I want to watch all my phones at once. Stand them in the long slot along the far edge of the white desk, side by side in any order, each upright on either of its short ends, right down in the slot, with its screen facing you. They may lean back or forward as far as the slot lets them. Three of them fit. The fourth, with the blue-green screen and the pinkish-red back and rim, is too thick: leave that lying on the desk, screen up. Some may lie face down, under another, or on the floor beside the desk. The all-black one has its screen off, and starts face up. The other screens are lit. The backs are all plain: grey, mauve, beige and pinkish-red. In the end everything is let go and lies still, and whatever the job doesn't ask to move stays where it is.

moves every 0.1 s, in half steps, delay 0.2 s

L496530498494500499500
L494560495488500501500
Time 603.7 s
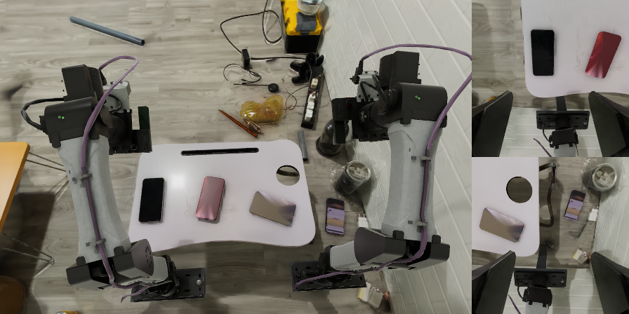C560 R575649346497588547600499507087 L438648339496587549600501507087

L494558495490500501500
L490554497494500503500
L488550501499500506500
L486566496495500506500
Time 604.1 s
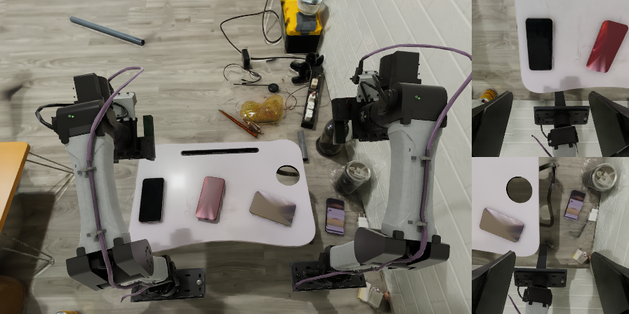C560 R575649346497588547600499507087 L438658338498591541600499507087

L488546499497500506500
L486546500497502506500
L484554502497502508500
L482574496491502507500
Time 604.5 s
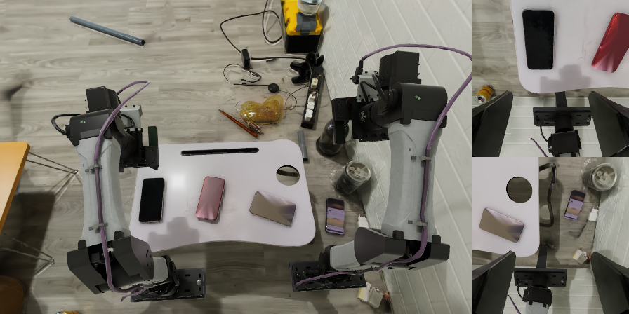C560 R575649346497588547600499507087 L438670337498594534600499507087

L484554496495500506500
L484552500495500506500
L482562502493500505500
L482580498487502505500
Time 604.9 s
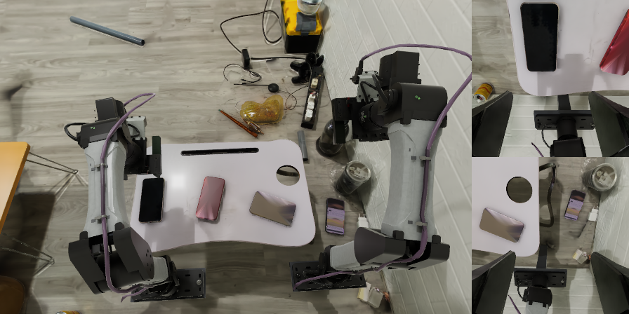C560 R575649346497588547600499507087 L437680336498596529600500507087

L484564498489502505500
L484568500487502505500
L482572500487502505500
L482588496483502504500
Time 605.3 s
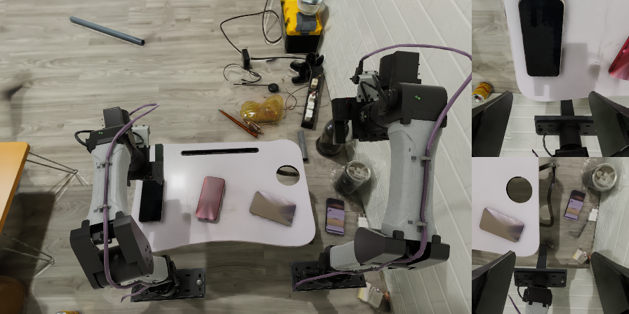C560 R575649346497588547600499507087 L435691336497597524600501507087

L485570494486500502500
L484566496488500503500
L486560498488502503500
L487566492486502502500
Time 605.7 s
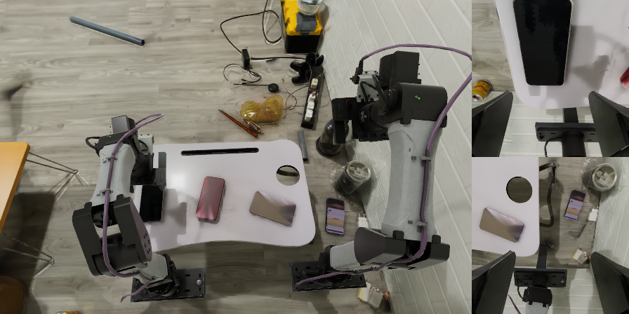C560 R575649346497588547600499507087 L434703336497599516600502507087

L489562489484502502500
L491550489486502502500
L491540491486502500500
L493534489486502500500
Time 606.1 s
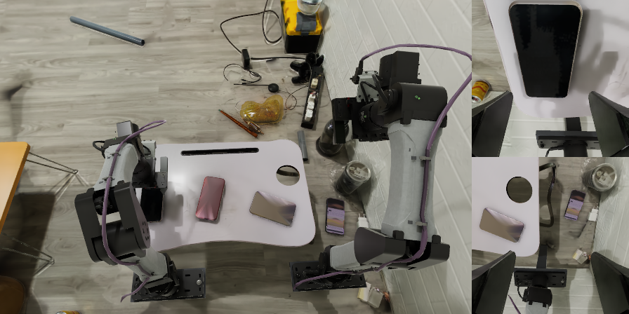C560 R575649346497588547600499507087 L433712336497599511600502507087

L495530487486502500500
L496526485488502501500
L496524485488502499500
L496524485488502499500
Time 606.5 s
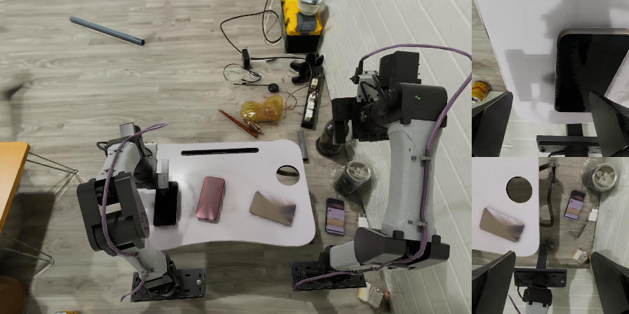C560 R575649346497588547600499507087 L433717337497600507600503507087

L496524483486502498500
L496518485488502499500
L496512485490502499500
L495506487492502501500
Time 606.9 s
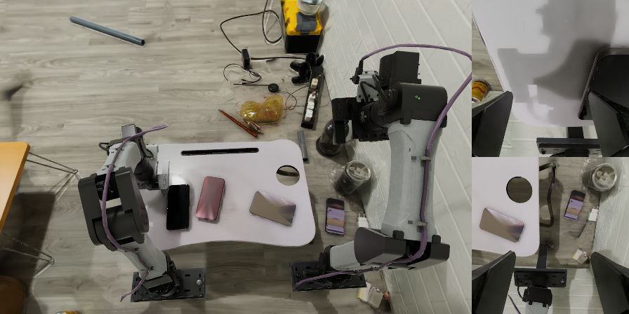C560 R575649346497588547600499507087 L433720337498600505600502507087

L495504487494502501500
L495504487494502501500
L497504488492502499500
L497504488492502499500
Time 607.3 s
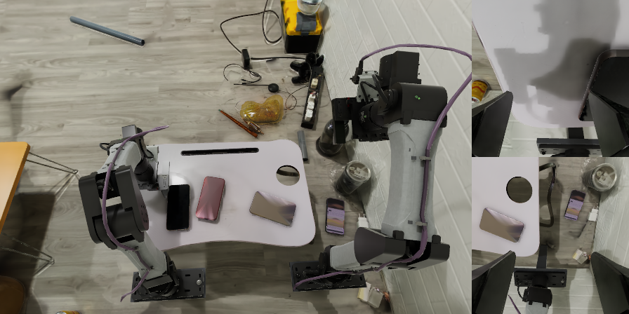C560 R575649346497588547600499507087 L432720337498600504600502507087

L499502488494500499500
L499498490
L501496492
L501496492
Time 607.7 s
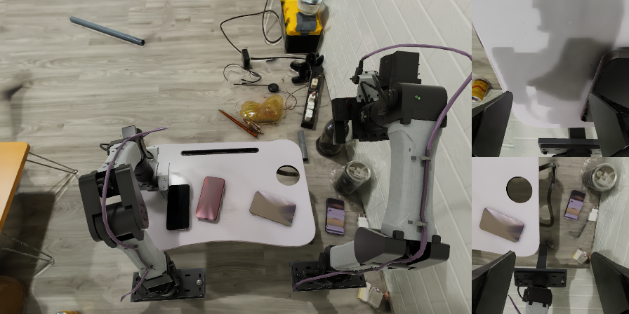C560 R575649346497588547600499507087 L432721336497600502600503506087

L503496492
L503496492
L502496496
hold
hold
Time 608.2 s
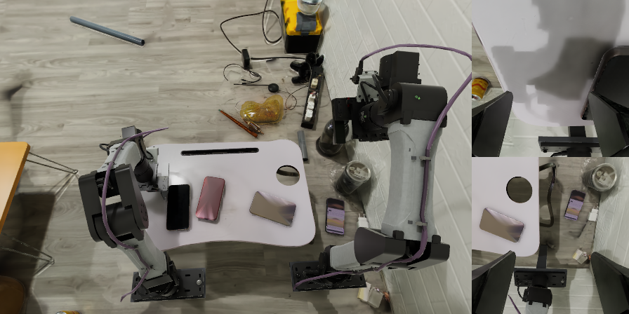C560 R575649346497588547600499507087 L432721335498600501600502506087

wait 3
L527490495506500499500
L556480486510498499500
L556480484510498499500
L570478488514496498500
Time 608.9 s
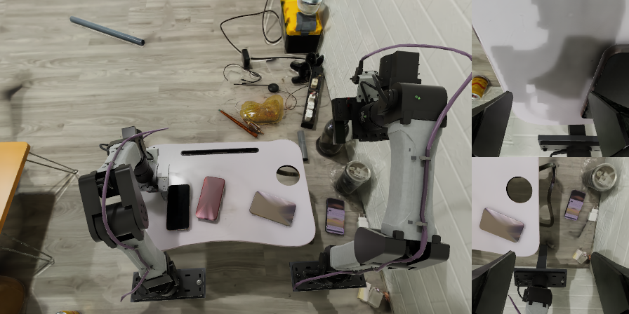C560 R575649346497588547600499507087 L433721334498600500600502506087

L570484490512494497500
L570490484511492495500
L564490489511492495500
L549492494511492495500
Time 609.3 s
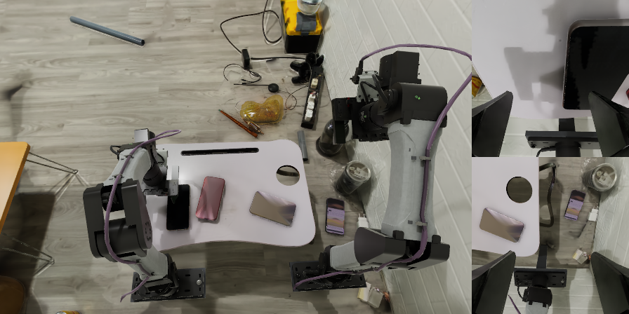C560 R575649346497588547600499507087 L442717331497600505600503504087

L541502497507492495500
L536510498502494496500
L532514498498494496500
L530518499498496496500
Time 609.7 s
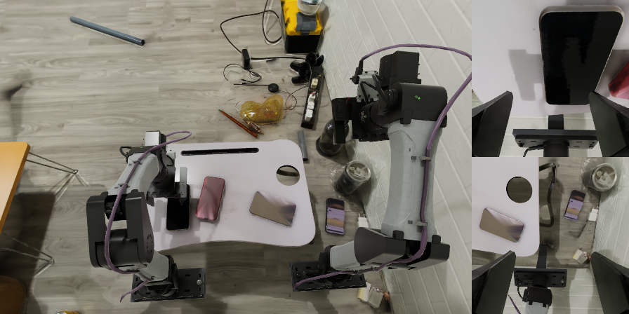C560 R575649346497588547600499507087 L448716329497600507600502506087

L527520497496494496500
L527524495494496495500
L529528493494496495500
L525524495494496495500
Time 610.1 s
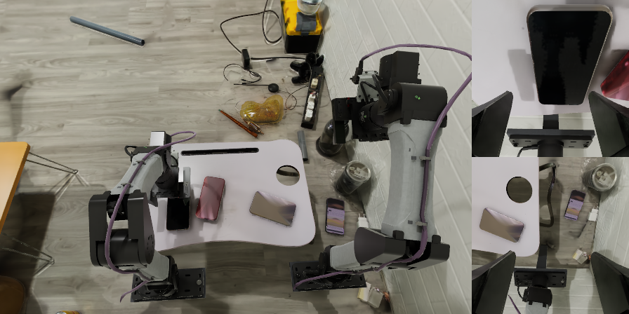C560 R575649346497588547600499507087 L451716329497600506600502507087

L521520496
L516518500
L516516502
L516516502
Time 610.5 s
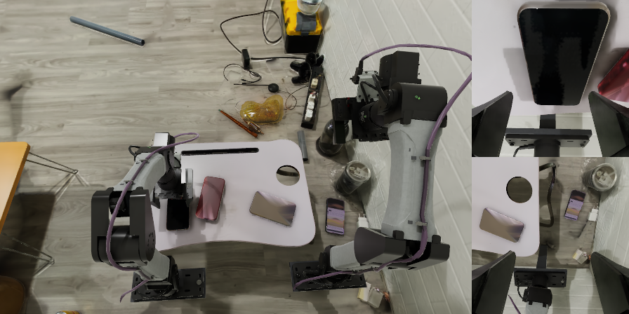C560 R575649346497588547600499507087 L452718328498600504600502507087

L516516502
L514514502
L509508505
L507504507
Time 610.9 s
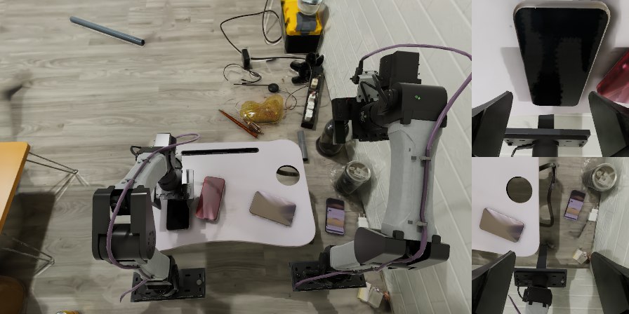C560 R575649346497588547600499507087 L453719328498600502600502508087

L505502507
L504500504
hold
hold
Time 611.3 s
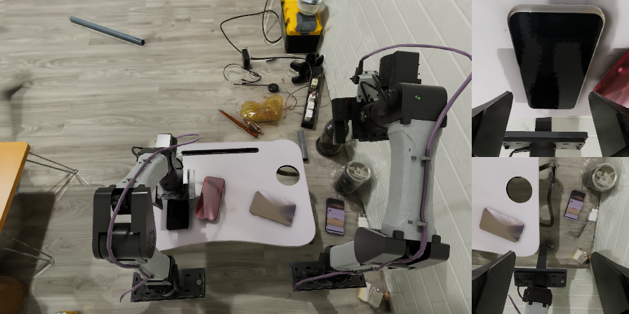C560 R575649346497588547600499507087 L454719328499600504600501509087

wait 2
L500512498494502501500
L500522496490502501500
L500528498486502500500
L500524502488502501500
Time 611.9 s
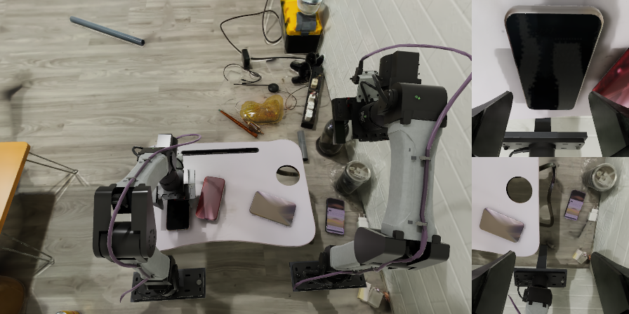C560 R575649346497588547600499507087 L454721328499600502600500509087

L501518508492502501500
L500512514494502501500
L500504520
L500500520
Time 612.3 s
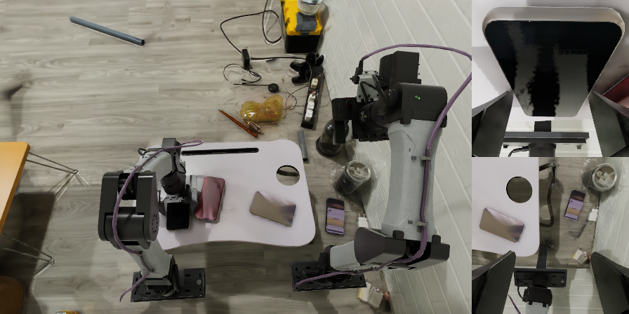C560 R575649346497588547600499507087 L455726325500600491600501508087

L500500520506502501475
L500500520506502501475
L496500520506502503484
L494500519506502503487
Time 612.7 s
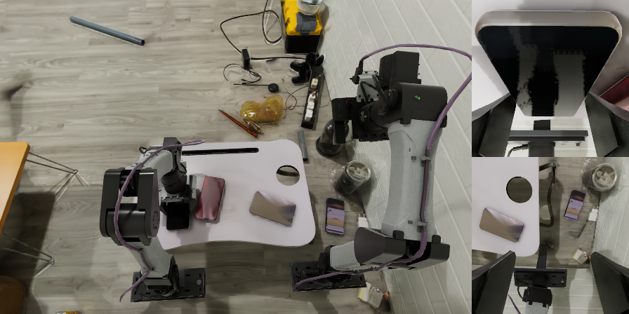C560 R575649346497588547600499507087 L455726325500599490600500508077

L494500517506502503486
L494500517506502503486
L494480515
L496462516
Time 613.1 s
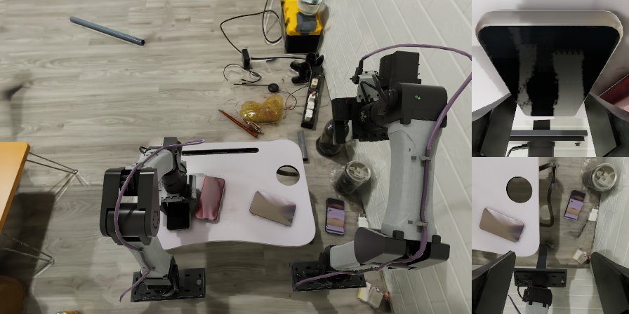C560 R575649346497588547600499507087 L455726326500599489600500508076

L496442514
L496426500
L496434481
L496444465492502501490
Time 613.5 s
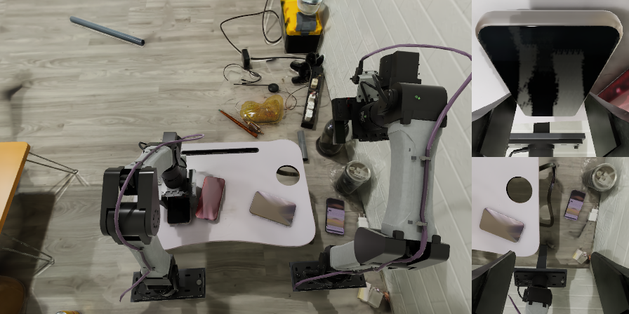C560 R575649346497588547600499507087 L455724331500600495600500508076

L496454461490502501490
L496458463490502501490
L496460467494502501490
L497460470494502501490
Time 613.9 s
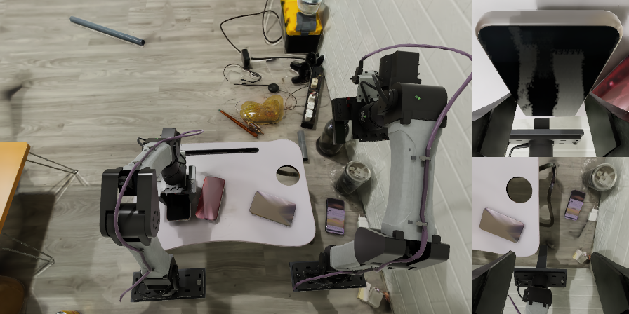C560 R575649346497588547600499507087 L455722332500600495600500508076

L497464472
L497474473494500501490
L497486477492500501490
L498496484492500501490
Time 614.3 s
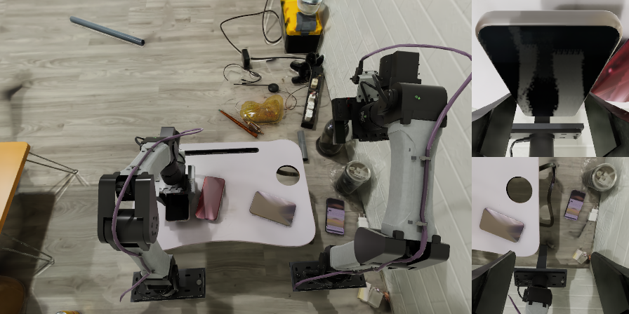C560 R575649346497588547600499507087 L455718330500600495600500507076

L497500490
hold
hold
hold
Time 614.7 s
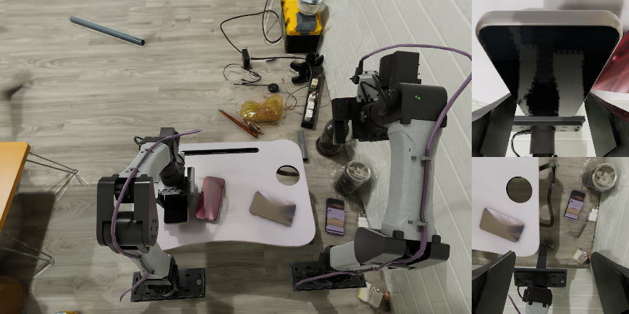C560 R575649346497588547600499507087 L455716328500600492600501507076

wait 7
L503492527510500501490
L504480553520500502490
L507470579532502504490
L510466592538502504490
L512470588538502502490
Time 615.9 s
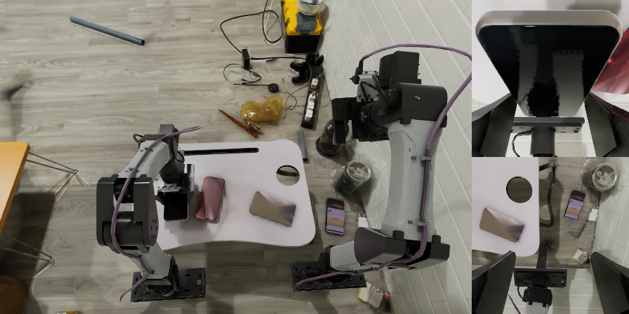C560 R575649346497588547600499507087 L455714332499600496600501507076

L511468596542500503490
L512466606548500503490
L511466600546500503490
L514462608552500502490
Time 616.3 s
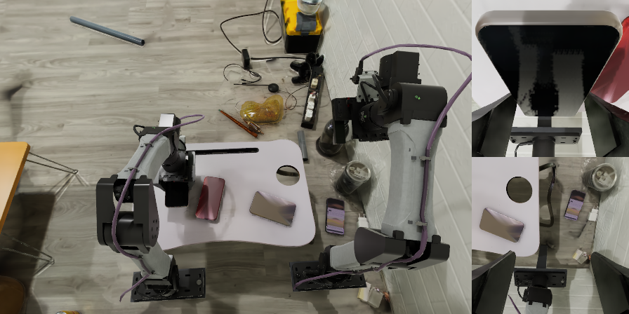C560 R575649346497588547600499507087 L455710341498600509600502505076

L515458616558498501490
L512460606552498500490
L515452614560498501490
L516444623566498500490
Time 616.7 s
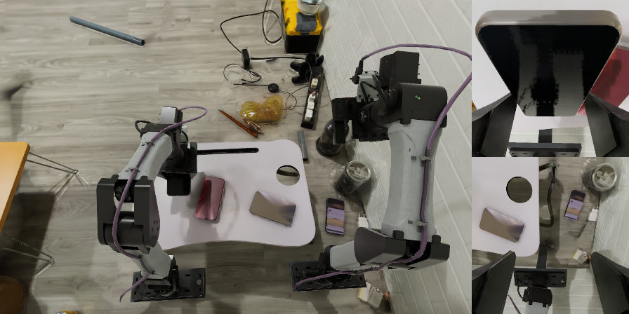C560 R575649346497588547600499507087 L456708350496598522600503504076

L519440631574498500490
L519436631581496499490
L518440621583496497490
L519446613583496497490
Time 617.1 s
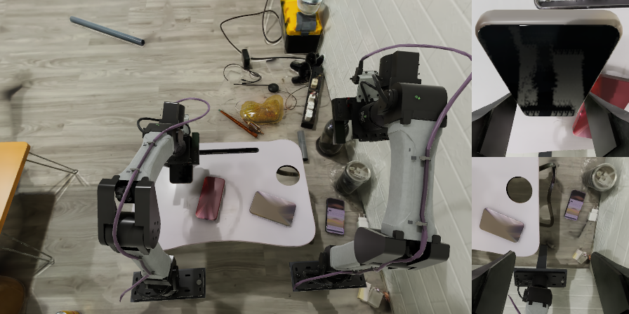C560 R575649346497588547600499507087 L457705361495592539600504503076

L520446607583496495490
L522440609587496494490
L522430609591494492490
L522418611598494491490
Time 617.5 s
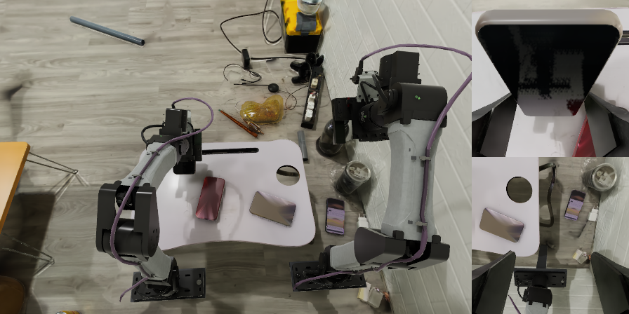C560 R575649346497588547600499507087 L459707368494582558600505503076

L524412611600494491490
L524404611600496491490
L521400599586496490490
L516412586572496490490
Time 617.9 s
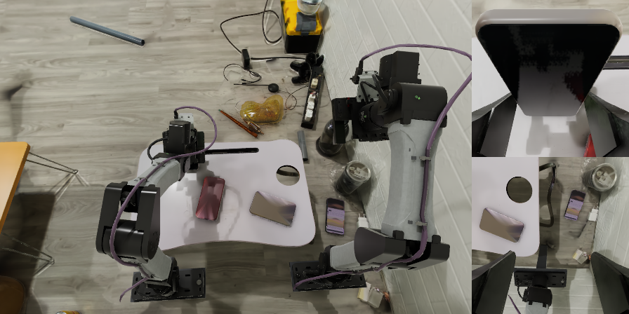C560 R575649346497588547600499507087 L460710373494567574600505504076

L514430572557496490490
L514450556547498493490
L513460548541498493490
L513460544539498492490
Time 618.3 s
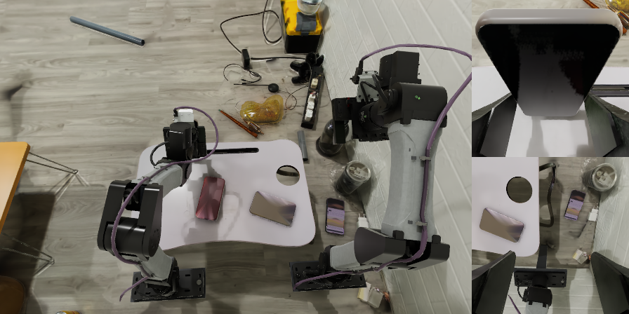C560 R575649346497588547600499507087 L461707380494553585600503506076

L513456546539498492490
L513452546541498493490
L513448544541498493490
L514444540539498492490
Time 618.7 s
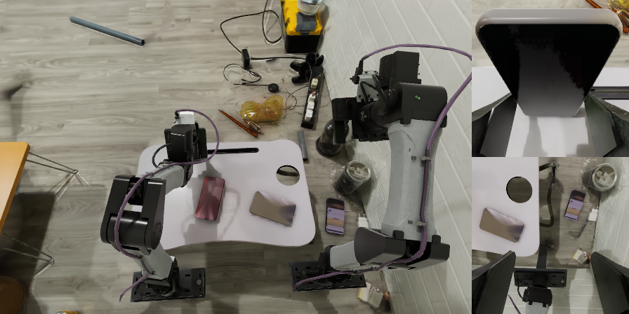C560 R575649346497588547600499507087 L461710381493553585600503506076

L514444538537500494490
L514444538537500494490
L512444538537498492490
L512444538537498492490
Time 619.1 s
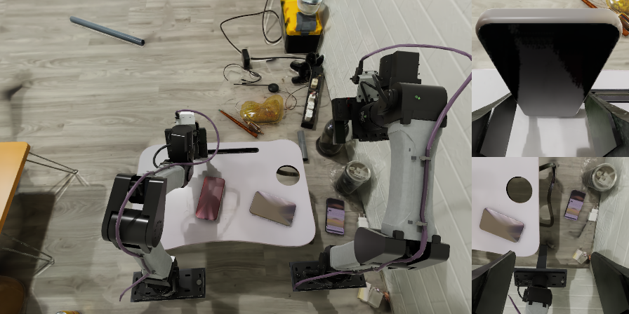C560 R575649346497588547600499507087 L461710381493551586600503506076

L512444538535500494490
L510446537533500494490
L508446535531500493490
L506448533529500493490
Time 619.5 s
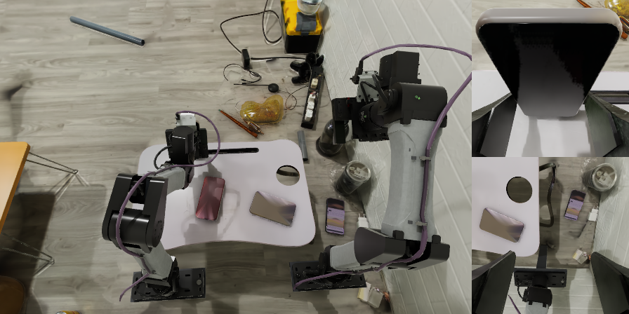C560 R575649346497588547600499507087 L462710382493549587600503506076

L504448533527500493490
L505452529523500495490
L503460525519500496490
L502468518514500498490
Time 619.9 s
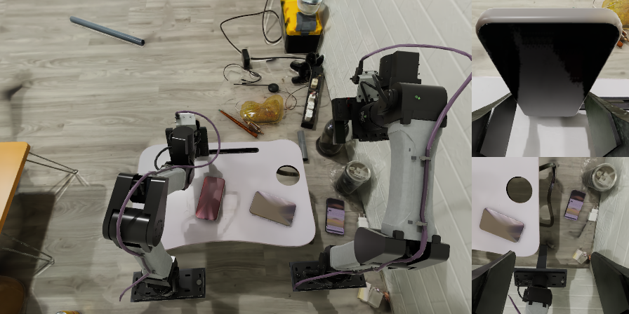C560 R575649346497588547600499507087 L463708383494544590600501507076

L502474514512500499490
L501482510508500499490
L501488506
L500494502
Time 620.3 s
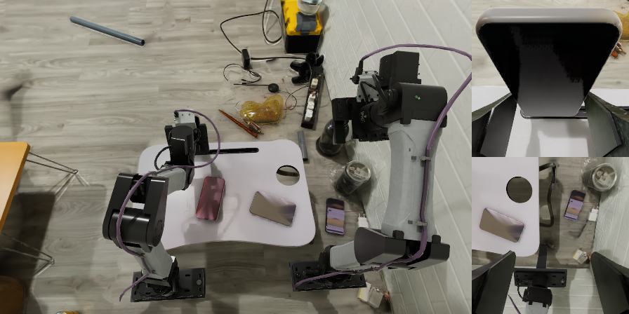C560 R575649346497588547600499507087 L463705385494539592600500507076

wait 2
L502514500496502502490
L502528500492502501490
L502530500492502501490
L502536500492502501490
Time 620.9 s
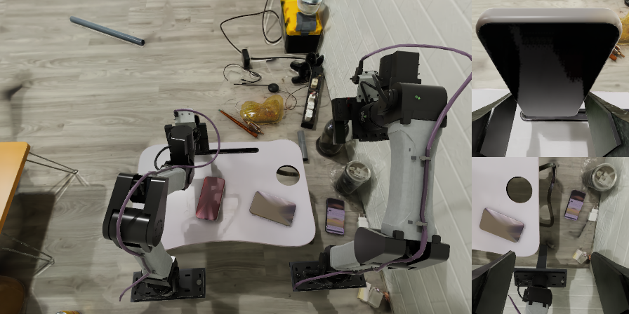C560 R575649346497588547600499507087 L463704386494538592600499507076

L502532500
L502524500
L502522500
L502522498
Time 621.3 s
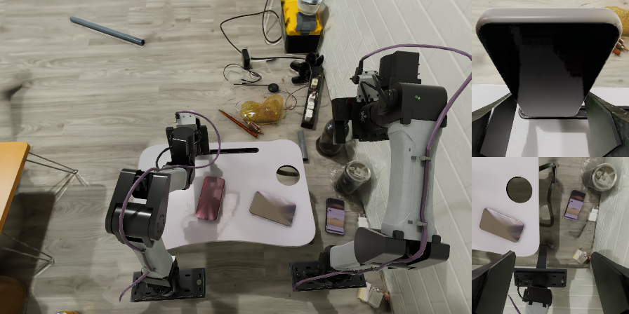C560 R575649346497588547600499507087 L463709386494541591600500507076

L502526496
L503532492
L501536488
L502538486
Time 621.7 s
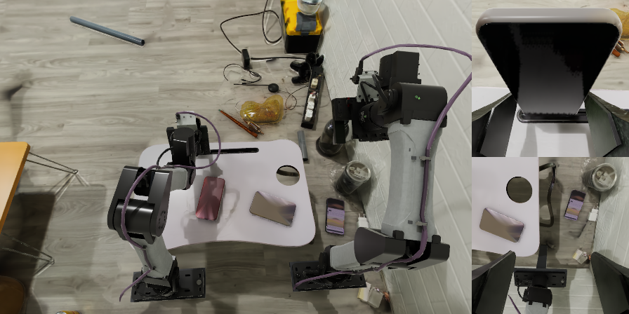C560 R575649346497588547600499507087 L463710387494539592600500507076

L501540488494502501490
L501540488492502501490
L502540486490502501490
L502540486490502501490
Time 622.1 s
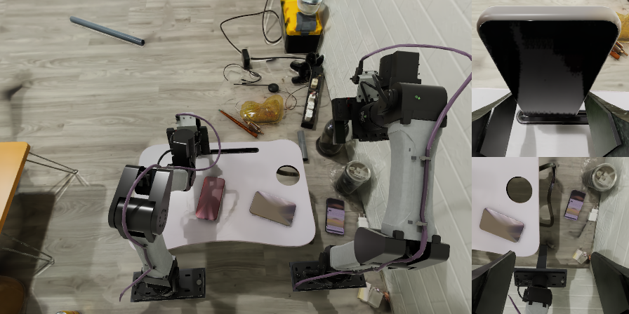C560 R575649346497588547600499507087 L463710387494537593600499507076

L502538484490502503490
L502538484488502501490
L502538484488502503490
L502526486490502501490
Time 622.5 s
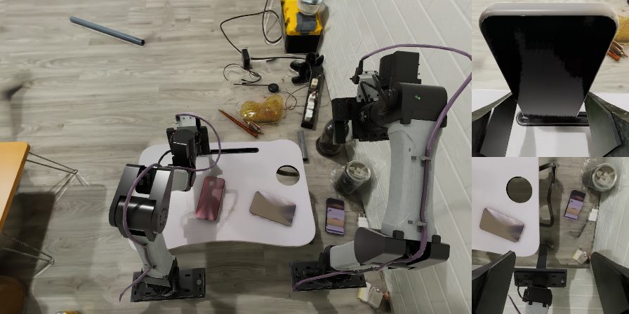C560 R575649346497588547600499507087 L463711387494537593600499507076

L501508492
L501504492
L501504492
L501504492
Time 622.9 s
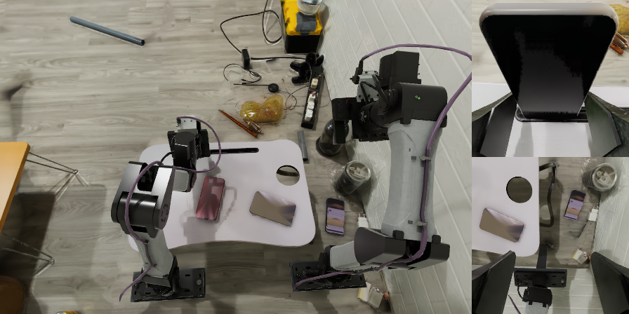C560 R575649346497588547600499507087 L463714386494539592600500507076

L501504492
L501504492
L501504492
L501504492
L501504494
L501504494
L501504494496502502514
L501504494496502502512
L500504496498502502510
L500508498
L500510500
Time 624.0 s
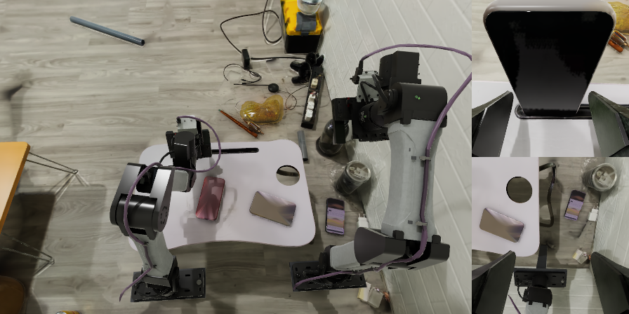C560 R575649346497588547600499507087 L463714385494540591600500507086

L500508502
L500504504
L500504504
L500504504
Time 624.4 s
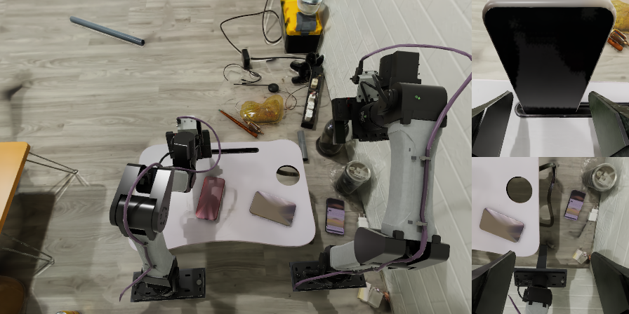C560 R575649346497588547600499507087 L463714385494541591600500506086

L500504502
L500504504
L500504504
L500502504
L502498504
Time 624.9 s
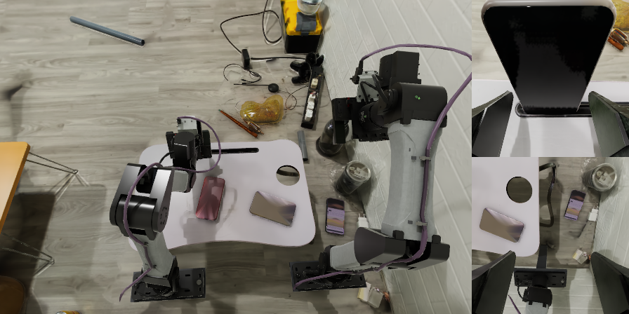C560 R575649346497588547600499507087 L463714385494541591600501506086

L502494504
L502496502
hold
hold
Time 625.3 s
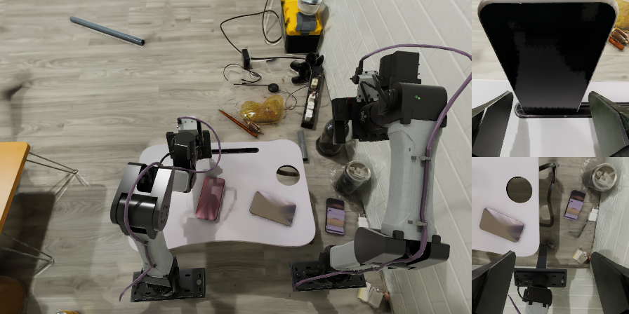C560 R575649346497588547600499507087 L463715385494541591600501506086

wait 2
L500498486
L499494470
L503490442498502500500
L505474424500504498500
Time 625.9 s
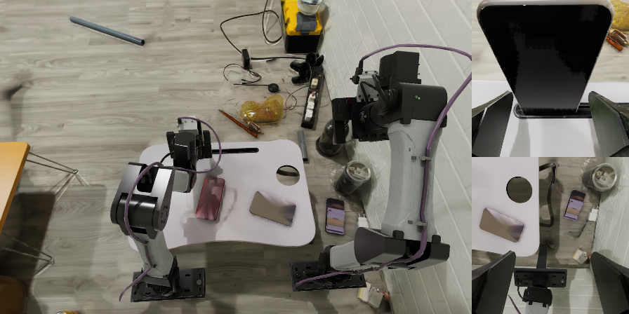C560 R575649346497588547600499507087 L463715384495541591600501505086

L505454442506502497500
L518454444502506496500
L530470435492510497500
L538486416482512496500
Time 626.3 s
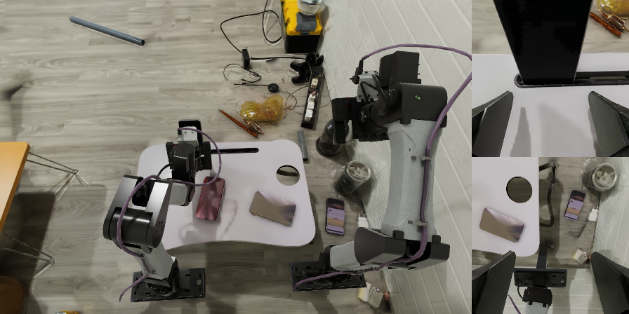C560 R575649346497588547600499507087 L464714374497542591600501503086

L524496430482508498500
L525504426478508496500
L528514417472510495500
L539512402470512495500
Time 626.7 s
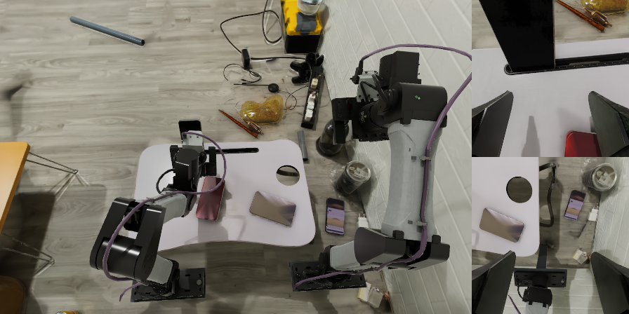C560 R575649346497588547600499507087 L470708366503543590600501496086

L529510423474510495500
L523518426472508497500
L515528425470504499500
L519526424470506499500
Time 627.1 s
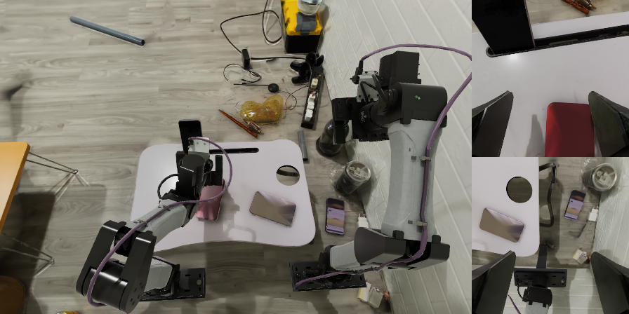C560 R575649346497588547600499507087 L477707357511549587599499488086

L516520431474504499500
L507520440476502499500
L501524452478500499500
L498524462480498502500
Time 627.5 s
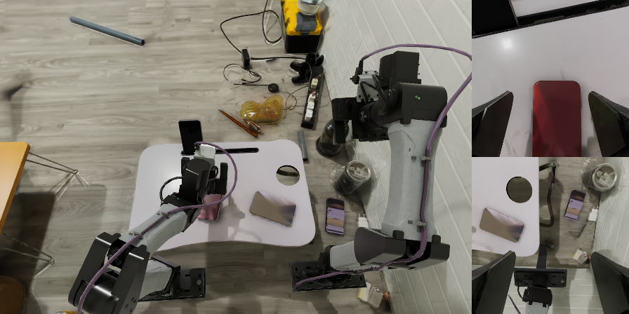C560 R575649346497588547600499507087 L481709349515557581599498483086

L498522468482498500500
L499522470482498502500
L497522472482496502500
L499524472482496502500
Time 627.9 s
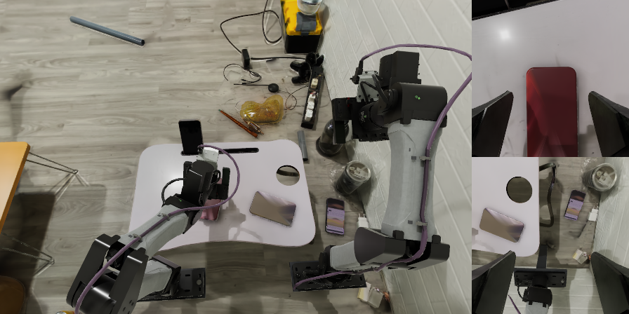C560 R575649346497588547600499507087 L482711346516561577598498482086

L497520477484496502500
L494514483486496500500
L493508487490494501500
L495504489492494499500
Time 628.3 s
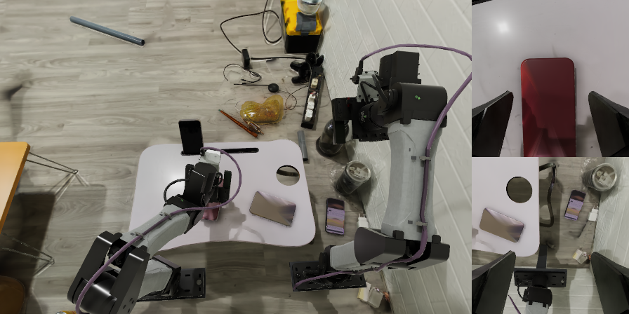C560 R575649346497588547600499507087 L483714344516565574598498481086

L495502489492494499500
L493502491492494499500
L495500493494496499500
L496496498
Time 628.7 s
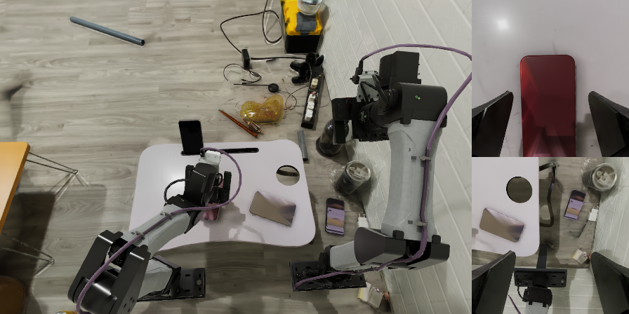C560 R575649346497588547600499507087 L483715343515567573598498481086

L498492502
L500492504
L500492504
L500494504
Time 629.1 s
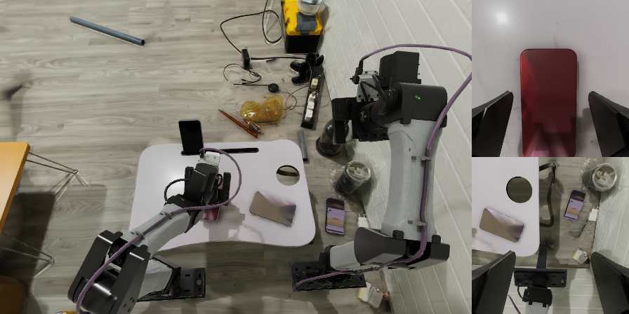C560 R575649346497588547600499507087 L482716342514569571598497483086

L500494502
L500494502
L500494502
hold
hold
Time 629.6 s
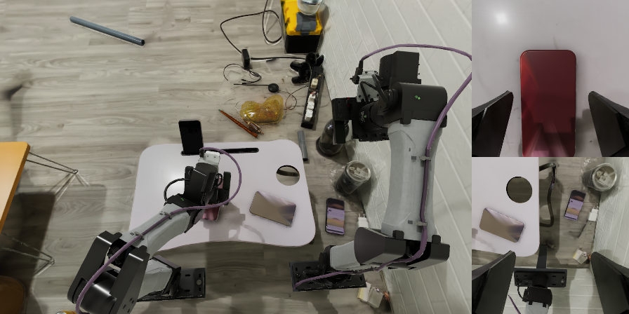C560 R575649346497588547600499507087 L483715342514569571598497483086

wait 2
L498514500494500503500
L498530500489500507500
L498538500485500508500
L496548498483500510500
L494544497485500508500
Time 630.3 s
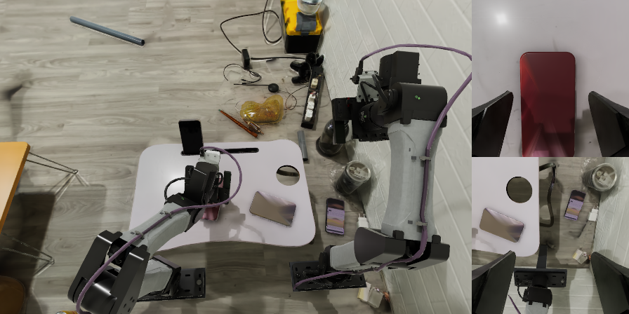C560 R575649346497588547600499507087 L483716342514569571598497483086

L494542497485500508500
L496532498489500507500
L496522498491500505500
L496516498496500504471
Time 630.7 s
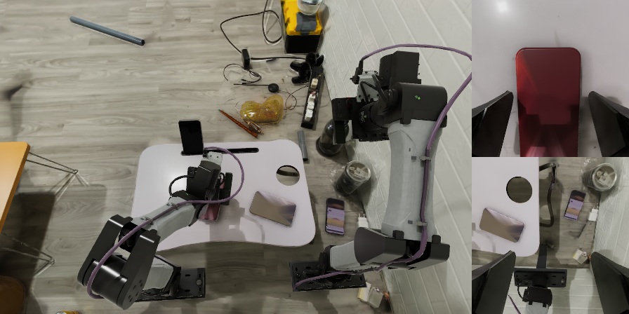C560 R575649346497588547600499507087 L483721342512575566599499483086

L496514498496500504471
L496516496496500504482
L496516496496500504487
L496516496496500502487
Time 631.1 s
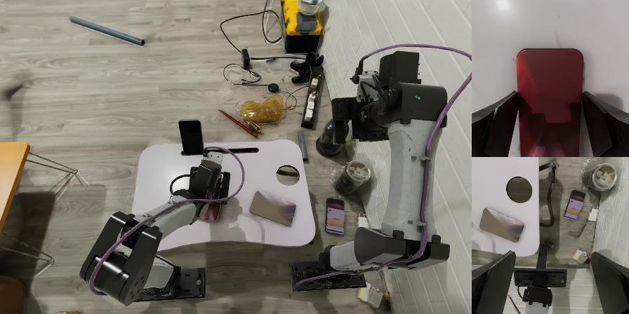C560 R575649346497588547600499507087 L483721343511575565599500483071

L497514494496500502487
L497496494
L495476491
L495456493
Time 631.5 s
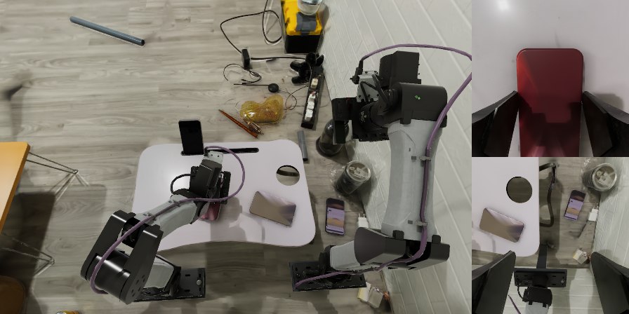C560 R575649346497588547600499507087 L483721343511575565599500483071

L497438494
L498440498
L503444508508500497490
L506452517511500495490
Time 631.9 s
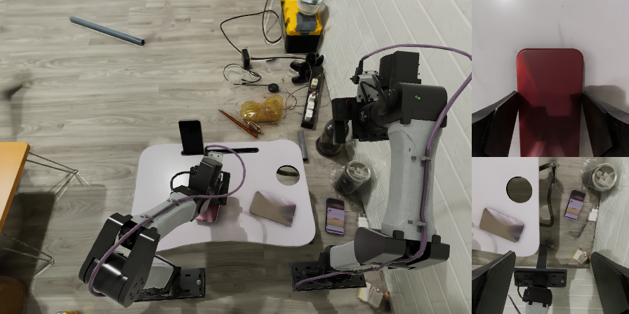C560 R575649346497588547600499507087 L482720340509580560599502483071

L508456521513500493490
L511454523515502492490
L513454528517500492490
L511456527517500494490
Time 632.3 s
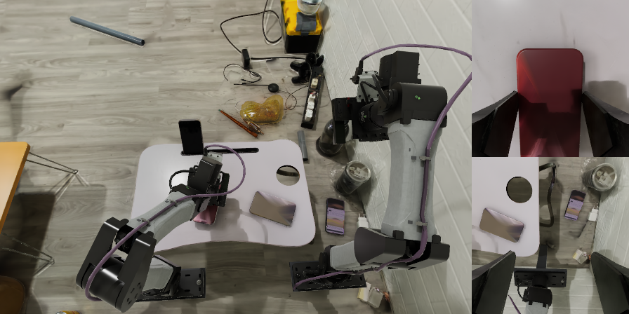C560 R575649346497588547600499507087 L481719339508581558599503483071

L508470521513500495490
L505486511506500497490
L502496504
L502500504
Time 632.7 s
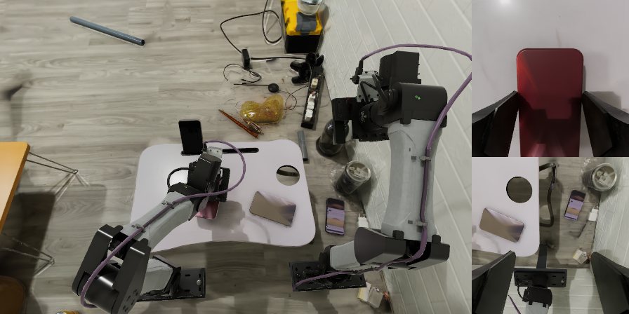C560 R575649346497588547600499507087 L482714341510577562599501483071

L500498504
L502498504
L502498504
L502498504
L502498504
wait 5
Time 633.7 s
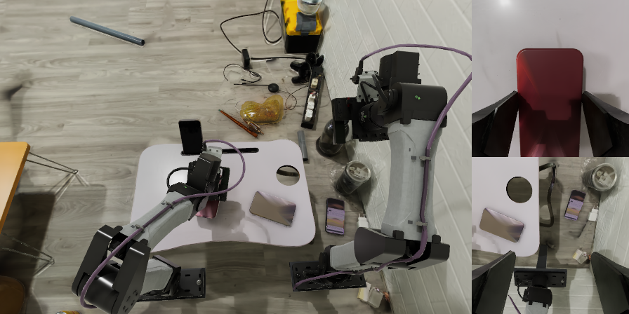C560 R575649346497588547600499507087 L482713342510577563599501484071

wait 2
L500502498500496500490
L498504498500490500490
L498504496500484500490
L498504496500480500490
L494506495500476502490
L496506496498476502490
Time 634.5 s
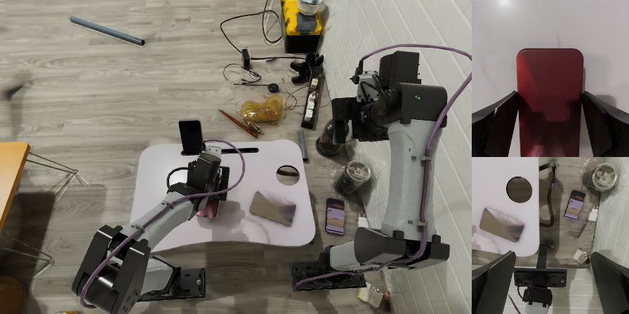C560 R575649346497588547600499507087 L482713342509576564599500486071

L494508495498476504490
L493508495498474504490
L493510493495474506490
L491512493495474506490
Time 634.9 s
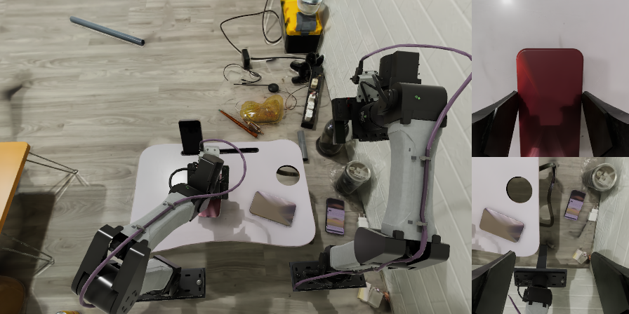C560 R575649346497588547600499507087 L482713342505575566600498494071

L489514491493474507490
L485518486491474509490
L486518484491472509490
L486518484491472509490
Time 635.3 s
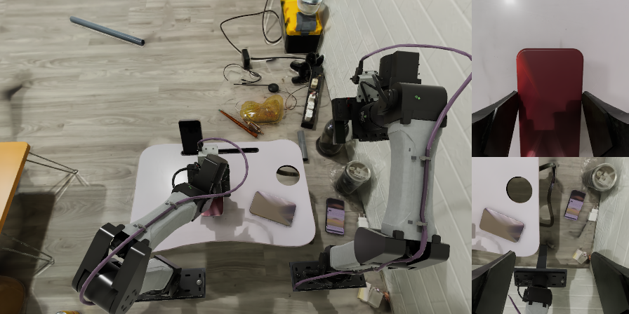C560 R575649346497588547600499507087 L483712343500574567600496503071

L484518484491472509490
L482518484491472511490
L482518482491474511490
L482518482491474511490
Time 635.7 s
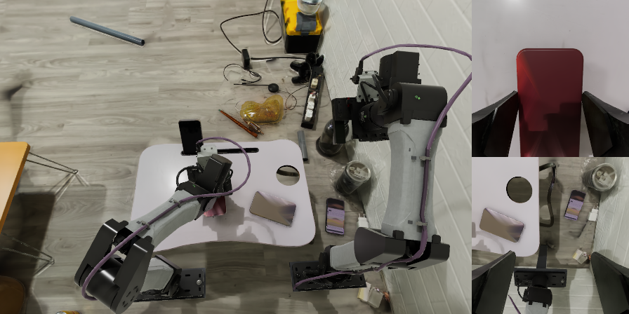C560 R575649346497588547600499507087 L483712343495575566599495513071

L480518482491474511490
L480518482490472513490
L478518479490472513490
L478518479490472513490
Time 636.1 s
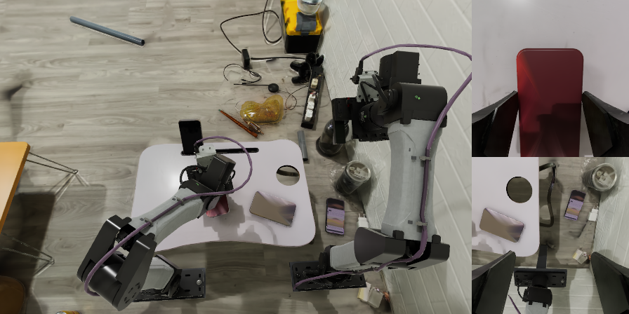C560 R575649346497588547600499507087 L483712343490575565597494522071

L476520477490472513490
L476520479490474515490
L476520477490474515490
L474518477490474515490
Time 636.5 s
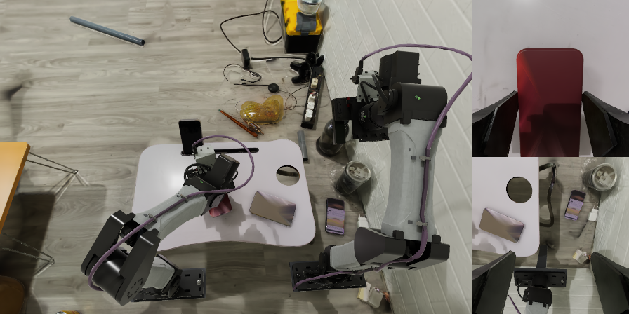C560 R575649346497588547600499507087 L483713343484576564595493532071

L474516477490472517490
L473516475490472517490
L473518475490474517490
L469518472490474517490
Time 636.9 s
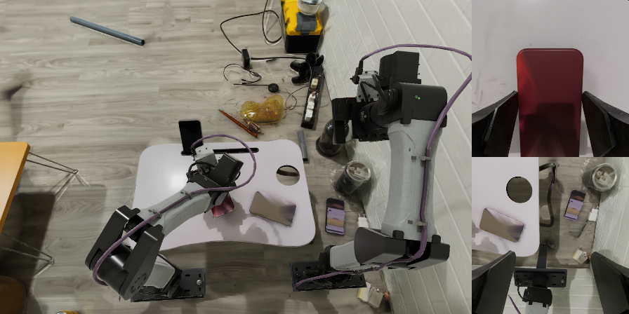C560 R575649346497588547600499507087 L484713343479576561591492541071

L469518472490474519490
L469518472490474519490
L469518472490474519490
L467518472490474521490
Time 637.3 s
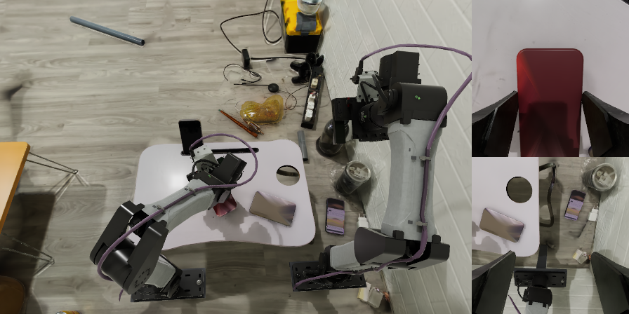C560 R575649346497588547600499507087 L484713343474577559587491549071

L467516472490474521490
L467516470490474521490
L465514468490474521490
L463516468489476523490
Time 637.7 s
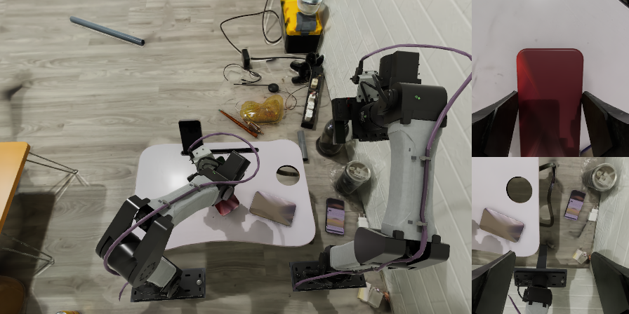C560 R575649346497588547600499507087 L484714343470578555581490558071

L461516467489476523490
L461516467487476525490
L461514467487476525490
L462512465487476525490
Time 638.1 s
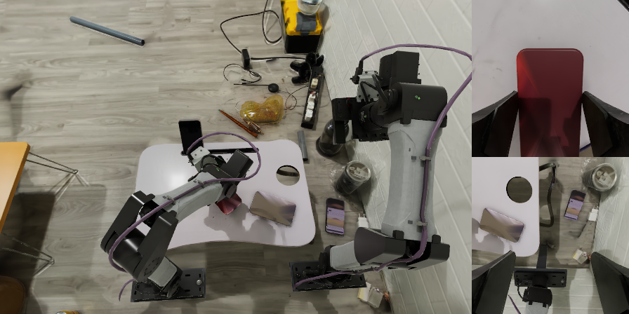C560 R575649346497588547600499507087 L484714343466578552575489565071

L460512463487476525490
L460514461487476527490
L458514461487476527490
L458514461487478527490
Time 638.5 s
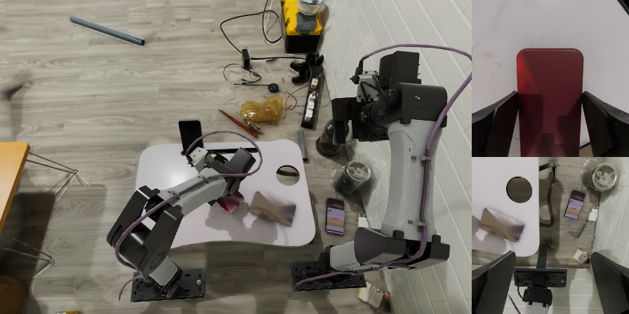C560 R575649346497588547600499507087 L485714343462579548568488573071

L456512461487484527490
L456510463487488529490
L456508463487492529490
L458508465487496529490
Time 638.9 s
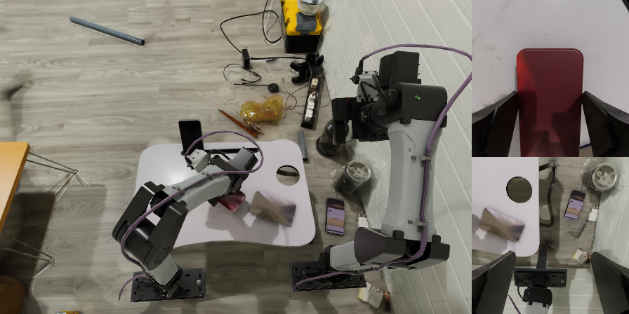C560 R575649346497588547600499507087 L485715343459580544561488578071

L458508465487498529490
L460508465487498527490
L463504470487498523490
L471502475488498519490
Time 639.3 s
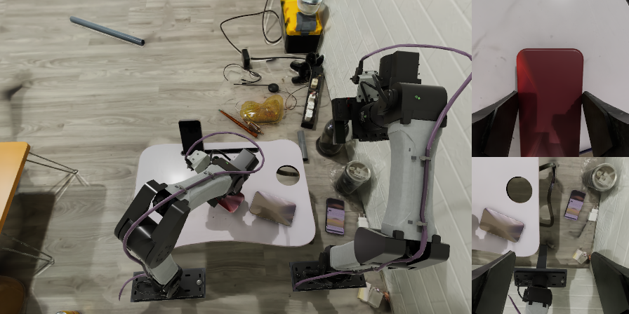C560 R575649346497588547600499507087 L484716342455578543560491580071

L476500479490500513490
L484500482491500509490
L489500487493502505490
L495500489
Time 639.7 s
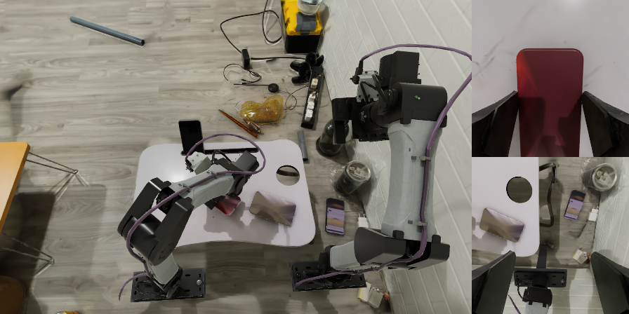C560 R575649346497588547600499507087 L480716340449576540559497580071

L499500494
hold
hold
hold
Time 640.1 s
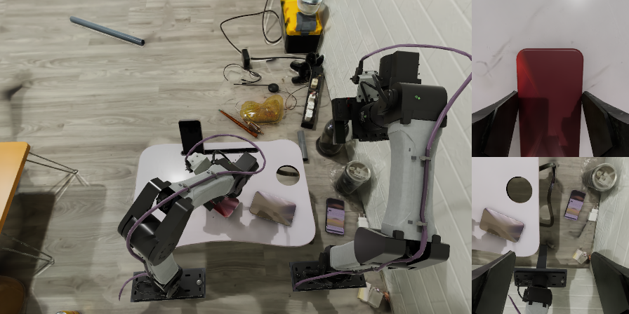C560 R575649346497588547600499507087 L480716338448576539560500580071

L500500498500496500490
L498502498500490500490
L498502498500484500490
L500502498500480498490
L500504498500480498490
L498504496500478498490
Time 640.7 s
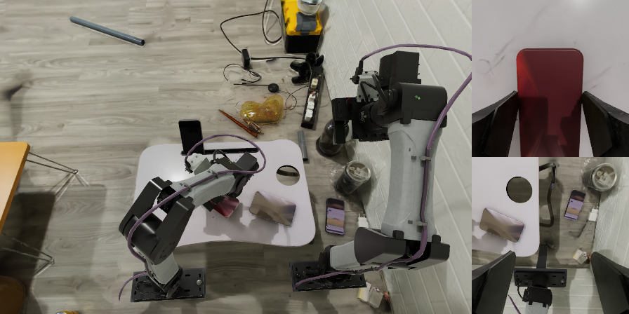C560 R575649346497588547600499507087 L479716338446576537557501582071

L499506494498478500490
L499506492498478500490
L497506492498476500490
L495506489496476498490
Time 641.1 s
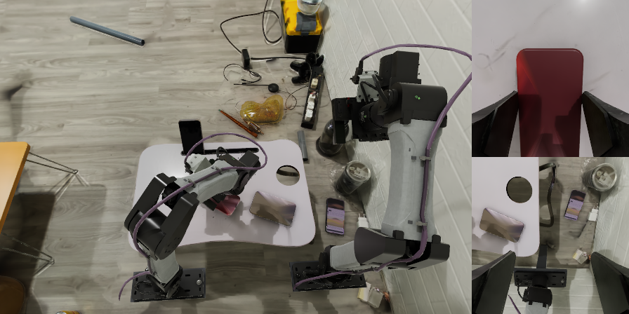C560 R575649346497588547600499507087 L480716338443576533549499587071

L495508487496476498490
L496508485494476497490
L496510485494476497490
L496510483492476497490
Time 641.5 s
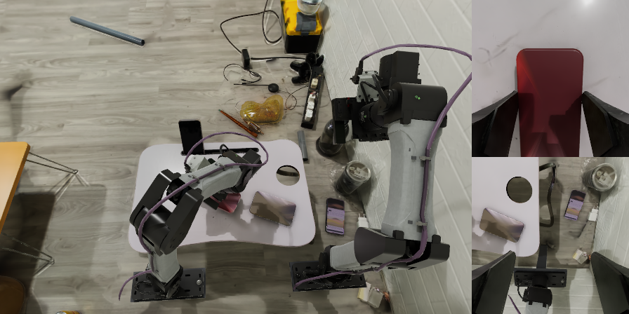C560 R575649346497588547600499507087 L480716339440575529541498591071

L496510483492474497490
L494510481492474497490
L494510479492474497490
L493510477490474499490
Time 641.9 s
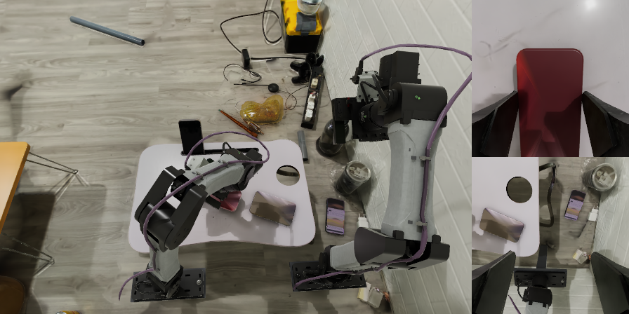C560 R575649346497588547600499507087 L480716339438575525534497594071

L492510479488482497490
L492508481488486497490
L490508481490488497490
L490508483490490499490
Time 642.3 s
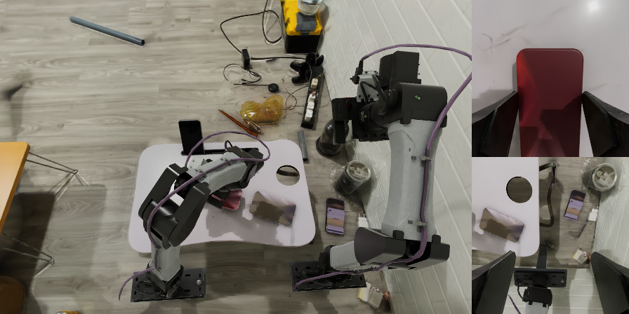C560 R575649346497588547600499507087 L481716338438575521527496596071

L490508483490490499490
L492508485490492499490
L495506489492494499490
L499502494
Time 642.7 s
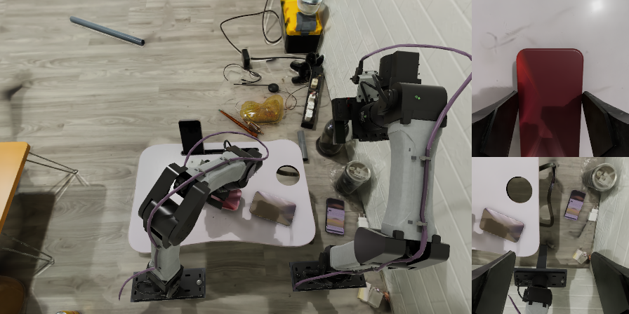C560 R575649346497588547600499507087 L480717337438576517525498597071

hold
hold
hold
hold
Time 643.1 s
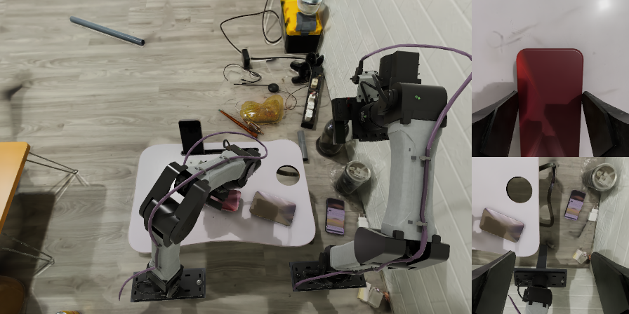C560 R575649346497588547600499507087 L479717336438577514523501597071

hold
L502494500501498490490
L504488500501496478490
R482506514506492505500 L508478501500496464490
R465514528511482509500 L514466502501498452490
R441520544517472514500 L522460502502502444490
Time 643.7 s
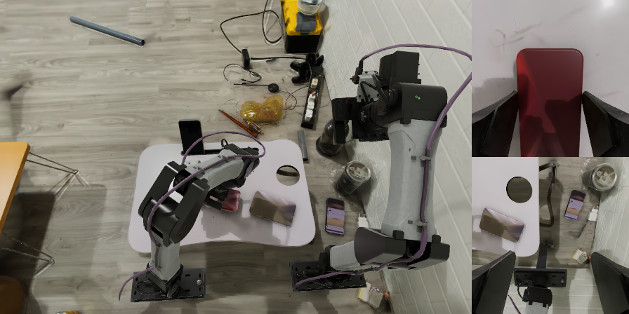C560 R575649346497588547600499507087 L479717335440579510519502598071

R422518551524462517500 L528466501501506442490
R433500545526468515500 L530482499501510454490
R429494542530466518500 L534484500501510452490
R423494544534462520500 L538480502504510446490
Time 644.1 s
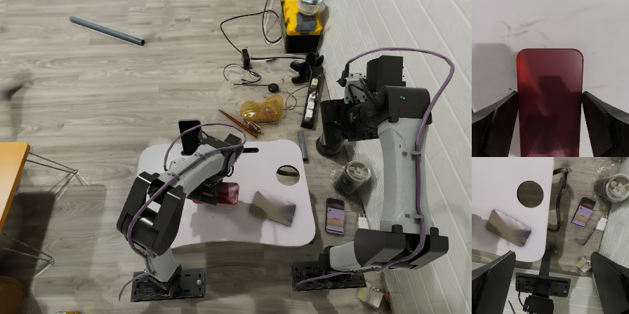C560 R568656351487588547598505517087 L478711335458590506512499599071

R432494532528468515500 L533480508507510453490
R426494534530464518500 L535472512510508449490
R418492535534460520500 L543470513510510445490
R404498529536454522500 L545466511509508437490
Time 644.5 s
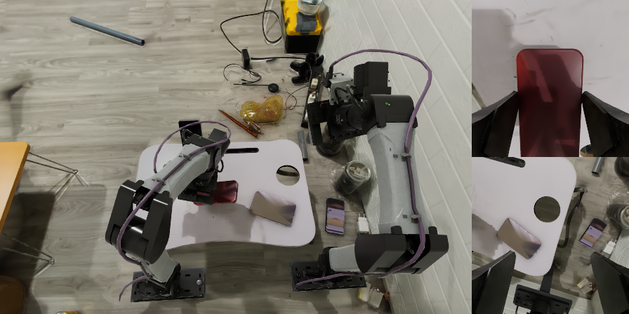C560 R559659355474582551594510531087 L478709334473596501508501600071

R397496524537450524500 L545460513512508431490
R395490520541450525500 L549456514514508429490
R396486514541450525500 L553454514516508427490
R395482506543448525500 L557452515519510426490
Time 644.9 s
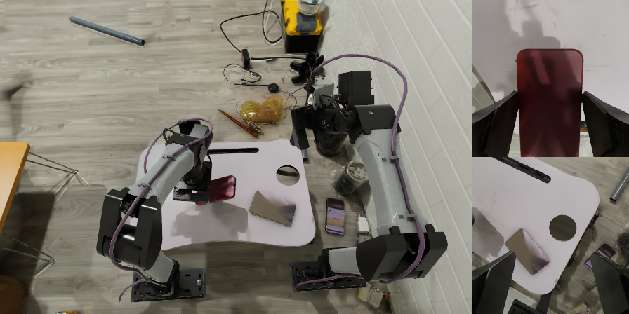C560 R548664358457574552586515549087 L478706334495600498503502600071

R397480500541448527500 L559448515519510424490
R401482489541448527500 L558444517521510424490
R401482483541448527500 L558440517523508422490
R405480471541446527500 L558436517525508422490
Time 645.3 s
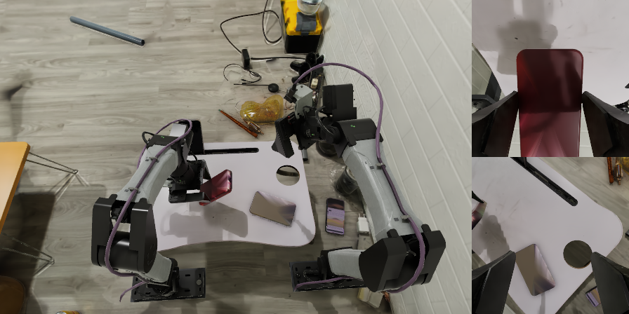C560 R534668357439563548571517569087 L479703333520598496497505600071

R407478467543446529500 L557432515525506420490
R412478458543446529500 L556428517527506421490
R417478452541446529500 L555426514527504419490
R422476443541446529500 L553424514527504419490
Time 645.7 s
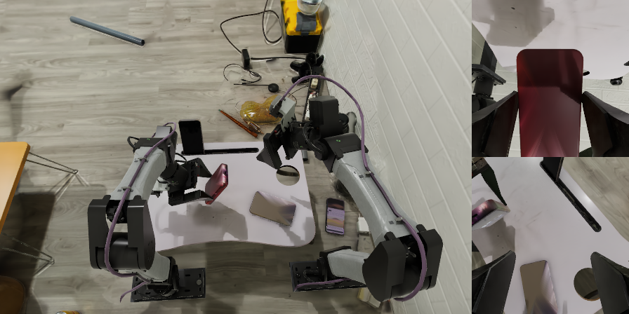C560 R522672353423550539552514584087 L482700333545589496493508599071

R426476439541448529500 L549426514527504419490
R447472454534460524500 L545434513528506433490
R452470458532464522500 L539442512527504439490
R456472463528466519500 L535446512527504443490
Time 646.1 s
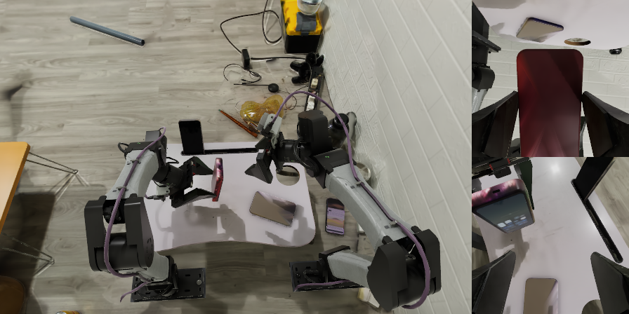C560 R512675344411538525531509595087 L484694333566575500491509599071

R457480457524466517500 L531450512524502444490
R466482462520472514500 L529454513526502451490
R469482472517478512500 L527458511525504459490
R470486477513480510500 L523460513526504465490
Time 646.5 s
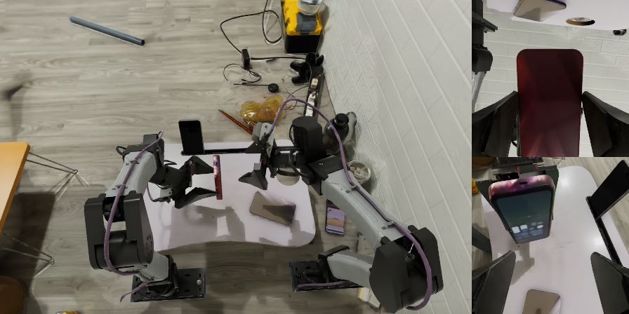C560 R507674340406530516518503598087 L486692333576565501490510599071

R468486478509480507500 L521462512526504469490
R472492483507482507500 L519464512526504469490
R472496485506484505500 L519464512526504469490
R473496489506484505500 L517466510523504470490
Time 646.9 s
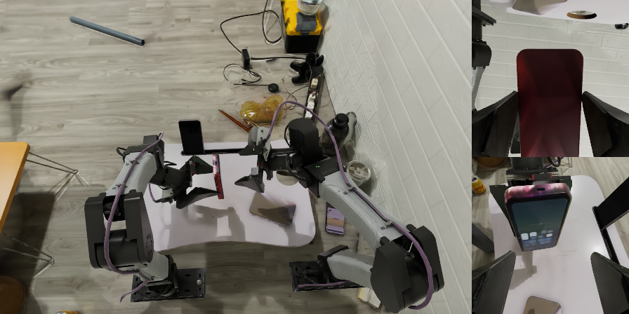C560 R503674337404527511511500599087 L487691333578562502491509599071

R471494489505484507500 L515468510519502474490
R477490491507486507500 L513470510512500479490
R483484494507488507500 L511472509508498483490
R487482494507490507500 L507478505504498486490
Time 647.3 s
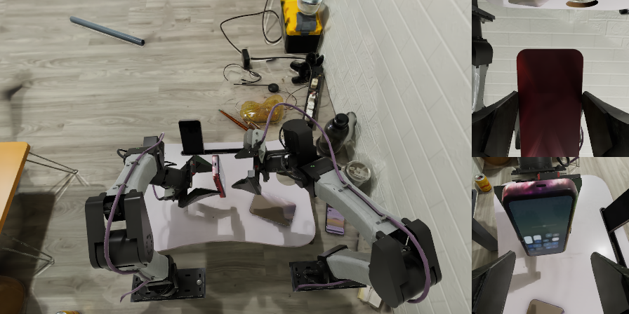C560 R501676336404528507507502600087 L488690334582557504493502600071

R487482494507490507500 L506482503501498490490
R487482494507492507500 L504488498499500494490
R486484496507492507500 L502494498
R490486497507492505500
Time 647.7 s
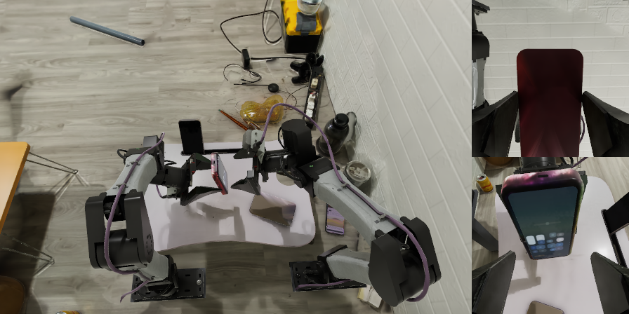C560 R500675336404527506506501600087 L489687335585552506493499600071

R494490499504494502500
R496492500
R498492500
hold
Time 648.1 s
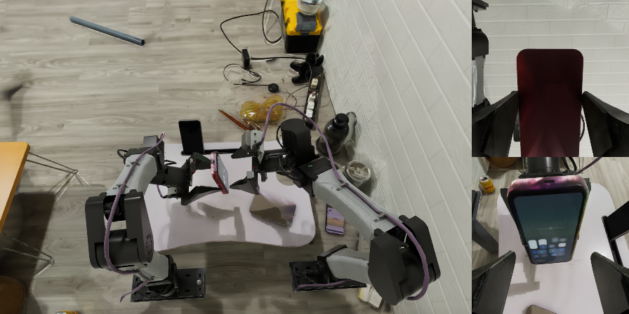C560 R499674335403525503503499600087 L490687335586551507493499600071

hold
hold
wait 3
R500504498
hold
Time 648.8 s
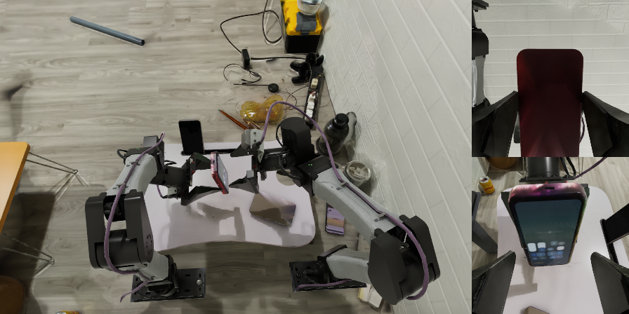C560 R499673336403524503502497600087 L490687335586551506493499600071

hold
hold
hold
hold
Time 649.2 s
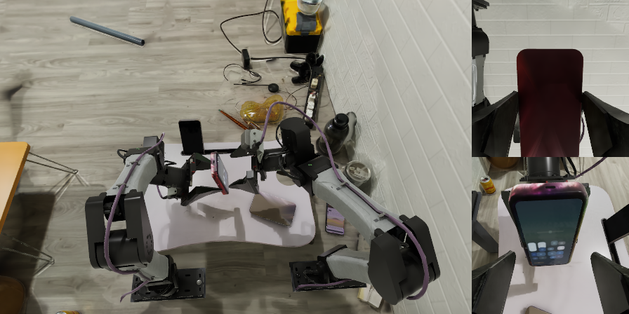C560 R499673335403525502502498600087 L490687335586551506493500600071

R488504499500498500500
R478506498500494500500
R472506499498492498500
R475504505
R479502506500496500500
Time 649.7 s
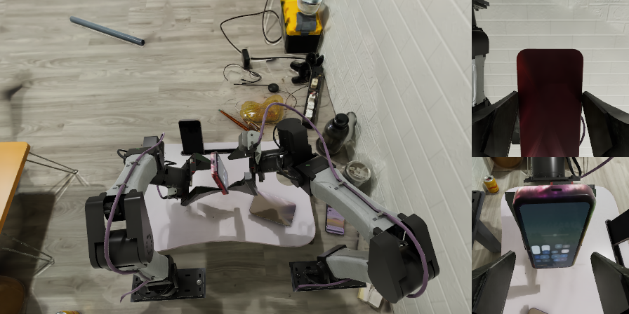C560 R497674334403525499499499600087 L490687335586551506493500600071

R483504504
R481506504500496498500
R481504506
R483502506502496500500
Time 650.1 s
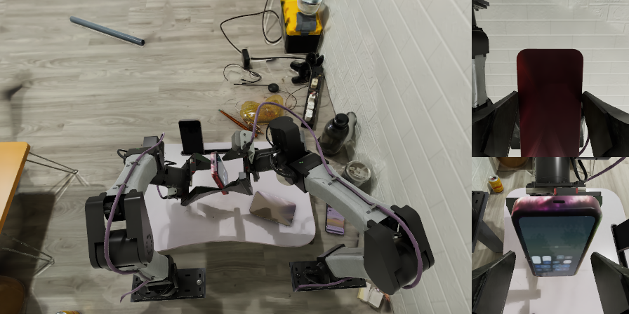C560 R493675334404526496496500600087 L490687335586551506493500600071

R491506505
R495504507
R497502506
R497500506
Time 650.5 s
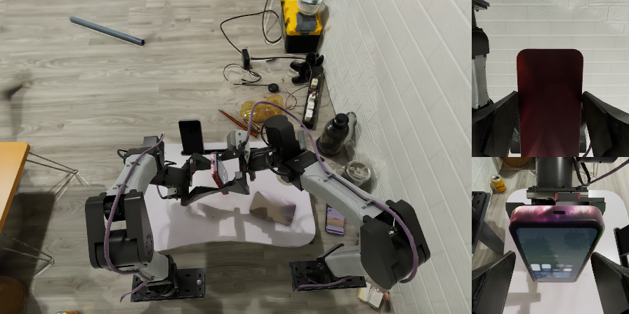C560 R491675334404526493493501600087 L490687335586551506493500600071

R497502506
R498502504
R498500504
R498498504
R498498504
R498498504
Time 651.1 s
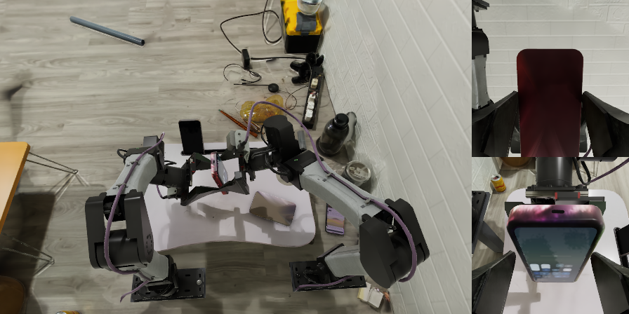C560 R491675334404526493493501600087 L490687335585552506493500600071

R498496502
R500496502
hold
hold
hold
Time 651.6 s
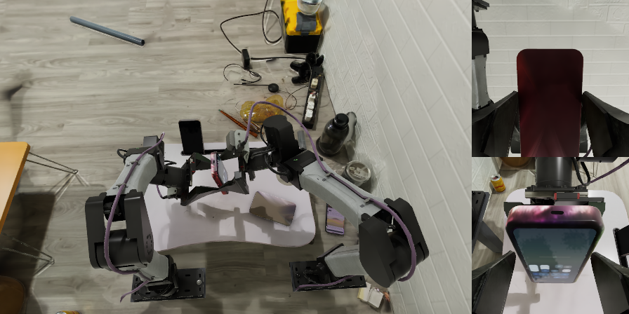C560 R491675334404526493493500600087 L490687335585552506493500600071

R500498500500502500470
R500500500500502500470
R500500500500502500482
R502500500500500500486
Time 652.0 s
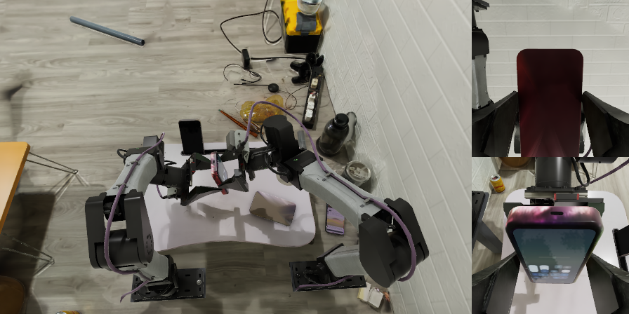C560 R491675334404526494493500600073 L490687335585552506493500600071

R500500500500500500486
R500500498500500500486
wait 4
L500500502500498500517
L500500502500498500517
L500500500500500500514
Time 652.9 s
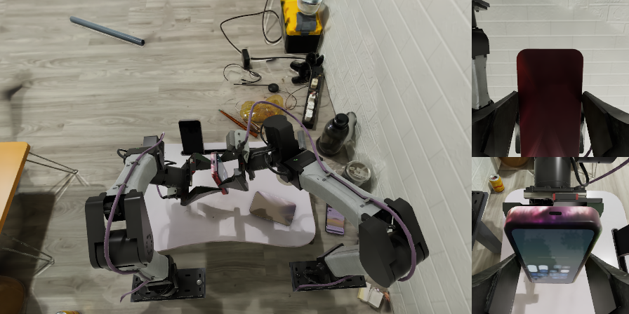C560 R491675334404526494493500600072 L490687335586551506493500600072

R500496496 L498508498
R500496496 L498510498
R500496496 L498510498
R500496496 L486508496500494504500
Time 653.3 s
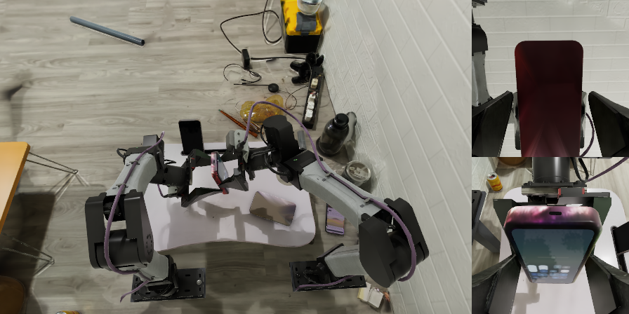C560 R491676335404527495495500600072 L490685335587549507493499600086

R500494496 L476508497500488504500
R498494496 L460504495502482504500
R498494496 L453504491502478504500
R496502498501500494490 L437506489505478509500
R494510497502502486490 L423506485509482513500
R494514499500504482490 L423508483508486515500
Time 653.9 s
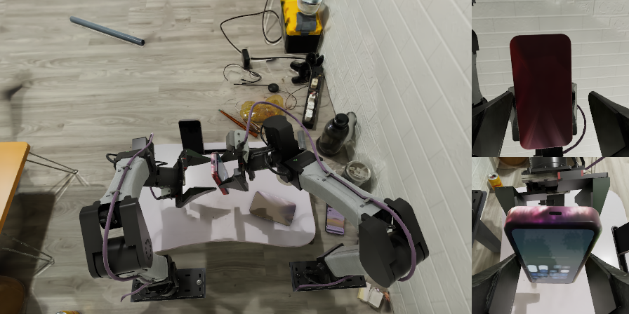C560 R491676335404527495494500600072 L484684336585550517483496598086

R491518509503508472490 L424510477514502522500
R490520519508510467490 L422506479521516529500
R489520523508510467490 L434506482519520528500
R494530519506512462490 L432516478517524528500
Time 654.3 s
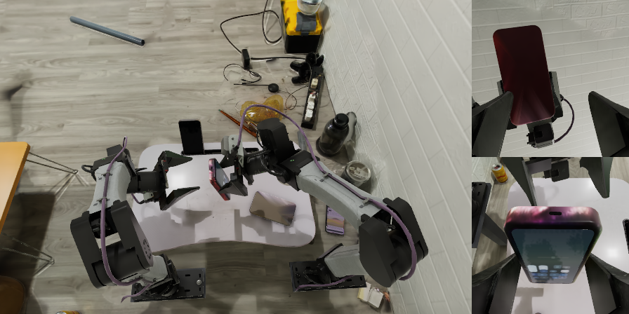C560 R490679332407535493493503600072 L470683337580552529473488596086

R498536518505514458490 L431520470515528530500
R498532518506514462490 L437518473511526525500
R498532518507514460490 L431516474513528528500
R498532520507514457490 L429516472513530530500
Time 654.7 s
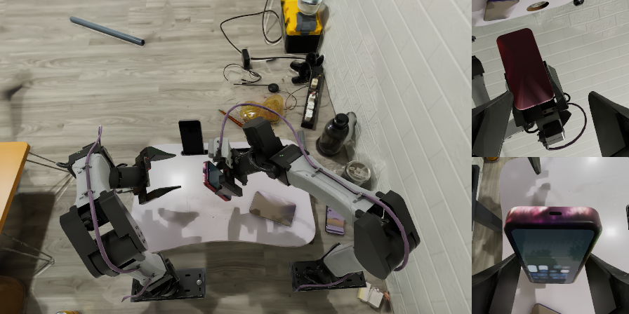C560 R488683332414550495496503600072 L458681338574559532482472594086

R499526522508512463490 L439514473511526525500
R499530522509512459490 L436514475513528528500
R504536521507514453490 L436514475513532530500
R500542520508516447490 L434512480514534534500
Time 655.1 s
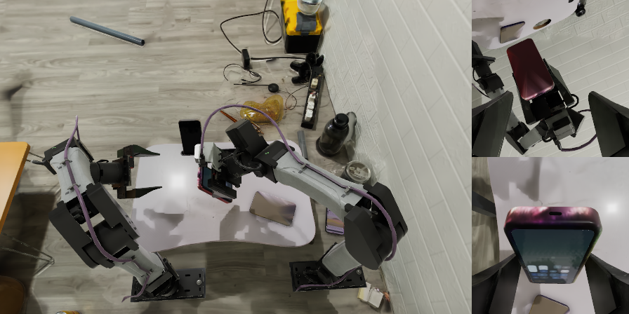C560 R486688332424564498499503600072 L446680338568565534494459591086

R502544518509516443490 L438512483516534538500
R508546515507518440490 L454510483514536538500
R514546518507520438490 L461510488514536538500
R518548516507522436490 L467512490512536540500
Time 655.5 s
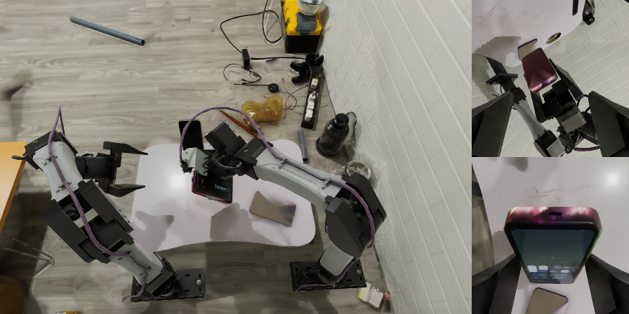C560 R482695332439579500501500600072 L436679338560572535514448584086

R522548515507522434490 L473512493512536540500
R527548513507522434490 L472512497511536542500
R531546512508522432490 L473508503515538544500
R537548510507520434490 L473506507517538546500
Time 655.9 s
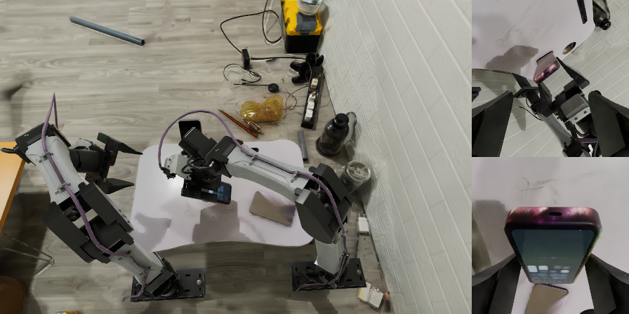C560 R478702333460592504505498600072 L431677339551578536534444575086

R543546507505518436490 L469504509519536546500
R552534504504514446490 L471506507516528540500
R556528504503512452490 L471502509516524538500
R558522505505510458490 L473500509516520536500
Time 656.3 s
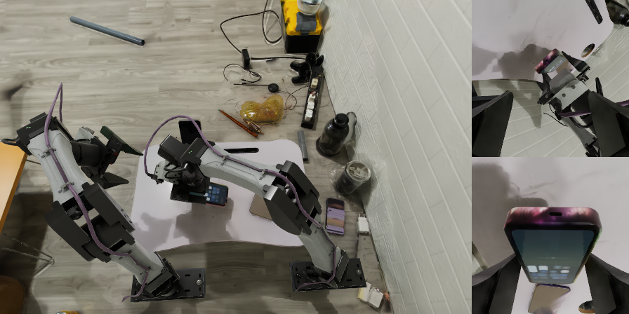C560 R474710334479598505510497599072 L429676340544583534553445565086

R552520506504508462490 L473496511518518534500
R550520504504506464490 L473494511516518532500
R548520501504504466490 L475496511514516532500
R548514501504504466490 L477498511513514528500
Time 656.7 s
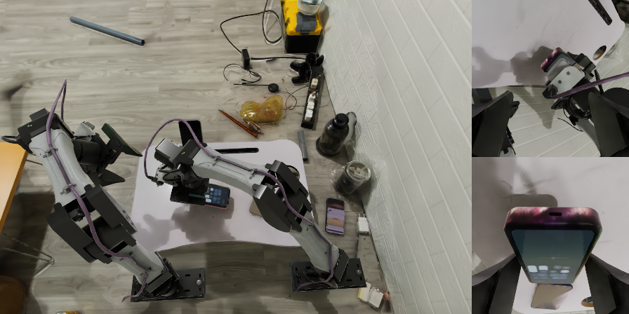C560 R475714334487599505512497599072 L428676341539585536563447558086

R548508501506504468490 L474496513514518532500
R546502501505504470490 L472494515518520536500
R548500501505502472490 L472492515518520536500
R548500501505502472490 L474492513515514530500
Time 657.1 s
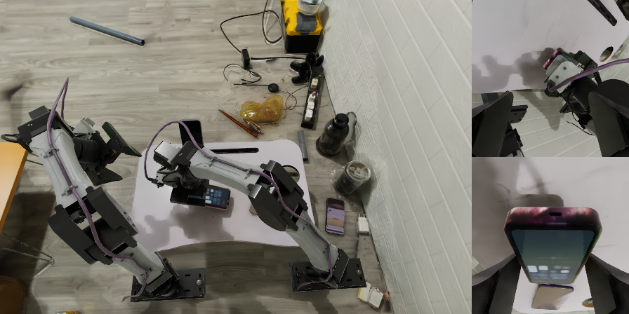C560 R475716334490599504513497599072 L427676341535586537569449552086

R548500501505502472490 L477496509511510525500
R546500501505502472490 L479498510508508521500
R542500499503502476490 L481498510508506519500
R536498498502502482490 L481498508508506519500
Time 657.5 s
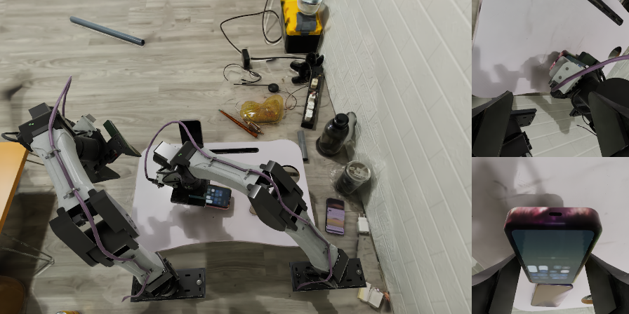C560 R477716334493600505513495599072 L426675342532586539574452547086

R528498497500502486490 L483498508506504517500
R518498498499500492490 L487498505505502511500
R510498497 L494500503501502506500
L496502502
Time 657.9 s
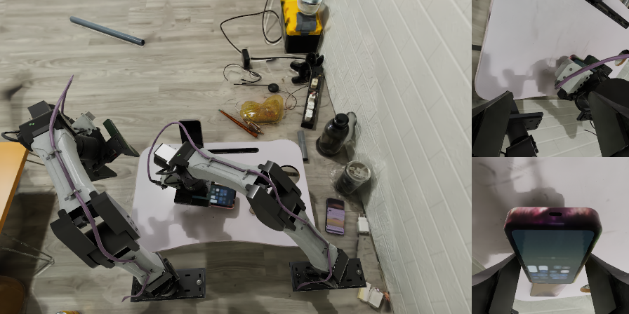C560 R480716334501600507513493599072 L425674342527587540578455544086

hold
hold
hold
R498510500494500497490
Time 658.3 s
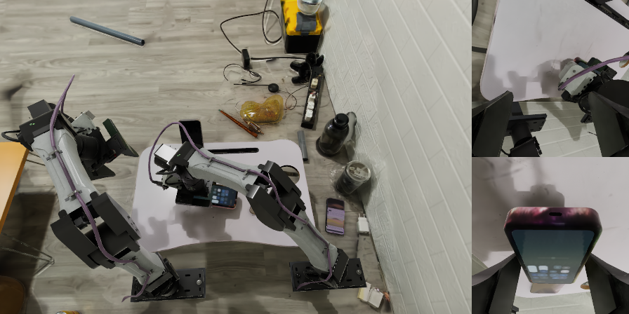C560 R481716334502600507513493599072 L424674342525588540579457543086

R498520498491498495490
R498530498485498492490
R503534494483498490490
R505524491483498492490
R507518489485498494490
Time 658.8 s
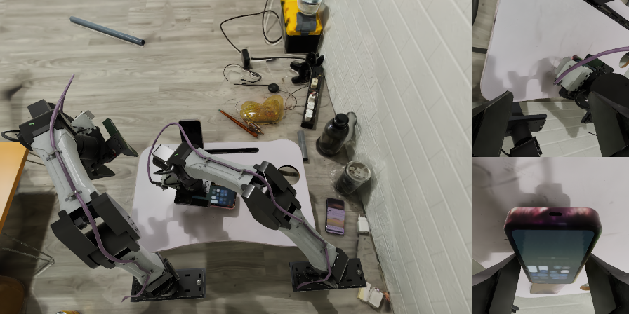C560 R480719335505600505513495599072 L424674343525588541580457543086

R507514489484498496490
R507516493486498496490
R507516493486498496490
R509518493488500497490
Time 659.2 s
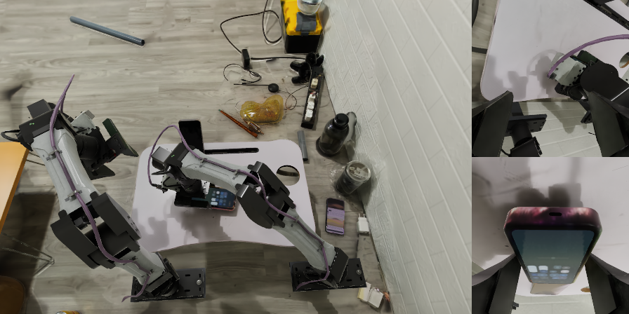C560 R480722334509600501512498599072 L424674343525588541580457543086

R509518493488500499490
R509516495490500499490
R509512495490500499490
R508512497492500499490
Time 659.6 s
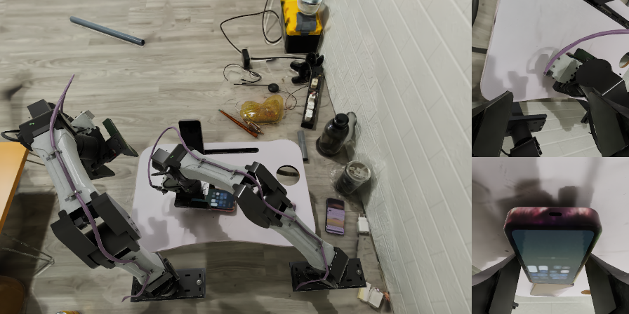C560 R480724334510600499511500599072 L424674343525588541580457543086

R508512497492500499516
R506510497492500499516
R506510497492500499513
R504510496492502501500
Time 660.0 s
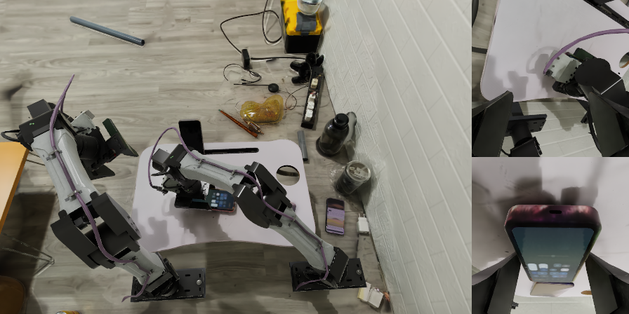C560 R480724334510599499511500599079 L424674343525588541580457543086

R502512498494502501500
R500512496
R498510496
R498510496
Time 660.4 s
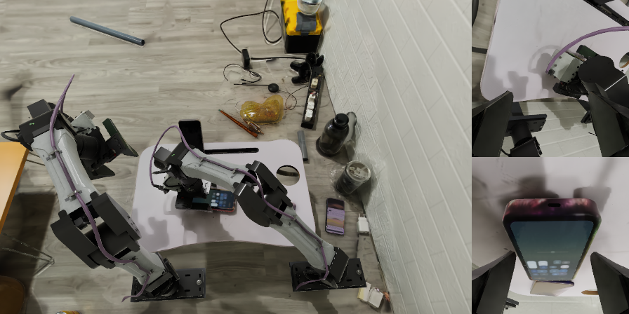C560 R481724334510599497512502599086 L424674343525588541580457543086

R500510496
R500506498
hold
hold
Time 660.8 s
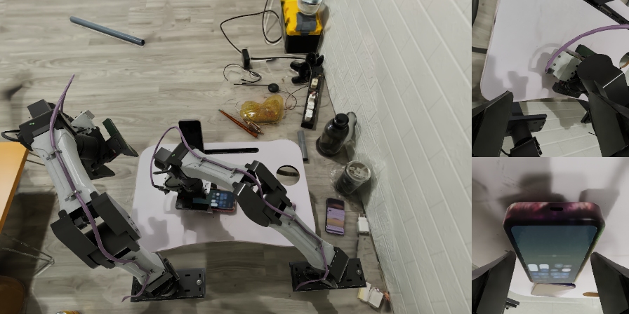C560 R481725333510599495512504599086 L424674343525588541580457543086

hold
R498488500502500502500
R498472500503500506500
R498444500509500513500
R500414502512500521500
R520406502518502536500
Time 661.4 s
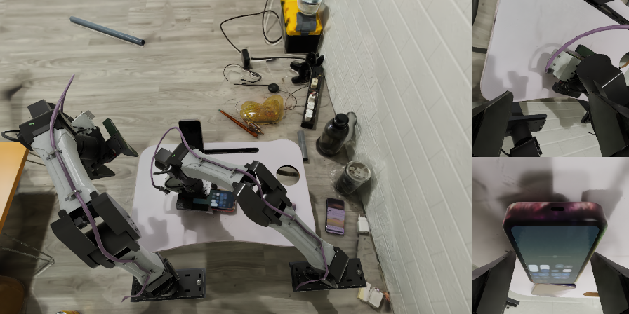C560 R482725333511599495512504599086 L424674343525588540580457543086

R535408508522504551500
R553426510523506559500
R545444525527506565500
R509460531526504555500
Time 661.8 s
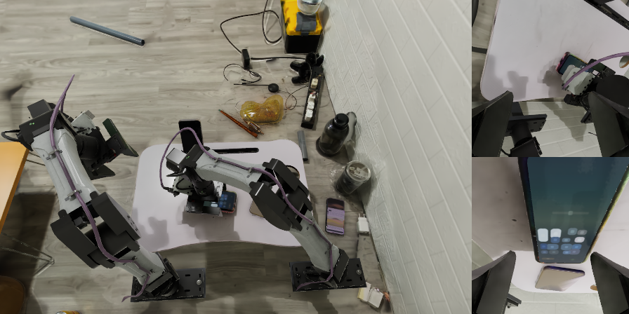C560 R492718329504600496513503599086 L424674343525588540580457543086

R505466531526502555500
R509468529527500559500
R512466521523500549500
R515454530526502553500
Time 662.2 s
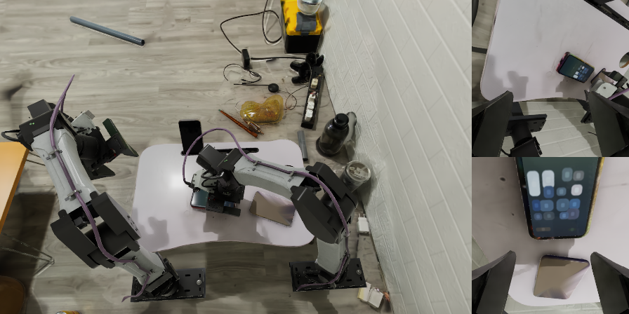C560 R503717328484599503517500599086 L424674343525588540580457543086

R510454533529500560500
R513462524525500549500
R519456526526500551500
R517454530530498556500
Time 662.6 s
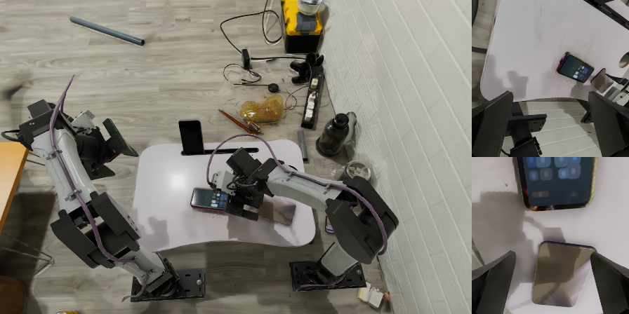C560 R514717327468594508521499598086 L424674343525588540579457543086

R515460524527498547500
R513458526525498545500
R503460528525496543500
R513466524522498541500
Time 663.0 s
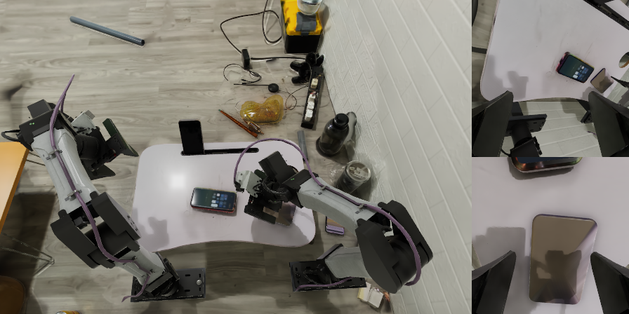C560 R523717326452587514525498597086 L424674343526588541579457543086

R507464523522496535500
R495470524521494529500
R487476523517492524500
R487480523514494520500
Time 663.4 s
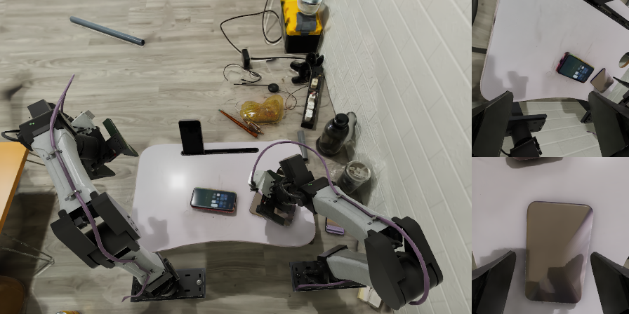C560 R528717326442580517528500596086 L424674343526588541579457543086

R489482523512496517500
R492488521510496515500
R494494517509498513500
R494496517507498511500
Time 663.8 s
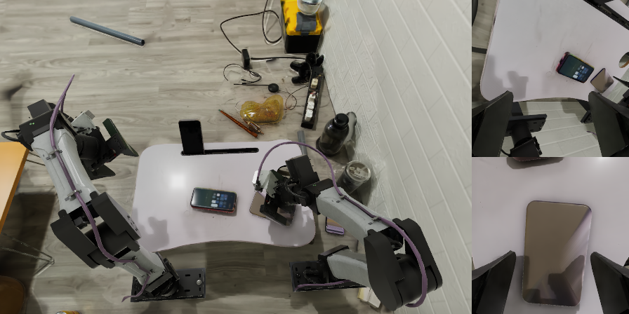C560 R529718327438577516527501596086 L424674343526588541579457543086

R492490519509498511500
R490484521511498511500
R488480521513498510500
R488480521513498510500
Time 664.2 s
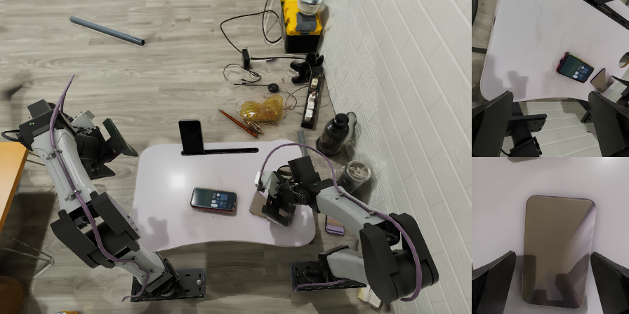C560 R530720326437576514527505596086 L424674343526588541579457543086

R488480521513498510500
R488480521513498510500
R490482519511498507500
R492486513509498505500
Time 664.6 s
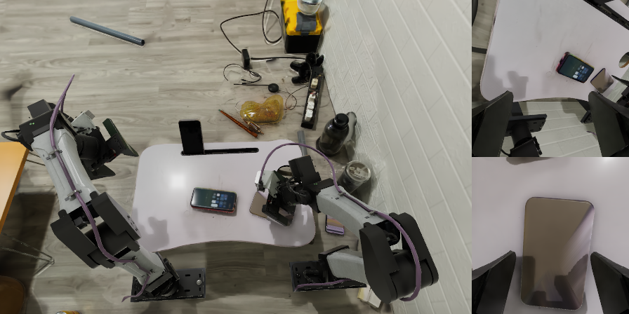C560 R530720327436575515527504596086 L424674343526588541579457543086

R495488509508500503500
R497490506
R500492502
R500498500
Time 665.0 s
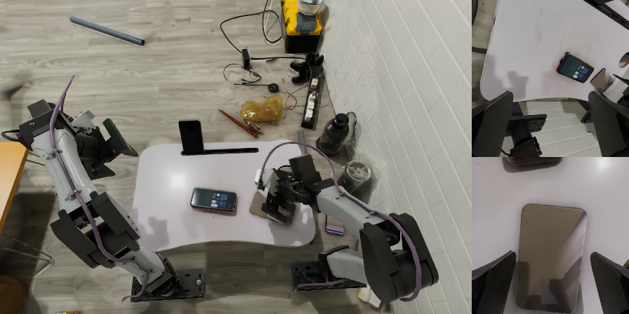C560 R529718329434573517526501597086 L424674343526588541579457543086

hold
R500502498
hold
hold
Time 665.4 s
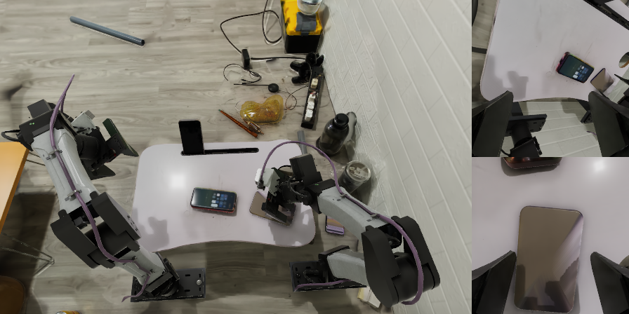C560 R528717329433572519526499597086 L424674343526588541579457543086

R500512498494500497500
R498520500488500497500
R498526500484500496500
R496526502484500496500
R493516507488500497500
R490510513490500499500
R490504513494500499500
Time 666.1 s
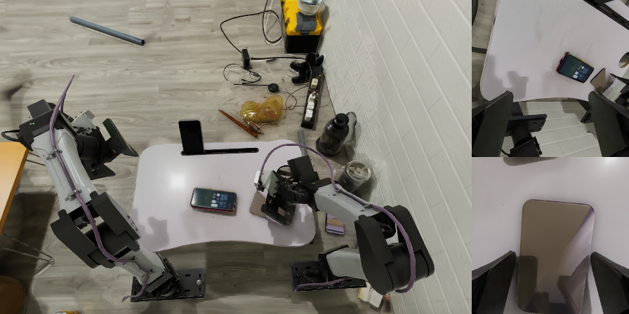C560 R529722327435575513526506596086 L424674343526588541579457543086

R492500513
R492502503
R490502497
R488506497502506498500
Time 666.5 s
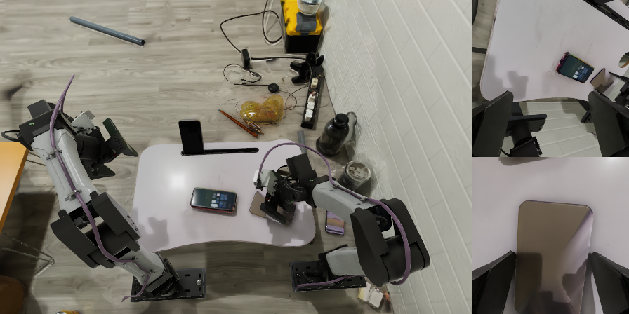C560 R529723328436576512526507596086 L424674343526588541579457543086

R486510496508512497500
R492514499513516493500
R494516503515520492500
R498514504509516493500
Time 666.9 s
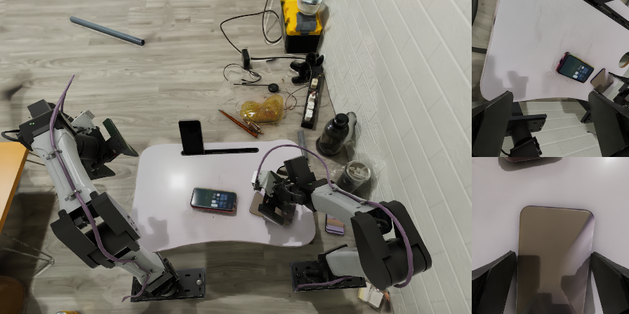C560 R527723328436575516528504596086 L424674343526588541579457543086

R500512504503512494500
R504512502499508494500
R504512500499504494500
R504512500501504494481
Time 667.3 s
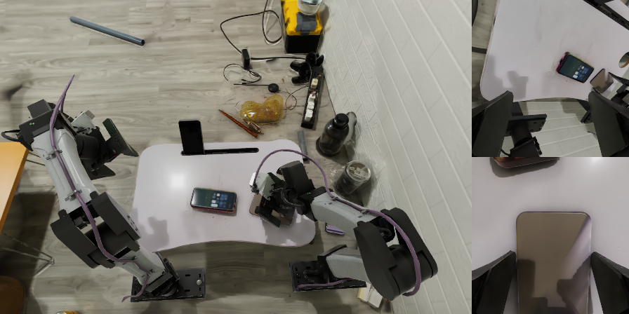C560 R526724328438575523534499594086 L424674343526588541579457543086

R504512500501502494481
R506512501501502494486
R504510500501502494486
R504510500500502496486
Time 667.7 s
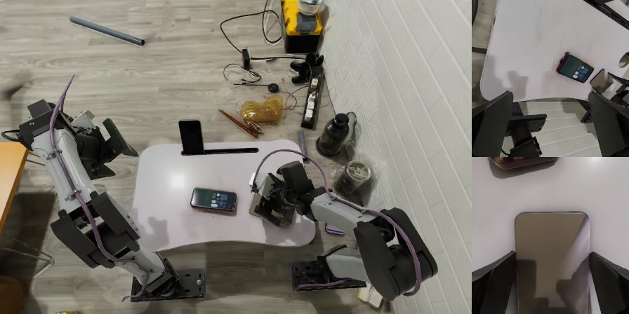C560 R526724328438575523535500594082 L424674343526588541579457543086

R504492500
R506472499
R506452499
R504432502
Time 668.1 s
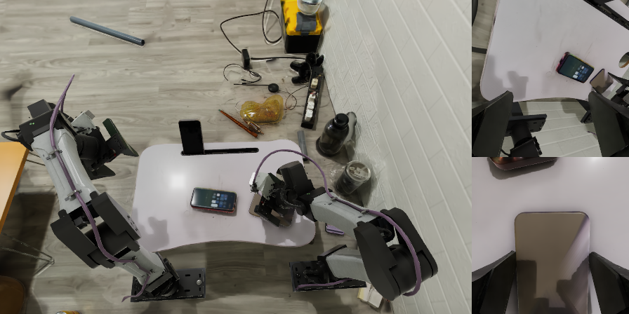C560 R526724328438575524535499594082 L424674343526588541579457543086

R497436510
R490448515
R493468509
R493472507
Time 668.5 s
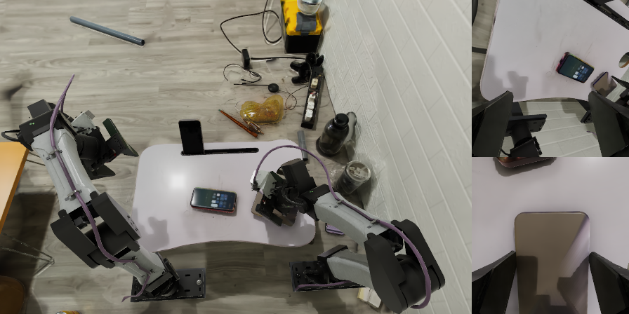C560 R527719327441577524536499593082 L424674343526588541579457543086

R490470513506498503490
R488468515506498503490
R488470517507498505490
R493478511506498505490
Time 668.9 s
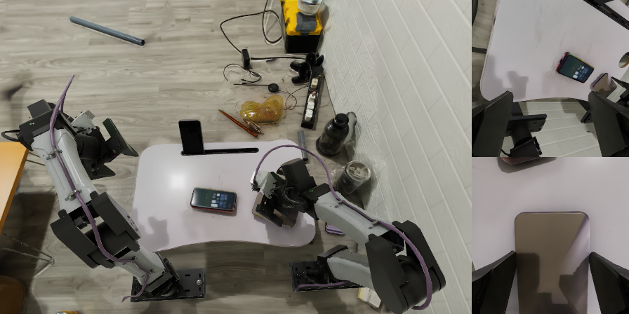C560 R528719326442578522536501593082 L424674343526588541579457543086

R498490504
hold
hold
hold
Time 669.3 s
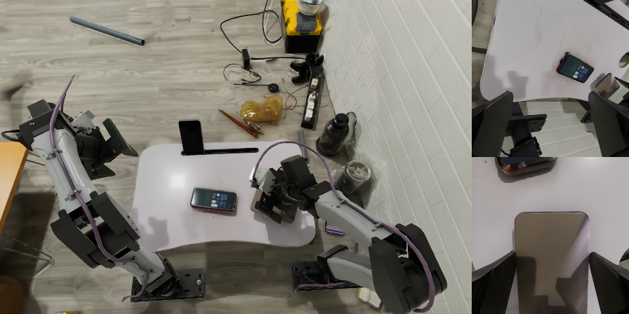C560 R527716328441577524536499593082 L424674343526588541579457543086

R496496502
R496498502
hold
hold
hold
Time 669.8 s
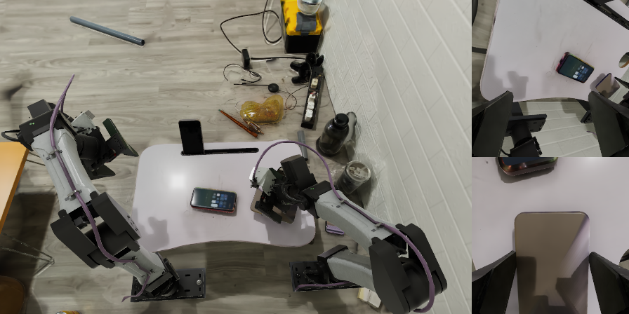C560 R526715328440577524536499593082 L424674343526588541579457543086

hold
hold
R503494506492506501490 L509508513506508505500
R505490513483514504490 L517514528513516510500
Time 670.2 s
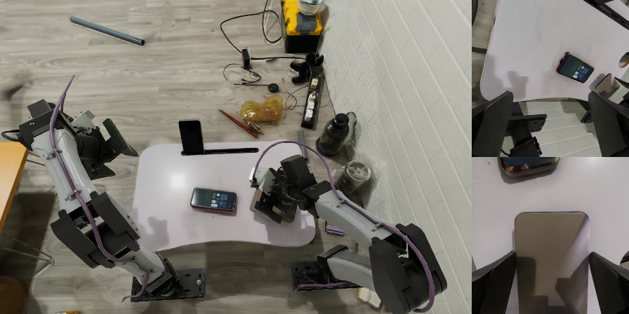C560 R526715328440576523535499594082 L424674343526588541579457543086

R508482519471524507490 L533522544520528516500
R510486515459530507490 L542530553526536521500
R513488508451534508490 L546524558531540526500
R512490501447534510490 L542514559537540528500
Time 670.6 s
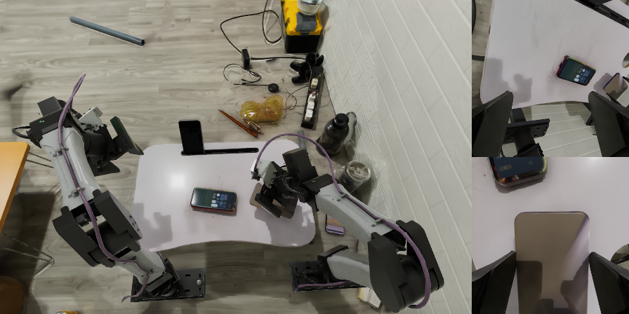C560 R526711332439575524541504591082 L427677347527587541584458535086

R512490497442534512490 L544504559543540529500
R511490495442534512490 L544500559545542529500
R511488493440536511490 L550498558547542530500
R509488491440536513490 L553498560547542530500
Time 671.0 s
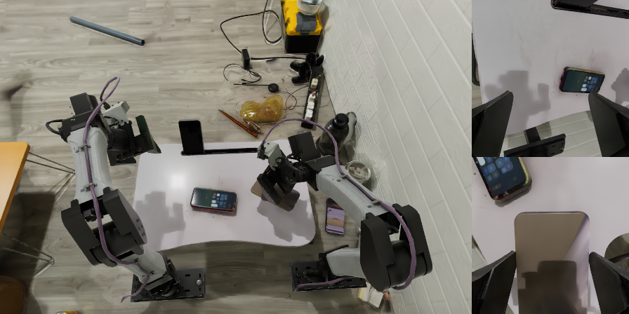C560 R528707338438576520554522581082 L437683355529584546592462512086

R509488491438536513490 L558496557549540528500
R507488489436536513490 L558490555549540528500
R505486489436536515490 L561486551551538526500
R506484487434536515490 L565482552553538526500
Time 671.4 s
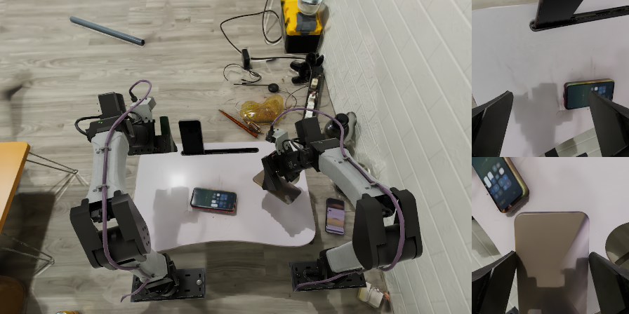C560 R530703343437576515564541565082 L448686362532579552595471486086

R506484487434536515490 L567478546556538524500
R506484485434536517490 L569474544556536522500
R504482482432538516490 L572470540558536521500
R502480482430538516490 L574466537558534521500
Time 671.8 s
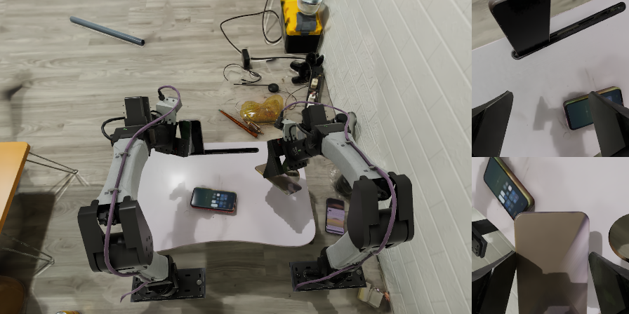C560 R531699348434574511570556544082 L461688366538572558591483462086

R502478486429538518490 L577462529560534519500
R500478486429538518490 L578458525562534517500
R499488478442528516490 L548458524551520514500
R497486477440528515490 L548454522551520512500
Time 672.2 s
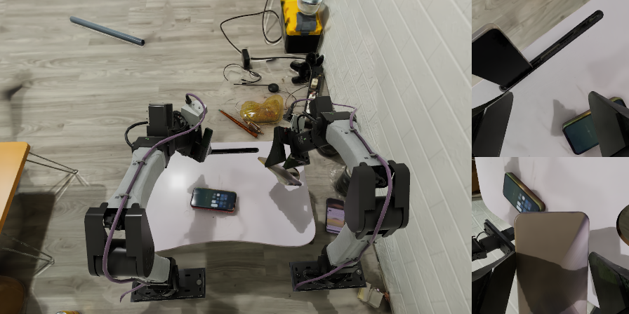C560 R533695352431572508572567520082 L476689368547563562581497441086

R496482479438530517490 L555452516553522510500
R498486482444526514490 L545458511547516509500
R500484484442528516490 L552454504549518508500
R498482484438530517490 L556448502554520506500
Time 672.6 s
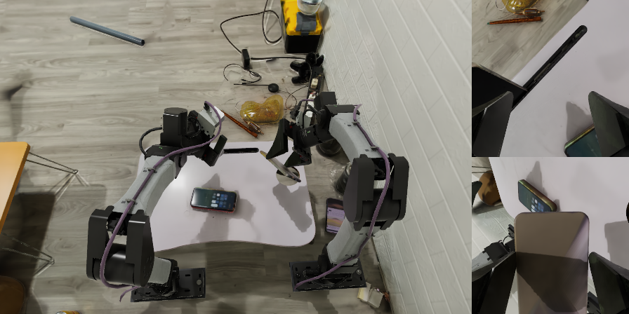C560 R533692354428569506569572500082 L486688368555554564571509431086

R496484481444526516490 L546450503548516505500
R498484484442526517490 L553446498552516504500
R498480484437528519490 L555442492556518502500
R496482485444526518490 L547448491550514502500
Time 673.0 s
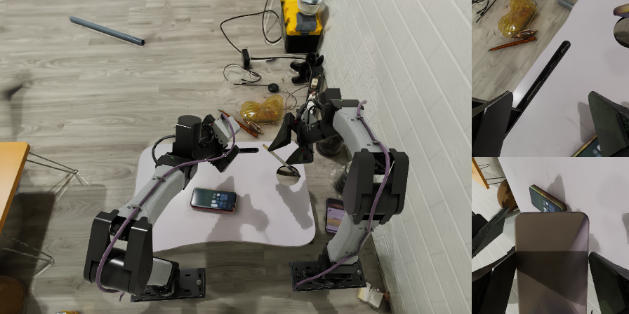C560 R535689357426567505566574483082 L496687366562546563562520424086

R498482486440528517490 L550440488552516500500
R495478487437530519490 L552434484555516498500
R495480487441526519490 L542438483551512498500
R495482487442526517490 L545436475553514494500
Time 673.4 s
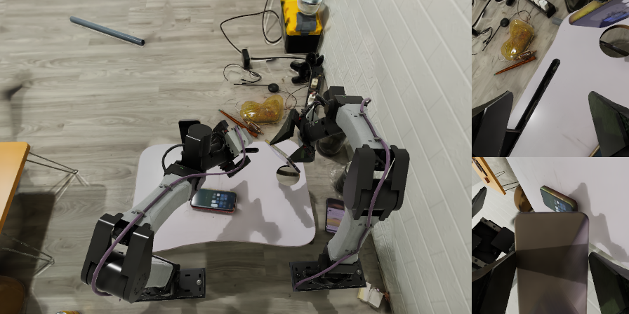C560 R535686359424564504560573466082 L506686361570538561552532420086

R496482485442526517490 L545432473555514492500
R494484485446524518490 L539436474551512492500
R494490483454518517490 L537432472549510492500
R494494479460512514490 L531430475550508490500
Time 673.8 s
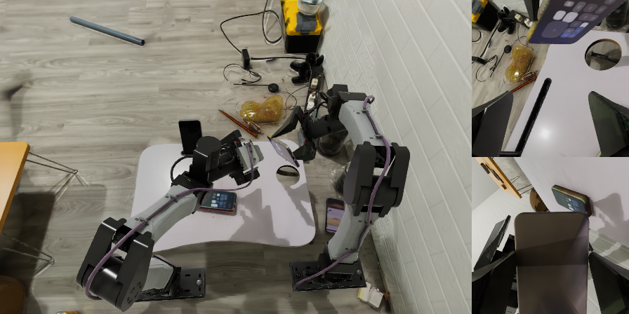C560 R536684361422562504553570451082 L515684355578528556542543420086

R492498479464508512490 L529432473546508489500
R494498479466508512490 L520438480542504489500
R494498479468506512490 L517442494535500490500
R495500477468506512490 L516446502531498489500
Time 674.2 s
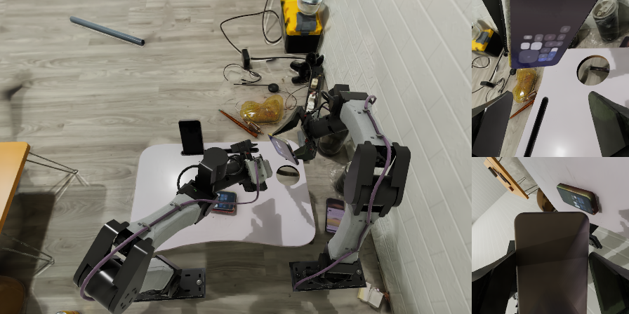C560 R536683361421561504550568446082 L523681349584520551534553422086

R494500479473506509490 L515450508527498491500
R496496481479504506490 L513458512523496493500
R496496485485502504490 L513464514521496494500
R497500488490500503490 L515464514521496492500
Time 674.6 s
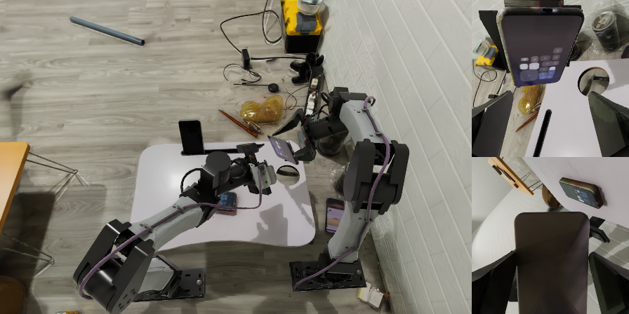C560 R536683360419558501546565439082 L526678346587514548532558425086

R499502494 L516456516521496492500
R500504496 L514452518521496490500
R500504498 L508450519521494490500
R502504500 L504450519521492490500
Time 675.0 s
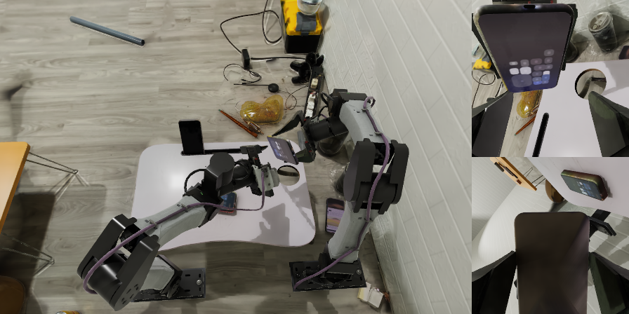C560 R535682359418556498544562435082 L529679346588515546530558424086

R502504500 L502452516519492492500
L502452516519492492500
L500454518519492492500
L498458516517494492500
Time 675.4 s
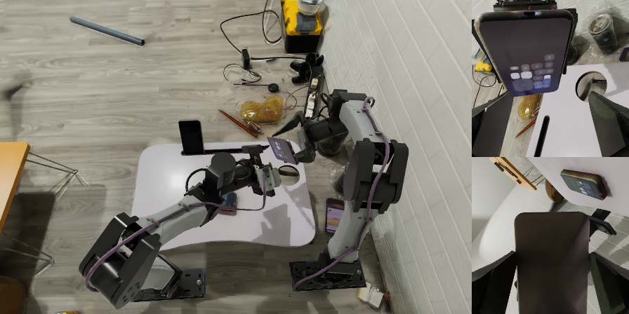C560 R535682359417556498544562435082 L530678346588514546530559425086

L499468512513496493500
L499478506508496497500
L498488504
L498494500
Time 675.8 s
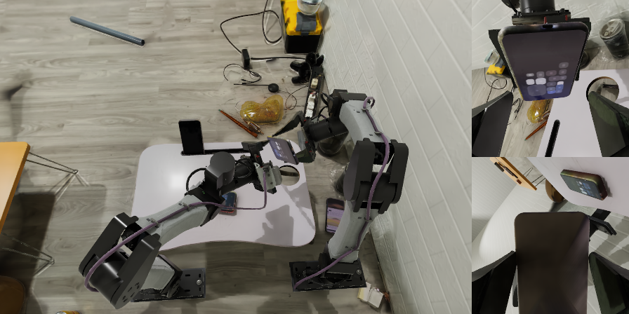C560 R535682359417556498544562435082 L530674348587508549533563430086

hold
hold
hold
hold
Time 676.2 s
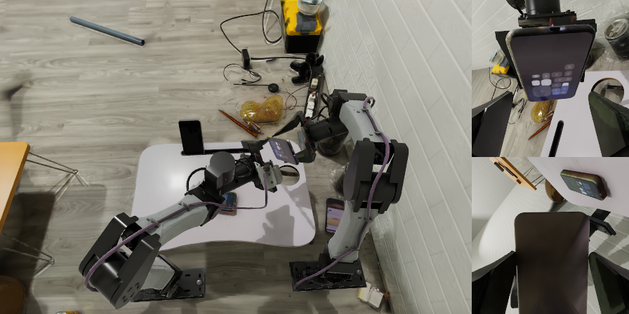C560 R535683359417556498544562435082 L530673349586507550534564431086

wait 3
L500504498
L500506498
L500506498
L511506505496502500500
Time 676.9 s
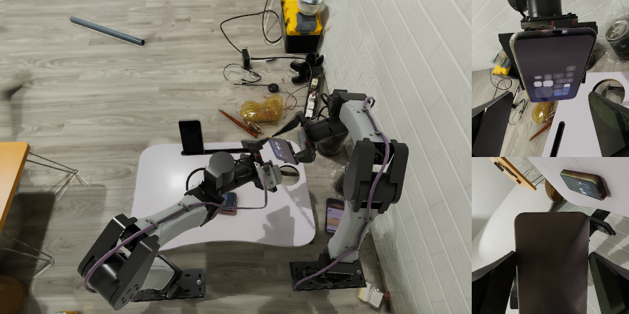C560 R535683359417556498544562435082 L530672348586506550535564432086

L519506510
L524506515496504500500
L524514515494504501500
L522522515494502503500
L521522512494502503500
L523522513494502503500
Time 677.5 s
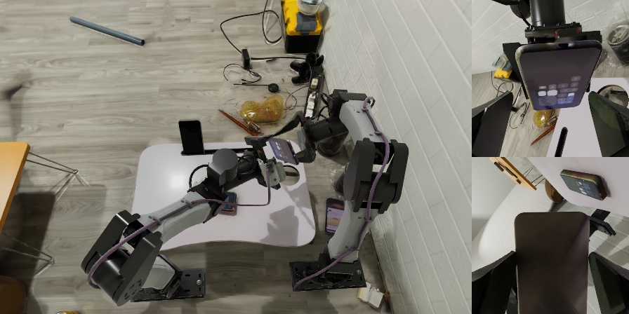C560 R535683359417556498544562435082 L532670350587505549535565432086

L520524514492502503500
L517524514492502503500
L511526509492502503500
L507526507492502503500
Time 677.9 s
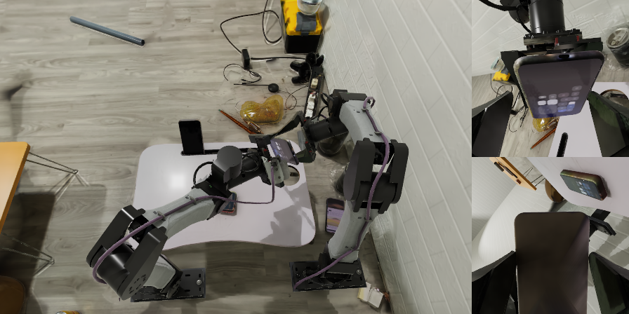C560 R535683359417556498544562435082 L535670351588505548534565432086

L506528505492500503500
L505528507492500503500
L505528507492500503500
L506522505494500503500
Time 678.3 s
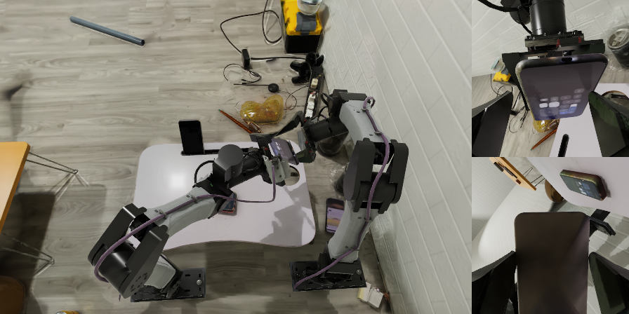C560 R535683359418557498544562435082 L535670352588505548534565432086

L502512502
hold
hold
L507510493498498498500
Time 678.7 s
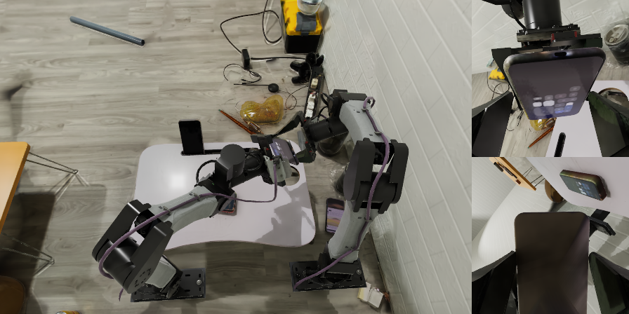C560 R535683359418557498544562435082 L536673352588507548533564430086

L512516487
L512518485500496498500
L507512495505488493500
L506510499507484489500
L504512500510482487500
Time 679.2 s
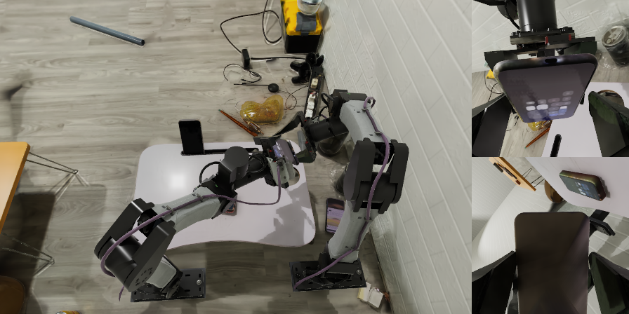C560 R536683359418557498544562435082 L538674351587507549534563430086

L504510502510480487500
R496496500 L498510500505486491500
R496496500 L494508495503490492500
R496496500 L491510493502496496500
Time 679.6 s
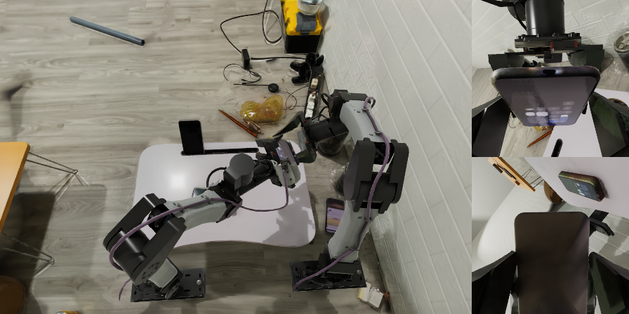C560 R536683359418557498545561435082 L540674353583501556543564436087

R496496500 L493512491
R496496500 L491514493500498498482
R498496500 L491514493500498500482
R498496500 L493516493498498502487
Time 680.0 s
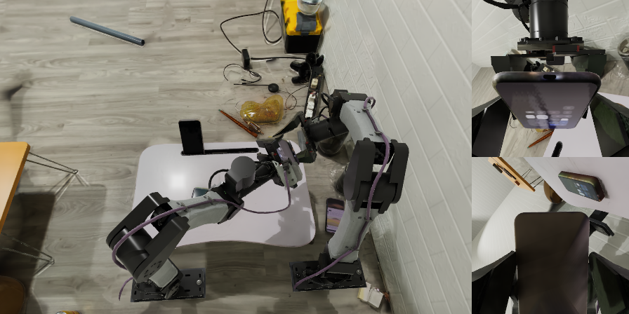C560 R536683359418557498545562435082 L541673353582498557545564438084

R498496502 L495516493498500502487
R500496502 L496516496498500502487
R500494504 L494508501
R502494504 L491504507
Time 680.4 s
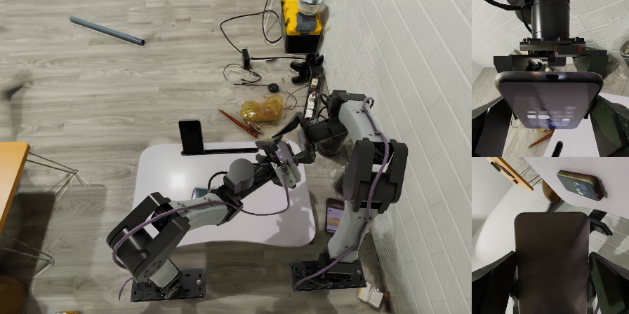C560 R535684358418557497546562436082 L540673352581496558547564439082

R502494504 L493504507
R502494504 L493504507
R502494504 L495504506
R502494504 L495504506
R502494504 L496504504
R502494504 L496504504
R502494504 L496504504
R502494504 L496504504
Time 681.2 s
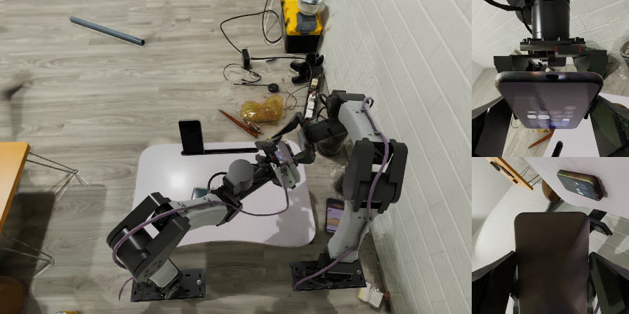C560 R535684358418557497546562436082 L540673352581496558547564439082

R502494504 L496504504
R502494502 L498504502
R502494502 L498504502
R502496502 L498504502
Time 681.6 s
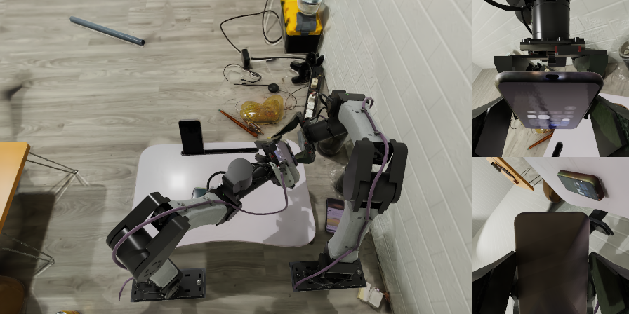C560 R535683358418557497545561435082 L540673352582496557546563438082

R502496502
R502496502
R502496502
hold
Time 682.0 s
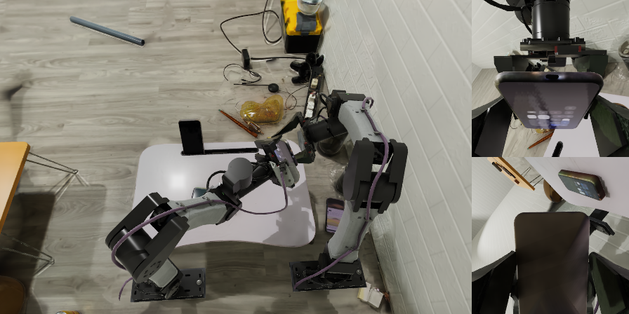C560 R535683358418557497545561435082 L540673352582496557546563438082

hold
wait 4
R502498500502500500514
R502498500502500500505
hold
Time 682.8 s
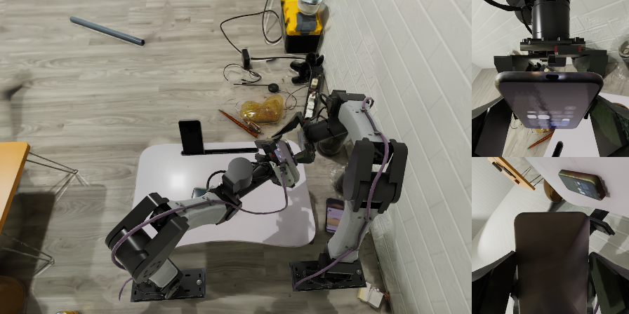C560 R535683358418557497545561435083 L540673352582497557546564438082

R496506496505496494500
R493508493507492493500 L502500496
R495508493507492493500 L502500496
R508504499509498493500 L504500496
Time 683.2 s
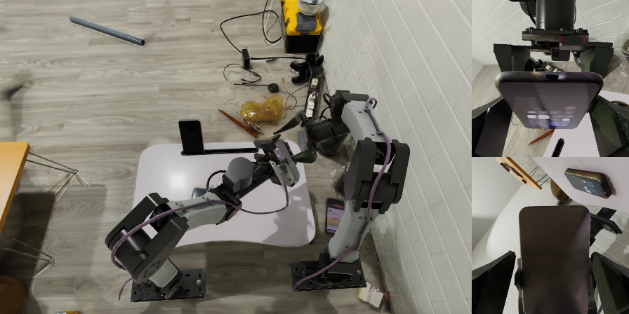C560 R536682359416554499541561432087 L539673353581497559547563439082

R523498507511504493500 L505500494
R553492514515512492500 L505498494
R580486519519518490500 L502496496
R577492517517516488500 L504476500507502495490
R567524496519502478500 L504446515512496481490
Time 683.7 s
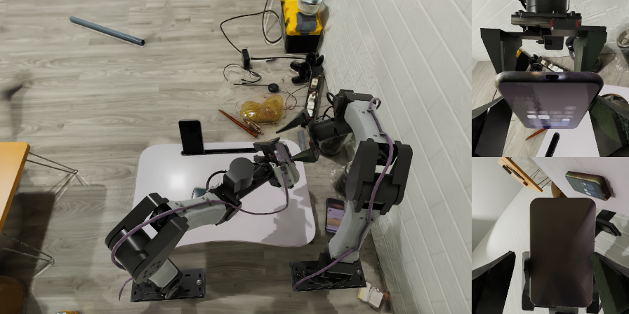C560 R540680361417555504538563433087 L538679352581505559543562435082

R561556477518490470500 L499440524513488475490
R564572469518486464500 L494442532511484475490
R575586460517486458500 L487446543507476471490
R579596457517484454500 L480446552504468466490
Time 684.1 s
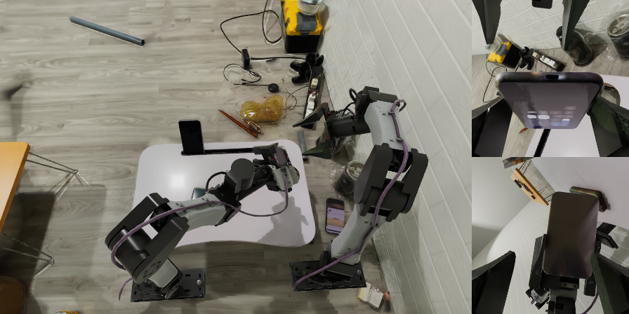C560 R551678363419557516536569438087 L538683351581510558542561432082

R575594458517482454500 L475442558504464464490
R577596460520480452500 L471438563504460462490
R581596461520480450500 L470434567507458460490
R579594461520480452500 L472430567507460460490
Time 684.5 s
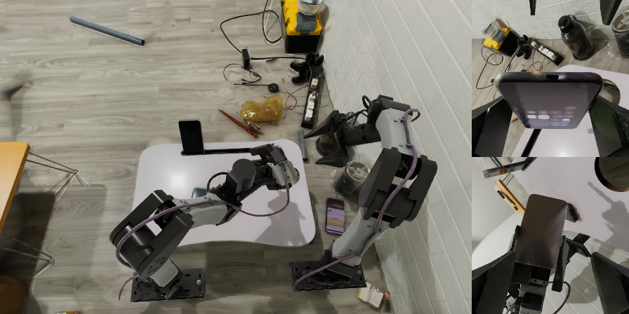C560 R561685359427565520547569445087 L536686354575512565550554432082

R581596463520480450500 L472426569507460458490
R581600463520480450500 L472422571509458459490
R576596466518480452500 L474422569509460459490
R578600469518482450500 L472428569509458461490
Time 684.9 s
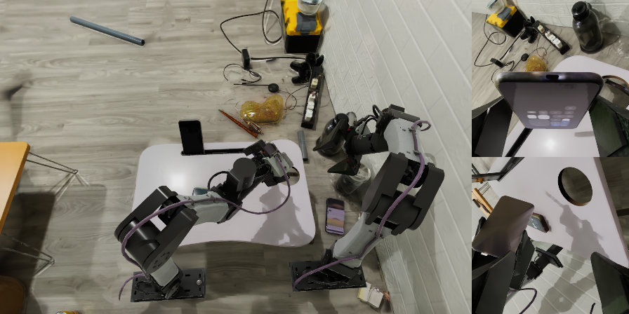C560 R570693354437573525560567455087 L531689360565513575563546437082

R578604471520482448500 L470434569507456460490
R572600472518484450500 L472436565506460462490
R573602476518484448500 L468442565504458462490
R573606480518484446500 L466448565502458464490
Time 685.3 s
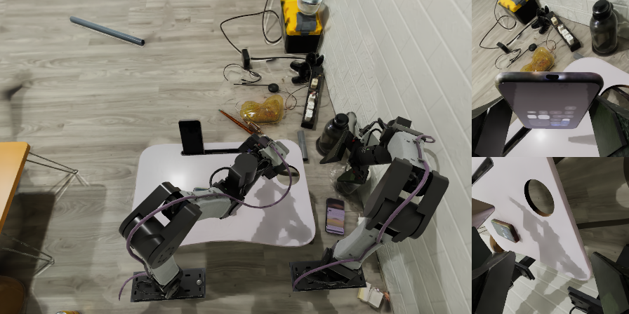C560 R578703350447579530571561465087 L528689366554512584575538446082

R569602480518486448500 L469454563500460466490
R568604484518488448500 L467460561498460468490
R570606488520490446500 L465464560498458468490
R566602489518490446500 L467464559499460470490
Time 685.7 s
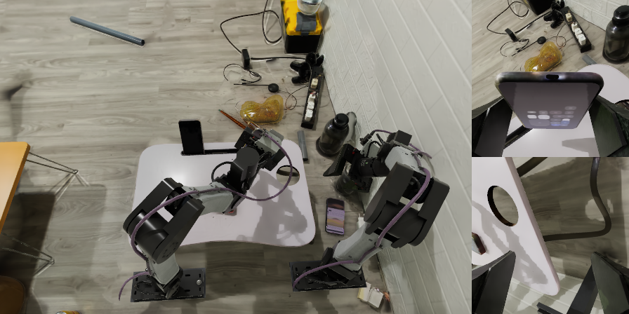C560 R584715347458583536581552474087 L524688372541513590586528457082

R565604491520492444500 L467468559497458470490
R569604496523492442500 L465468558497458470490
R567600496520494444500 L467468557497460470490
R569602498520494444500 L463470556497458470490
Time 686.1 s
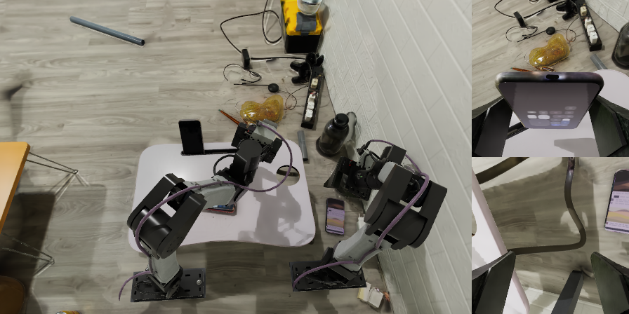C560 R588727345469585543589542482087 L520690377529517594593519468082

R569608498520496444500 L463474558497458470490
R566610489516498447500 L465476556497458472490
R564606489516500449500 L466480554497460473490
R567600496518502448500 L468484551497460475490
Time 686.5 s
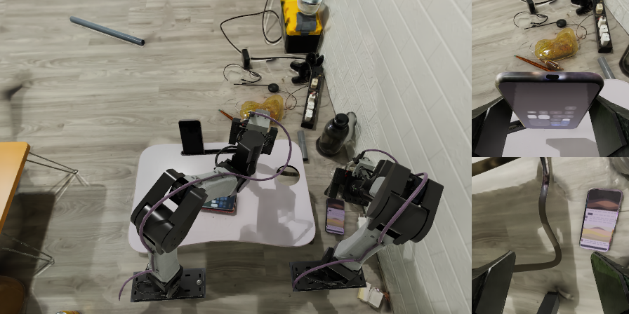C560 R593740344481583552595529489087 L516691383516523596598509482082

R567596498518504448500 L468486549499462478490
R563596495518508452500 L471498543498466482490
R563590499517512456500 L476510537500470486490
R559574499515514459500 L478510532501474488490
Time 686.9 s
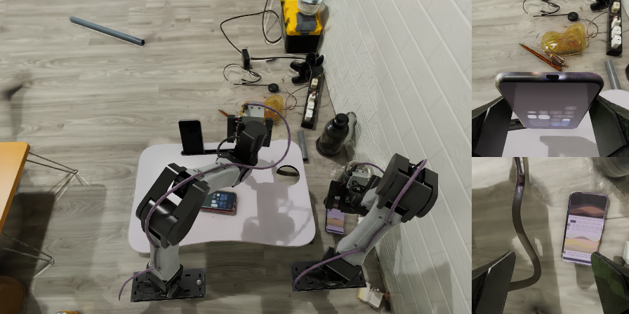C560 R596756343491581558598518491087 L513693388505530595600502494082

R555566498512516463500 L485494528505480491490
R554556502512518467500 L489474529511482489490
R550552500507518471500 L490458531515484490490
R541540493505518474500 L492454533517484488490
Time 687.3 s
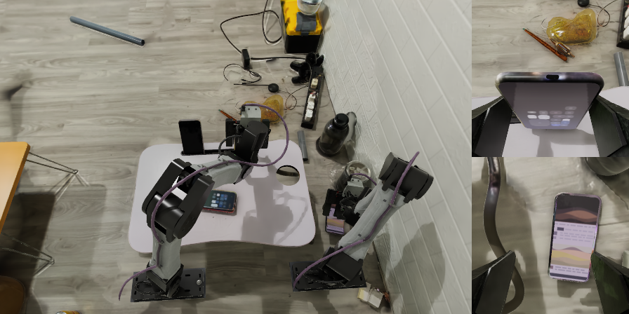C560 R600769343499578563599511489087 L511701388500537593600502500082

R534534488501516478500 L492456531517484490490
R528534481498514482500 L492456531517484490490
R525536477494514483500 L493462527515486492490
R519534472492514485500 L496474520511490493490
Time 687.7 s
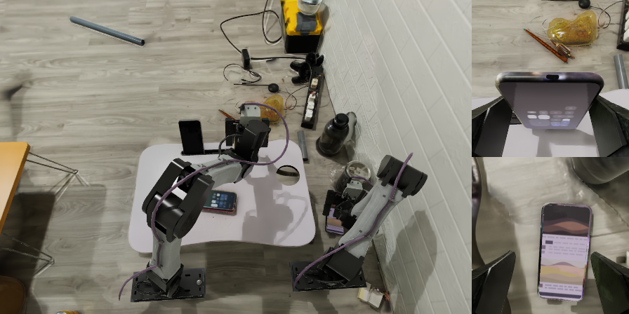C560 R603775346504574567599507486087 L510699389498536593600501502082

R518532468492514485500 L499484512509496495490
R516532468491512487500 L501490506506498497490
R514534465491512487500 L504492504
R514534465489512487500 L504496500
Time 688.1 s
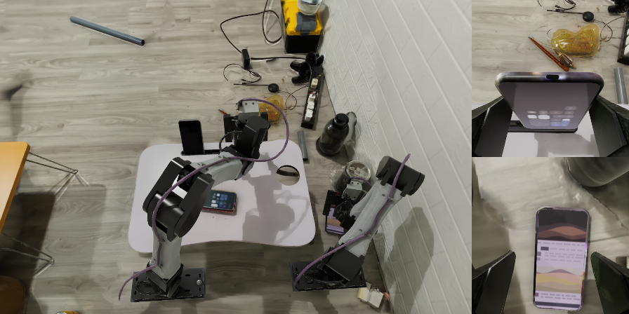C560 R604778347506574567599506485087 L509696392494532595600498507082

R512528465489512487500
R512522465489512487500
R512518465491512487500 L502504498
R512518463491512487500 L502504498
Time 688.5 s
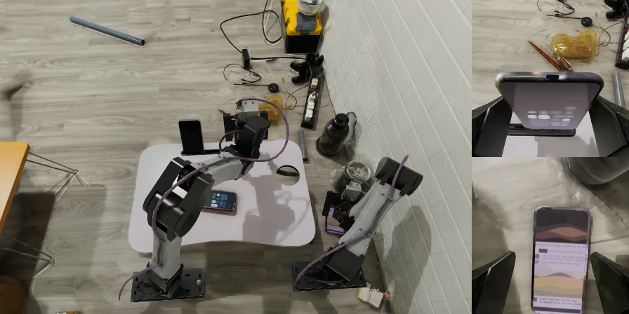C560 R604781347506574567599506485087 L509695392494530595600497508082

R510518463489510487500 L502504498
R512514469491510487500 L502504498
R514504480493508487500 L502504498
R512500485497506492500 L502502498
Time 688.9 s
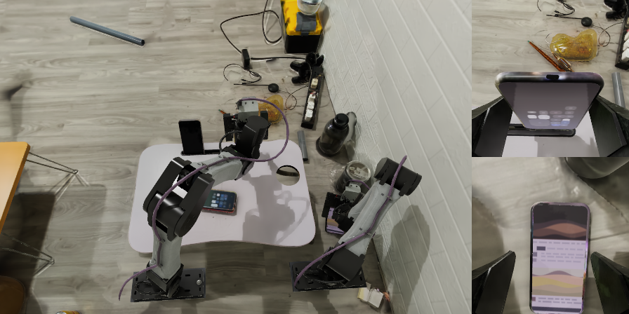C560 R605782345508575566598504483087 L509695392494530595600497508082

R507500491497502494500 L502502498
R502500496
hold
R496502498
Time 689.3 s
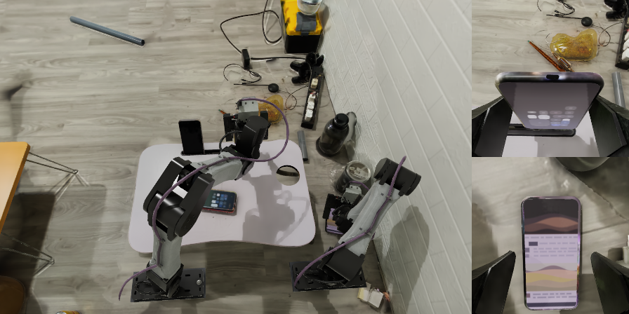C560 R606782344514575565598500479087 L509695392494530595600497508082

R496502498
R496502500
R496502500
R494502499
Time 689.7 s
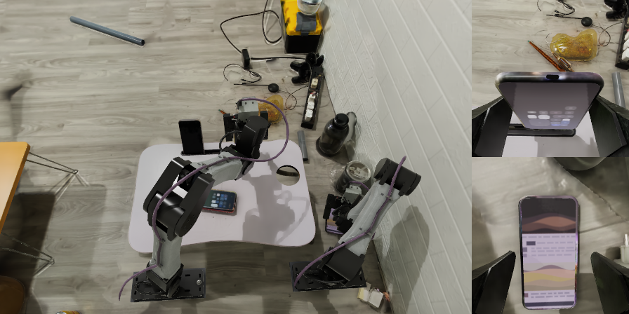C560 R607782343515575564598499479087 L509695392494530595600497508082

R496502500
R496502498
R496502498
R496502498 L500516498496502502490
R496502500 L500532498491500505490
L498544498489500507490
R496502498 L498552498487500509490
L498536498491500507490
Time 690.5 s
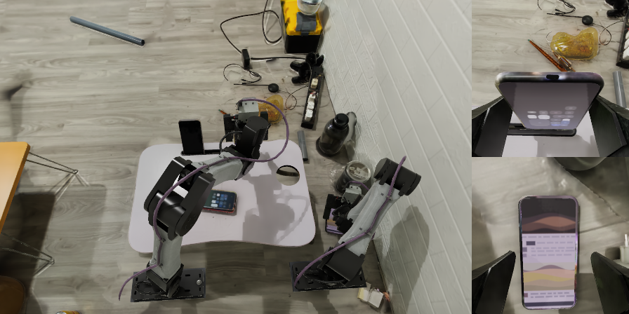C560 R607782343515575564598498479087 L509697392493531595600498508082

L500526498493500505490
L500520498
L498516498
L498518498
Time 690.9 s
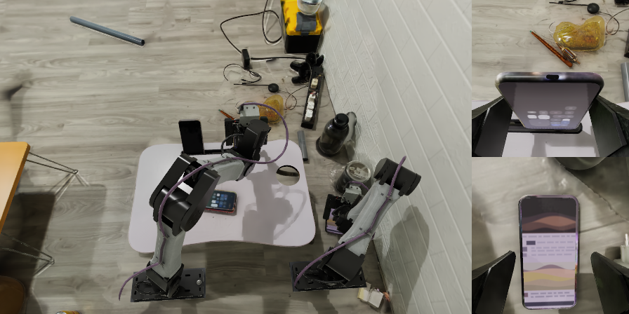C560 R607782343515575564598498479087 L509703392492535594600501508082

L498518498
L498516498
L498518498
L498518498
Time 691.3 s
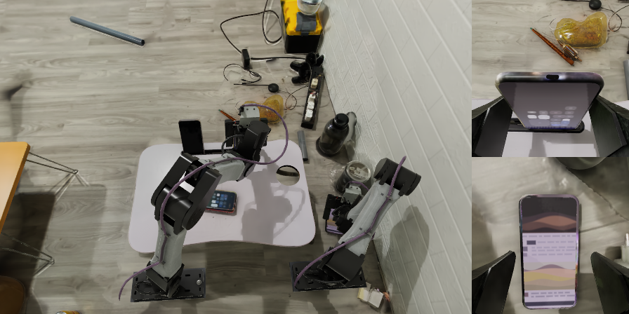C560 R606783343514575564598499480087 L509706392492536593600502508082

L498520496
L496518496
L495516493
L495514493
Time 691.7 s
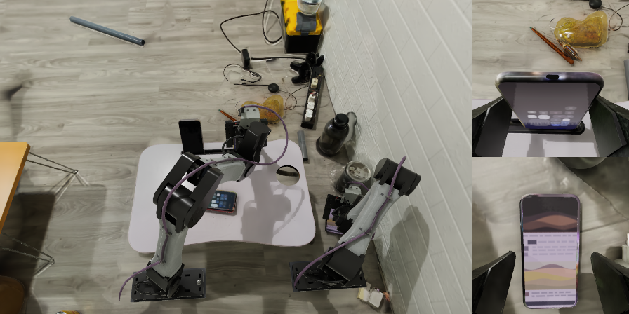C560 R606783343514575564598499480087 L509707392492536593600502508082

L495512493
L495512493
L495512493
L494510495
L496508498
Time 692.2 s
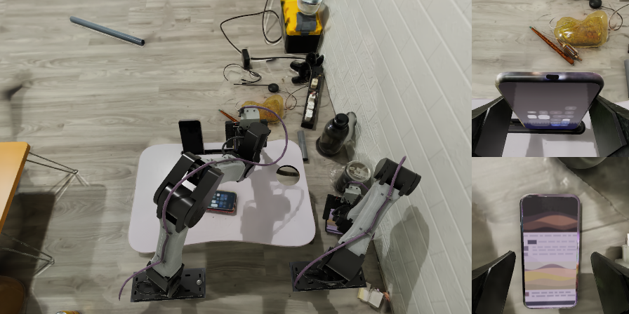C560 R606783343514575564598499480087 L509708392492535593600502508082

L496504498
L496502498
hold
hold
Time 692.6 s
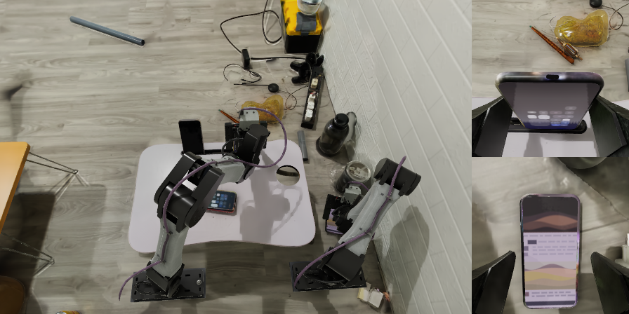C560 R606783343514575564598499480087 L509709392492535593600502508082

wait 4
L498500498500498502514
L498500498500498502506
L498500500500498502505
L500504496
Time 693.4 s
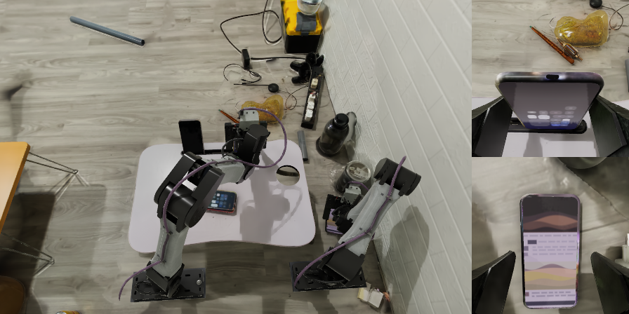C560 R606783343514575564598499480087 L509708392492535593600502508084

L500506496
L502508496
L502508496
L500506496
L502506496
L502508496
L502506496
L500506496
L500506498
L500504498
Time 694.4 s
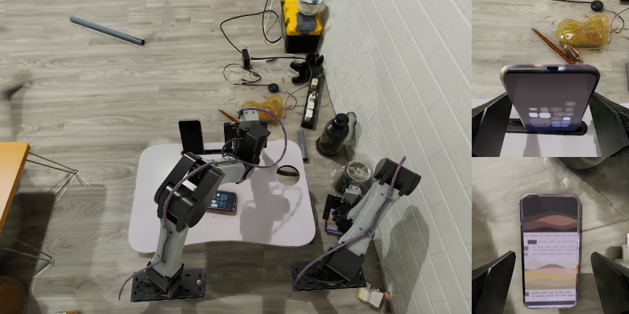C560 R606783343514575564598499480087 L508708392491534594600502509086

hold
hold
hold
hold
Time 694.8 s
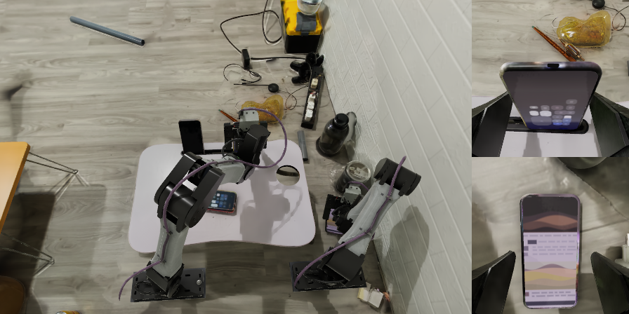C560 R606783343514575564598499480087 L508709392491535593600502509086

R498514500 L502476502504502496500
R496530498498500502500 L502454502509502493500
R498538498 L502428500513502489500
R505534509500500500500 L502404500517502488500
R512516517 L494390481518502486500
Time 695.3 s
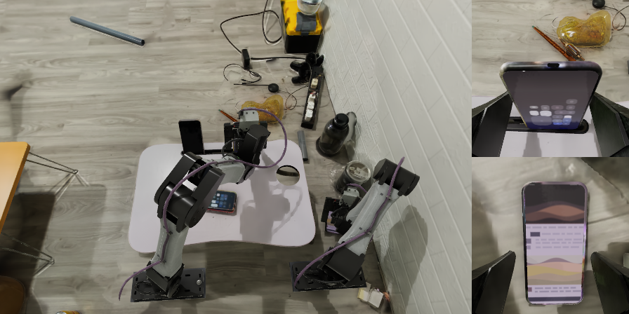C560 R604786340512578561598501480087 L508708392491535593600502509086

R512504519 L486394460515504488500
R512500517 L480412445513506489500
R510500515504500496473 L459434451509502493500
R510500515504500496473 L440452463505498494500
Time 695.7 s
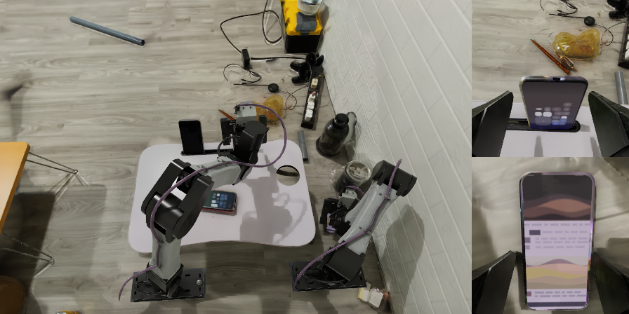C560 R604789339512579561598501480087 L507695389493528596600497509086

R506500515504498498484 L423460471502494496500
R506500515504498498486 L408468479500490498500
R507500513504498498486 L399472486498488500500
R507500513504498498486 L401478489498490500500
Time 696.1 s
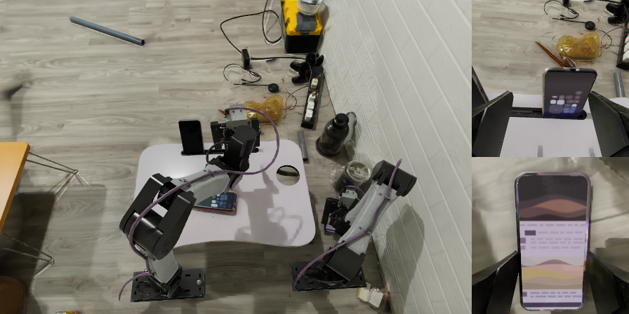C560 R604789340512579561598501480075 L499689382492526596599495510086

R506500515 L431486490
R507500513 L431488486496496502500
R507500513 L427486486496496502500
R507500513 L409484484496494502500
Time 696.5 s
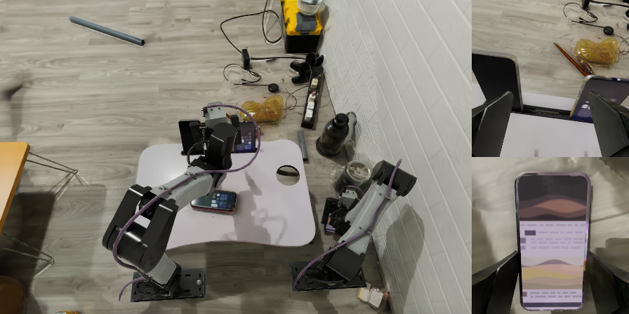C560 R604789340512579561598501480075 L485686381484527595598495518086

R506500515 L429484488
R506488515 L433486486498496502500
R507474513 L431490486498496504500
R507464513 L413488482496494504500
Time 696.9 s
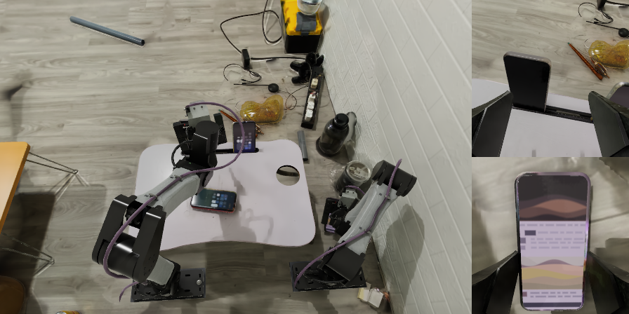C560 R604789340512579561598501480075 L473685380479529593597495524086

R506462515 L429486486
R510450519 L433484486498496502500
R512436519506500497490 L431488484498498502500
R515424524509500495490 L415488482496496502500
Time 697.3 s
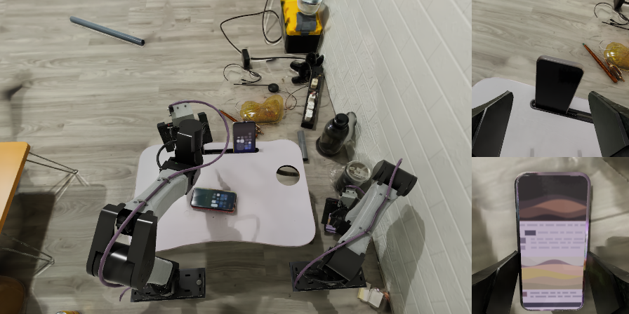C560 R604789339511580560598502480075 L461684378473531591595497530086

R522428535513500491490 L431488484
R527440541517500488490 L437486485500498502500
R526452539517500488490 L439486485498498504500
R522458535515498490490 L433486484
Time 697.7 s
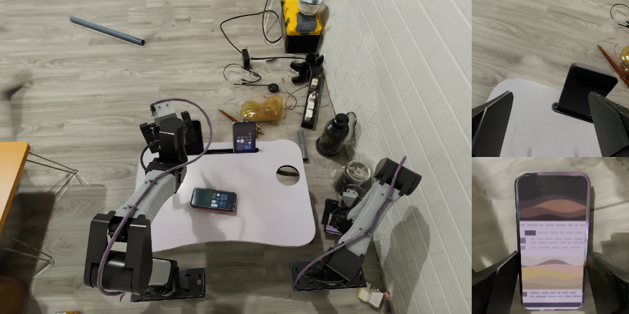C560 R603785337509582557598503480075 L449683377467533589594498535086

R524458535515500490490 L433484484500496502500
R524458537515500490490 L449482488502500502500
R524460537515500490490 L461480491502502502500
R522466535515500492490 L467480492
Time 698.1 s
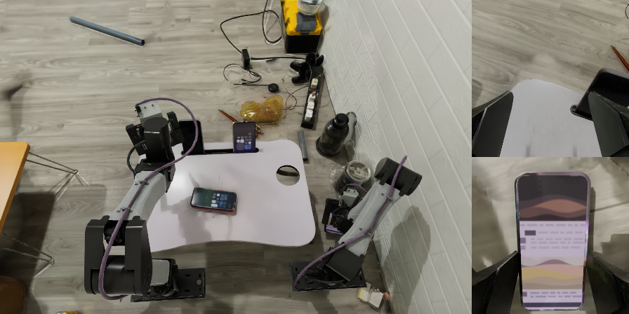C560 R603784338509582557598503480075 L439684375463535586592500539086

R517476526511500493490 L470478495504502502500
R508488515507500495490 L476474495
R503494506 L478472498506502501500
L478470498506502501500
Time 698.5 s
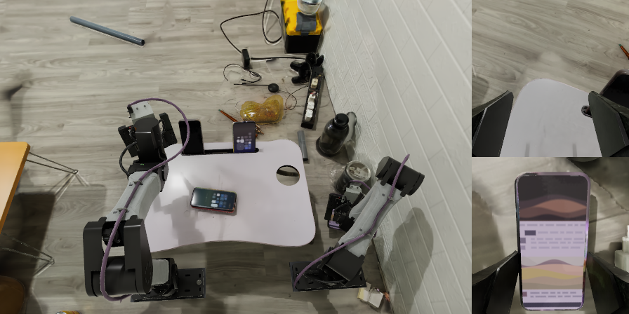C560 R605780341512578561598500480075 L434684374462537585591501540086

L478468498506500501500
L480466500508500503500
L486462502510502503500
L487460505510502503500
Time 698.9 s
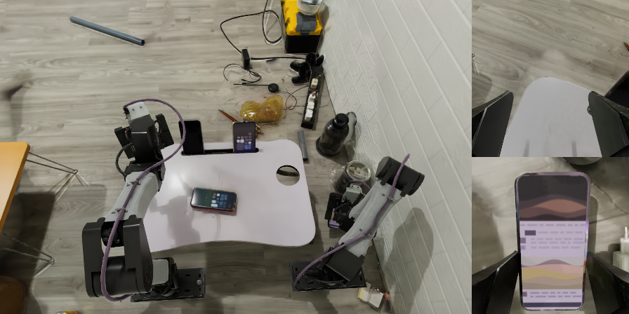C560 R605780342513578562598500480075 L431686373461539584591502542086

L489462505510504501500
L491460505510504501500
L491460505510502501500
L493460505512502501500
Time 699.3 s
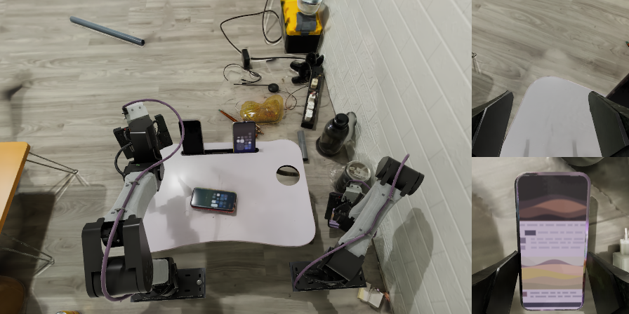C560 R605779342513577562598500480075 L430686373461539583591502542086

L495462507512502501500
L497470506508502501500
L499482506
L500492504
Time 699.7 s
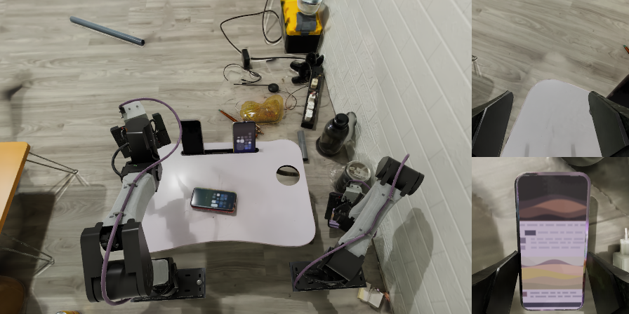C560 R605779342513577562598500480075 L430682373461537585591501541086

hold
hold
hold
R490490485494492501490
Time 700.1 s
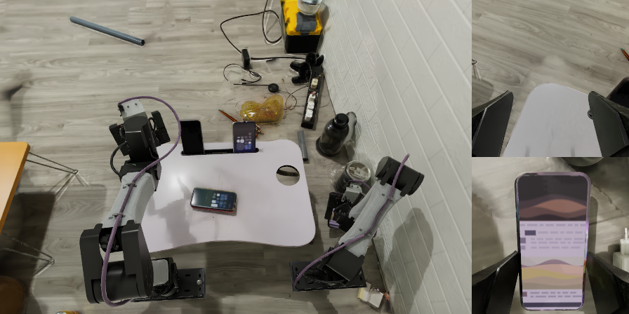C560 R605779342513577562598500480075 L430681373462536585591501540086

R478478467488484501490
R460456445475472503490
R444448429467462506490
R433428438463462508490
R425416451462462512490
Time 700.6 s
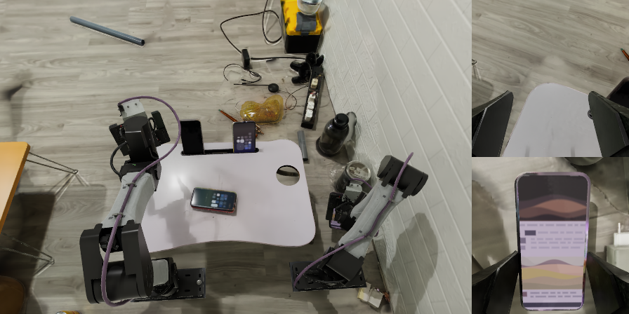C560 R604773339511579560599497485075 L430681373462536585591501540086

R425410473464470514490
R437408487464482514490
R447416490464492514490
R454418495462500514490
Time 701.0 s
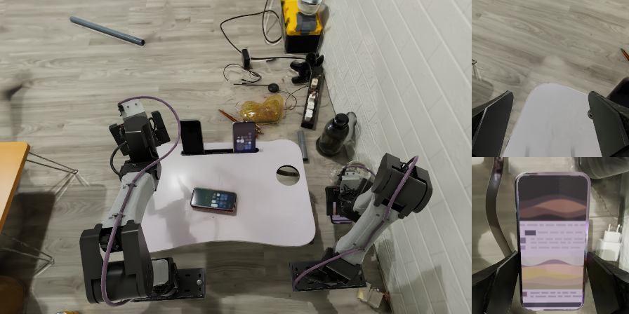C560 R597753341503582557600494502075 L430681373462536585591501540086

R462414500464504514490
R465406506466506512490
R461400508471506511490
R455396507473506509490
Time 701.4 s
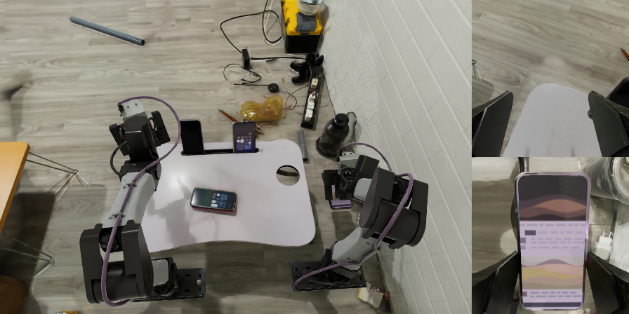C560 R592736349499585553600496507075 L430681373462536585591501540086

R434404498479506510490
R417410490483506512490
R408436475488506513490
R413454468491508511490
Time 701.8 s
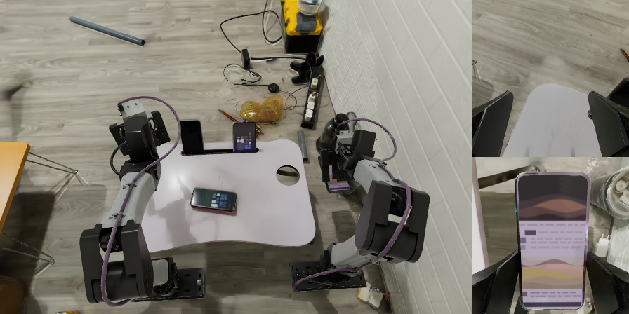C560 R584718356497586551600499508075 L430681374462535585591501540086

R421466467495510509490
R453482472493512505490
R453498467495512506490
R448510462497512506490
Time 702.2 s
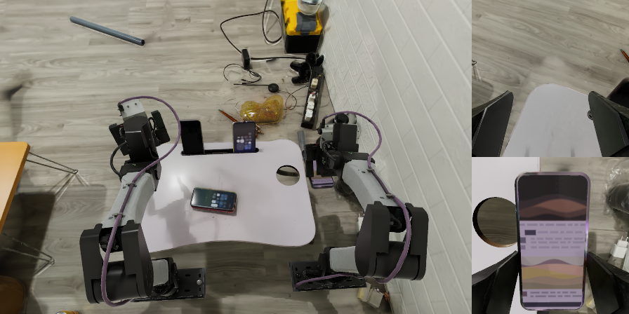C560 R568709355491584553599504510075 L430680374462535586591501540086

R432510460502510504490
R450500478506508505490
R452490495511512505490
R450490498516514504490
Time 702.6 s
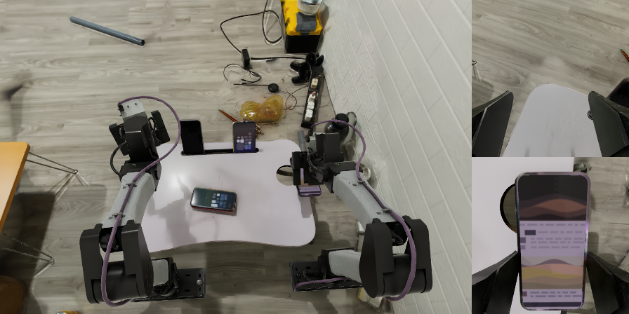C560 R557711348489585552599507510075 L430680374462535586591501540086

R434494493518512504490
R450494494513510506490
R456492499513514506490
R453490503518516504490
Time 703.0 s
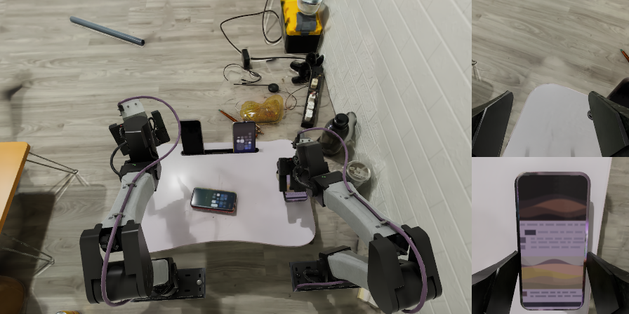C560 R546712344486581556599510511075 L430680374462535586591501540086

R436490499522514504490
R449488502518512504490
R463492510516516504490
R470494517516520502490
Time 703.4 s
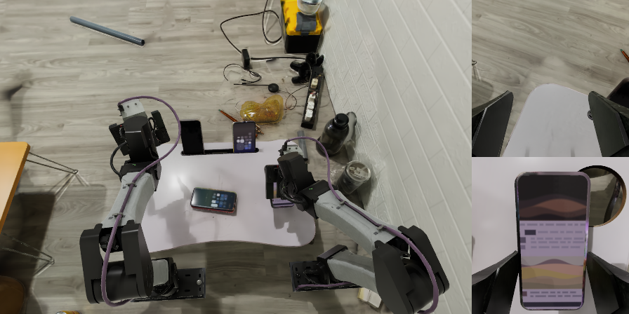C560 R536713339483578560599512512075 L430680374462535586591501540086

R468498514514518498490
R467504510510514497490
R482508514508514497490
R494510519507516493490
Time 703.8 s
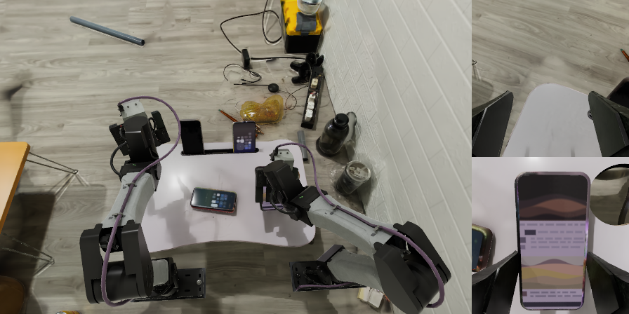C560 R528713338482575564598514511075 L430681374462535585591501540086

R499512522505514493490
R502518520503512490490
R502516518503510488490
R500514518503510488490
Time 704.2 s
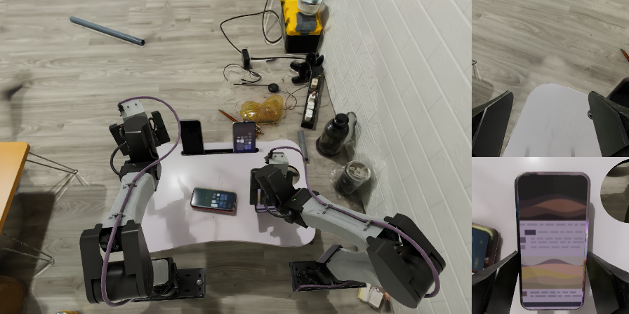C560 R525715337483575564599514509075 L430681373462535585591501540086

R498514518503510488490
R500510520503510490490
R501502524505510493490
R503494527507510493490
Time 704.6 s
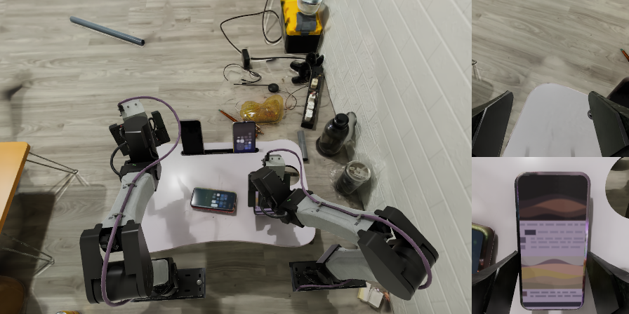C560 R525718336486576563599512509075 L430681373462535585591501540086

R503492527507510493490
R503492527507508493490
R503492525507508493490
R501490522507506495490
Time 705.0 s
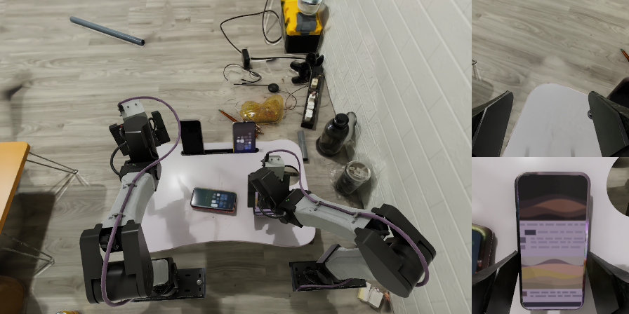C560 R525719336487577563599511508075 L430681373462535585591501540086

R500488518506506497490
R501492512
R502498504
hold
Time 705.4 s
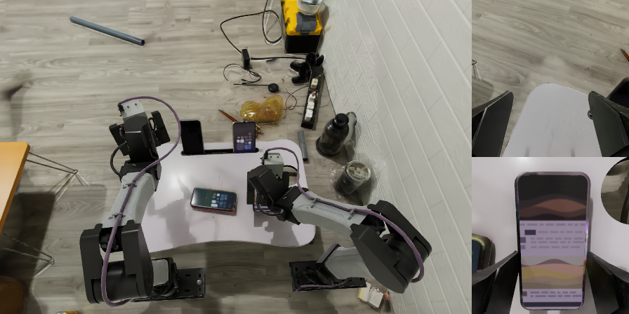C560 R525718339490575565600509505075 L430681373462535585591501540086

hold
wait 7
R500512498494498495490
R500522498491498491490
R498530500487498488490
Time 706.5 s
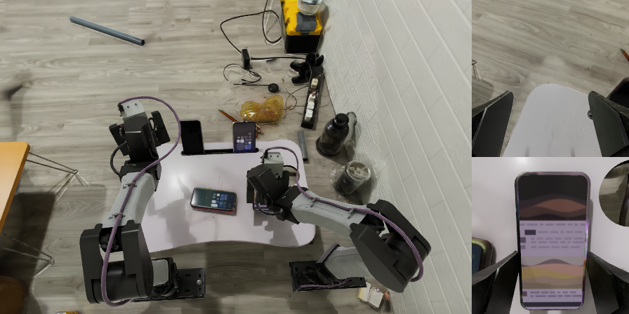C560 R525718339491575566600508504075 L430681373462535585591501540086

R498532500487498488490
R500528496491498491490
R505526494494498495490
R505518493
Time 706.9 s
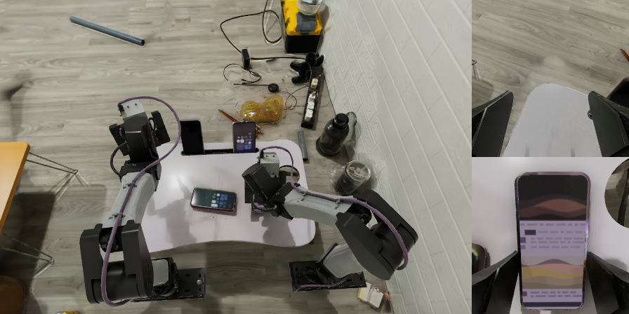C560 R524722340495578562600503504075 L430681373462535585591501540086

R505512494
R505512494498498498514
R505512494498498498513
R505512494498498498510
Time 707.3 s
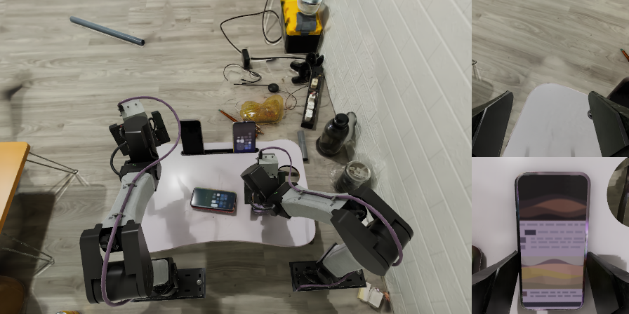C560 R524724340496579561600502504075 L430681373462535585591501540086

R512520483493498495500
R514522480491496493500
R514522480491496493500
R514504480496498500500
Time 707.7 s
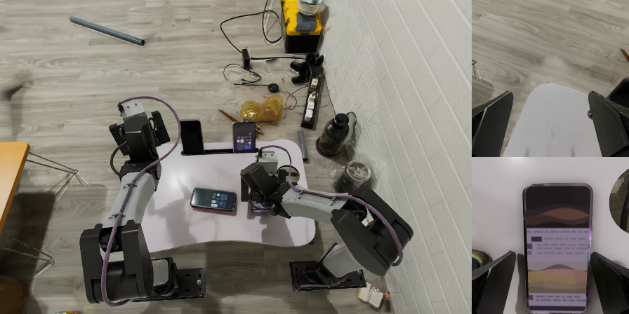C560 R523722342494577564600505504086 L430681373462535585591501540086

R514484480502498504500
R510468485495496507500
R503452492487496511500
R505466493467494504500
R507476493454494499500
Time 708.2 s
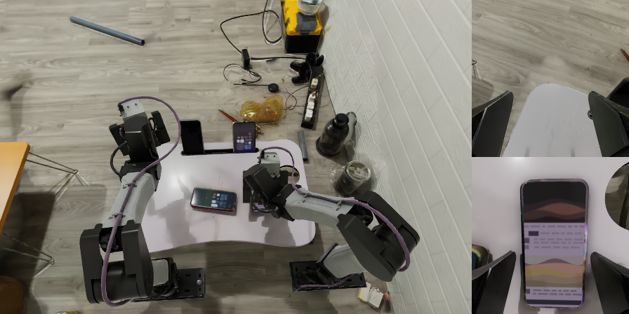C560 R523721340492576564600506504086 L430681373462535585591501540086

R508488487444492496500
R513506471435490491500
R519514460429490488500
R521510456427490490500
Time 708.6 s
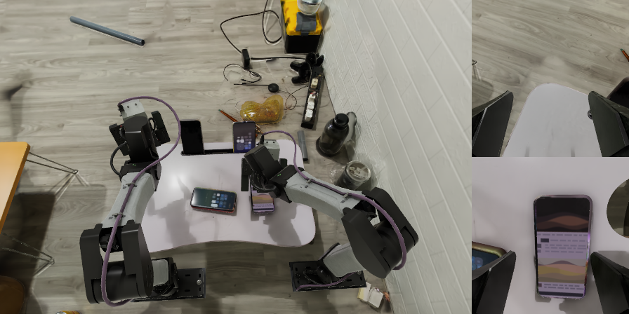C560 R521714345489584553599510504086 L430681373462535585591501540086

R519506456428490492500
R521506454428490492500
R520510450439492491500
R520514448449494492500
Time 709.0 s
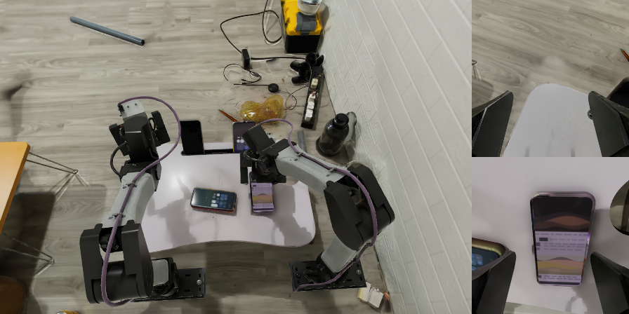C560 R521715347492595529600507504086 L430681373462535585591501540086

R520514448458496493500
R519512458464498494500
R518512468466500494500
R515506472472500495500
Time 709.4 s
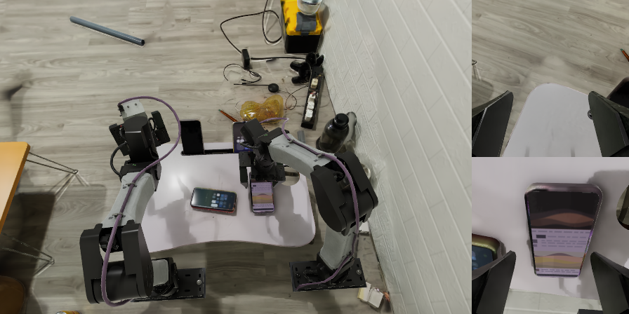C560 R522718344494599511600505506086 L430681373462535585591501540086

R515500472476500497500
R516494470480500498500
R515492472482502500500
R515492474482502500500
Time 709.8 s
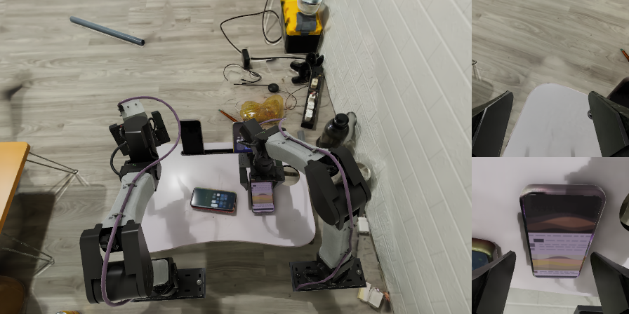C560 R522720344496600506600503506086 L430681373462535585591501540086

R515492474482502498500
R513494475484502498500
R508496479488500499500
R508502481490500497500
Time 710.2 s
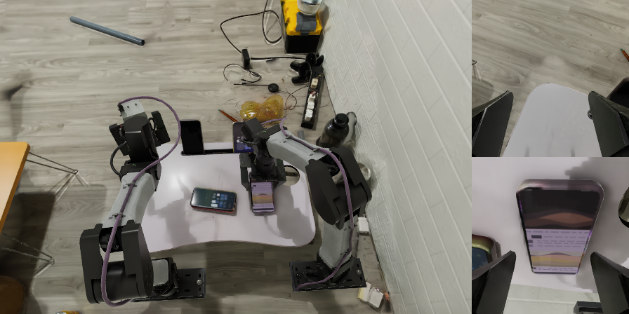C560 R523719343496600503600504506086 L430681373462535585591501540086

R507502489494500497500
R505502494
hold
hold
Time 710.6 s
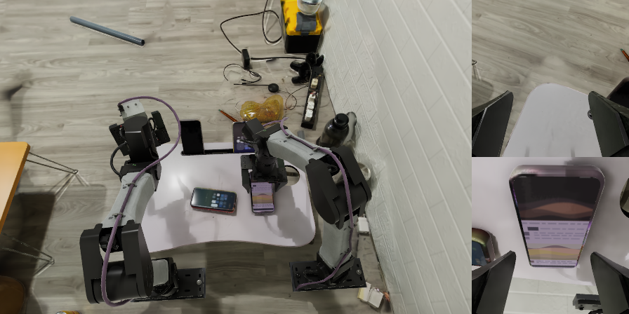C560 R524719341496600498600504505086 L430681373462535585591501540086

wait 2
R499516510498500498500
R498530516494500495500
R498538522493502495500
R499536522493502495500
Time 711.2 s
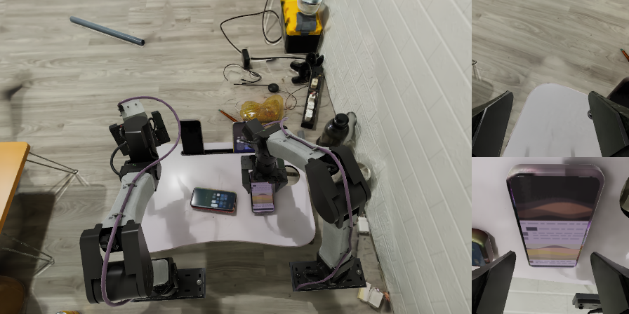C560 R524720341497600497600503505086 L430681373462535585591501540086

R498520516
R499506510
R498498504502498500474
R498498504502498500474
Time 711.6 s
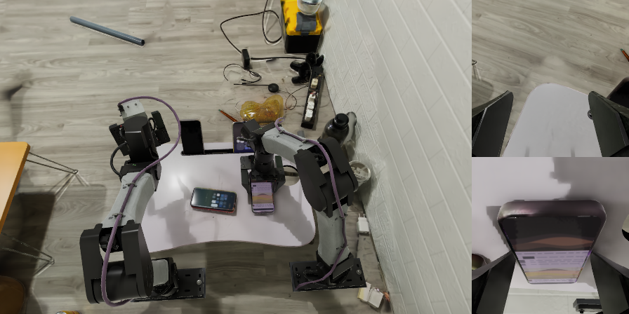C560 R524726343500600492600501504086 L430681373462535585591501540086

R498498504502498500484
R498498504502500500486
R498498504502500500486
R498498504502500500486
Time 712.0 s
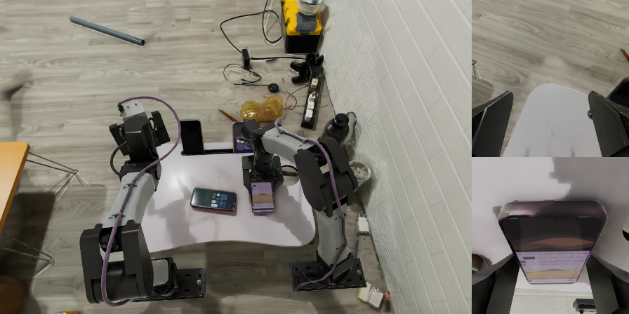C560 R524726343500600492600501504075 L430681373462535585591501540086

R500478504
R500460504
R500440502
R502424498
R505434491
R508446487
R508456487
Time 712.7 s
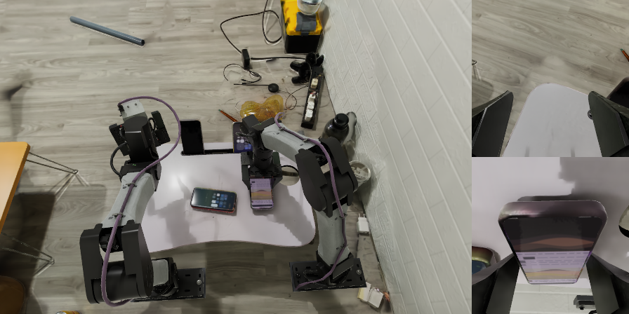C560 R523722345499600493600501504075 L430681373462535585591501540086

R507460489
R505460493
R502462496
R500468500506500503490
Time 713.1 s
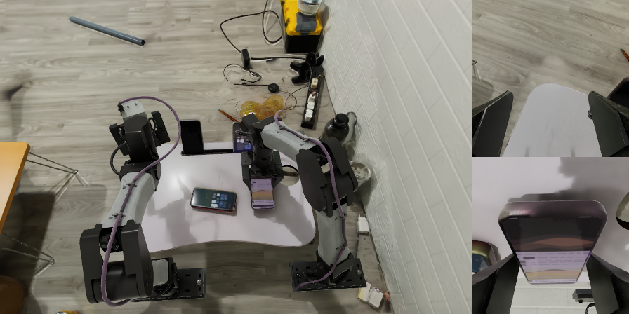C560 R523720344501600490600500504075 L430681373462535585591501540086

R498480502
R498496502
R500506500
R500506500
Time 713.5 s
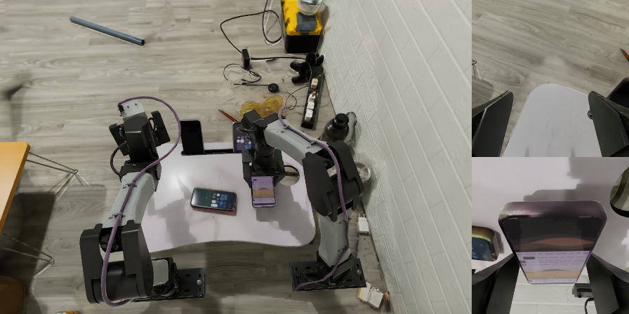C560 R524715344499600493600501504075 L430681373462535585591501540086

R500506500
R498506500
R500506500
R500506500
R500506500
R500506500
R500506500
R484492516510498499490
R468478533522496501490
R449460559538494502490
R429444578550492504490
R419432591560492507490
R418428599564494507490
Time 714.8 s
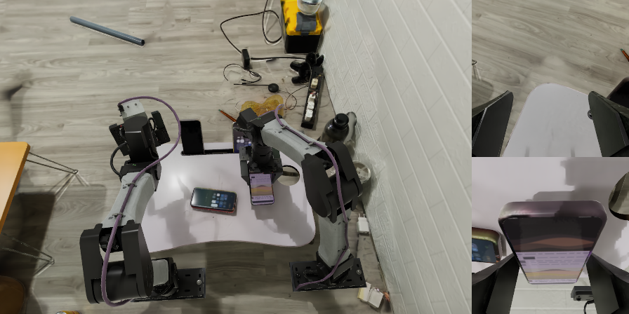C560 R521713347501600500600499508075 L430681373462535585591501540086

R424430598566498507490
R428428599565500509490
R442438584555500508490
R439432590559502513490
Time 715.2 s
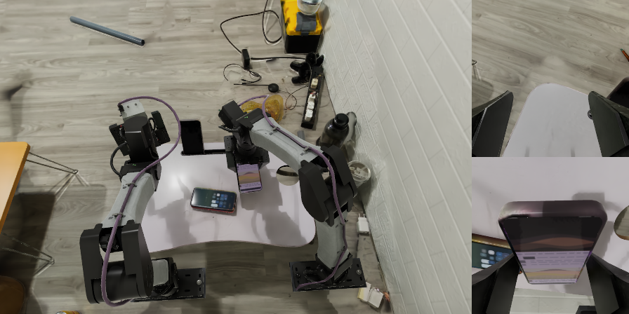C560 R510706356500597523599497514075 L430681373462535585591501540086

R432426599567502514490
R426420604575502517490
R419414608582502521490
R422414606584504524490
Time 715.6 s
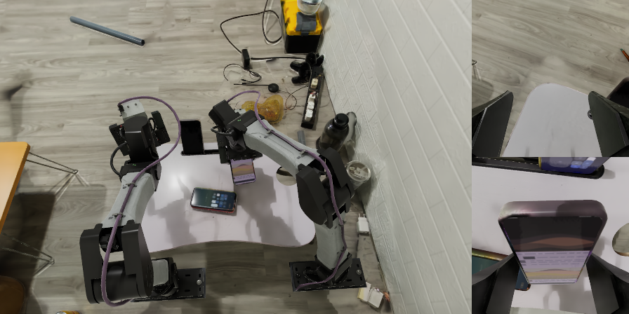C560 R505703362501592539599493515075 L430681373462535585591501540086

R430416601586508526490
R439416596585510528490
R441408594589512532490
R443400592590514536490
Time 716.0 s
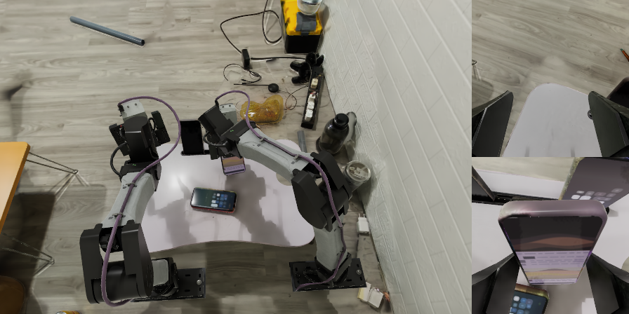C560 R497703370497580560599492515075 L430681373462535585591501540086

R441388590594516541490
R449380581580516539490
R456374569566514538490
R458378570568516538490
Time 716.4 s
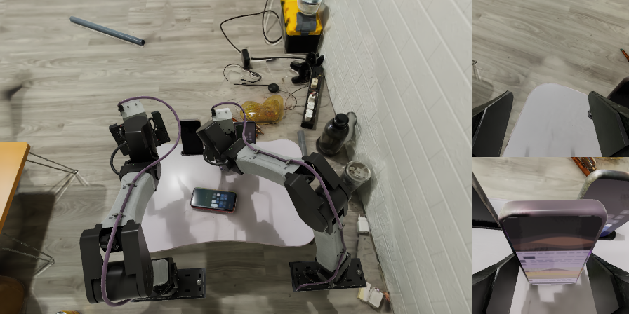C560 R494706374495564577599492513075 L430681373462535585591501540086

R458392568576516539490
R461412558569516534490
R464424550557514531490
R469434547547512530490
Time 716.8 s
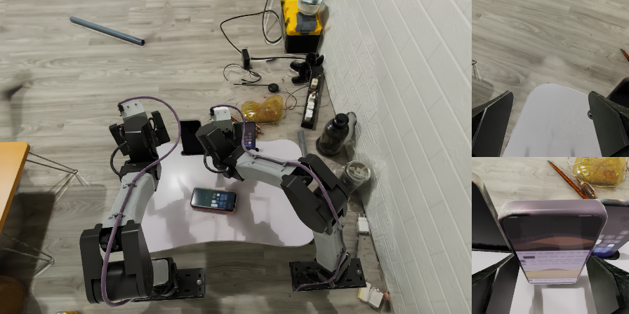C560 R491703379493549587599496510075 L430681373462535585591501540086

R475446541541512527490
R480458536535512524490
R480462534534512522490
R478462532534510522490
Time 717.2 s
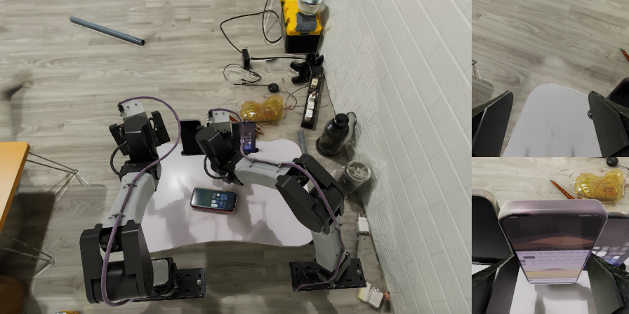C560 R489701382493540591600498509075 L430681373462535585591501540086

R478454530534510522490
R479448528532510524490
R481442526532510524490
R481442526531510526490
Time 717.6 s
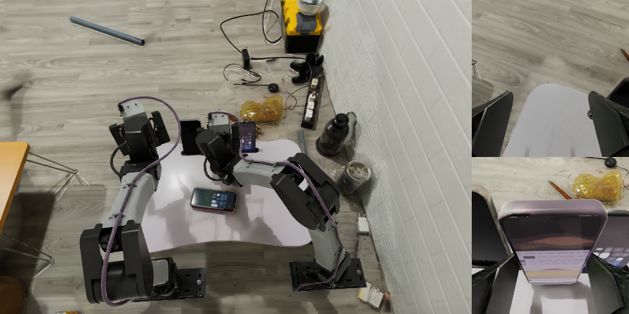C560 R489704382494539592600496509075 L430681373462535585591501540086

R481442526529510525490
R481444524530510523490
R481446524528508523490
R481448524526506523490
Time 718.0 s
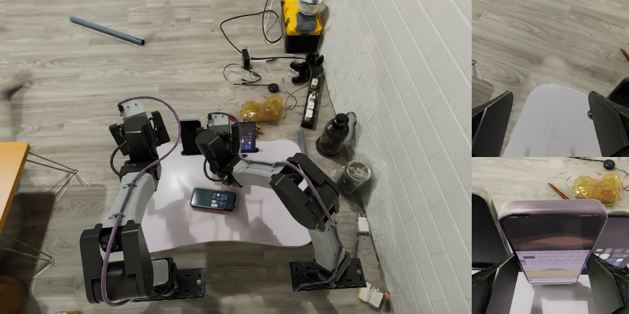C560 R489704383495537593600496507075 L430681373462535585591501540086

R481450522522504523490
R482452520520502522490
R482458516518500520490
R482464514514498518490
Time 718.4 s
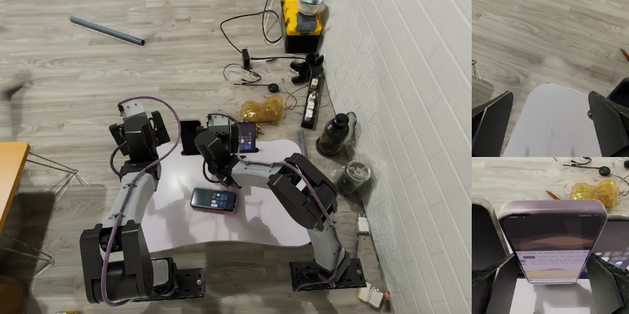C560 R488702384497532595600498504075 L430681373462535585591501540086

R485472510511498513490
R489480507507498511490
R491486505505498507490
R494492503
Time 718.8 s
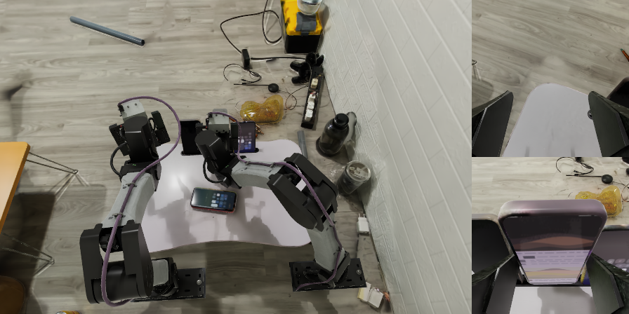C560 R487698385496527596600503504075 L430681373462535585591501540086

R496496502
hold
hold
hold
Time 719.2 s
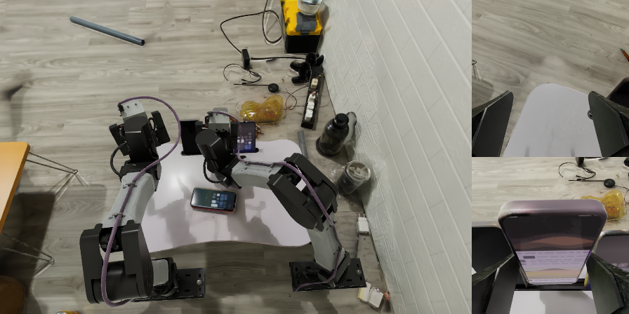C560 R486697386495524597600506504075 L430681373462535585591501540086

hold
hold
hold
hold
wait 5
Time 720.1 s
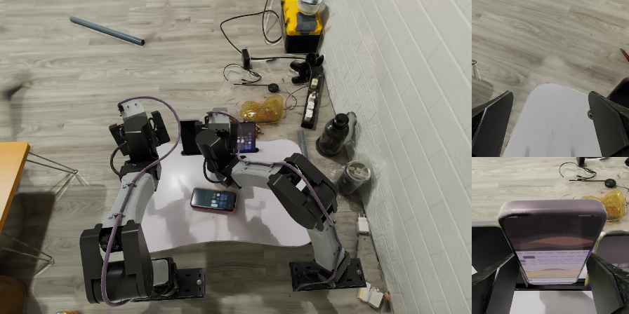C560 R486697386494524597600506504075 L430681373462535585591501540086

R500518498496500498490
R500532498495500493490
R502546496491502491490
R500552496491502491490
R500544496493502493490
R500534498494502495490
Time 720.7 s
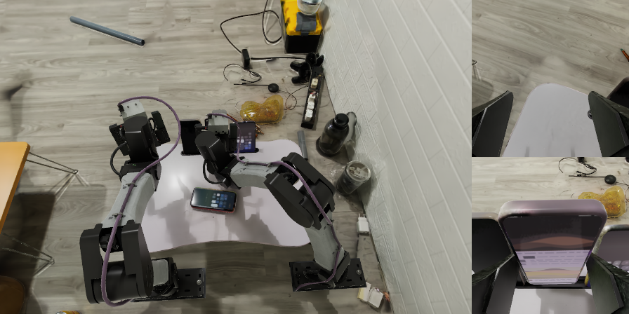C560 R486701386495527596600503505075 L430681373462535585591501540086

R500520500
R500512502
R500514502502502500490
R500516502
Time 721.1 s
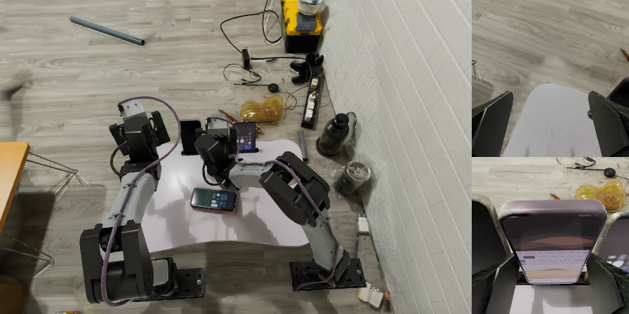C560 R486706386496529595600501504075 L430681373462535585591501540086

R501516494512502499490
R504512486518502500490
R502514482524500499490
R502516482522500499490
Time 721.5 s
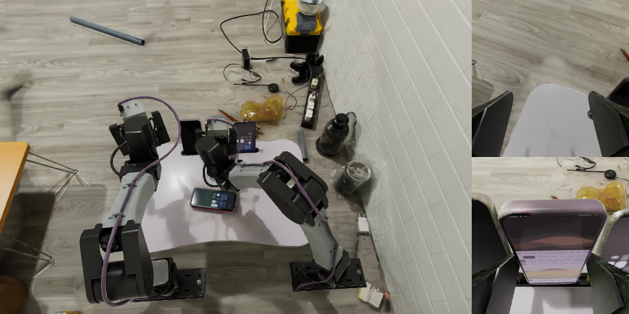C560 R486707385495526596600502504075 L430681373462535585591501540086

R502516486518500498490
R501518488514500498490
R501522488512500497490
R503524488512500497490
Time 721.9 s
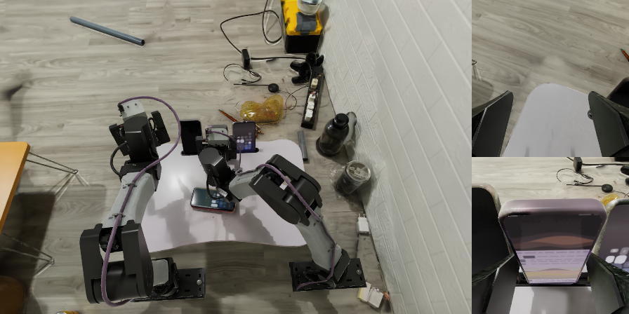C560 R486708383496514599600502504075 L430681373462535585591501540086

R503520490508500497490
R503516492
R503512494
R503512494
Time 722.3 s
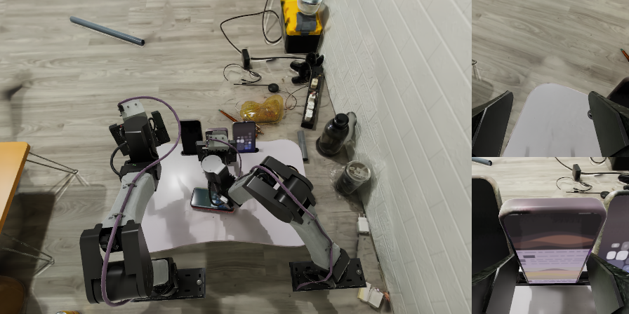C560 R486709382496508600600503504075 L430681373462535585591501540086

R503512494
R502512496
R502510496
R502512496
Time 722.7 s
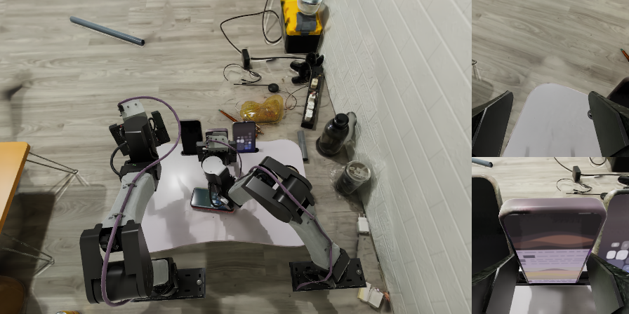C560 R486709382496507600600503504075 L430681373462535585591501540086

R502510496
R502510496
R502510496
R500510496
R500510496
R502510496
R502510496
R502510496496500496514
R500510496496500496513
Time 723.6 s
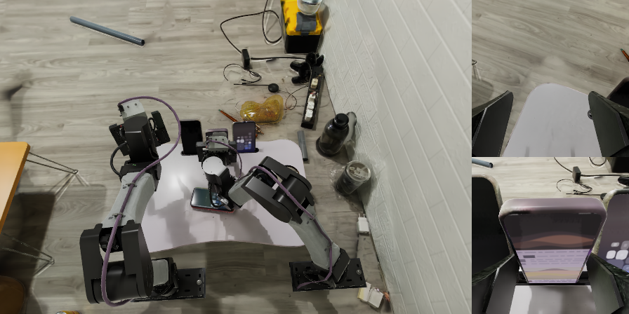C560 R486709382496506600600503504075 L430681373462535585591501540086

R502510498496500498511
R504508502
R506508503
R506506503
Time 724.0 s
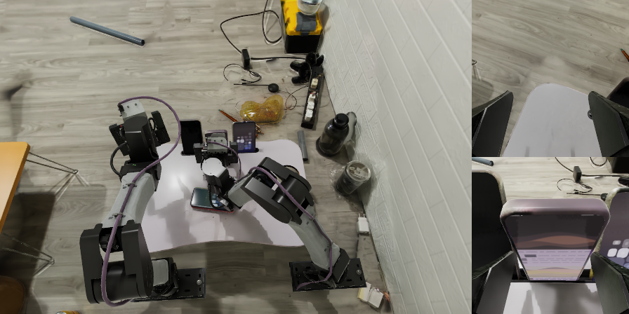C560 R485710381495507600600501505086 L430681373462535585591501540086

R506506503
R506506503
R504504502
hold
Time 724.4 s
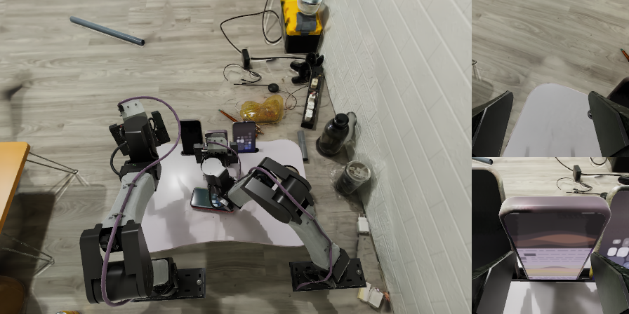C560 R486710381495508600600501505086 L430681373462535585591501540086

hold
hold
hold
R502494486500496498500
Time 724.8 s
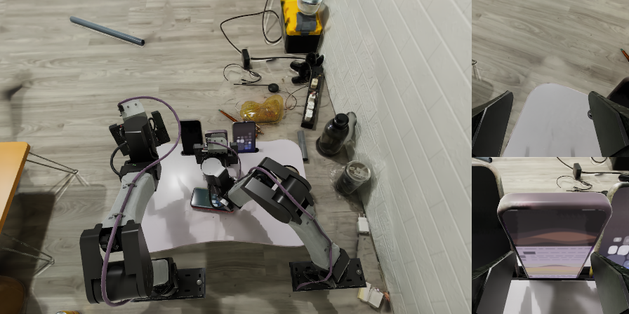C560 R486711381495508600600501505086 L430681373462535585591501540086

R501492470500494498500
R504478448500490498500
R503454438502488500500
R501444436504488500500
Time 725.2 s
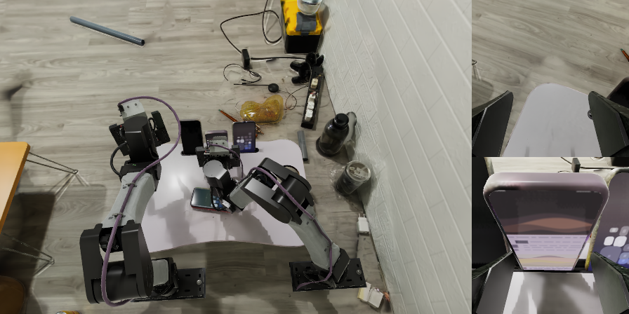C560 R488714378495511599600499505086 L430681373462535585591501540086

R491444459506490505500
R511430471507496507500
R539418474509500509500
R535426480507500507500
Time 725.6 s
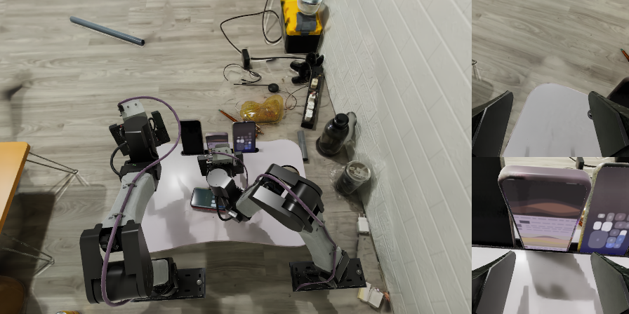C560 R490710370490512599599498510087 L430681373462535585591501540086

R513440493509500509500
R496466500506500505500
R496484500
R496484500
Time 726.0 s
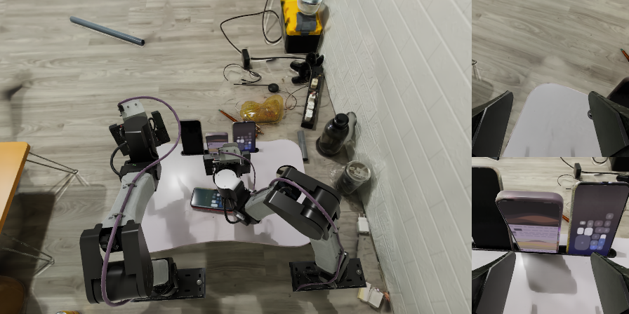C560 R494702367490509599599501510087 L430681373462535585591501540086

R498484500
R498484502
R498484502
R498484502
R498484502
R498488502
R498492502
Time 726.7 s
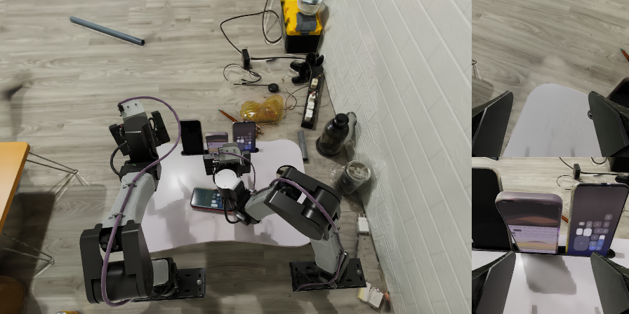C560 R494702367490509599599500510087 L430681373462535585591501540086

R498496502
R498498502
hold
R498498502
R498498502
R496498502
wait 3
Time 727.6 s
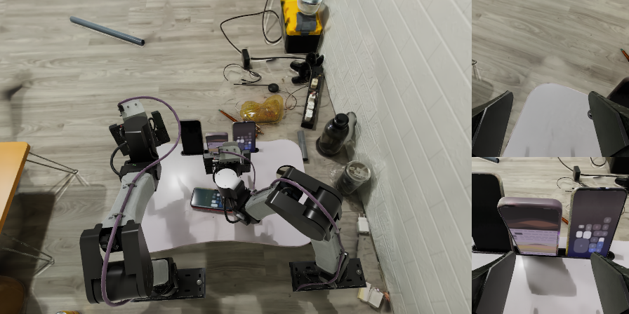C560 R494700367490508599599501510087 L430681373462535585591501540086

hold
hold
hold
hold
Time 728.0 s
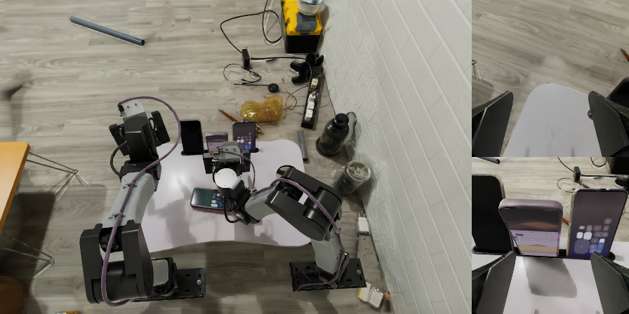C560 R494700367490508599599501510087 L430681373462535585591501540086

hold
hold
hold
hold
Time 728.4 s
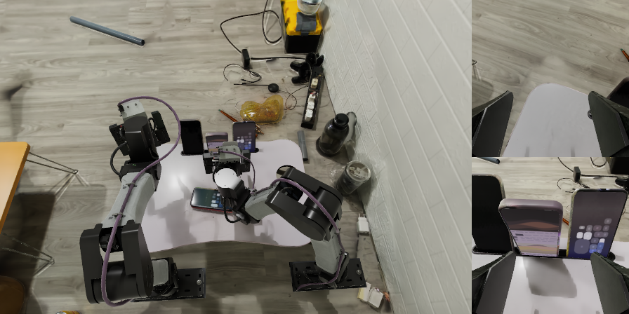C560 R494700367490508599599501510087 L430681373462535585591501540086

hold
hold
hold
hold
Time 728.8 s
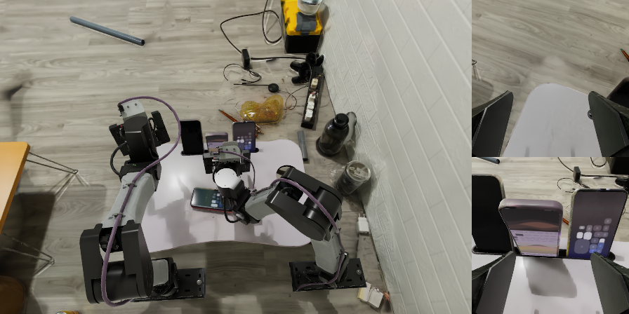C560 R494700367490508599599501510087 L430681373462535585591501540086

done
